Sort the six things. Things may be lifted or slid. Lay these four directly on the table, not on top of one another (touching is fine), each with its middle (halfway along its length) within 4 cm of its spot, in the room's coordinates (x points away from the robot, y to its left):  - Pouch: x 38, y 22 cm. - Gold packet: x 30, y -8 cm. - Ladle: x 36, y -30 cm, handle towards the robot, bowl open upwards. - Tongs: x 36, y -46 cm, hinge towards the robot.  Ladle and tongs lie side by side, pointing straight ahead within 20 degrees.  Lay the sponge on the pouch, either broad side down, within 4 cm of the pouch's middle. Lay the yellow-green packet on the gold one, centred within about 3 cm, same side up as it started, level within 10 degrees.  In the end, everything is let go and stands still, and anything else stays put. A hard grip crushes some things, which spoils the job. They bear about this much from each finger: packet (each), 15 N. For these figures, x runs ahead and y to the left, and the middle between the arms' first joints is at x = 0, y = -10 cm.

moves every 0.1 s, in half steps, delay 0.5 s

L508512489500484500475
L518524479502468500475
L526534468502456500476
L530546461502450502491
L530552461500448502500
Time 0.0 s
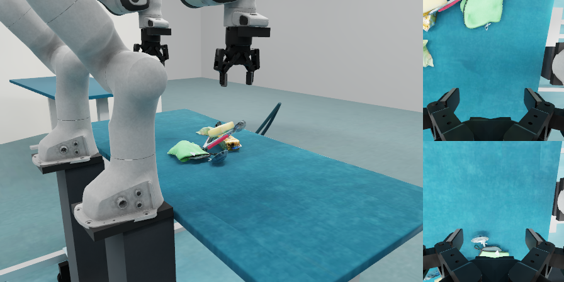C518 R516543508497600500416498445085e420456442 L439543611498600496421496439085e346456544

L529554465500446502500
L528554469498446502500
L528554469498444502500
L530554469498444502500
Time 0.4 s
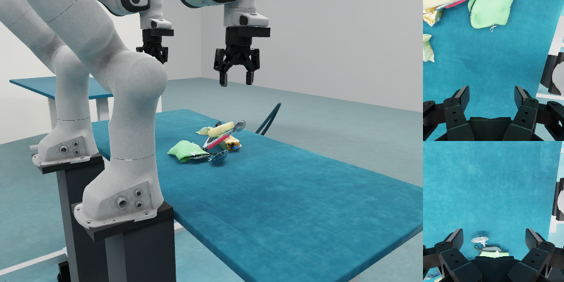C518 R516543508497600500416498445085e420456442 L442545609499600497430497429060e347456543

L530554469498444502500
L531554467498446502500
L531556467498446502500
L531556467497446504500
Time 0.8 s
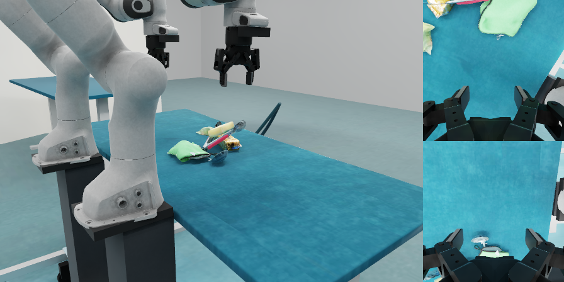C518 R516543508497600500416498445085e420456442 L446550603500600499451499413060e349456541

L531556467497444504500
L531554467498444502500
L531554467498444502500
L531554467498446502500
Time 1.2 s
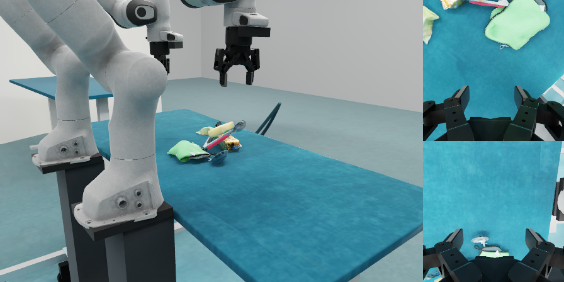C518 R516543508497600500416498445085e420456442 L451556598501600499476499403060e353455540

L529556467498446502500
L531556467496446501500
L531556467496444501500
L531556467496444501500
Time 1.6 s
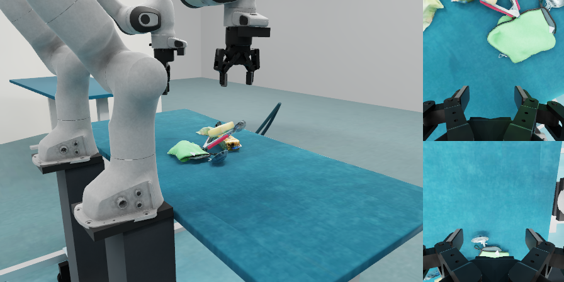C518 R516543508497600500416498445085e420456442 L455562593501600500503500400060e358453540

L531556467496444501500
L533554465496444501500
L533554463494444499500
L536552462494446499500
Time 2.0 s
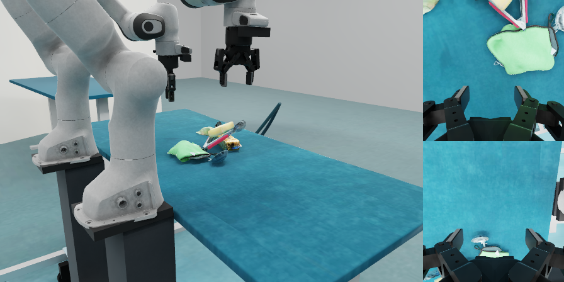C518 R516543508497600500416498445085e420456442 L460567588501600501529501404060e363452541

L538552462494446499500
L538550460494446501500
L540550461492444501500
L540548461492448501500
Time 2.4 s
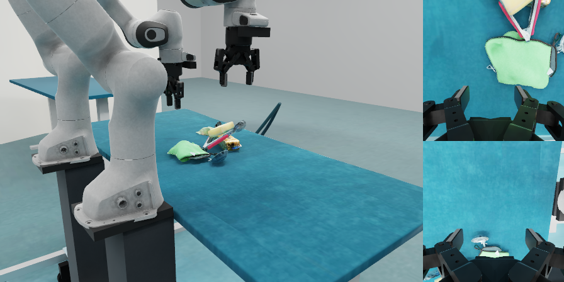C518 R516543508497600500416498445085e420456442 L464574583501600503554502416060e369451542

L537544466492454499500
L532540471492462501500
L522530480494474501500
L519526485494478501500
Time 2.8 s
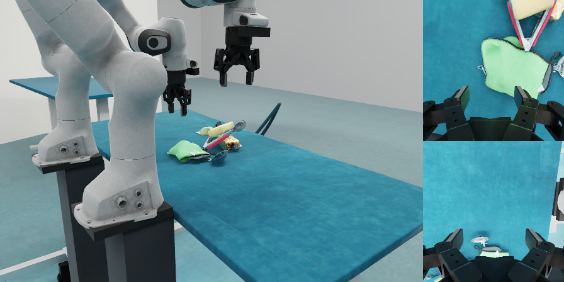C518 R516543508497600500416498445085e420456442 L468579578502600504575502433060e375451544

L517524487496480501500
L517524487498480502500
L517524485498482502500
L517526485496482501500
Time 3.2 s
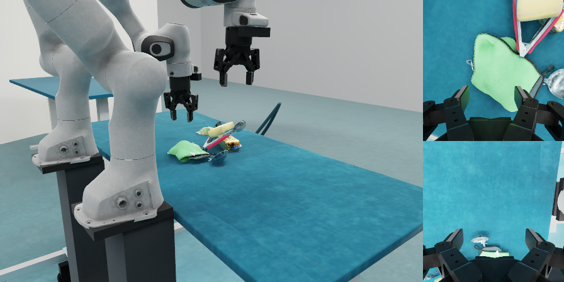C518 R516543508497600500416498445085e420456442 L472584574502600503587499452060e381450547

L517524485496484501500
L512520488496488501500
L510516490493492503500
L507514493495496503500
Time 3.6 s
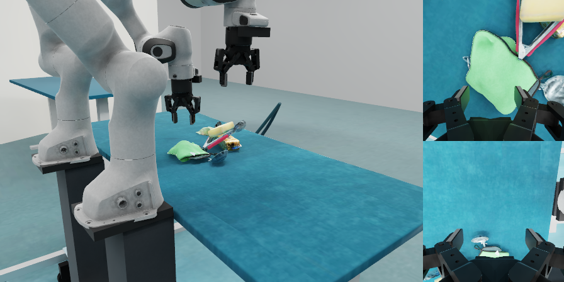C518 R516543508497600500416498445085e420456442 L473586572502600503592499461060e384450549

L507512495
L505512495
L505510493
L505510493
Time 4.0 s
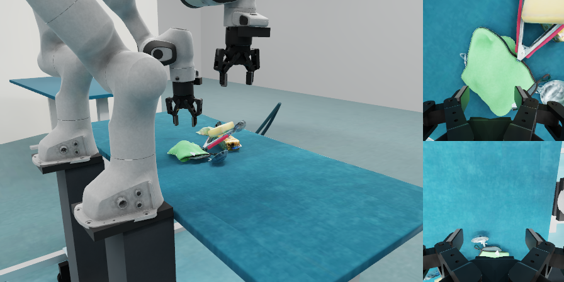C518 R516543508497600500416498445085e420456442 L475588571502600503594499467060e387450550

L505508495
L502504498
hold
hold
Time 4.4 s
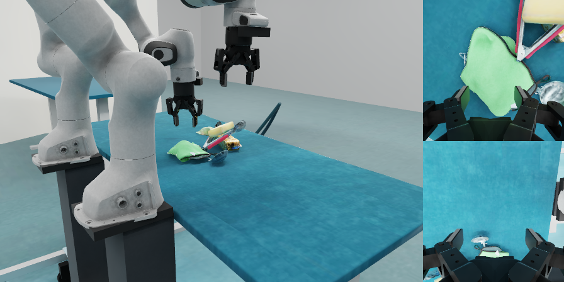C518 R516543508497600500416498445085e420456442 L475588571502600503595499468060e388450551

hold
hold
hold
hold
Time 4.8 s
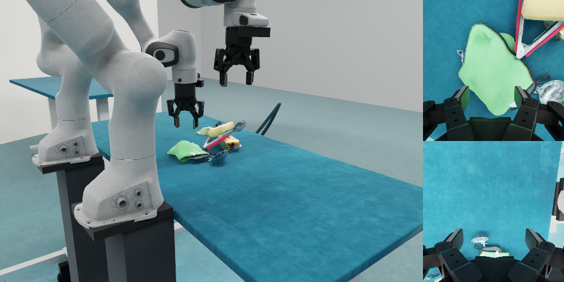C518 R516543508497600500416498445085e420456442 L476589570501600501595500469060e390450554

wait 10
L496500501
L496502501
L496502501
hold
hold
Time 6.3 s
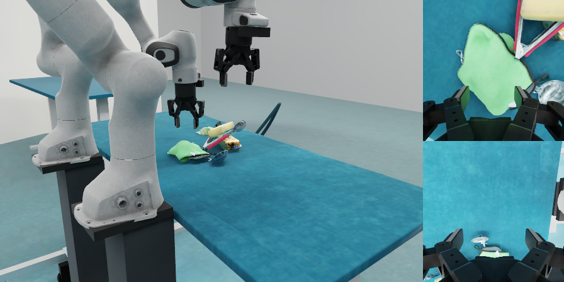C518 R516543508497600500416498445085e420456442 L476589570501600501595499469060e390450554

hold
hold
L504524503498500500500
L505546505496502501500
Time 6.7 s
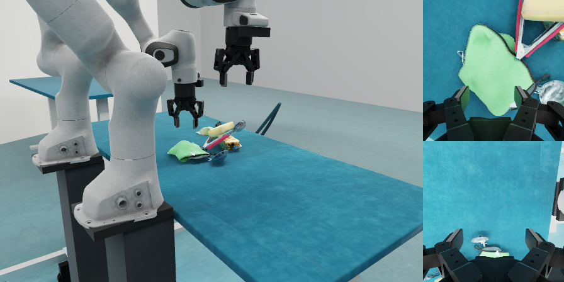C518 R516543508497600500416498445085e420456442 L475589570501600502595500468060e389450553

L505564505494500501500
L507574493487496502500
L512574480482494501500
L515558472480494500500
L517548475482494501500
L520538479484494501500
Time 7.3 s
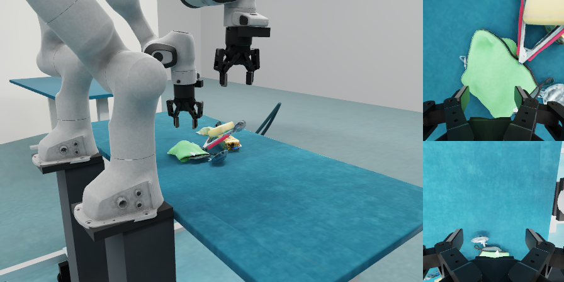C518 R516543508497600500416498445085e420456442 L475591573501600506594501466060e390450556

L522532482488494500500
L522530482490496500500
L520530481490496500500
L518532481490496500500
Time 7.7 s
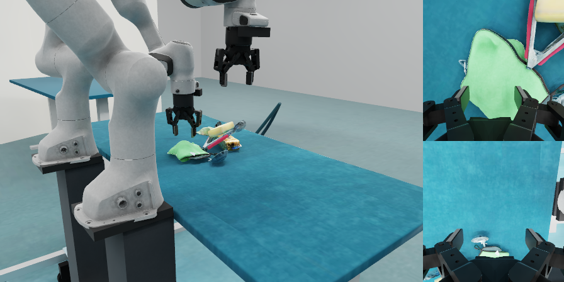C518 R516543508497600500416498445085e420456442 L473599574500600506594502466060e397451568

L518532481490494500500
L517528483490494500500
L517524483490494500500
L519518485490496500500
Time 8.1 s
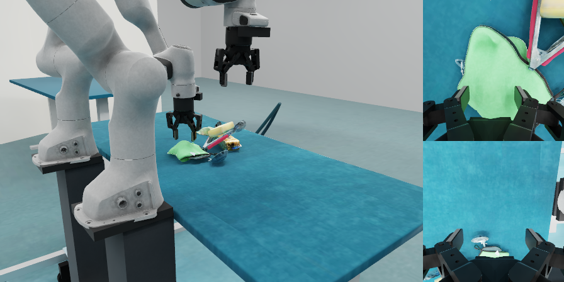C518 R516543508497600500416498445085e420456442 L474603574500600504594501466060e401452575

L519516485492496501500
L519514487492496501500
L519514487492496501500
L515514486492496501500
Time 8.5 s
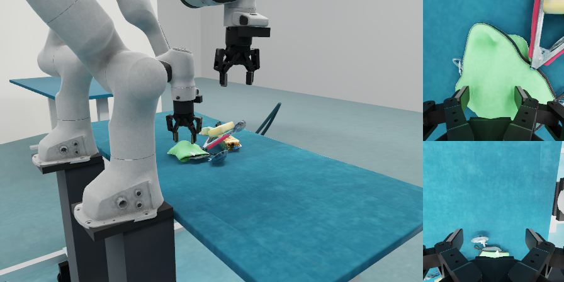C518 R516543508497600500416498445085e420456442 L474605573500600504594501466060e403453577

L508514489493496503500
L504512491495498503500
L499506496
hold
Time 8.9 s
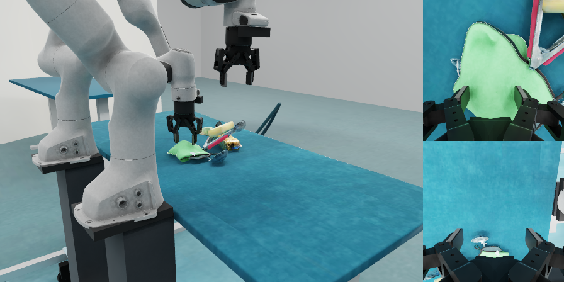C518 R516543508497600500416498445085e420456442 L475605573501600503594500466060e404454579

L497496504
L497494506
L497494506
L497494506
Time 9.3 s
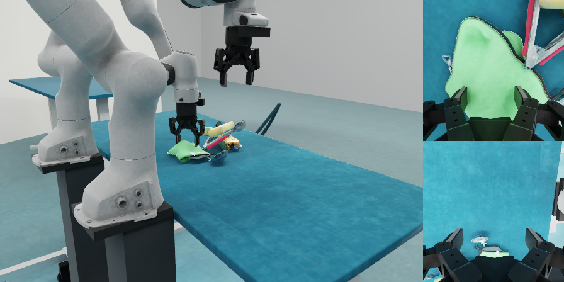C518 R516543508497600500416498445085e420456442 L476607571500600499595499468060e406456582

L497494504
L497494504
L497494504
L497494506
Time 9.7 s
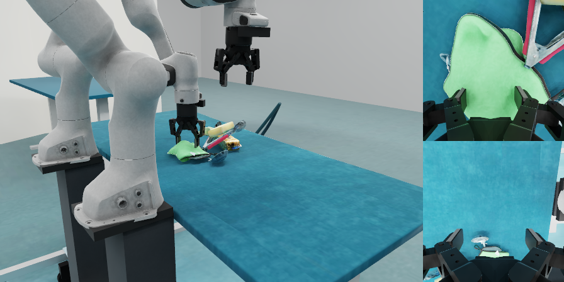C518 R516543508497600500416498445085e420456442 L476608571500600498595500468060e407456583

L497494506
L497494504
L496498501
L496500499
L494502497
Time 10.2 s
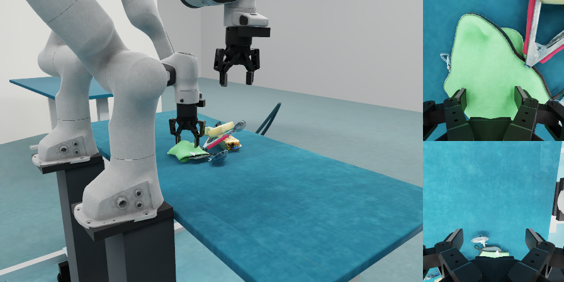C518 R516543508497600500416498445085e420456442 L476608571499600499595500468060e407456583

L494502497
L494502497
hold
hold
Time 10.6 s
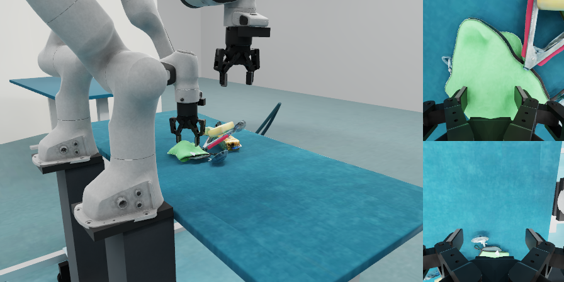C518 R516543508497600500416498445085e420456442 L477607572500600500595500468060e406456582

hold
hold
L502498500498498498460
L502498498498500498460
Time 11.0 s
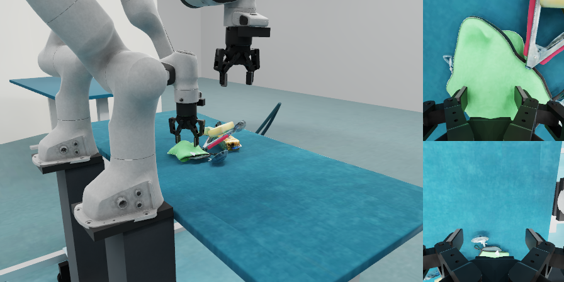C518 R516543508497600500416498445085e420456442 L476607571499600500595501467060e406456582

L502500498498500498460
L500500500498500500460
L500502500498500500467
L500502500498500500470
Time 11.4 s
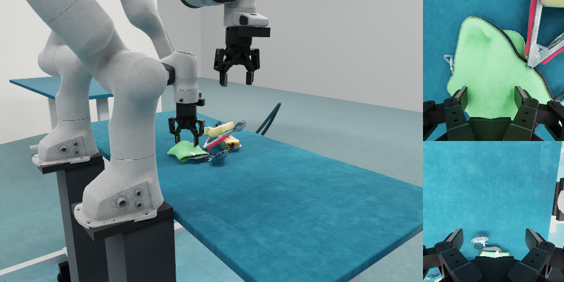C518 R516543508497600500416498445085e420456442 L476607571499600500595501467060e406456582

L500502500498500500471
L500502500498500500471
L500502500498500500471
hold
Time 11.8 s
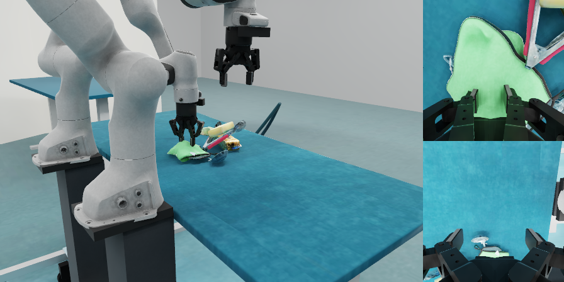C518 R516543508497600500416498445085e420456442 L476607571500600500595500467030e406455581

hold
hold
hold
hold
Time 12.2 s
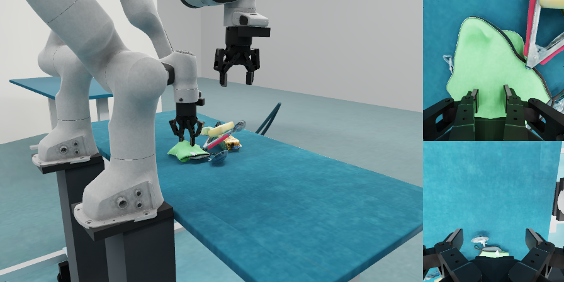C518 R516543508497600500416498445085e420456442 L476607571500600500595500468029e406455581

hold
hold
hold
L500472498
L500444498
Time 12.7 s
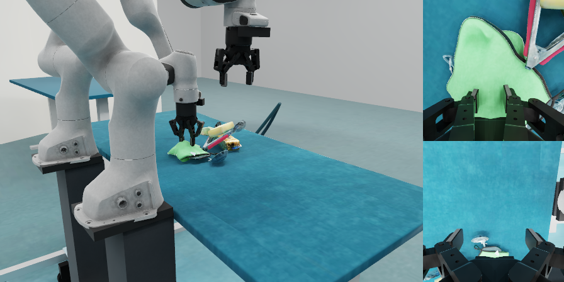C518 R516543508497600500416498445085e420456442 L476607571501600500595499468029e406455581

L497418504
L491400517510502502490
L484394534516502501490
L478390541520502502490
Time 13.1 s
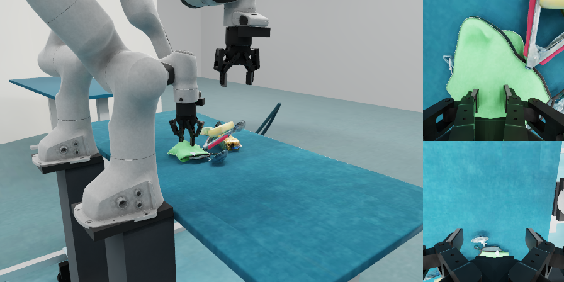C518 R516543508497600500416498445085e420456442 L476607571501600499595499468029e405455581

L477390547520502500490
L475392546516500499490
L471400549513500498490
L466410553508500499490
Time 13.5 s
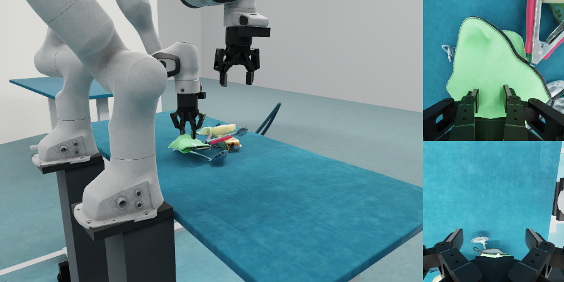C518 R516543508497600500416498445085e420456442 L477598569500600491595497469029e398452571

L460426560506500499490
L456436563
L453450565
L449460566
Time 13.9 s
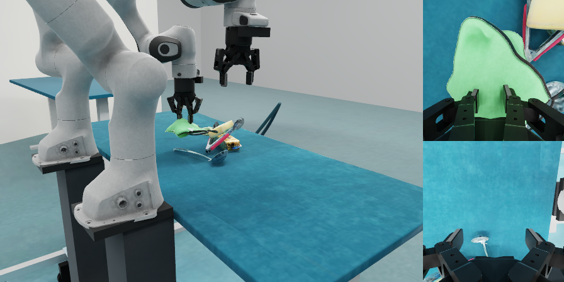C518 R516543508497600500416498445085e420456442 L474584576500600497595499468029e386450548

L449470568
L448476572
L447480576
L445482579
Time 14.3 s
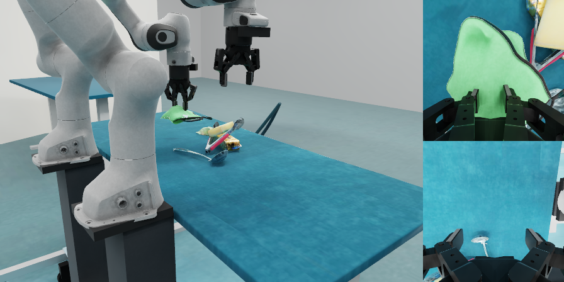C518 R516543508497600500416498445085e420456442 L468575586500600499595500468029e378452540

L444484581505502505490
L444486583507502505490
L446490582507502505490
L448496582505502505490
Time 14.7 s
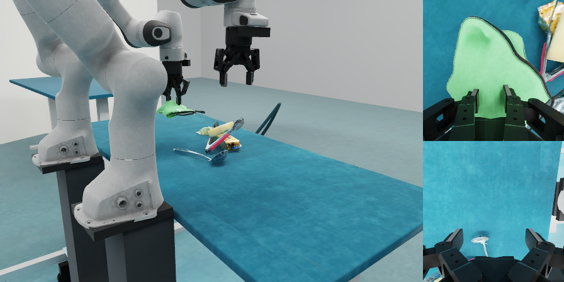C518 R516543508497600500416498445085e420456442 L462572597501600498595498468029e376452538

L450508582506502503490
L454520581506502503490
L460538576
L465552571
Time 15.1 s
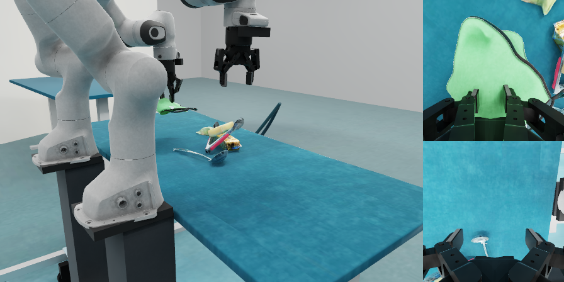C518 R516543508497600500416498445085e420456442 L454572609501600498595499469029e377452540

L472568564
L479578557
L487588546
L493594539
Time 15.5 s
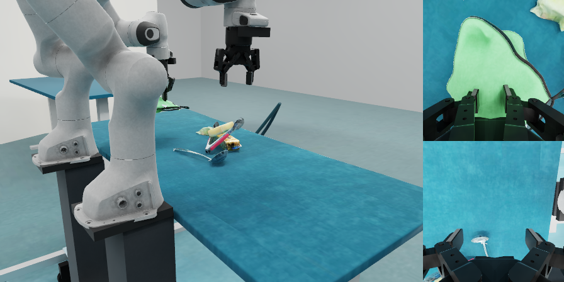C518 R516543508497600500416498445085e420456442 L445573620501600502595500469029e379451542

L501594529
L507586520
L512574512
L517550507
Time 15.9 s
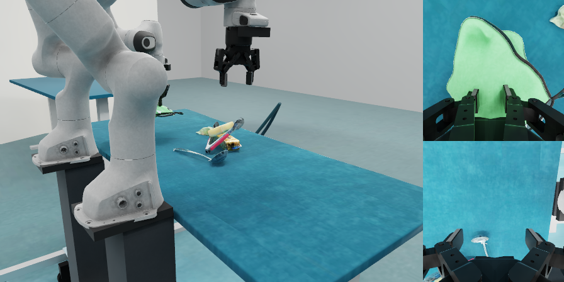C518 R516543508497600500416498445085e420456442 L439581629500600503595501469029e383449552

L519540506
L521532508
L521528510
L521528510
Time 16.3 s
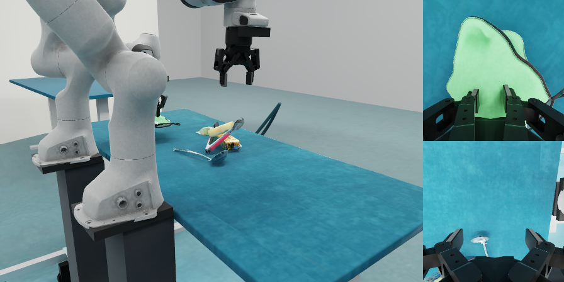C518 R516543508497600500416498445085e420456442 L436594633499600502594501467029e387449568

L521528510
L520528512
L518528512
L518528513
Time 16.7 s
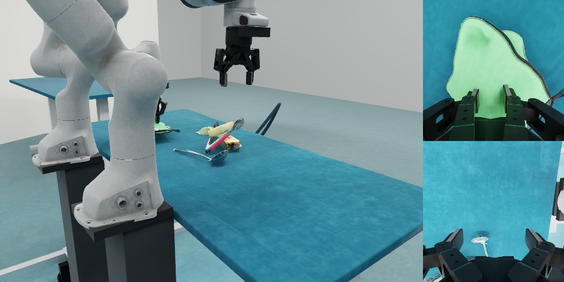C518 R516543508497600500416498445085e420456442 L436600633499600502594501467029e389450577

L518522512
L518516512
L518510512500498500515
L518506512500498500515
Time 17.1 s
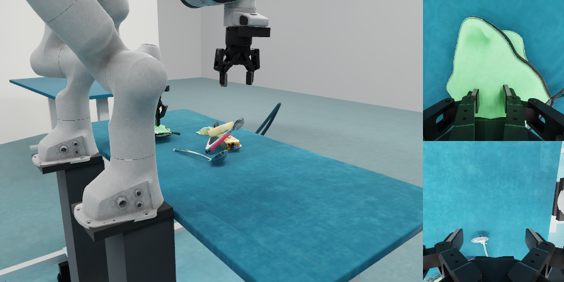C518 R516543508497600500416498445085e420456442 L436603633499600502594502467029e389451581

L518506512500498500515
L518506512500498500509
L517506507
L512508502
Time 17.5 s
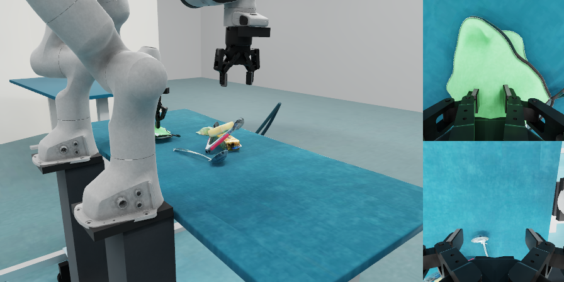C518 R516543508497600500416498445085e420456442 L436605633499600501594501467029e390452585

L506506499
L502502498
hold
L498496500
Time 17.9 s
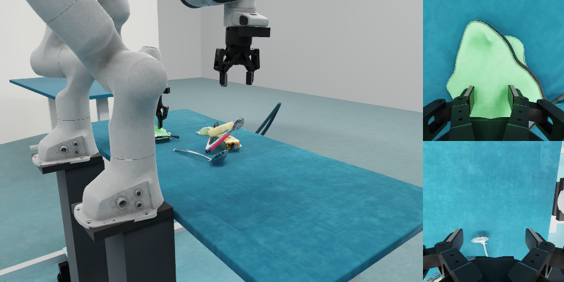C518 R516543508497600500416498445085e420456442 L437605634499600502595501467043e390452586

L496496499
L496496499
L496496499
L496496499
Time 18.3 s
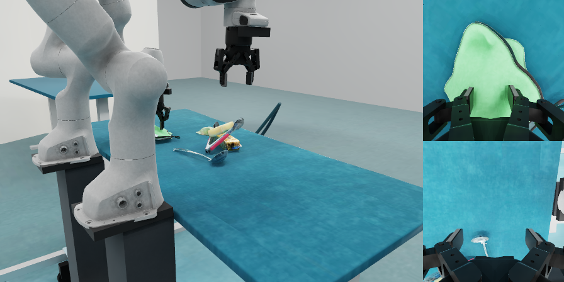C518 R516543508497600500416498445085e420456442 L439607634500600501595501468043e390453588

L496496499
L496496499
L498496500
L498496500
L498496500
L498496500
L498496500
L498496500
L498496500
L498496500
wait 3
L498502498
L498502498
hold
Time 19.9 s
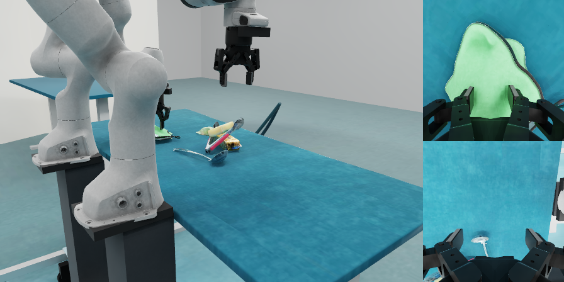C518 R516543508497600500416498445085e420456442 L439606634499600501595501468043e390453588

hold
hold
hold
hold
L500472500
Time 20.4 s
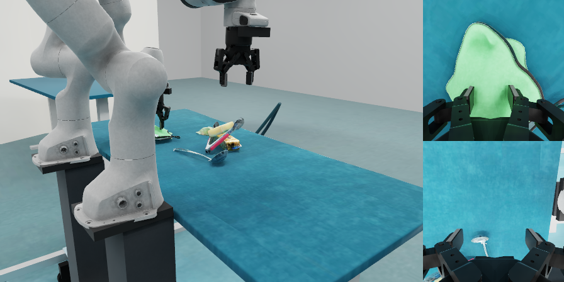C518 R516543508497600500416498445085e420456442 L438606634499600501595501468043e390452587

L500444500
L507420495
L509402494500504498500
L523408484501506496540
L540418473498508491540
L560444460496510489540
L574466453492512486529
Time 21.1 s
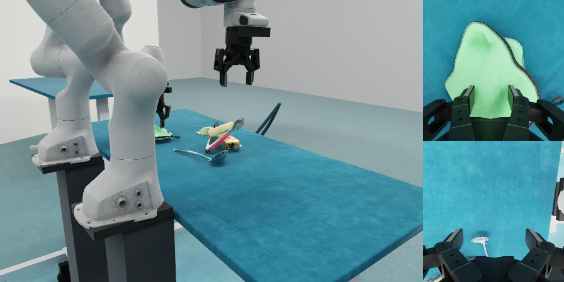C518 R516543508497600500416498445085e420456442 L439603634500600500595500469043e390452584

L582482450488512486517
L587492449487512483505
L590494452487512483500
L592494454487512481500
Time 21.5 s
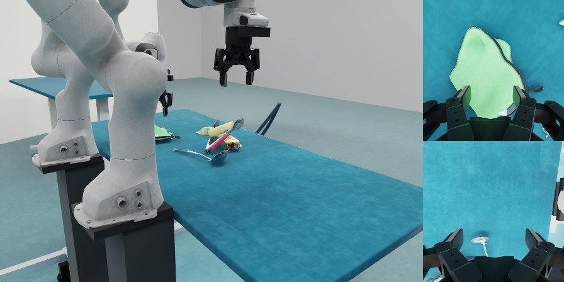C518 R516543508497600500416498445085e420456442 L443590632501600501595499468062e388449568

L596496453485512481500
L598500453485512481500
L600502453485512481500
L602506454485512481500
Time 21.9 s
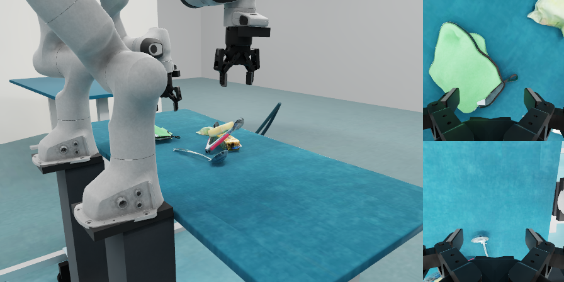C518 R516543508497600500416498445085e420456442 L453586624507600499593493464085e387449562

L604508454485510481500
L606510455485510481500
L606510455485510481500
L608510455486510479500
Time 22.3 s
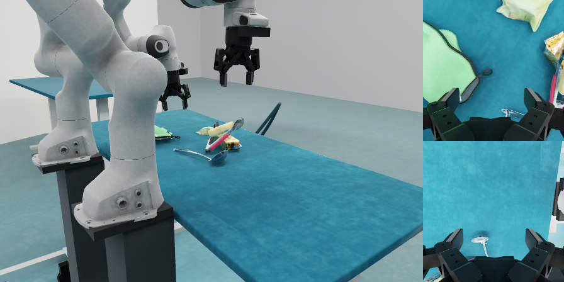C518 R516543508497600500416498445085e420456442 L463584617514599496591486460085e387449562

L583512471487508483500
L578512474489508484500
L571512477490508486500
L571510477490506486500
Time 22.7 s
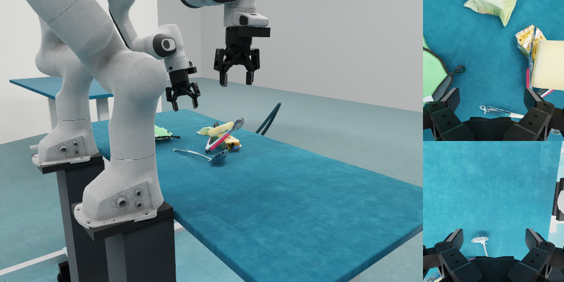C518 R516543508497600500416498445085e420456442 L475582610520598491588478457085e389449563

L560512483490506488500
L556512484490504488500
L551512487492504488500
L549512489492504488500
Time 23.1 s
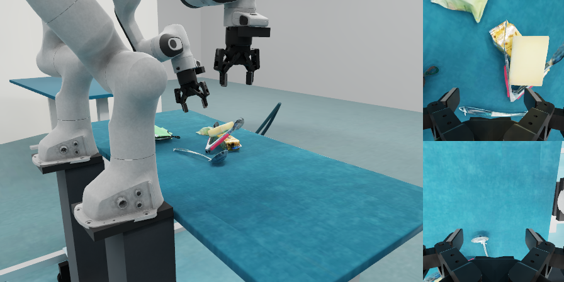C518 R516543508497600500416498445085e420456442 L485581604526596487585471455085e392449567

L547512488494504491500
L547512490494504491500
L545514490494504491500
L545514490492502490500
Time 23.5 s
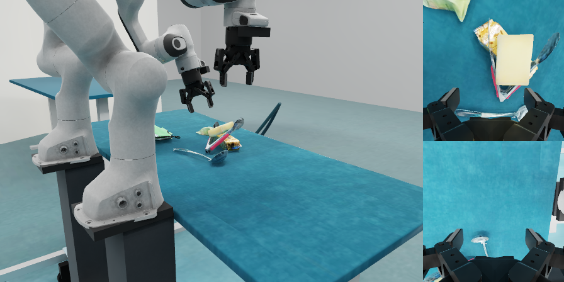C518 R516543508497600500416498445085e420456442 L490581601529595485583468454085e393450569

L542514492492502490500
L538514495493502493500
L533514498493502493500
L529514499493502495500
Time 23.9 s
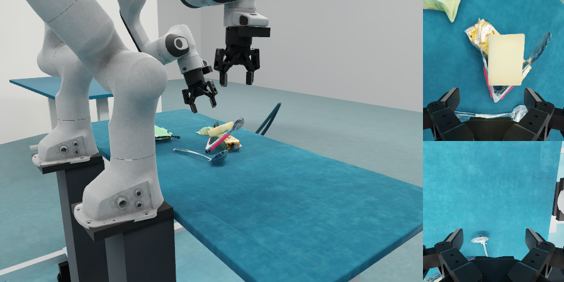C518 R516543508497600500416498445085e420456442 L493581599530594484581466453085e394450570

L526514501495502495500
L526514501495502495500
L524514500495502495500
L522514500495502495500
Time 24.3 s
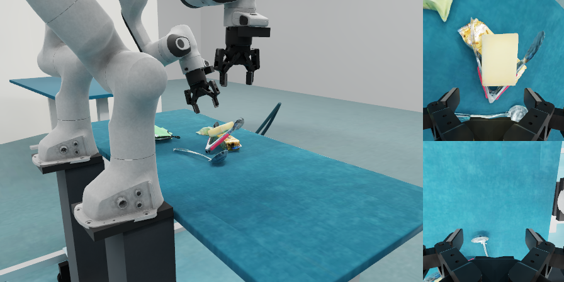C518 R516543508497600500416498445085e420456442 L496580598532593483581464453085e395450571

L516514499494502497500
L508512499
L502506500
hold
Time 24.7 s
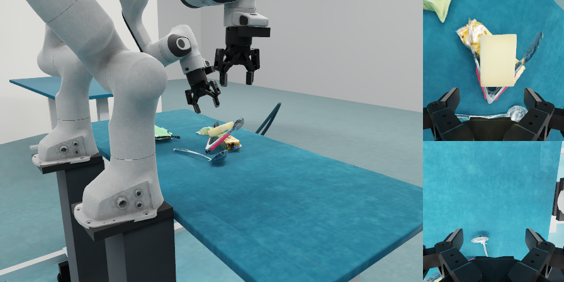C518 R516543508497600500416498445085e420456442 L497580598532593483580463453085e396451571

L495494503
L495492505
L493494503
L493494503
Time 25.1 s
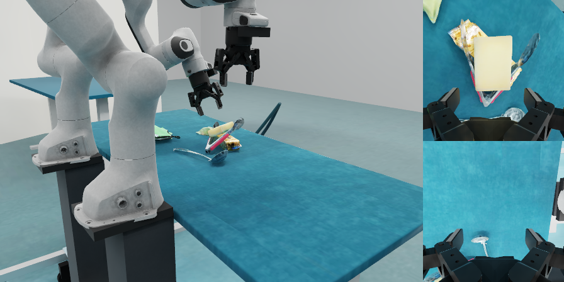C518 R516543508497600500416498445085e420456442 L499583597534592480579461453085e398452575

L493494503
L494494501
L494494501
L494494499
L494496499
L492498497
L492500497
L492502497
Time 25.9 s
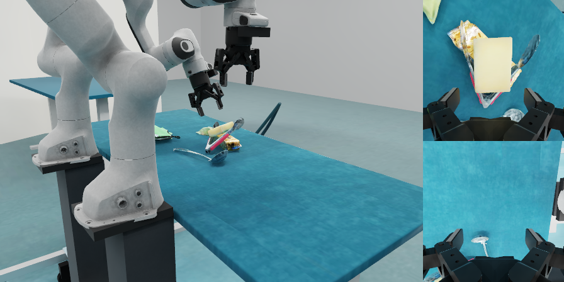C518 R516543508497600500416498445085e420456442 L500583598534592480579460453085e399452576

L494502497
L496502497
hold
hold
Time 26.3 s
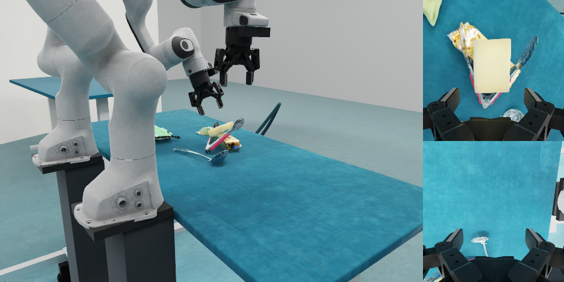C518 R516543508497600500416498445085e420456442 L500582598534592480579460453085e399452575

hold
hold
L511522496498498500500
L520544491
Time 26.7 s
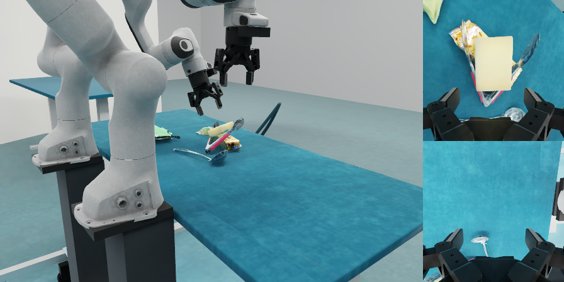C518 R516543508497600500416498445085e420456442 L499582598534592480579461453085e398452575

L522542492
L528558491
L532564490496496499500
L536566490
L536554492
L538550495
L537544499
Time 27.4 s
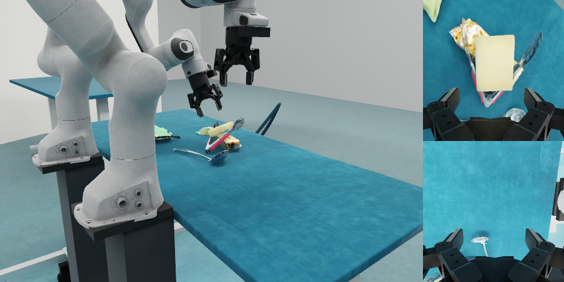C518 R516543508497600500416498445085e420456442 L499584597533592480579461453085e399452576

L536540501
L535540500
L533540500
L530542502
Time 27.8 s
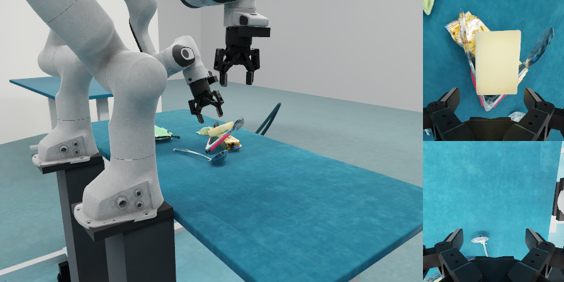C518 R516543508497600500416498445085e420456442 L500590595533592480580461454085e403454581

L530542502
L528538503
L528532505
L526528505
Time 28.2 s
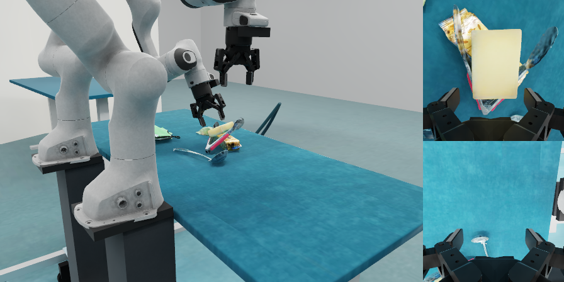C518 R516543508497600500416498445085e420456442 L502593594534592479580460455085e406456584

L523524506
L523522506
L523522506
L520522504
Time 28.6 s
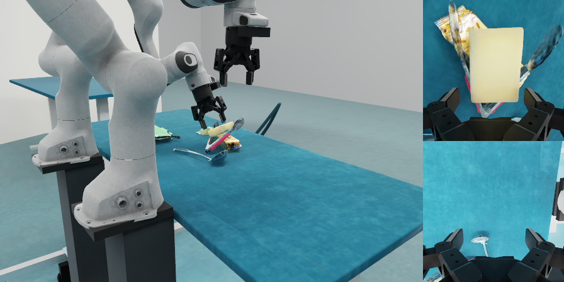C518 R516543508497600500416498445085e420456442 L503596594534592479580460455085e408457585

L514520501
L507516497
L502508498
hold
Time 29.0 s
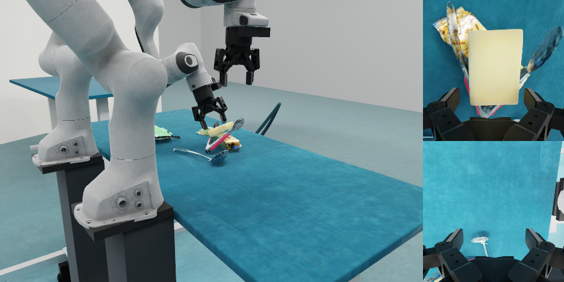C518 R516543508497600500416498445085e420456442 L504596594534592480580460454085e409458586

L498492502
L496490501
L496490501
L494492499
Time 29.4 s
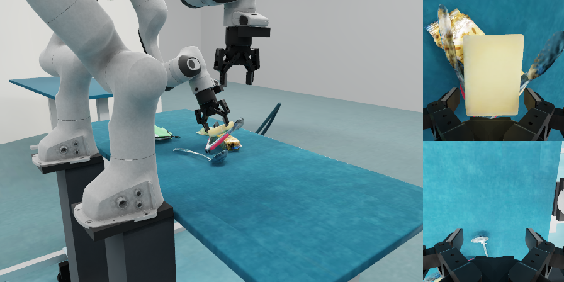C518 R516543508497600500416498445085e420456442 L506599595534592479580460455085e412461589

L494492499
L494492499
L494492499
L492494499
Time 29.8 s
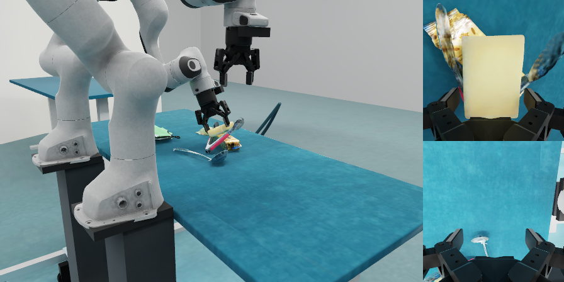C518 R516543508497600500416498445085e420456442 L507600595534592479580460455085e412461590

L492496497
L491500496
L491500496
L494502497
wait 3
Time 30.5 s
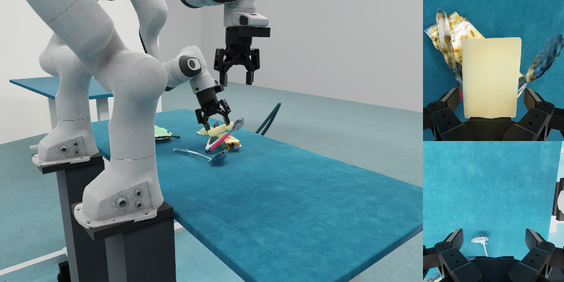C518 R516543508497600500416498445085e420456442 L507599595535592480580460455085e412461589

hold
L502500500500500498473
L502500500500500498473
L502500500500500498474
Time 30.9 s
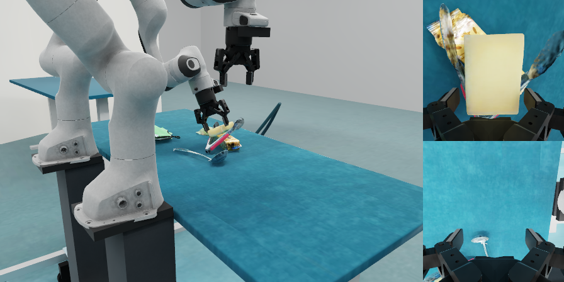C518 R516543508497600500416498445085e420456442 L506599595534592480580460455085e411460589

L502500500500500498489
hold
hold
hold
hold
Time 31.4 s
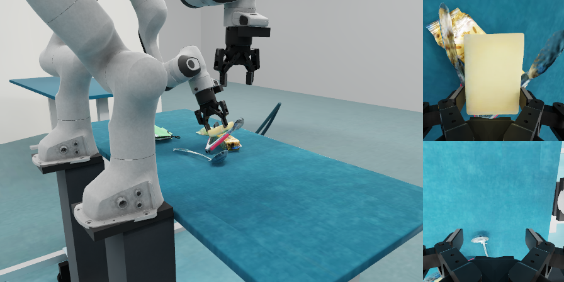C518 R516543508497600500416498445085e420456442 L506599594534592479580460455063e411460589

hold
hold
hold
L489476506
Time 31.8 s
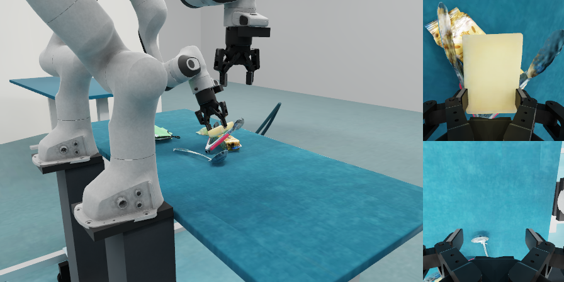C518 R516543508497600500416498445085e420456442 L506599594534592479580460455058e411460589

L479448512
L470424517
L462404519
L465420514
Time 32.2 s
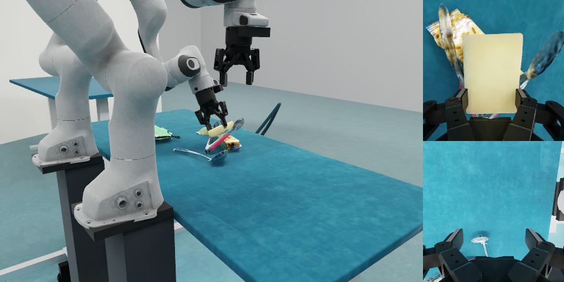C518 R516543508497600500416498445085e420456442 L506598594535592480580460455058e411460589

L473446505
L480474496
L487492492
L492500490
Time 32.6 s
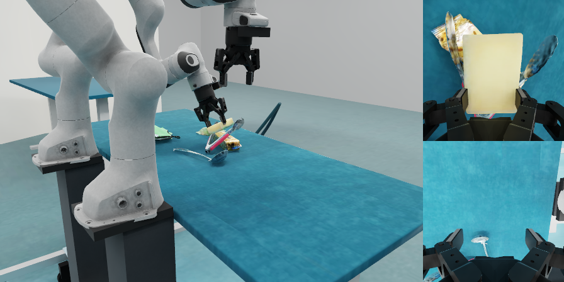C518 R516543508497600500416498445085e420456442 L505594596536591479579459455058e408458586

L495500493
L499496496
L500496498
L500494500
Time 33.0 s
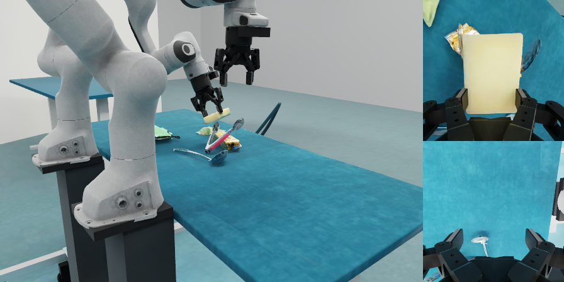C518 R516543508497600500416498445085e420456442 L501585598536591481579459454058e401453579

L502494502
L502494502
L502496502
L502496502
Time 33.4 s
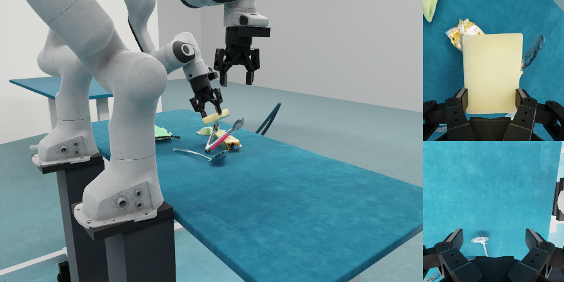C518 R516543508497600500416498445085e420456442 L501586597535592480579460454058e401453579

hold
hold
hold
hold
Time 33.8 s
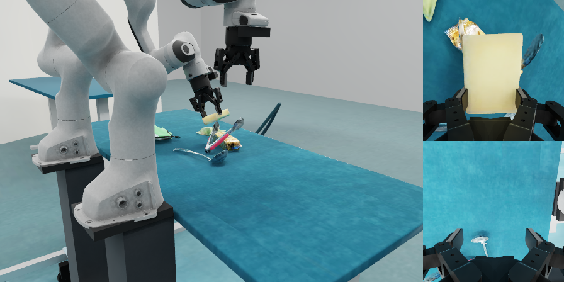C518 R516543508497600500416498445085e420456442 L501586597535592480579460454058e401453578

hold
R494514521501484496500 L489482504502500502500
R486526542501470494500 L478462508501500504500
R480538563502456490500 L456460518504500509500
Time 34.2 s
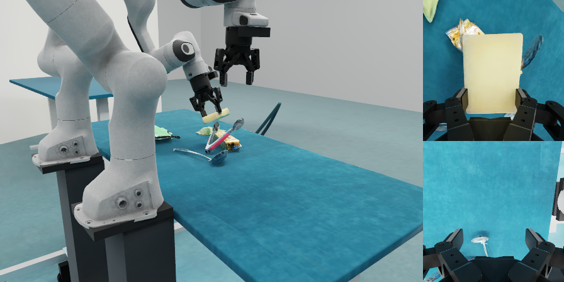C518 R516543508497600500416498445085e420456442 L500585598535592480579460454058e401453578

R478548575502448488500 L436466529508500512500
R479552580500446488500 L416482535512502514500
R481554580500444488500 L402496537513502517500
R483554578498446489500 L396506536513502519500
R485552579496444489500 L398508534513502519500
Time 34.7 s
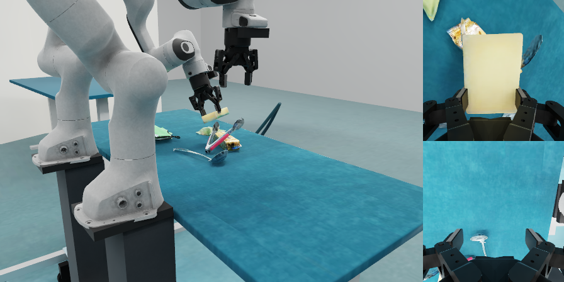C518 R515545510499600501420499440085e420456442 L500583598534592479580460455058e399452576

R486552577494444487500 L400506534513502519500
R488552577494444487500 L402504535513502517500
R488554577494444487500 L402504537513502517500
R486554577494444487500 L402504537513502519500
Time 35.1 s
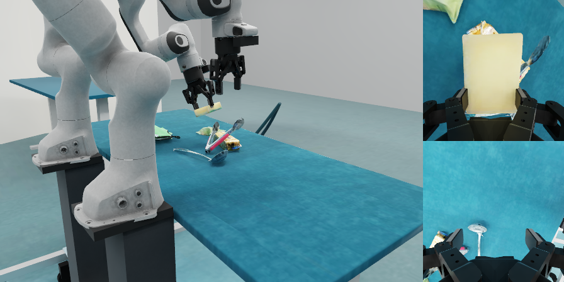C518 R510551521504600502439504421085e424455441 L491579602530594481582465455058e393450569

R485554579492446486500 L402504537513502519500
R485554579492446486500 L402502535513502519500
R485552581492444486500 L404502535513502517500
R484552585490444486500 L402502535513502517500
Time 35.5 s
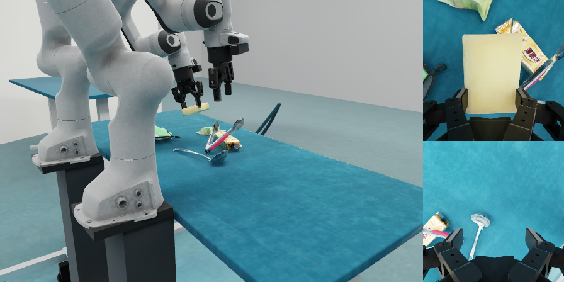C518 R507557532509600503462506408085e430452445 L478580607523596484584472454058e389449564

R486550587490444488500 L402502537513504519500
R485548591490446488500 L402502537513504519500
R487550593490446488500 L404504537513504519500
R486550595490446488500 L404506535513504519500
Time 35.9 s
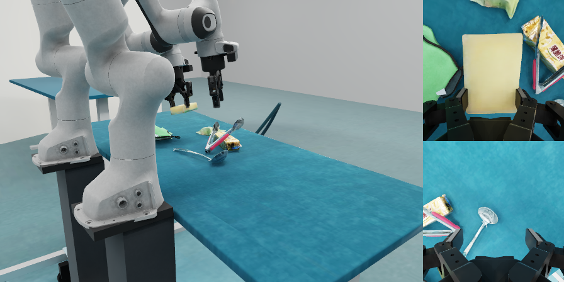C518 R504564542515599504487506401085e436450451 L466580612516598488586480453058e385449559

R484552595488446490500 L406514534511504516500
R483554594488446490500 L408522534511504516500
R482554596488446490500 L415536531511504516500
R482554596488446490500 L423550531512506514500
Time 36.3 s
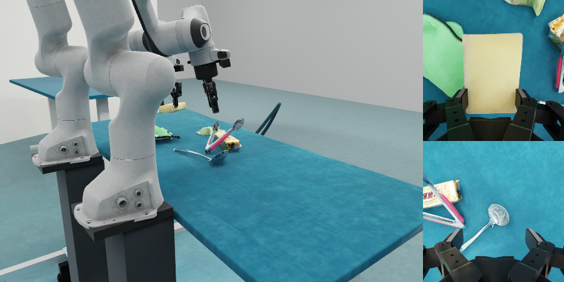C518 R501570551522598504514501401085e441448460 L454580616509599491587488453058e382449554

R488542575491462494500 L447542523510506510500
R489538571491464494500 L465552516507506507500
R490534567493466495500 L479558512505508507500
R488532565493466493500 L488562510503508505500
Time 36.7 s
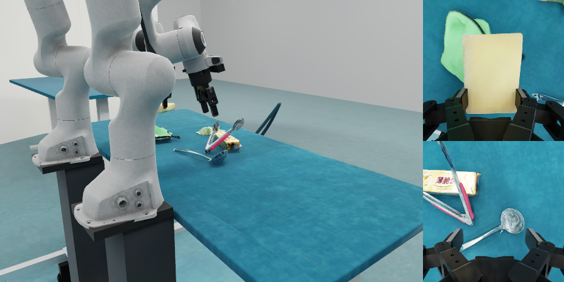C518 R498577561528596504539493408085e448448471 L442581621502600495588496453058e381449551

R490526555495474495500 L495556507501506504500
R489526551494478497500 L499554504
R492522545494480497500 L503550505
R492520543494480497500 L506548503
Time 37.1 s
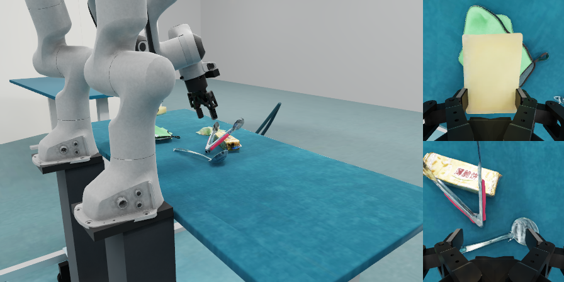C518 R496582570531595505556486418085e454450480 L433586624497600498589502454058e382449552

R495520540494482497500 L506546503
R495518538494484497500 L506544501
R495518536495484495500 L506542501
R496518534493484495500 L506540501
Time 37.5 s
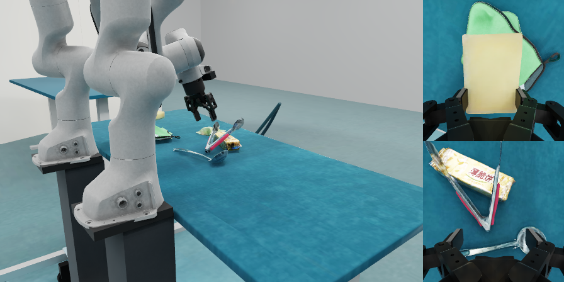C518 R494585575533594506565482426085e457452485 L431591624496600499588503453058e384449557

R496518532495486495500 L506538499
R497514526494490497500 L506532499
R498512522496492497500 L509526498
R501508518496494497500 L509522498500506500527
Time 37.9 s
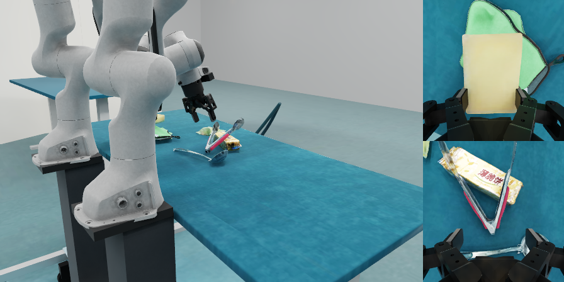C518 R493587579534594507569480431085e459453488 L431595625495600499588504453058e386448562

R501506516 L508520499500506500527
R501506516 L508518499500506498526
R501506516 L508518499500504498514
R499506514 L508518499
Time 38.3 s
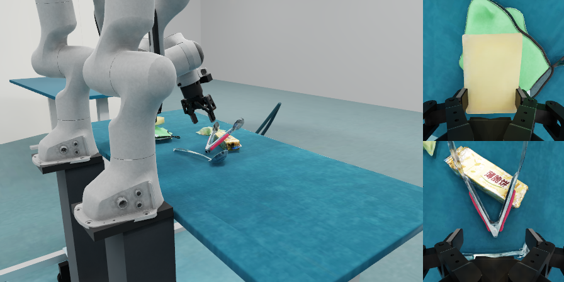C518 R493588581535594507572478434085e460454490 L431597625495600499588504453058e387449565

R498506512 L505514497
R499506506 L502510498
hold
L502496502
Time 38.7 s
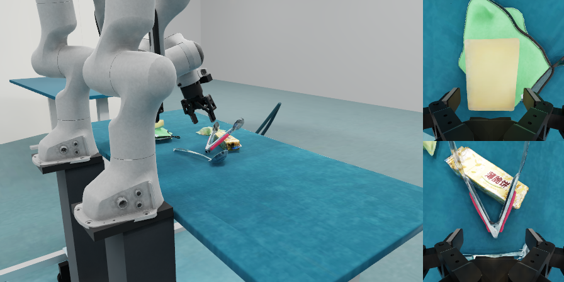C518 R493588581535593507573477435085e460454491 L431598625495600500588504452084e387449566

R501496496 L501494504
R501496496 L501494504
R501496496 L501494504
R501496496 L500494502
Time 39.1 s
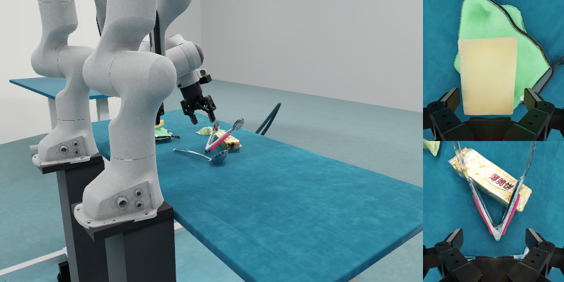C518 R492589583535593507574476437085e461455493 L432600624495600499587503451085e388449570

R501496496 L500496502
R501496496 L498496500
R501496496 L496496499
R501496496 L496496499
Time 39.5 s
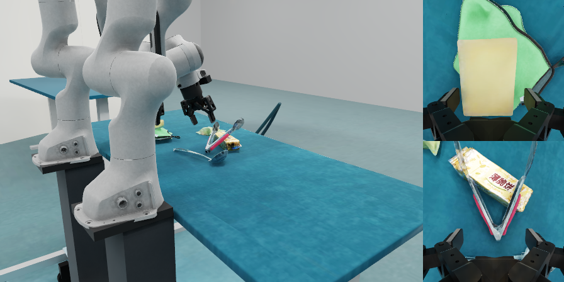C518 R492590583535593506574476437085e462455493 L432600625496600499587503451085e388449570

R501496496 L496496499
R501496496 L496496499
R501496496 L496496499
R501496496 L498496500
R501498496 L498496500
R501500496 L498496500
R499502496
R499502496
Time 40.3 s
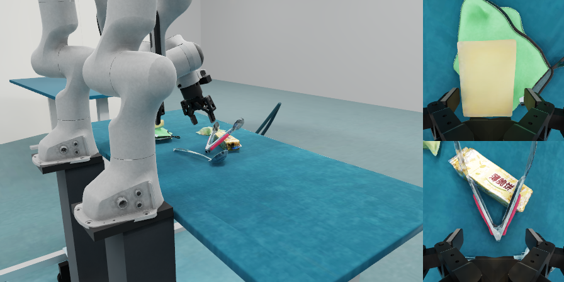C518 R492589583535593507574476437085e461455493 L432600625496600499587503451085e388449570

hold
hold
hold
hold
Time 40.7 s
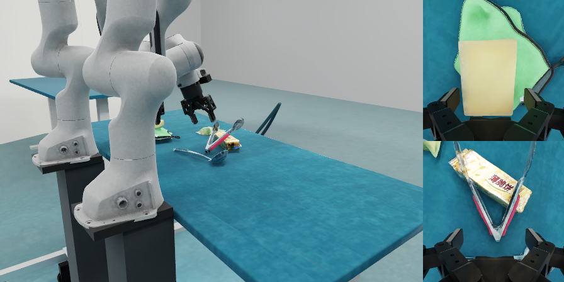C518 R493589583536593507574476437085e461455493 L432600625495600499587504451085e388449570

hold
hold
hold
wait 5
R502504500 L502472502
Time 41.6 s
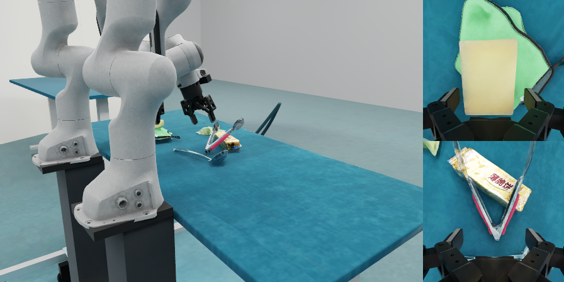C518 R493589583536593506574476437085e461455492 L432600625495600499587504451085e388449569

R504508501 L504444503
R506512501498500498500 L504428503500518500500
R508516503 L505418507502536500500
R508520503499498496500 L505428507502548498500
R508524503 L505444505498552498500
R507528505499498496500 L504462503496554497500
R507530507 L504474503494554497500
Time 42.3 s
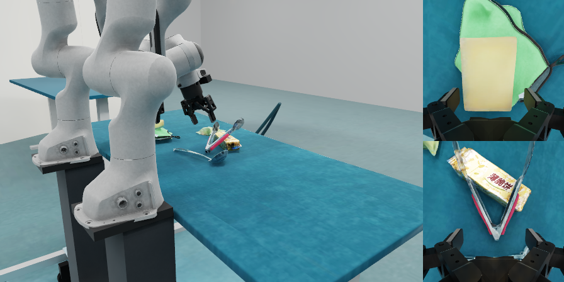C518 R493589583536593506574476437085e461455492 L432597624495600498588503452085e387449566

R504532509496498497500 L504480503494554497500
R504532511 L504482503494554497500
R506530513496498497500 L504482503496554499500
R507530516 L504480503496556499500
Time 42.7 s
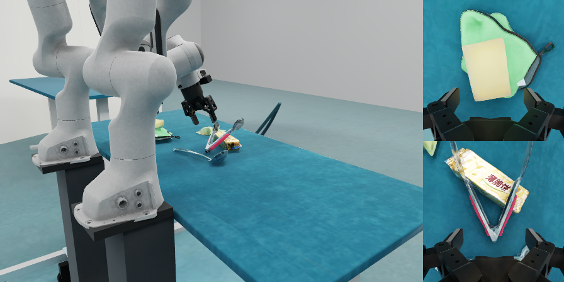C518 R494590582538592507574474438085e461455493 L432587625495600501576504435085e382449554

R507530518499500496500 L503480505498556500495
R507530520 L501480506498556500495
R506530521 L499480506498556500500
R508530524 L497482508498558502500
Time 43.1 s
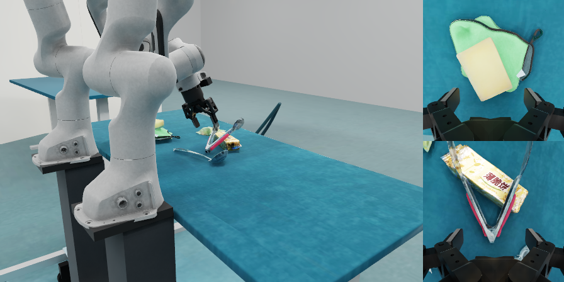C518 R495592581539592506574473439085e462455494 L432585625497600500556502417085e379449552

R508530524 L497482508500558502500
R508530524498500498500 L496484509500558502500
R508530524 L496484509500558502500
R508532524 L496484509500558502500
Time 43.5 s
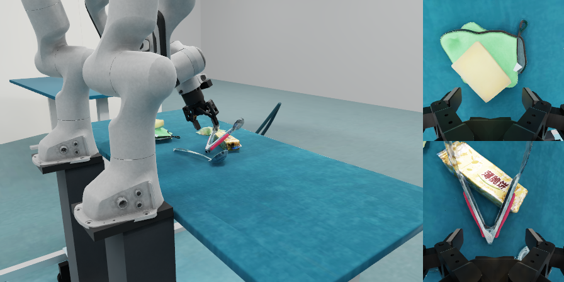C518 R496594580540591506574471439085e463456495 L433583624498600500533500406080e377449551

R508532524 L496484509500558502500
R508532524500498498500 L496484511502558502500
R508532524 L496484511502558502500
R508532524 L496484511502558502500
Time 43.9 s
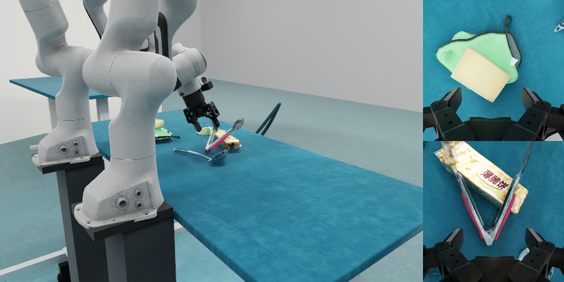C518 R497595581541591505574470439085e464457496 L433581624499600499507499400080e374449550

R506532523 L494486509501558504500
R506532523 L494486511501558504500
R505532525 L494486511500558502500
R505532525 L494486511500558502500
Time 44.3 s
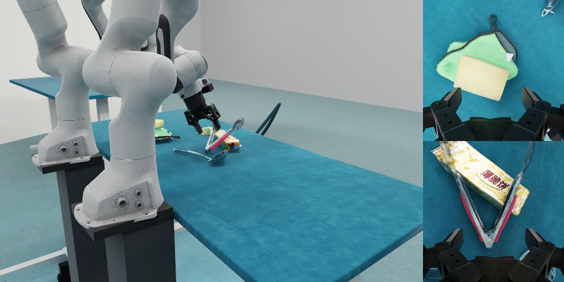C518 R498597581542591505574469440085e465458498 L433579624500600499480499402080e372449550

R505532525 L494486511502558502500
R505534525 L494486511502556502500
R505534525 L496486511502556502500
R505534525 L494488511502558502500
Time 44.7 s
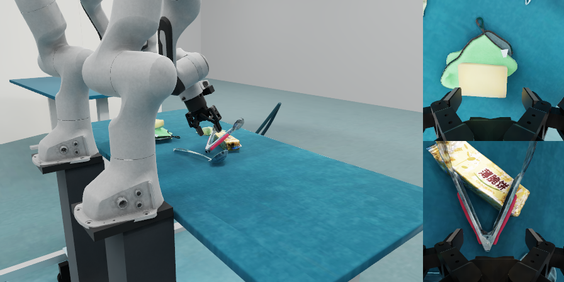C518 R499599580542590505574469440085e466459499 L433578624500600500454500411080e370449550

R505534525 L494488511501558504500
R505534527 L494488513501558504500
R503534527 L494488513502558502500
R503534525 L494486513502558502500
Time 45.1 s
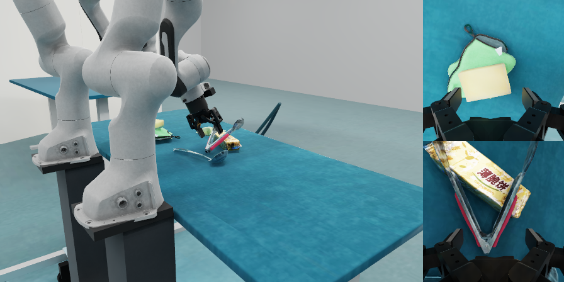C518 R500601581542590505574468440085e467460501 L433577624501600499432500426080e368449551

R502530525 L494488513504542503500
R502526525 L494490513503526505500
R502522525 L494492513503514505500
R500520524 L492494513501510504500
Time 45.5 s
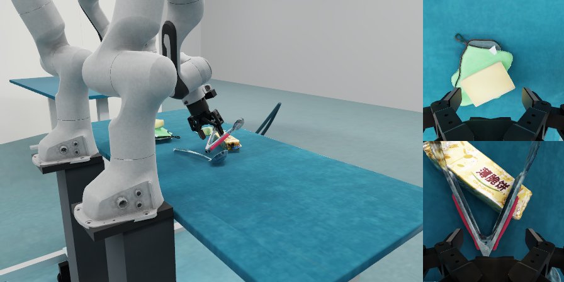C518 R501603581542590505574468440085e469461502 L434576624501600499415501447080e366449551

R500520524 L492494513501508504500
R500520524 L492494513501508504500
R498520520 L494494511502506502500
R499516514 L496496509
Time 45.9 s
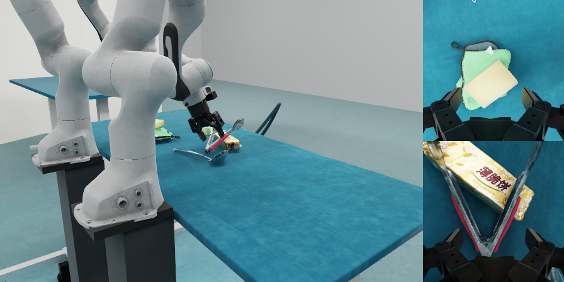C518 R501605581542591504574469440085e469462503 L434575624502600499407501463080e364450552

R501510508 L497498506
L497500504
R502496500
R500492498
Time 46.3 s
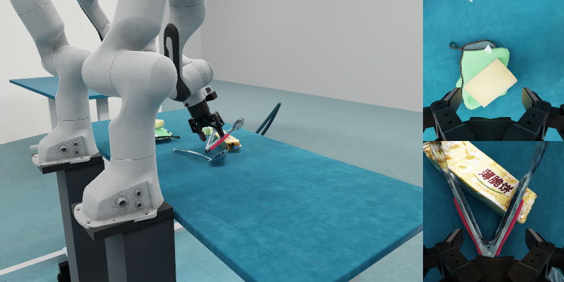C518 R501606583542591505574469440085e470463504 L433575624501600499406501466080e364450552

R499492496
R499492496
R499492496
R499492496
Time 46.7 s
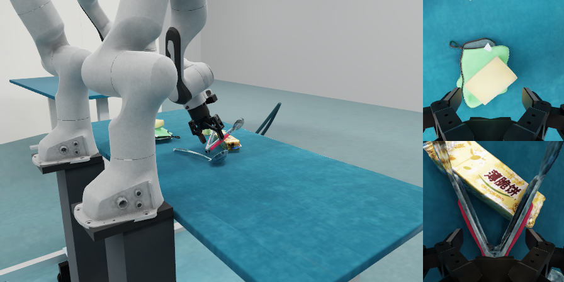C518 R501608584542591506574470440085e471465507 L433575625501600500405500467080e364450552

R499492496
R499494496
R499494494
R497496493
R498498491
R498500491
R497500493
R498500498
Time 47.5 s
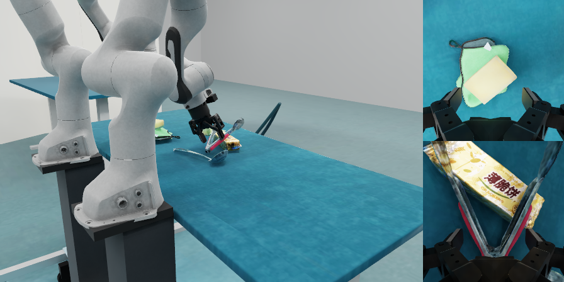C518 R502607585542591506574470440085e471465506 L433575625501600500406500467080e364450552

hold
hold
hold
R500502502498500500460
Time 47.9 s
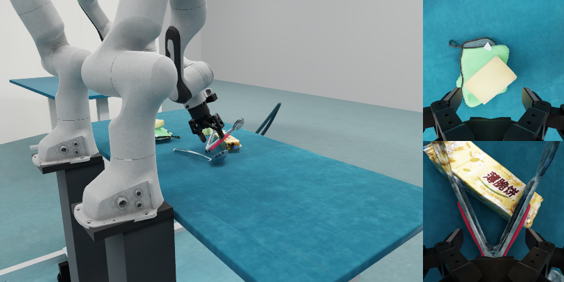C518 R501607584542591506574470440085e470464506 L433575625501600500406500467080e364450552

R500502502498500500460
R500502502498500500460
R500502502498500500460
R502504500498502500460
R502504498498502500460
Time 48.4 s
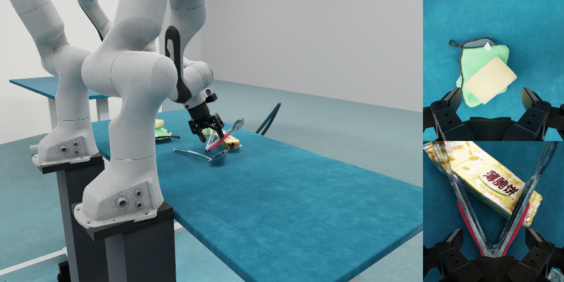C518 R501607584542591506574470440085e470464506 L433575625501600500406500467080e364450552

R502506498498502500466
R502506498498502500467
R502506498498502500467
R502506500
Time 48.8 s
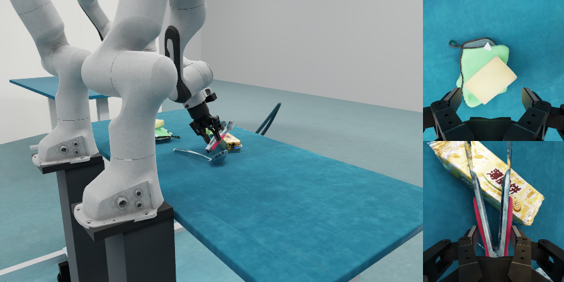C518 R501607584542591506574470440039e470464506 L433575625500600500406500467080e364450552

R502506500
R502506500
R500506500
R500506502
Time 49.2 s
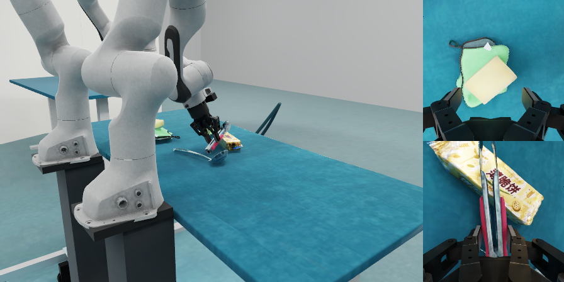C518 R501606584542590506574469440033e470464506 L433575625500600500406500467080e364450552

R500506502
R500506502
R500506502
R500506502
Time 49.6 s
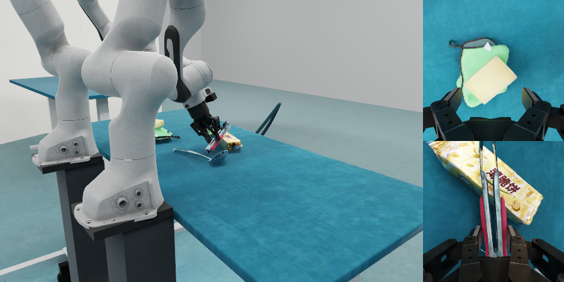C518 R501606584543590505574469440033e470464506 L433575625500600500406500467080e364450552

R500506502
R500506502
R500506502
R500478502 L517504495500498502500
R500448502 L535508488
R500422498 L552512485499498504500
R503396492 L566514484
R511382476504494501490 L576514484495498503500
R513380454504496503490 L581516482495496503500
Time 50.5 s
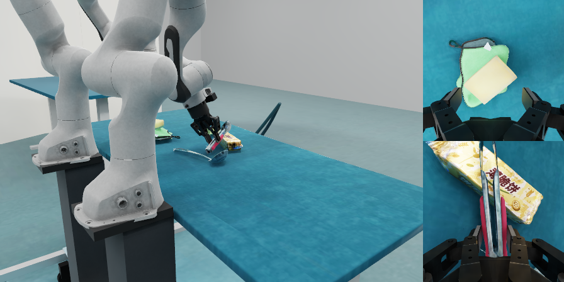C518 R501606584543590505573468440033e470464505 L433575625500600500406500467080e364450552

R516396424503496505490 L583516483493496503500
R519414406503498507490 L583516481494496501500
R519438396504498509490 L583516481494496501500
R517456395506498511490 L581516480494494501500
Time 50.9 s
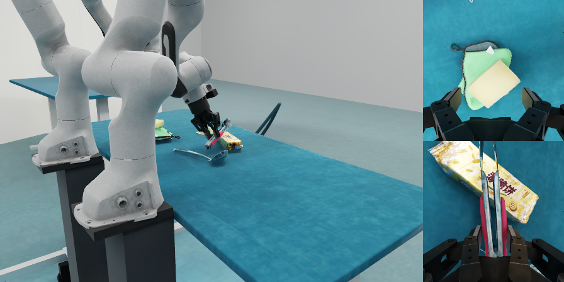C518 R501601585541591502572469438033e468461503 L437575623498600501405499468080e367449553

R517468395508498512490 L581516480494494501500
R519472398508498512490 L581514478494494501500
R521472398508498512490 L581514478494494501500
R523470400508500510490 L581514478494494501500
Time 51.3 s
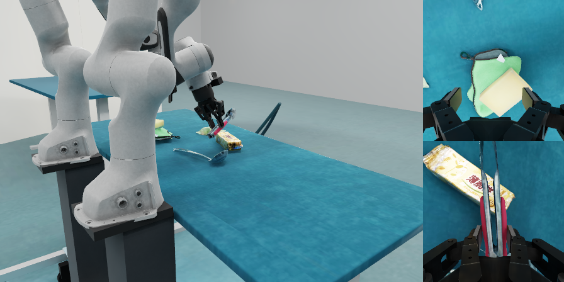C518 R505590577537593501572472437033e464455492 L445577621496600501405496469080e373448558

R523470400509500508490 L581514478496494501500
R522470402509500508490 L579514478496496501500
R522470402511500508490 L579514478495496503500
R522472404511500508490 L577514480495496503500
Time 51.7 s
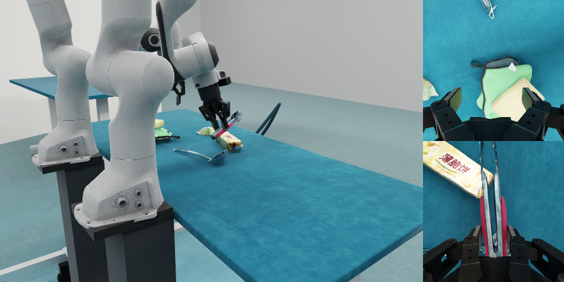C518 R508589563530596499572477435033e460452484 L454579618494600500405495469080e379448563

R524472405511500506490 L577514482495496505500
R524472405511500506490 L574514483497496506500
R521472406509500506490 L572514483497496506500
R521474406509500506490 L572514483499496506500
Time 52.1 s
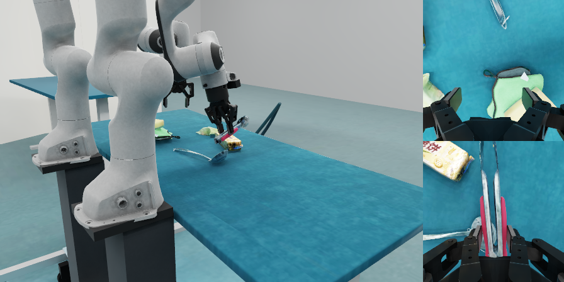C518 R511589549522598497571482432033e457450477 L463581615494600499405494468080e386449567

R521474406507500507490 L572514483499498508500
R520474404507500507490 L572512485499498508500
R520474404507502507490 L572512485499498508500
R517476406507502507490 L572512485499496508500
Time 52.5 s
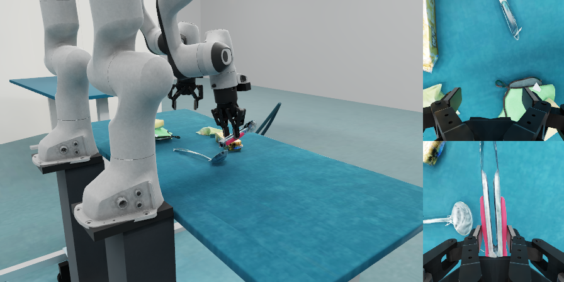C518 R515588535514599497570488430033e455448470 L473582612493600497405493468080e392450572

R517478408507502507490 L572514485499496508500
R517480410506502509490 L572514485499498506500
R516490412506502509490 L572514485501498506500
R516496413507502507490 L572514485501498506500
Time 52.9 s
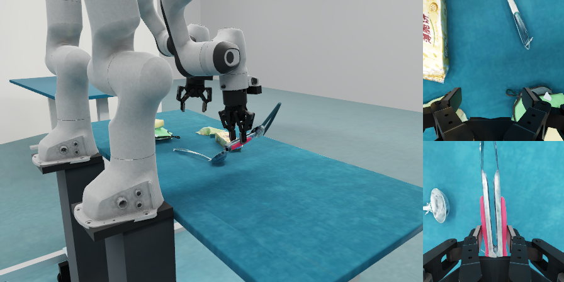C518 R520588522508600497569492428033e453448464 L481584609492600496406491468080e399452575

R515512419507500507490 L572512485501498508500
R514526425507500507490 L572512485501498508500
R512546437505500505490 L574512487501496508500
R512564447503500505490 L574512487501496506500
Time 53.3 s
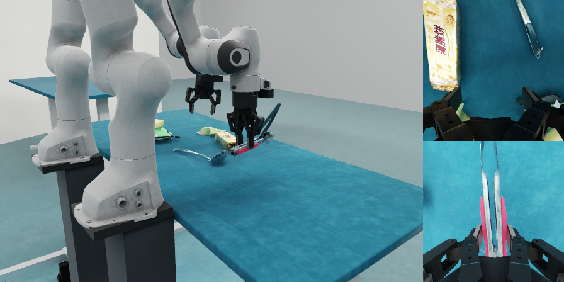C518 R523588507501600496566496425033e452448460 L490586607490599495406489468080e405455579

R513576464 L570512486501496506500
R513578476 L563512487501498506500
R513570486503496496490 L555510490501498506500
R511546494503494496490 L542506495
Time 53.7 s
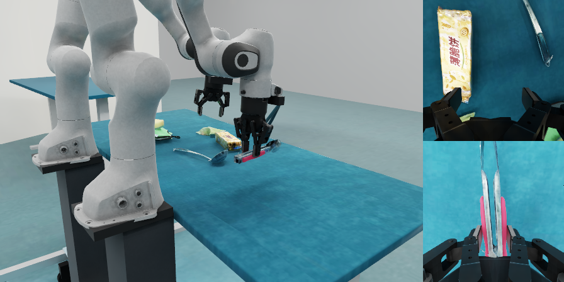C518 R526590495495600497564501423033e454448458 L499588604488599494406487468080e412458582

R514534501503494494490 L535504496
R517522505503494492490 L531502498503498505500
R519518506504494491490 L529500497503498505500
R517516505503494492490 L527500497503498505500
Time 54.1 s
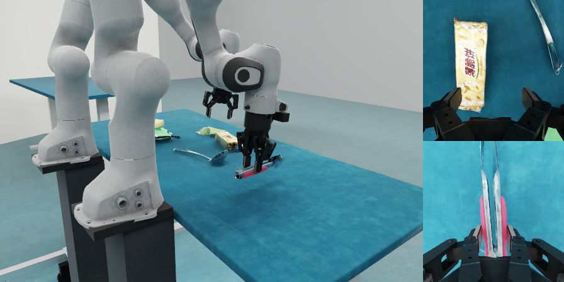C518 R526600488491600498562504422033e462449464 L507589602486599493406485468080e418462584

R517516505503494492490 L527500497503498505500
R517516507503494492490 L525500497504498503500
R517516507503494492490 L525500497506498503500
R515516507501494492490 L523500496506498503500
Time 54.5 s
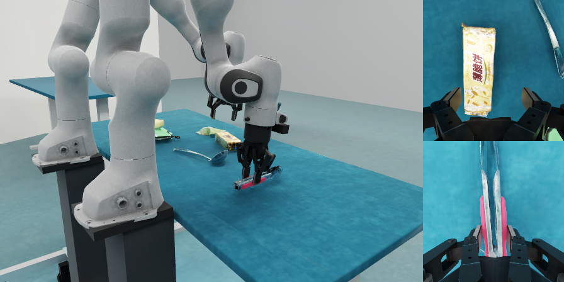C518 R526607487489599497562504422033e469451470 L511590601486599492407484468080e421465585

R515512507501494492490 L519500497503498505500
R515506505501494492490 L516500499
R516502503501494492540 L514500501
R516500503501494492540 L514498501
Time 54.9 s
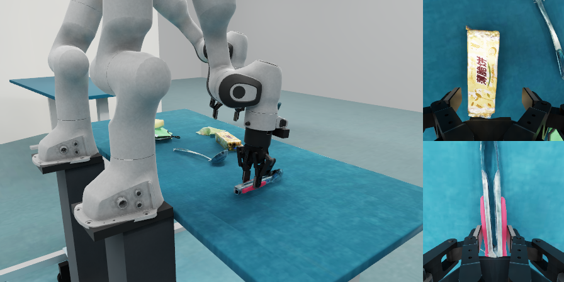C518 R526610487489599498562505421033e472452473 L513591600485599492407483469080e422466585

R516500503501494492540 L512498500
R516500503501494492540 L510498500
R511500504503496494531 L510498500
R508498503503496496519 L508500501
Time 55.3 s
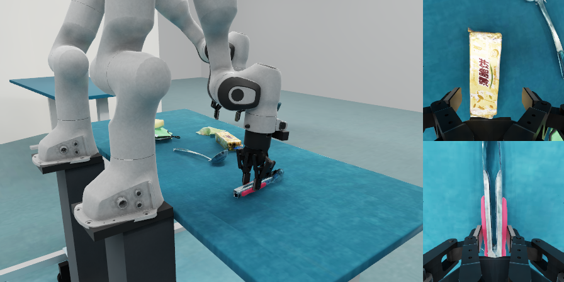C518 R526611488490599498562505422033e474453475 L514591600485599492407483469080e423467585

R504496501502498498506 L504500503
R502496498 L501502504
L497500504
L497500504
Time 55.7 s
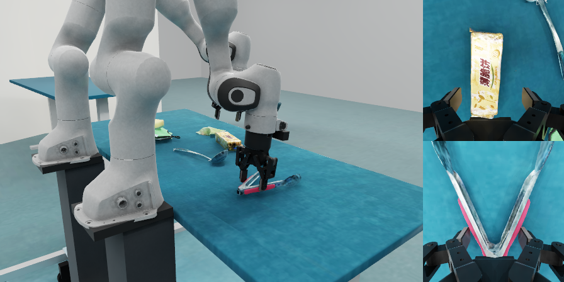C518 R527612488492600498563504423073e474453476 L515591600484598493407482468080e424467586

hold
hold
R498498502
R498498502
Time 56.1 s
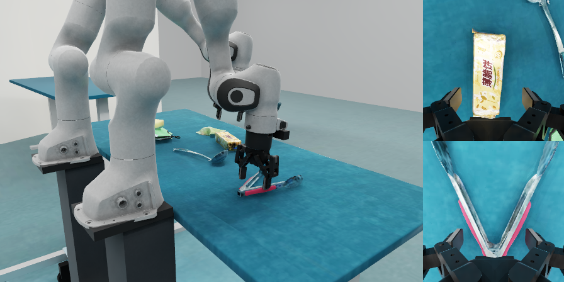C518 R528612488493600498564503423085e475453476 L516591600483598493407482467080e425468585

hold
hold
hold
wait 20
R502470502 L498504500
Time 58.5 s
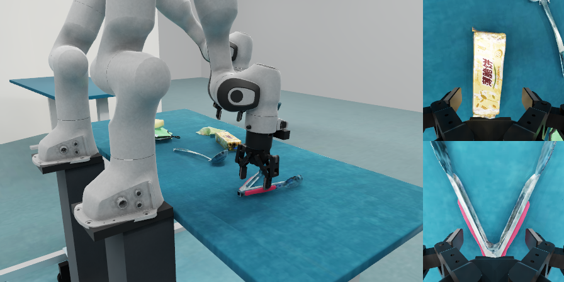C518 R528612488493600499564504423085e474453476 L516591600483598494407482467080e425468585

R504442501 L498510500500502498500
R505418507498512498500 L500516500
R504404513499524496500 L502520500500504498500
R496414522497538493460 L504524501
R489430524497546493460 L506526503500504498500
R483452523495550495460 L509528504
R482470521493552495472 L511532504500504500500
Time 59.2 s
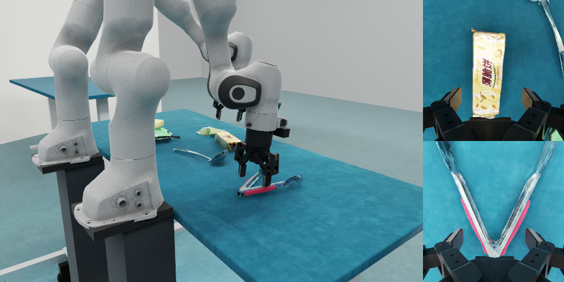C518 R528609488492600498565504424085e471452473 L515591600483598494407482468080e425468585

R484482521491552496487 L511536504
R486488520491552496500 L512538502
R486490520491552496500 L514540503
R488492518493554495500 L514540503
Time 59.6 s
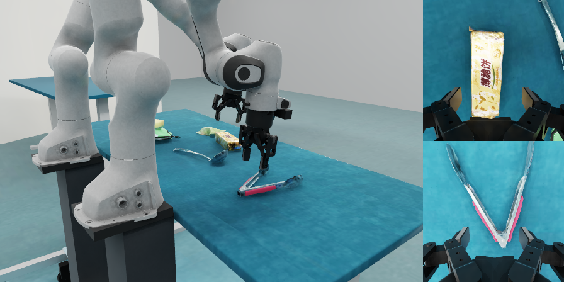C518 R528596492493600501550504414061e460449462 L515593600483598494406482469080e425468585

R488492520493554495500 L514540503500502498500
R486492520493554495500 L511540504
R486492522495556495500 L512540502
R485492524495556495500 L510540502
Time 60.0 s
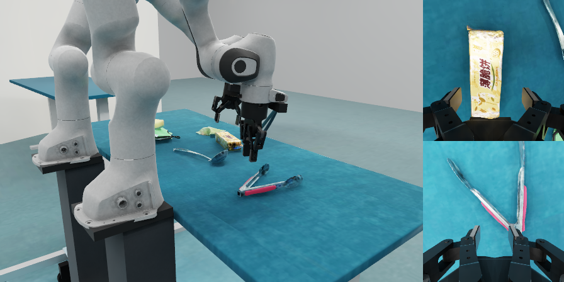C518 R525592496494600501526503404040e455448459 L514595600483598495406482471080e426469586

R485492524495556495500 L510540502
R485492526497556495500 L509540504
R485492526497556495500 L509540504
R485492528499556496500 L509540504
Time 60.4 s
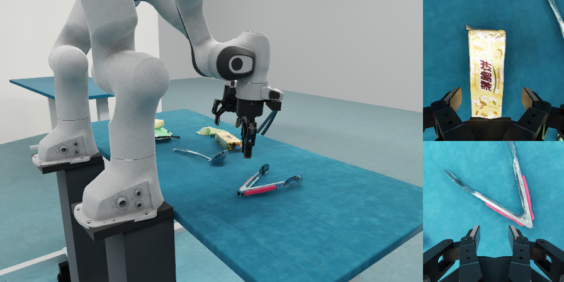C518 R523591500495600500500500400040e452448459 L514598600483598495406482471080e427470586

R485494526499554496500 L510538502
R487494524499548496500 L510536502
R488496520498542498500 L510534502
R490496519500540498500 L510532502
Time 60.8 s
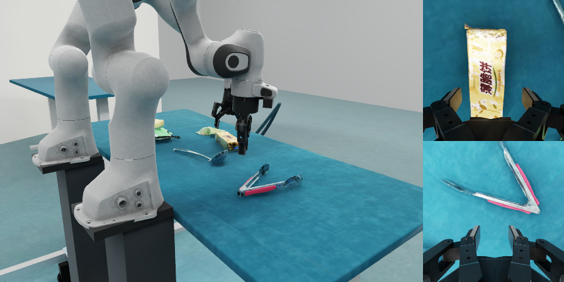C518 R521590504497600500474499403040e450448460 L514600600483598495406482472080e428471587

R490496519500538498500 L510532502
R490496519498538498500 L510532502
R491496515498530498500 L509530504
R492498511498522498500 L509526504
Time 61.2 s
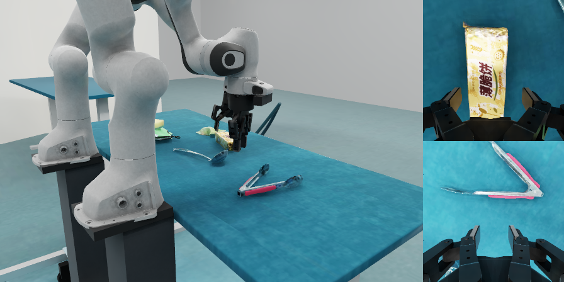C518 R519589508499600500452499413040e448448460 L514603600483598495406482472080e429472587

R495500507500514498500 L509524504
R497500504500510500500 L510522502
R498500502500508500500 L512520502
R500500502500506500500 L512520502
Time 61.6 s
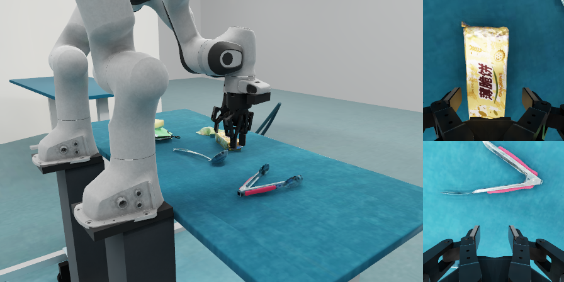C518 R517588510499600500438499422040e447448460 L513605599483598495406482472080e429472587

L510520502
L510514502
L510508502
L509500504
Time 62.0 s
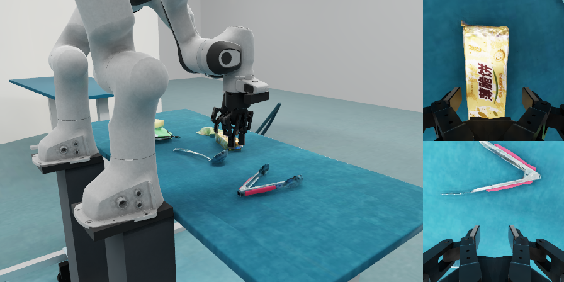C518 R517588511499600500434500425040e447448460 L513605600483598495406482472080e430473588

L508496503
L504496501
hold
L496498499
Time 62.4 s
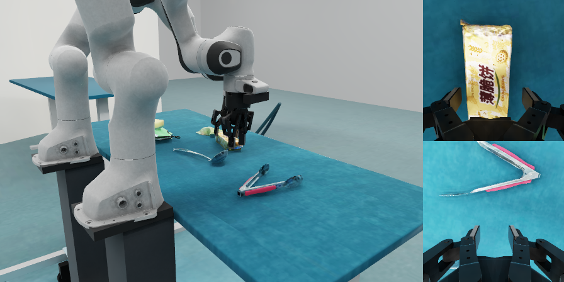C518 R517588511499600500432500427040e447448460 L514608600483598495405483472080e431474588

L494498499
L494498499
L494498499
L496498499
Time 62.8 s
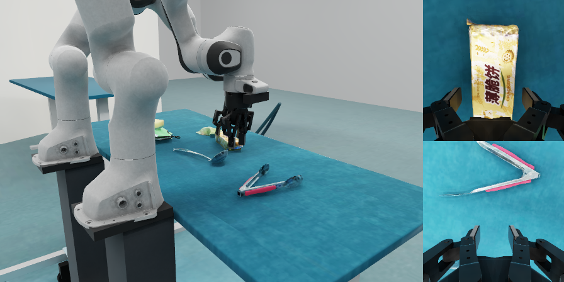C518 R517588511499600500432500427040e447448460 L515608600484599495405484472080e431475588

hold
hold
hold
L498498500500502500479
L500498500500502500479
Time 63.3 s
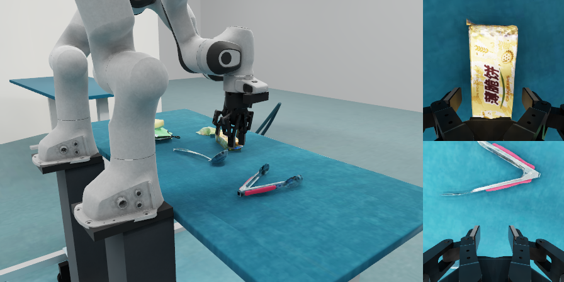C518 R517588511499600500432500427040e447448460 L515608600484599495406483471080e432475588

L500498500500502500480
L500498500500502500494
hold
hold
hold
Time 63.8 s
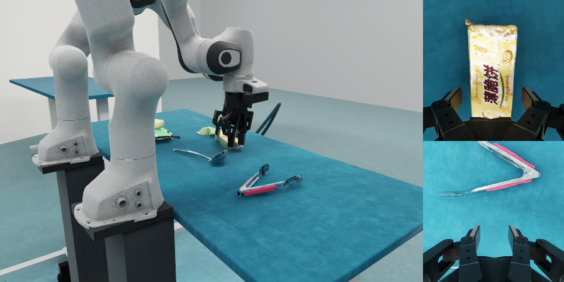C518 R517588511499600500432500426040e447448460 L515608600484599495406483472071e432475588

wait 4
L500508500
L498516500
L498522500
L498522500
L500528500
L500532500
L502536500
L504538501
L504536501
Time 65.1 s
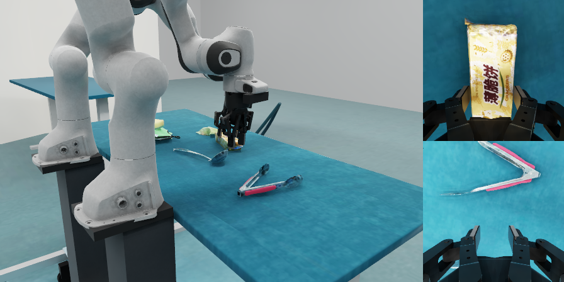C518 R517588511499600500432500427040e447448460 L515608600483598495406483472058e432475588

L504536501
L504536501
L504536501
L504536501
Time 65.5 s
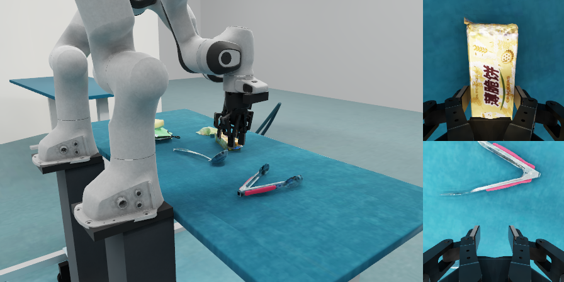C518 R517588511499600500432500427040e447448460 L514609600483598495406482473058e432475588

L504534501
L504532501
L504532501
L504508501
L504486501
L504460501
L502436500
L502412500
L498390498
L495402495
L494422491
L490448488494498499500
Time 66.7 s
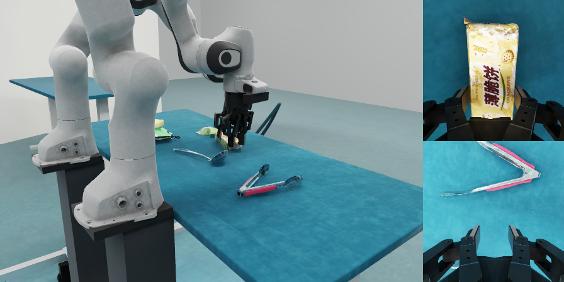C518 R517588511499600500432500427040e447448460 L515609600483598496405482473058e432475588

L488466488494496501500
L486474487492496501500
L486474487492496501500
L490474490
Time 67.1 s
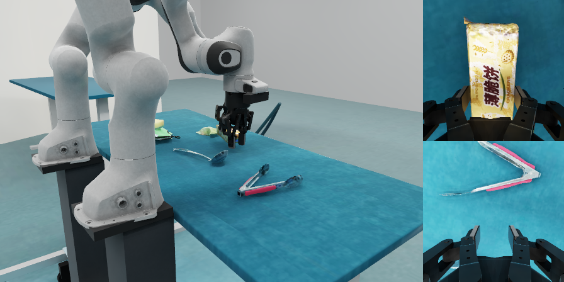C518 R517588511499600500432500427040e447448460 L516601601483599498405483473058e430472587

L491476494
L492482497
L492490499
L494500499
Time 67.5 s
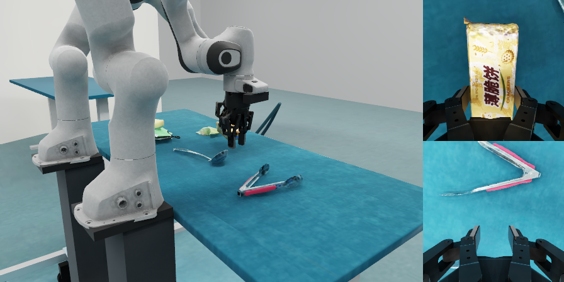C518 R517588511499600500432500427040e447448460 L516599601483599497405483472058e428471586

L498506500
L502506498
L506506501
L508504501
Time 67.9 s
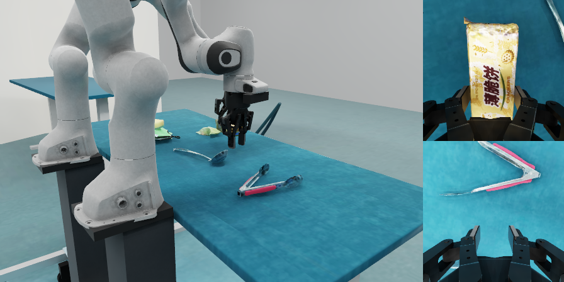C518 R517588511499600500432500427040e447448460 L515595600483598495406483472058e427469586

L508504501
L508504501
L508504501
L508504501
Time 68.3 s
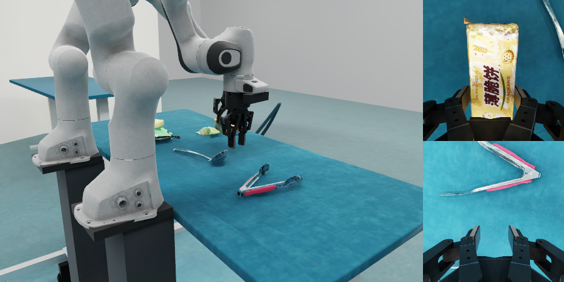C518 R517588511500600500432500426040e447448460 L514595600483598494406482472058e426469585

L508504501
L506504501
L506504501
L504504501
L504504501
L504504501
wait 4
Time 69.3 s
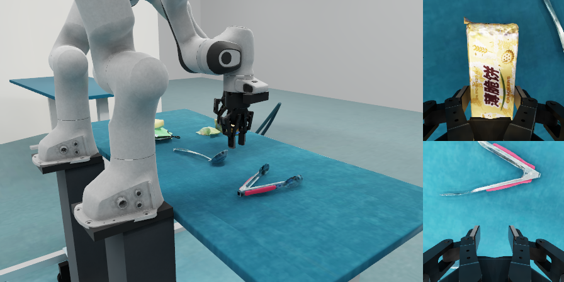C518 R517588511500600500432500426040e447448460 L514595600484598494406483472058e426469586

L479498482502498500500
L458500466502494500500
L436500448502490500500
L418498438502486500500
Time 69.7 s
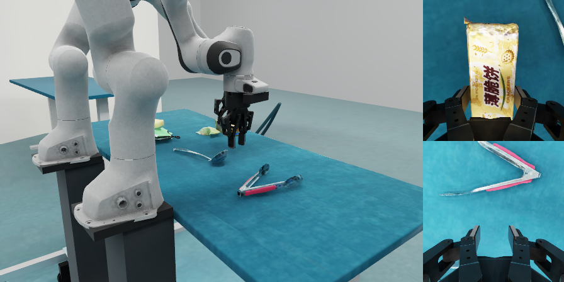C518 R517588511500600500432500426040e447448460 L515596600484598494406483472058e426469586

L406490434504484501500
L400482435506482501500
L399480439506482499500
L399480439506482499500
L401482441506482499500
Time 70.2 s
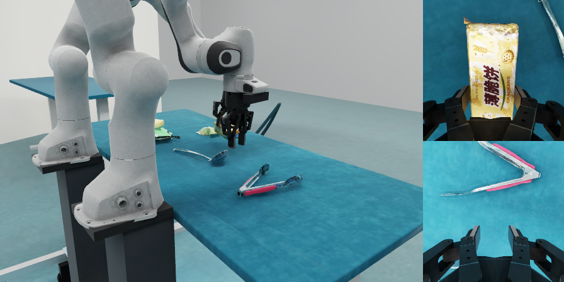C518 R517588511500600500432500426040e447448460 L513598596483598493406482471058e426468585

L401484441506482499500
L401484441506482499500
L401486441506482499500
L401486443506484499500
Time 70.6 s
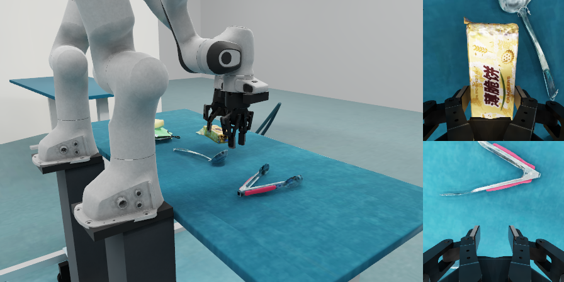C518 R517588511500600500432500426040e447448460 L503599587483598491408481465058e421464581

L403486443506484499500
L403486443506482499500
L402488445506482499500
L402488445506482499500
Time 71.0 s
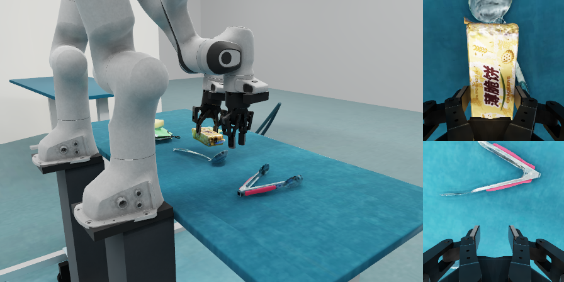C518 R517588511500600500432500426040e447448460 L492599578484598491411481459058e414459576

L404490448506482499500
L425490466509486498500
L433504475509488498500
L442514481507490497500
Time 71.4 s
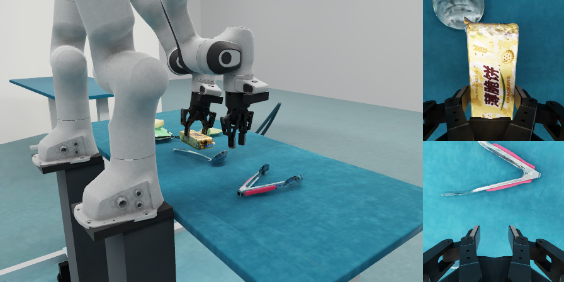C518 R517588511500600500432500426040e447448460 L482599569483598489414480453058e408455572

L446522482506490499500
L455516490504492499500
L467520494504492499500
L476522498504494499500
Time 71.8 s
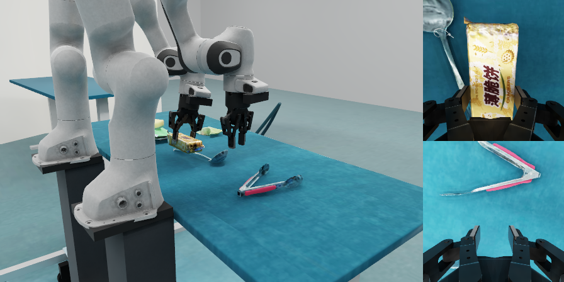C518 R517588511500600500432500426040e447448460 L472599561484598489417480448058e403453567

L480524498504494501500
L480528498504494501500
L482530497
L482532499
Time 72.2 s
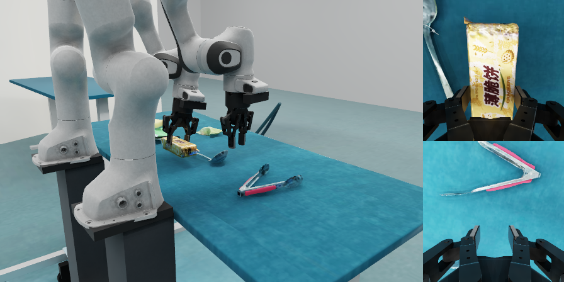C518 R517588511500600500432500426040e447448460 L467602558484598490418481446058e402452566

L482532501
L481528503
L483522505
L483514505
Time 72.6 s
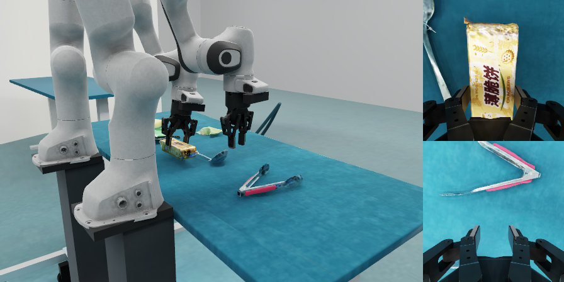C518 R517588511500600500432500426040e447448460 L467604558485598489419482445058e403453567

L484510507506500501522
L484508507506500501522
L484508507506500501521
L485506505504498501509
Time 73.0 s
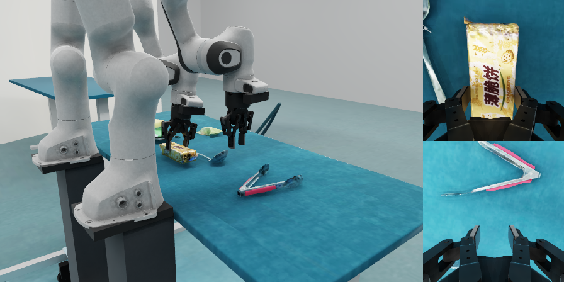C518 R517588511500600500432500426040e447448460 L466607557486598489419482444058e406454568

L487506502
L492504501
L496500501
hold
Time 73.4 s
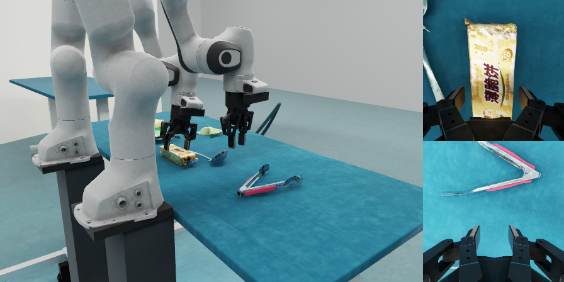C518 R517588511500600500432500426040e447448460 L466608557485598489419482444075e407454568

hold
hold
hold
hold
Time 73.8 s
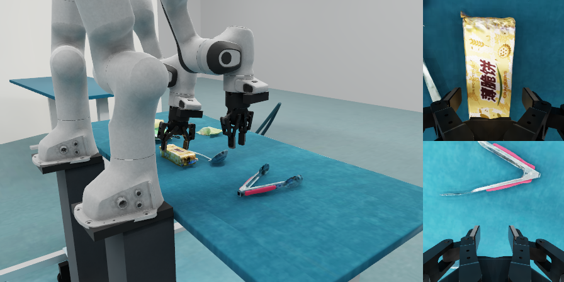C518 R517588511500600500432500426040e447448460 L464609558485598491420482443080e406454568

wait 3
R491502515 L506470503
R484504530 L511440506
R476506542 L517416515
R470506551 L520398524
R469508555 L525406543498498502500
R469508557 L526420560496496501500
R471508558 L527450574493494503500
R471508558 L529474583491494502500
R471508558 L529494585491494504500
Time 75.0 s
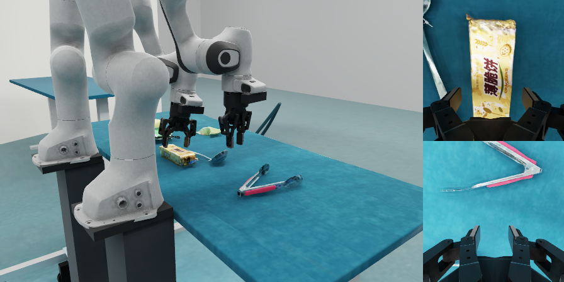C518 R515588514499600500432499427040e447448461 L466604559485599492420483443080e403452566

R469508559 L531504585491496504500
R467508559 L535510584491496506500
R467508559 L539516585491498506500
R467508559 L541518585491498506500
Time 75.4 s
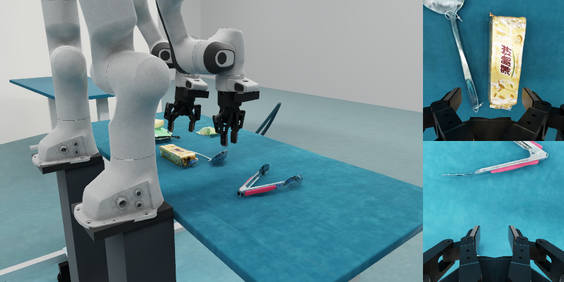C518 R511589521500600498433499426040e448448463 L471593568486599493421484440080e395450565

R467508559 L543518585493498507500
R467508559 L543518587493498507500
R466508561 L543518587493498507500
R466508561 L543516587491498506500
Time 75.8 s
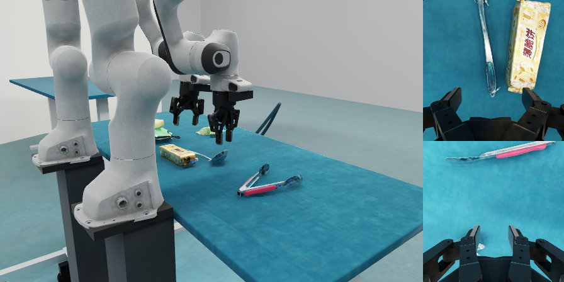C518 R507590528500600498433499426040e450448466 L474591581487599490424484437080e396451569

R466508561 L543516587491496506500
R467510559 L542516589491496506500
R465510559 L542516589493498507500
R465508559 L542516589493498507500
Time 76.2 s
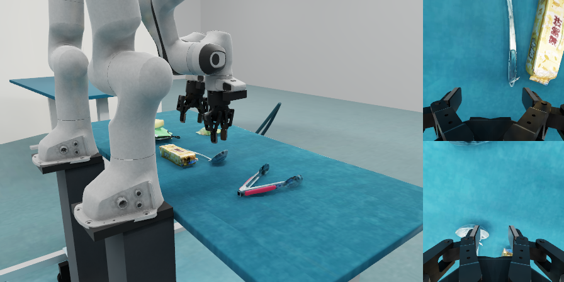C518 R503590535501600498433499426040e451448469 L479591595486598489427482434080e402453575

R465508559 L544516590491498506500
R467506559 L544516590491498504500
R467506557 L544516590491498504500
R467508557 L544518592493498505500
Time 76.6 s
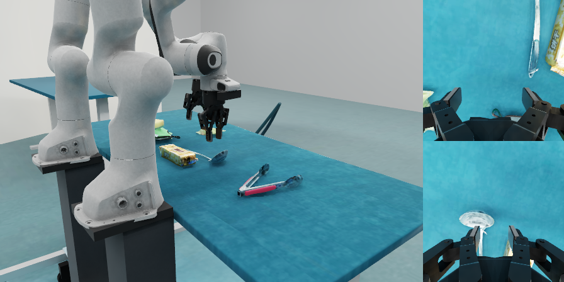C518 R500591542501600498433499426040e453449473 L484592608486598486430480431080e408456581

R467508557 L544516590493498505500
R470508553 L543516585491500504500
R475506548 L539516574491500504500
R478504543 L535514563491500504500
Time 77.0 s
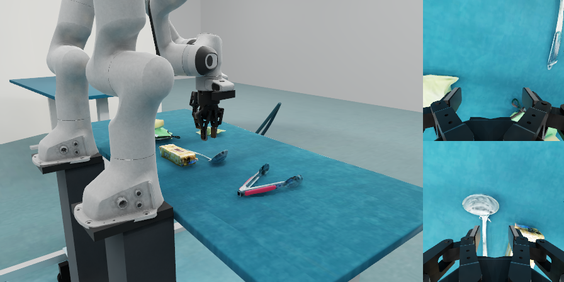C518 R495592549500600498433499426040e455449477 L489593621485598484434478428080e413461587

R486502530 L527514542493502503500
R487502526 L524512533493504503500
R490500523 L521510528493504503500
R488500520 L518506526493504503500
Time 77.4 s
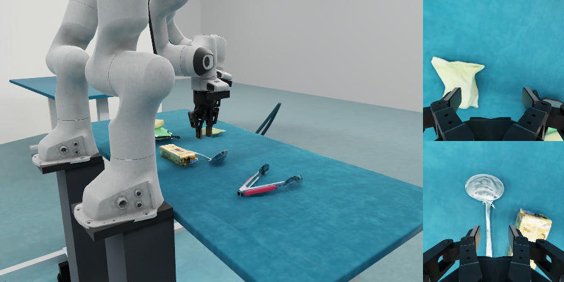C518 R491594556499600499432499427040e457450481 L494593634484597483437477426080e418466594

R488500520 L516506525494504501500
R488500518 L514506525494504501500
R488498518 L512508523494504501500
R488498518 L512508523494504501500
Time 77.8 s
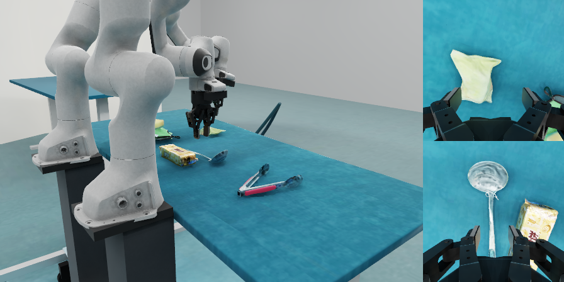C518 R489594560499600499432498427040e458451483 L497594641484597482439475425080e422471598

R488498518 L512508521494504501500
R491498515 L512508514494504501500
R492498511 L510506510494506501500
R494498509 L507506505494506501500
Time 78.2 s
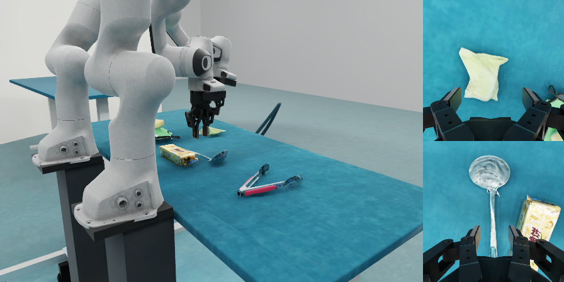C518 R488595562499600499432499427040e458452484 L499594645483597481439475424080e423473599

R495498507 L506506503494506501500
R495498507 L506506501494506501500
R495498507 L504506501494506501500
R497498506 L506506501494504501500
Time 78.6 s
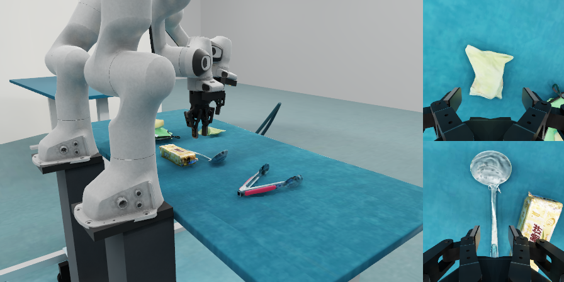C518 R488595563499600499432499427040e459452485 L499595647483597481440475424080e424474601

L506504501
L506502499
R505500497 L505500497
R505500497 L503498494
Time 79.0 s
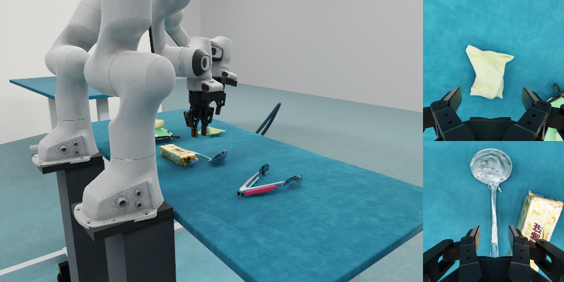C518 R487595564499600499432499427040e459452485 L500595648483597481439474425080e424475601

L501496494
L499496496
L499498496
L498498498
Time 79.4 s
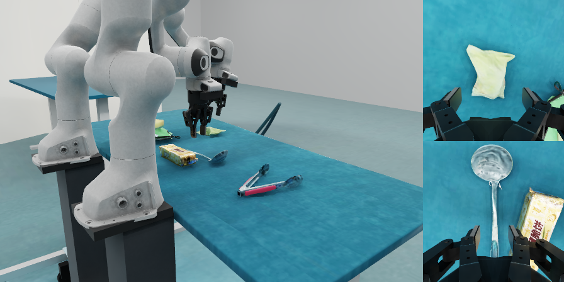C518 R486594564499600500432500426040e459452485 L500596648482596479438472426080e425477602

L498498498
L498498498
L498498498
L498498498
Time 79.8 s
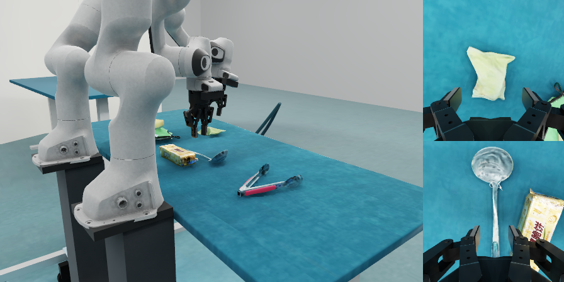C518 R487594564499600500432500427040e459452485 L501596648482596479438472427080e425477603

L498498498
L498498498
L498498498
L498498498
L498498498
L498498498
R499524496 L497520495
R499550494 L495544493502504500500
R497568493 L492560490
R499574496 L496570491
R500568498 L497568493
R504546501 L503554496
R506534503 L504544499
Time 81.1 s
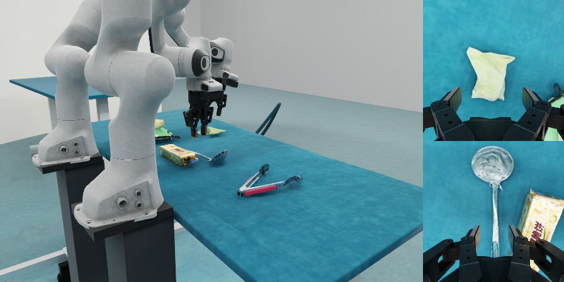C518 R487595564500600500433500426040e459452486 L500596648482596478438472426080e425477603

R507526507 L506538499
R506522509 L506534501
R506522509 L506534499
R506522511 L506534501
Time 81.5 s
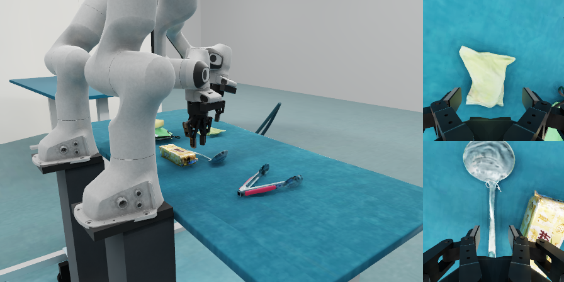C518 R486605563499600500434500425040e464455492 L498603646482596478439471427080e426478603

R506524511 L506536499
R506524511 L506536501
R506520511 L506532501
R506514511 L506528501
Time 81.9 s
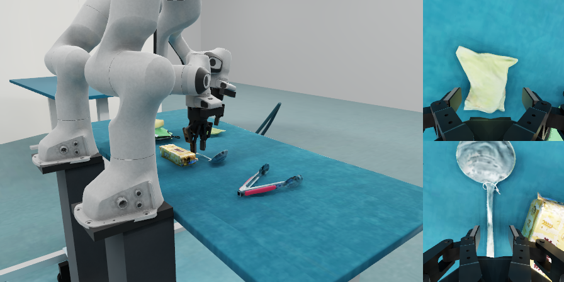C518 R486609562499600500433499425040e467457495 L498607645482596478439471427080e427480604

R506508511 L508522503
R506504511 L508518503
R506502511 L509518504
R504502511 L509518504
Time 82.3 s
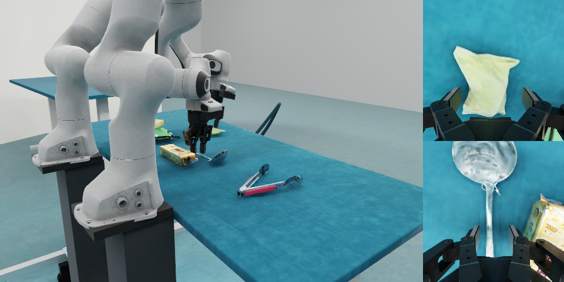C518 R486612562499600500433499425040e468458497 L497609644482596478439471427080e427480604

R503502507 L508516503
L503512505
L501506506
L499502508
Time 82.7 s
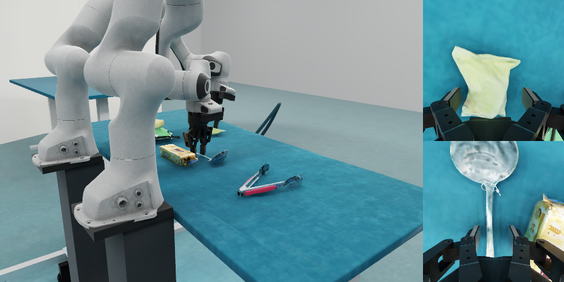C518 R486613562499600500433499426040e469459498 L497610644482596478439471427080e428481604

L498498510
L499496508
L501496506
L502496502
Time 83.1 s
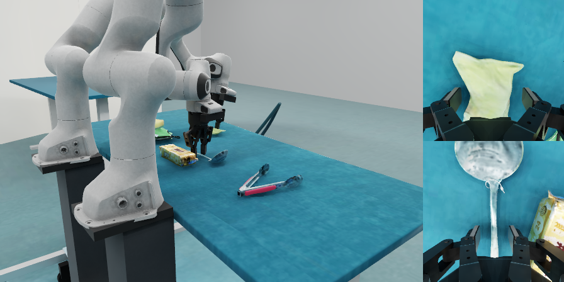C518 R486613564500600500432500427040e469459499 L498612644483596478437472427080e428482604

hold
hold
hold
hold
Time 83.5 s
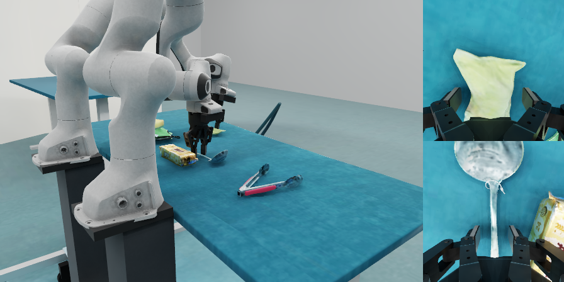C518 R487613564499600500432500427040e469460499 L498613645482596479437473427080e429482604

hold
R500498500498500498460 L498500500500500500470
R500498500500500498460 L498500500500500500470
R500498500500500498461 L498500498498500500471
R500498500500500500476 L498500498498500500486
R500498500500500500491
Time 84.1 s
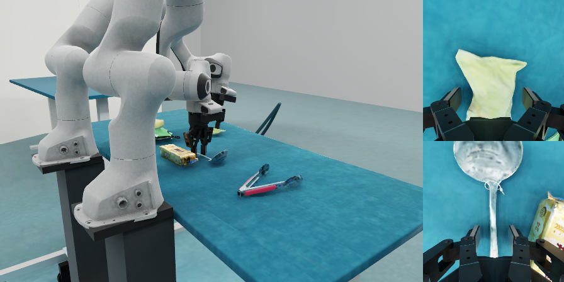C518 R487613563499600500432499427040e469460499 L498612645482596480437473427080e429482604

R500498498500500500490
R500498500500500500490
hold
hold
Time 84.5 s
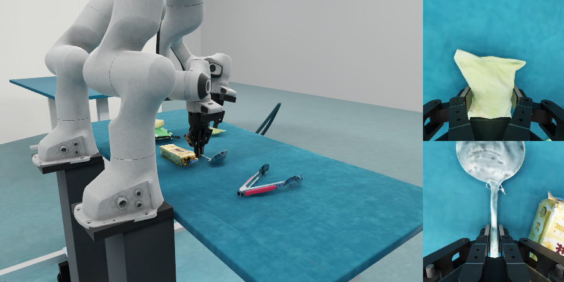C518 R487613563500600500432500426009e469460499 L498612645482596480437473427050e429482604

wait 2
L500476500
L500458500
L500444500
L502446498
L503444496
L501450494
L499456494
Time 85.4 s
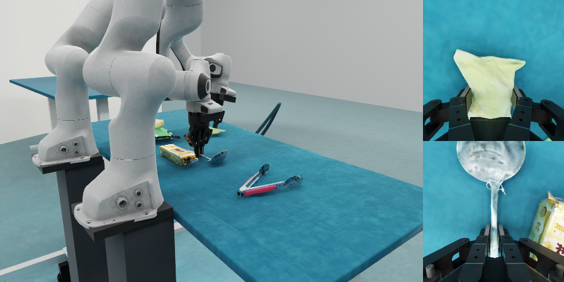C518 R487613563500600500432500426010e469460499 L498612645482596479437472428050e428482604

L499460494
L499464492
L499464492
L499466492
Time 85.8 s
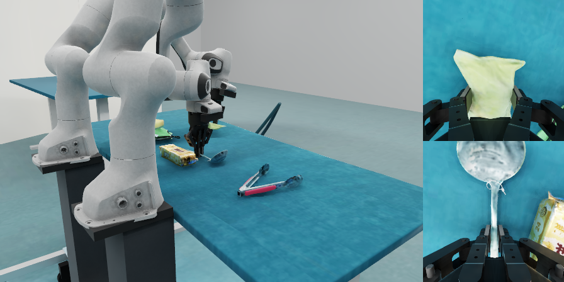C518 R487613564500600500432500426010e469460499 L498606646481596479437472428050e427480603

L499464492
L499470492
L499476492
L499482492
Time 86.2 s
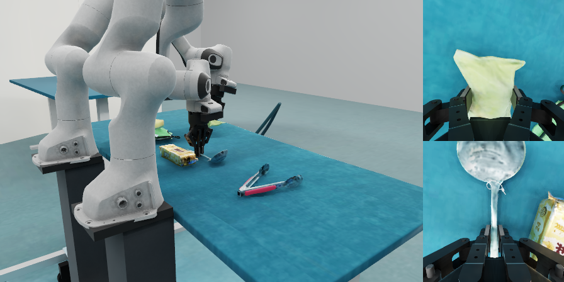C518 R487613564500600500432500426010e469459499 L498602646481596480437472428050e426478602

L499484492
L499486492
L498490491
L497494493
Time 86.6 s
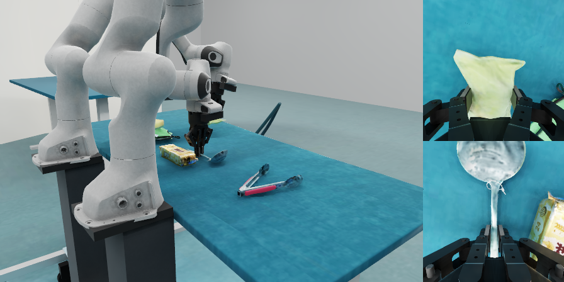C518 R487613564500600500432500427010e469459499 L498600646481596480437472428050e425477602

L495498493
L497502495
hold
hold
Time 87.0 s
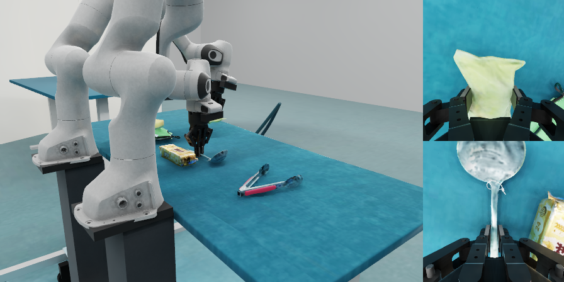C518 R487613564500600500432500427010e469459499 L499598646482596480436473428050e425476602

L504502503
L504502503
L504502503
L504502503
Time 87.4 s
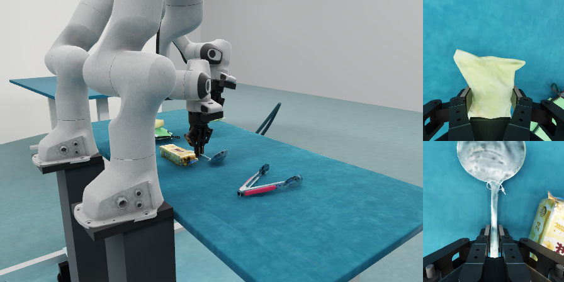C518 R487613564500600500432500427010e469459499 L498597645482596479437472428050e424475601

L504502503
hold
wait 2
R498472498
R498446498
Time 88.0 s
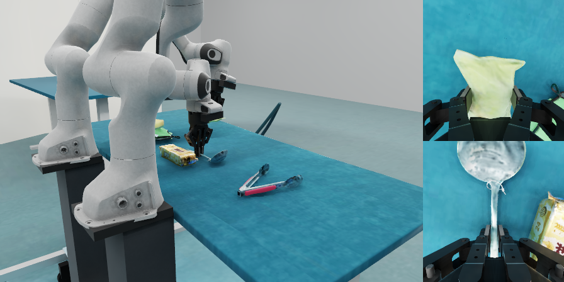C518 R487613564500600500432500426010e469459499 L498598645482596479437472428050e424475601

R503420492500494500490
R508402487500488498490
R522408471503474496490
R533424455503464496490
R539450442500456498490
R540472438500452498490
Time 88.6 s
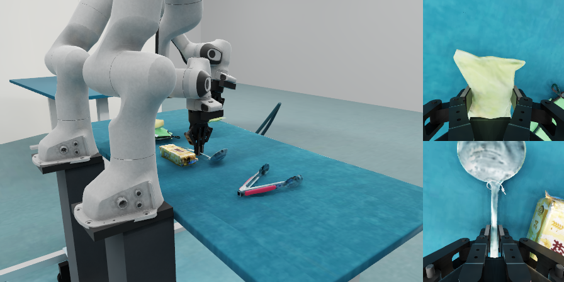C518 R486610564499600499432499426010e467458497 L498598645482596479437473428050e424475601

R540488440498452498490
R539496444500452498490
R540500446500452500490
R542498447500452500490
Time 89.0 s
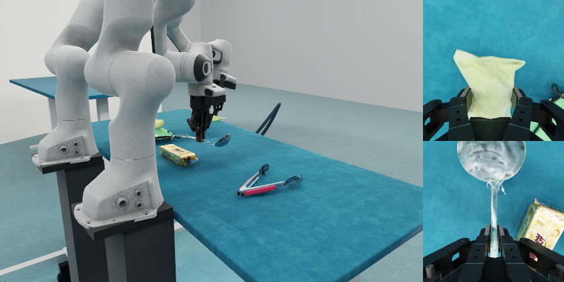C518 R489598562499600500443499418010e461453487 L498598645482596479437473428050e424475601

R544496447500452498490
R546496448500452498490
R544496447501452496490
R544496447502452498490
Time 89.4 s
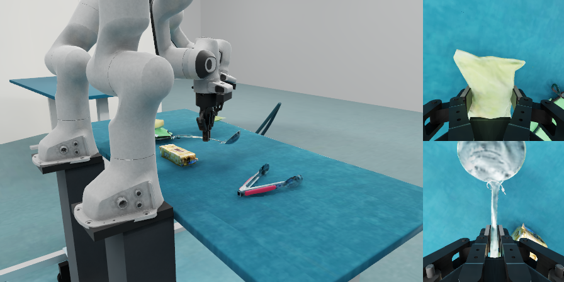C518 R494595553499600499467499406010e458451481 L498598645482596479437473428050e424475601

R544496447503452496490
R544496447503452496490
R544498447503452496490
R546502450503450496490
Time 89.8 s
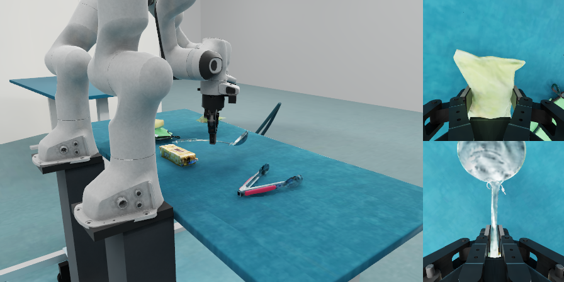C518 R500596546499600498492498400010e458450479 L498598645482596479437473428050e424475601

R546514450503450496490
R548524450503450496490
R541544457503460496490
R535556466501468496490
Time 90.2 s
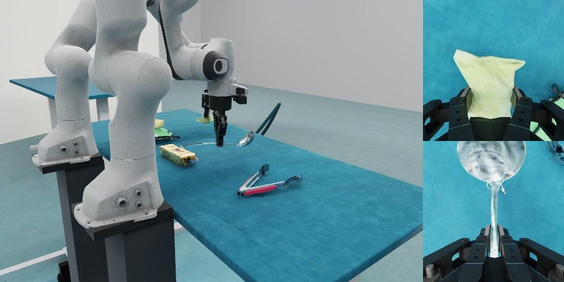C518 R505596539498600498518498402010e458450477 L498598645482596479437473428050e424475601

R529564477501476496490
R523556486499484496490
R520552493499490496490
R519546497499492496490
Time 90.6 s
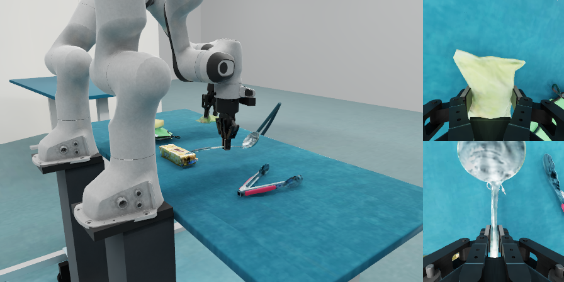C518 R511597532498600498543499410010e459450476 L498598645482596479437473428050e424475601

R520542500501494496490
R520538500
R522536500
R522536500
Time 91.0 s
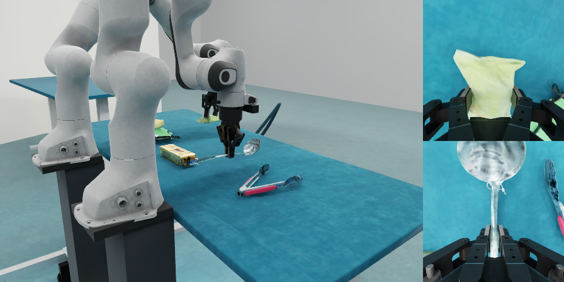C518 R513603528499600499552499415010e464451478 L498598645482596479437473428050e424475601

R522536502
R522534502
R522530504
R521524506
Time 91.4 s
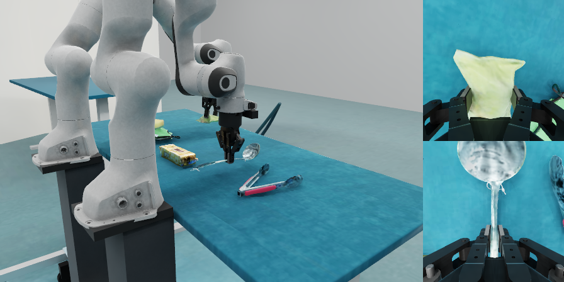C518 R512607527499600498554499416010e467452481 L498598645483596479437473428050e424475601

R521518506501498496522
R521516506501498496522
R521514506501498496522
R517514505500500498513
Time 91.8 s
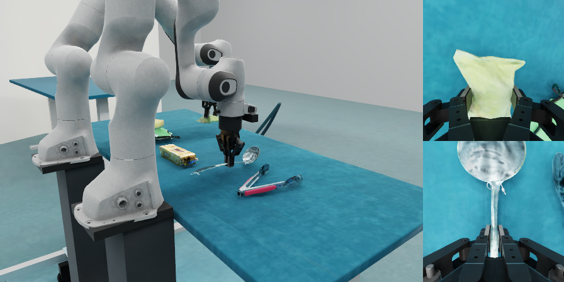C518 R512609527499600498554499416010e470453483 L498598645483596479437473428050e424475601

R509514504
R504510503
R499504504
R495498503
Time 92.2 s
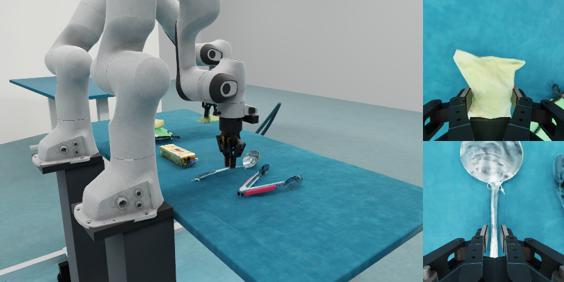C518 R513610527500600499555499416025e471454484 L498598645483596479437473428050e424475601

R495494503
R496494501
R496494501
R496494501
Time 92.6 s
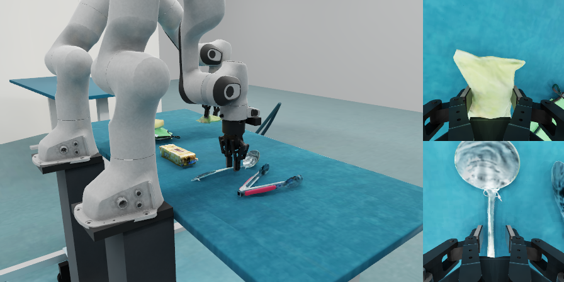C518 R516612527500600499555499416032e474455485 L498598645483596479437473428050e424475601

R496494499
R498494500
R498494498
R500494498
R500494498
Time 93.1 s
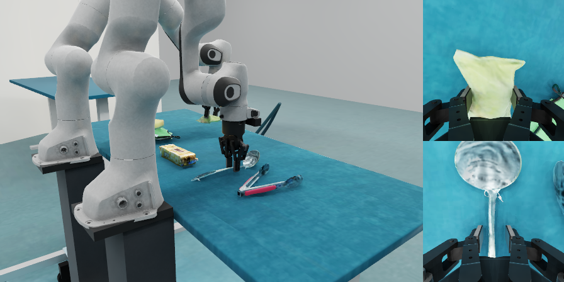C518 R515613527500600499555499416032e474456486 L498598645483596479437473428050e424475601

R499496496
R497496495
R495498495
R495500495
R495500495
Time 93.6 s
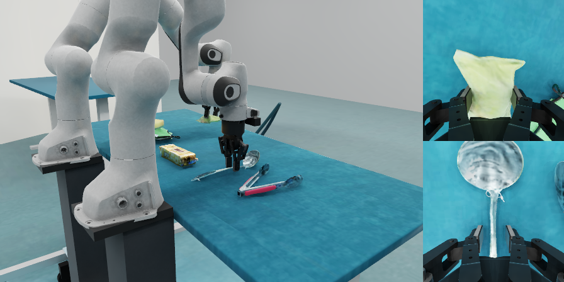C518 R515613528500600499555499416032e474456486 L498598645483596479437473428050e424475601

R496500497
hold
hold
hold
hold
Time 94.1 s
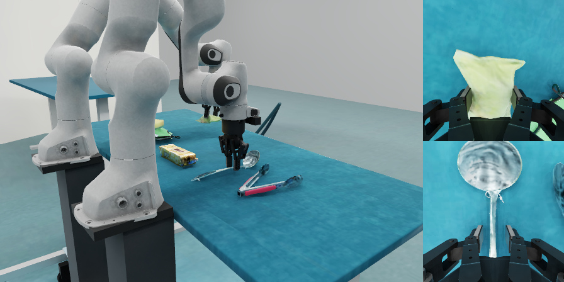C518 R515612528500600499555499416032e474455485 L498598645482596479437473428050e424475601

R500492500 L489496473
R500482500 L480494445
R500474500 L470492419
R500468500 L461488401
R500466500 L455480394504496499500
R498466500 L449476393505494497500
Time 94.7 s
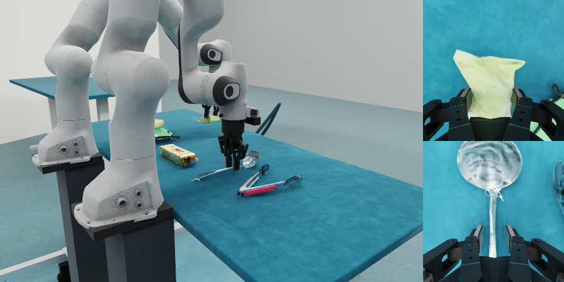C518 R515612528500600499555499416032e473455485 L498598645482596479437473428050e424475601

R498468500 L446474394507494497500
R498470500 L444476396505494497500
R498470500 L444478398505494497500
R498470498 L446480398505494497500
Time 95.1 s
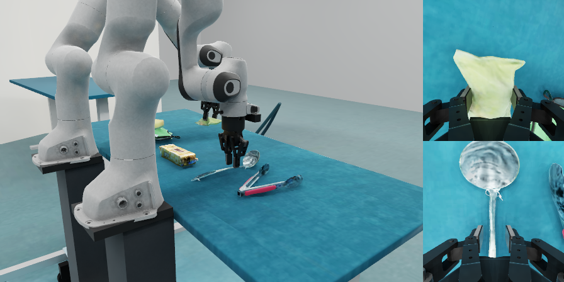C518 R515609528500600498555498416032e471454483 L497599636481596478436471429050e423473598

R498470498502498500540 L447482401505494495500
R501470496502498500540 L447482401505496495500
R501470496502496500540 L447482401505496495500
R501470494504496503540 L445480402505496497500
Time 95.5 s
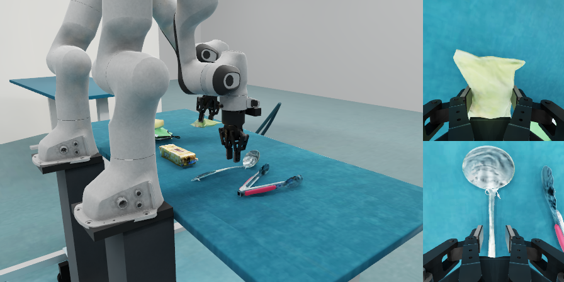C518 R516604527501600498554498416032e467452479 L492597622480596478436471429050e419466592

R501470494504496503527 L445480402507494497500
R503470494504498503514 L445482402507494497500
R503470492 L446482405507494495500
R505472493 L446484405505494495500
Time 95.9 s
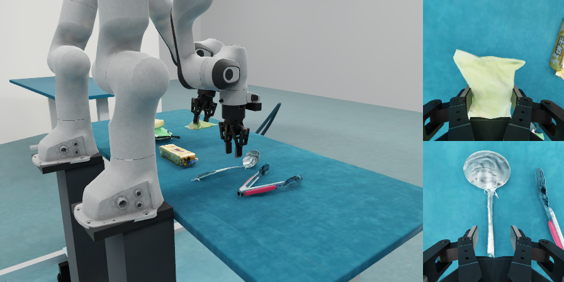C518 R516600527501600497554497416051e463450476 L487596608481596478436471429050e414461585

R506472491 L444484406505494495500
R506474489 L444484408507494495500
R508474489504496503500 L443484410507494495500
R508474489506496503500 L445484411507496495500
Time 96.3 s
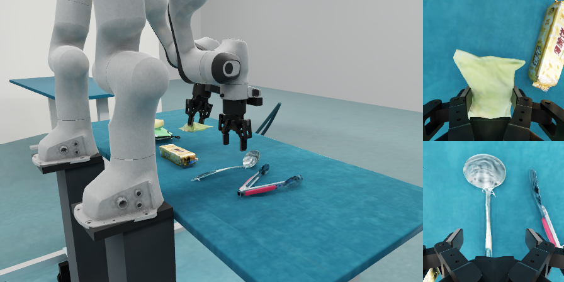C518 R516596526501600497554497416085e459449473 L482594594480596479436471429050e409456579

R510474488506496503500 L445484413507496495500
R510474488506496503500 L445486414507494495500
R506482489 L454488443507494495500
R506484491 L458504454507494495500
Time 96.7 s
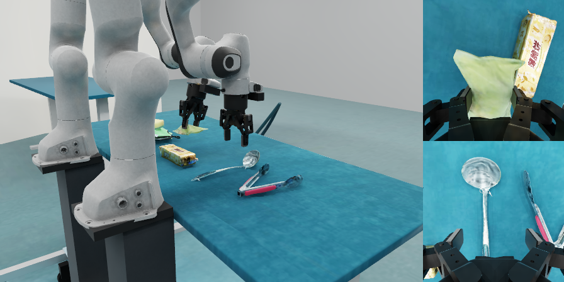C518 R517592524502600497554497416085e455448470 L477593579481596479436471429050e404453573

R505486493 L462516462507494495500
R505486493506498503500 L464524465505494495500
R505488493506498503500 L468530474505494497500
R505490495506498503500 L474534485505494497500
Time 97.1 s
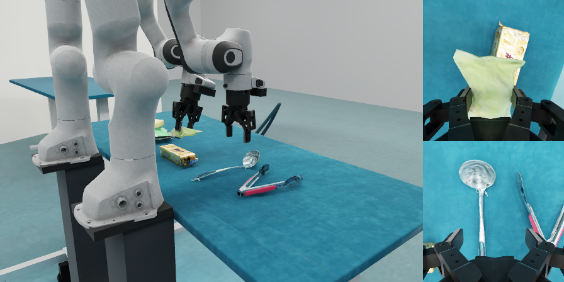C518 R519588522502600497554497416085e452448467 L472591565480596479436471429050e399451567

R503492496506498503500 L482534497505494497500
R502492498504496503500 L486534499505494497500
R502494498503496505500 L488534500502494498500
R502494498503496505500 L488536498
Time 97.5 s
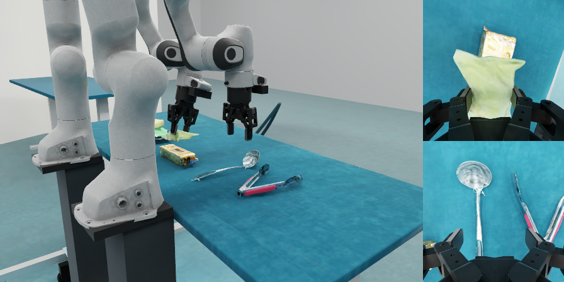C518 R520586521502600497554497416085e450448466 L469593558481596480435472429050e396450565

R504494499506496503500 L488536498
R506494501506498503500 L488534498
R506494501506498503500 L488528498
R504496503506498503500 L490522498
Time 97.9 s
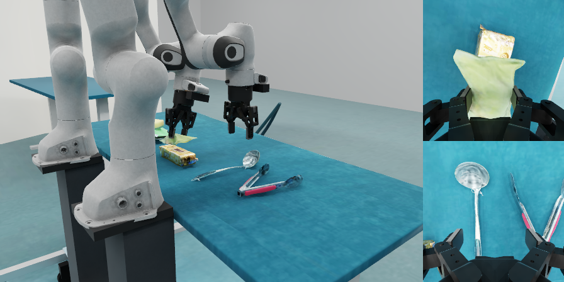C518 R520585520502600498554497416085e449448465 L468596557482596480435474428050e397451565

R502498502506496503500 L490516498504496499526
R501498504506496503500 L490512498504496499526
R501498504506496503500 L490510498504496499525
L490510500504496499513
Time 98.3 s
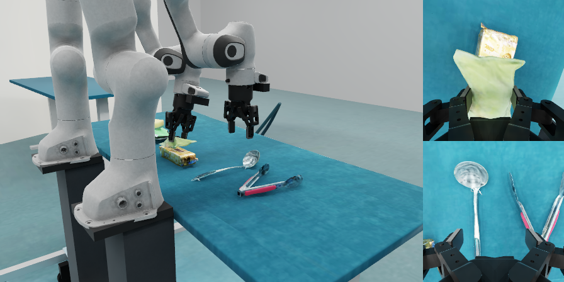C518 R521584519502600497554497416085e449448464 L467599557482596480436473428050e400452566

R501498504 L490510500
R499500506 L492508501
R499500506 L494506501
R497500506
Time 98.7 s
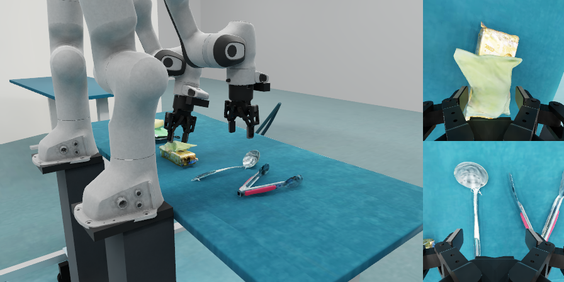C518 R521584519501600498554498416085e449448464 L467600557482596480436473428069e401452566

R499500504
hold
hold
hold
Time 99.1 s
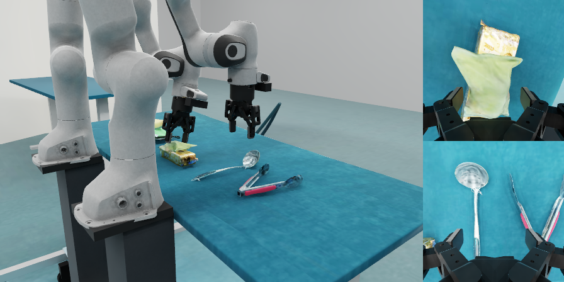C518 R521584519500600500555500416085e449448464 L466601557483597481437474426076e401452566

hold
hold
hold
hold
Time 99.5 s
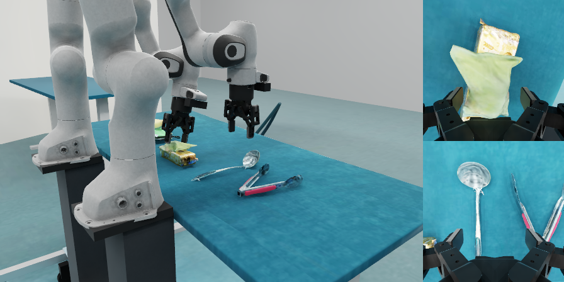C518 R521584520500600500555500417085e449448464 L466601557483597481437475426076e401452566

L505476505
L510452510
L512428512
L509408516
L503396517500500498509
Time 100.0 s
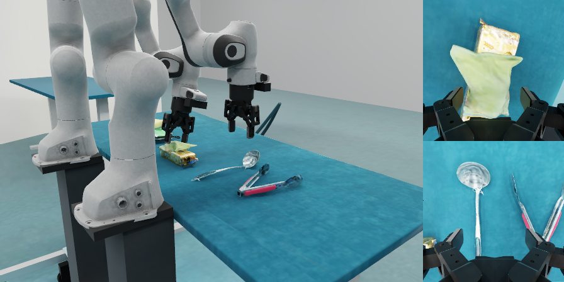C518 R521584520500600500555500417085e449448464 L466601557483597481437475426076e401452566

L495390513500500498509
L486392508500500498509
L482394501
L480398496
L479398492
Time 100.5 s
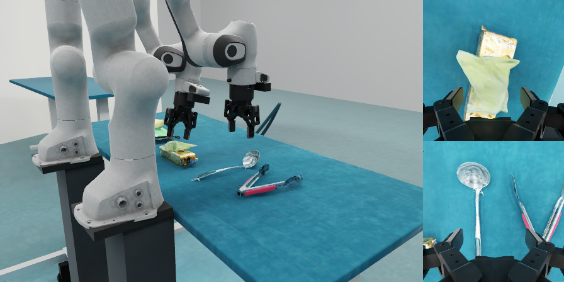C518 R521584520500600500555500417085e449448464 L468595557482597481437474427076e397451565

L483424493
L487448492
L489470492
L489482492
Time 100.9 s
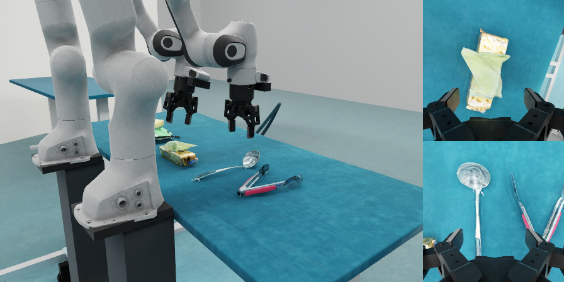C518 R521584520501600500555500417085e449448464 L468582558482597482436475427085e386449561

L489486492494498501500
L489486492494498501500
L491486492
L493486493
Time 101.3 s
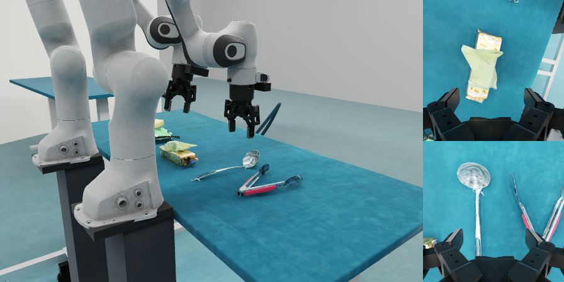C518 R521584520501600500555500417085e449448464 L468573558483597484436477427085e378448558

L497488495
L496494497
hold
L496504499
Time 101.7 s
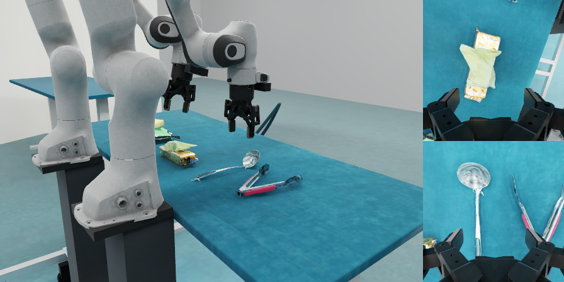C518 R521584520501600500555500417085e449448464 L467573558482597483437475426085e377448557

L496506499
L498506502
L500504500
hold
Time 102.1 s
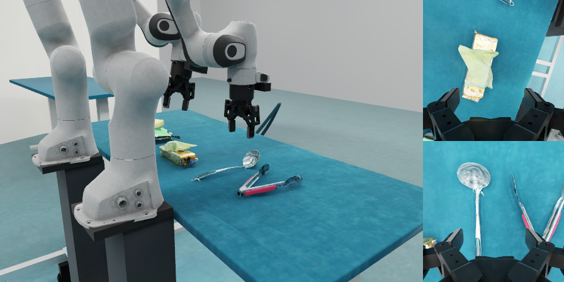C518 R521584520501600500555500417085e449448464 L467571557483597481437475426085e376448557

hold
hold
hold
hold
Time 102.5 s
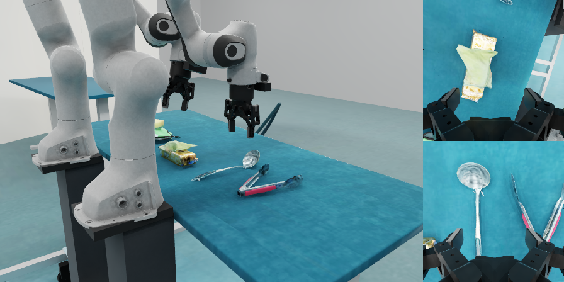C518 R521584520501600500555500417085e449448464 L466571557483597481437474427085e375448557

hold
hold
hold
hold
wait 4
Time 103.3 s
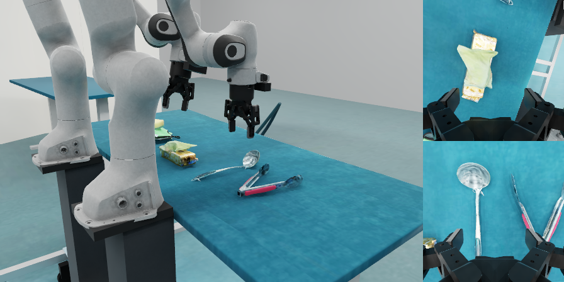C518 R521584520501600500555500416085e449448464 L466571557483597481437475427085e375448557

hold
hold
hold
hold
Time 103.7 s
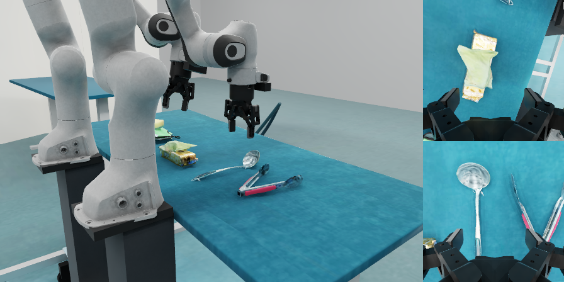C518 R521584520501600500555500416085e449448464 L466571557483597481437475427085e375448557

hold
hold
hold
hold
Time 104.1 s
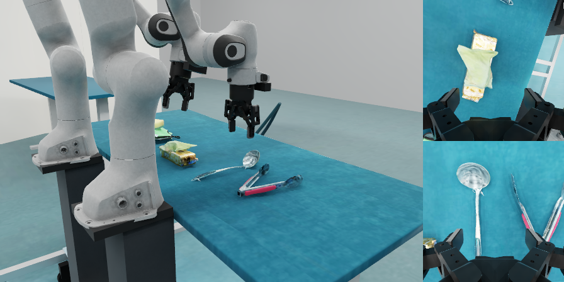C518 R521584520501600500555500416085e449448464 L466571557483597481437475427085e375448557

done
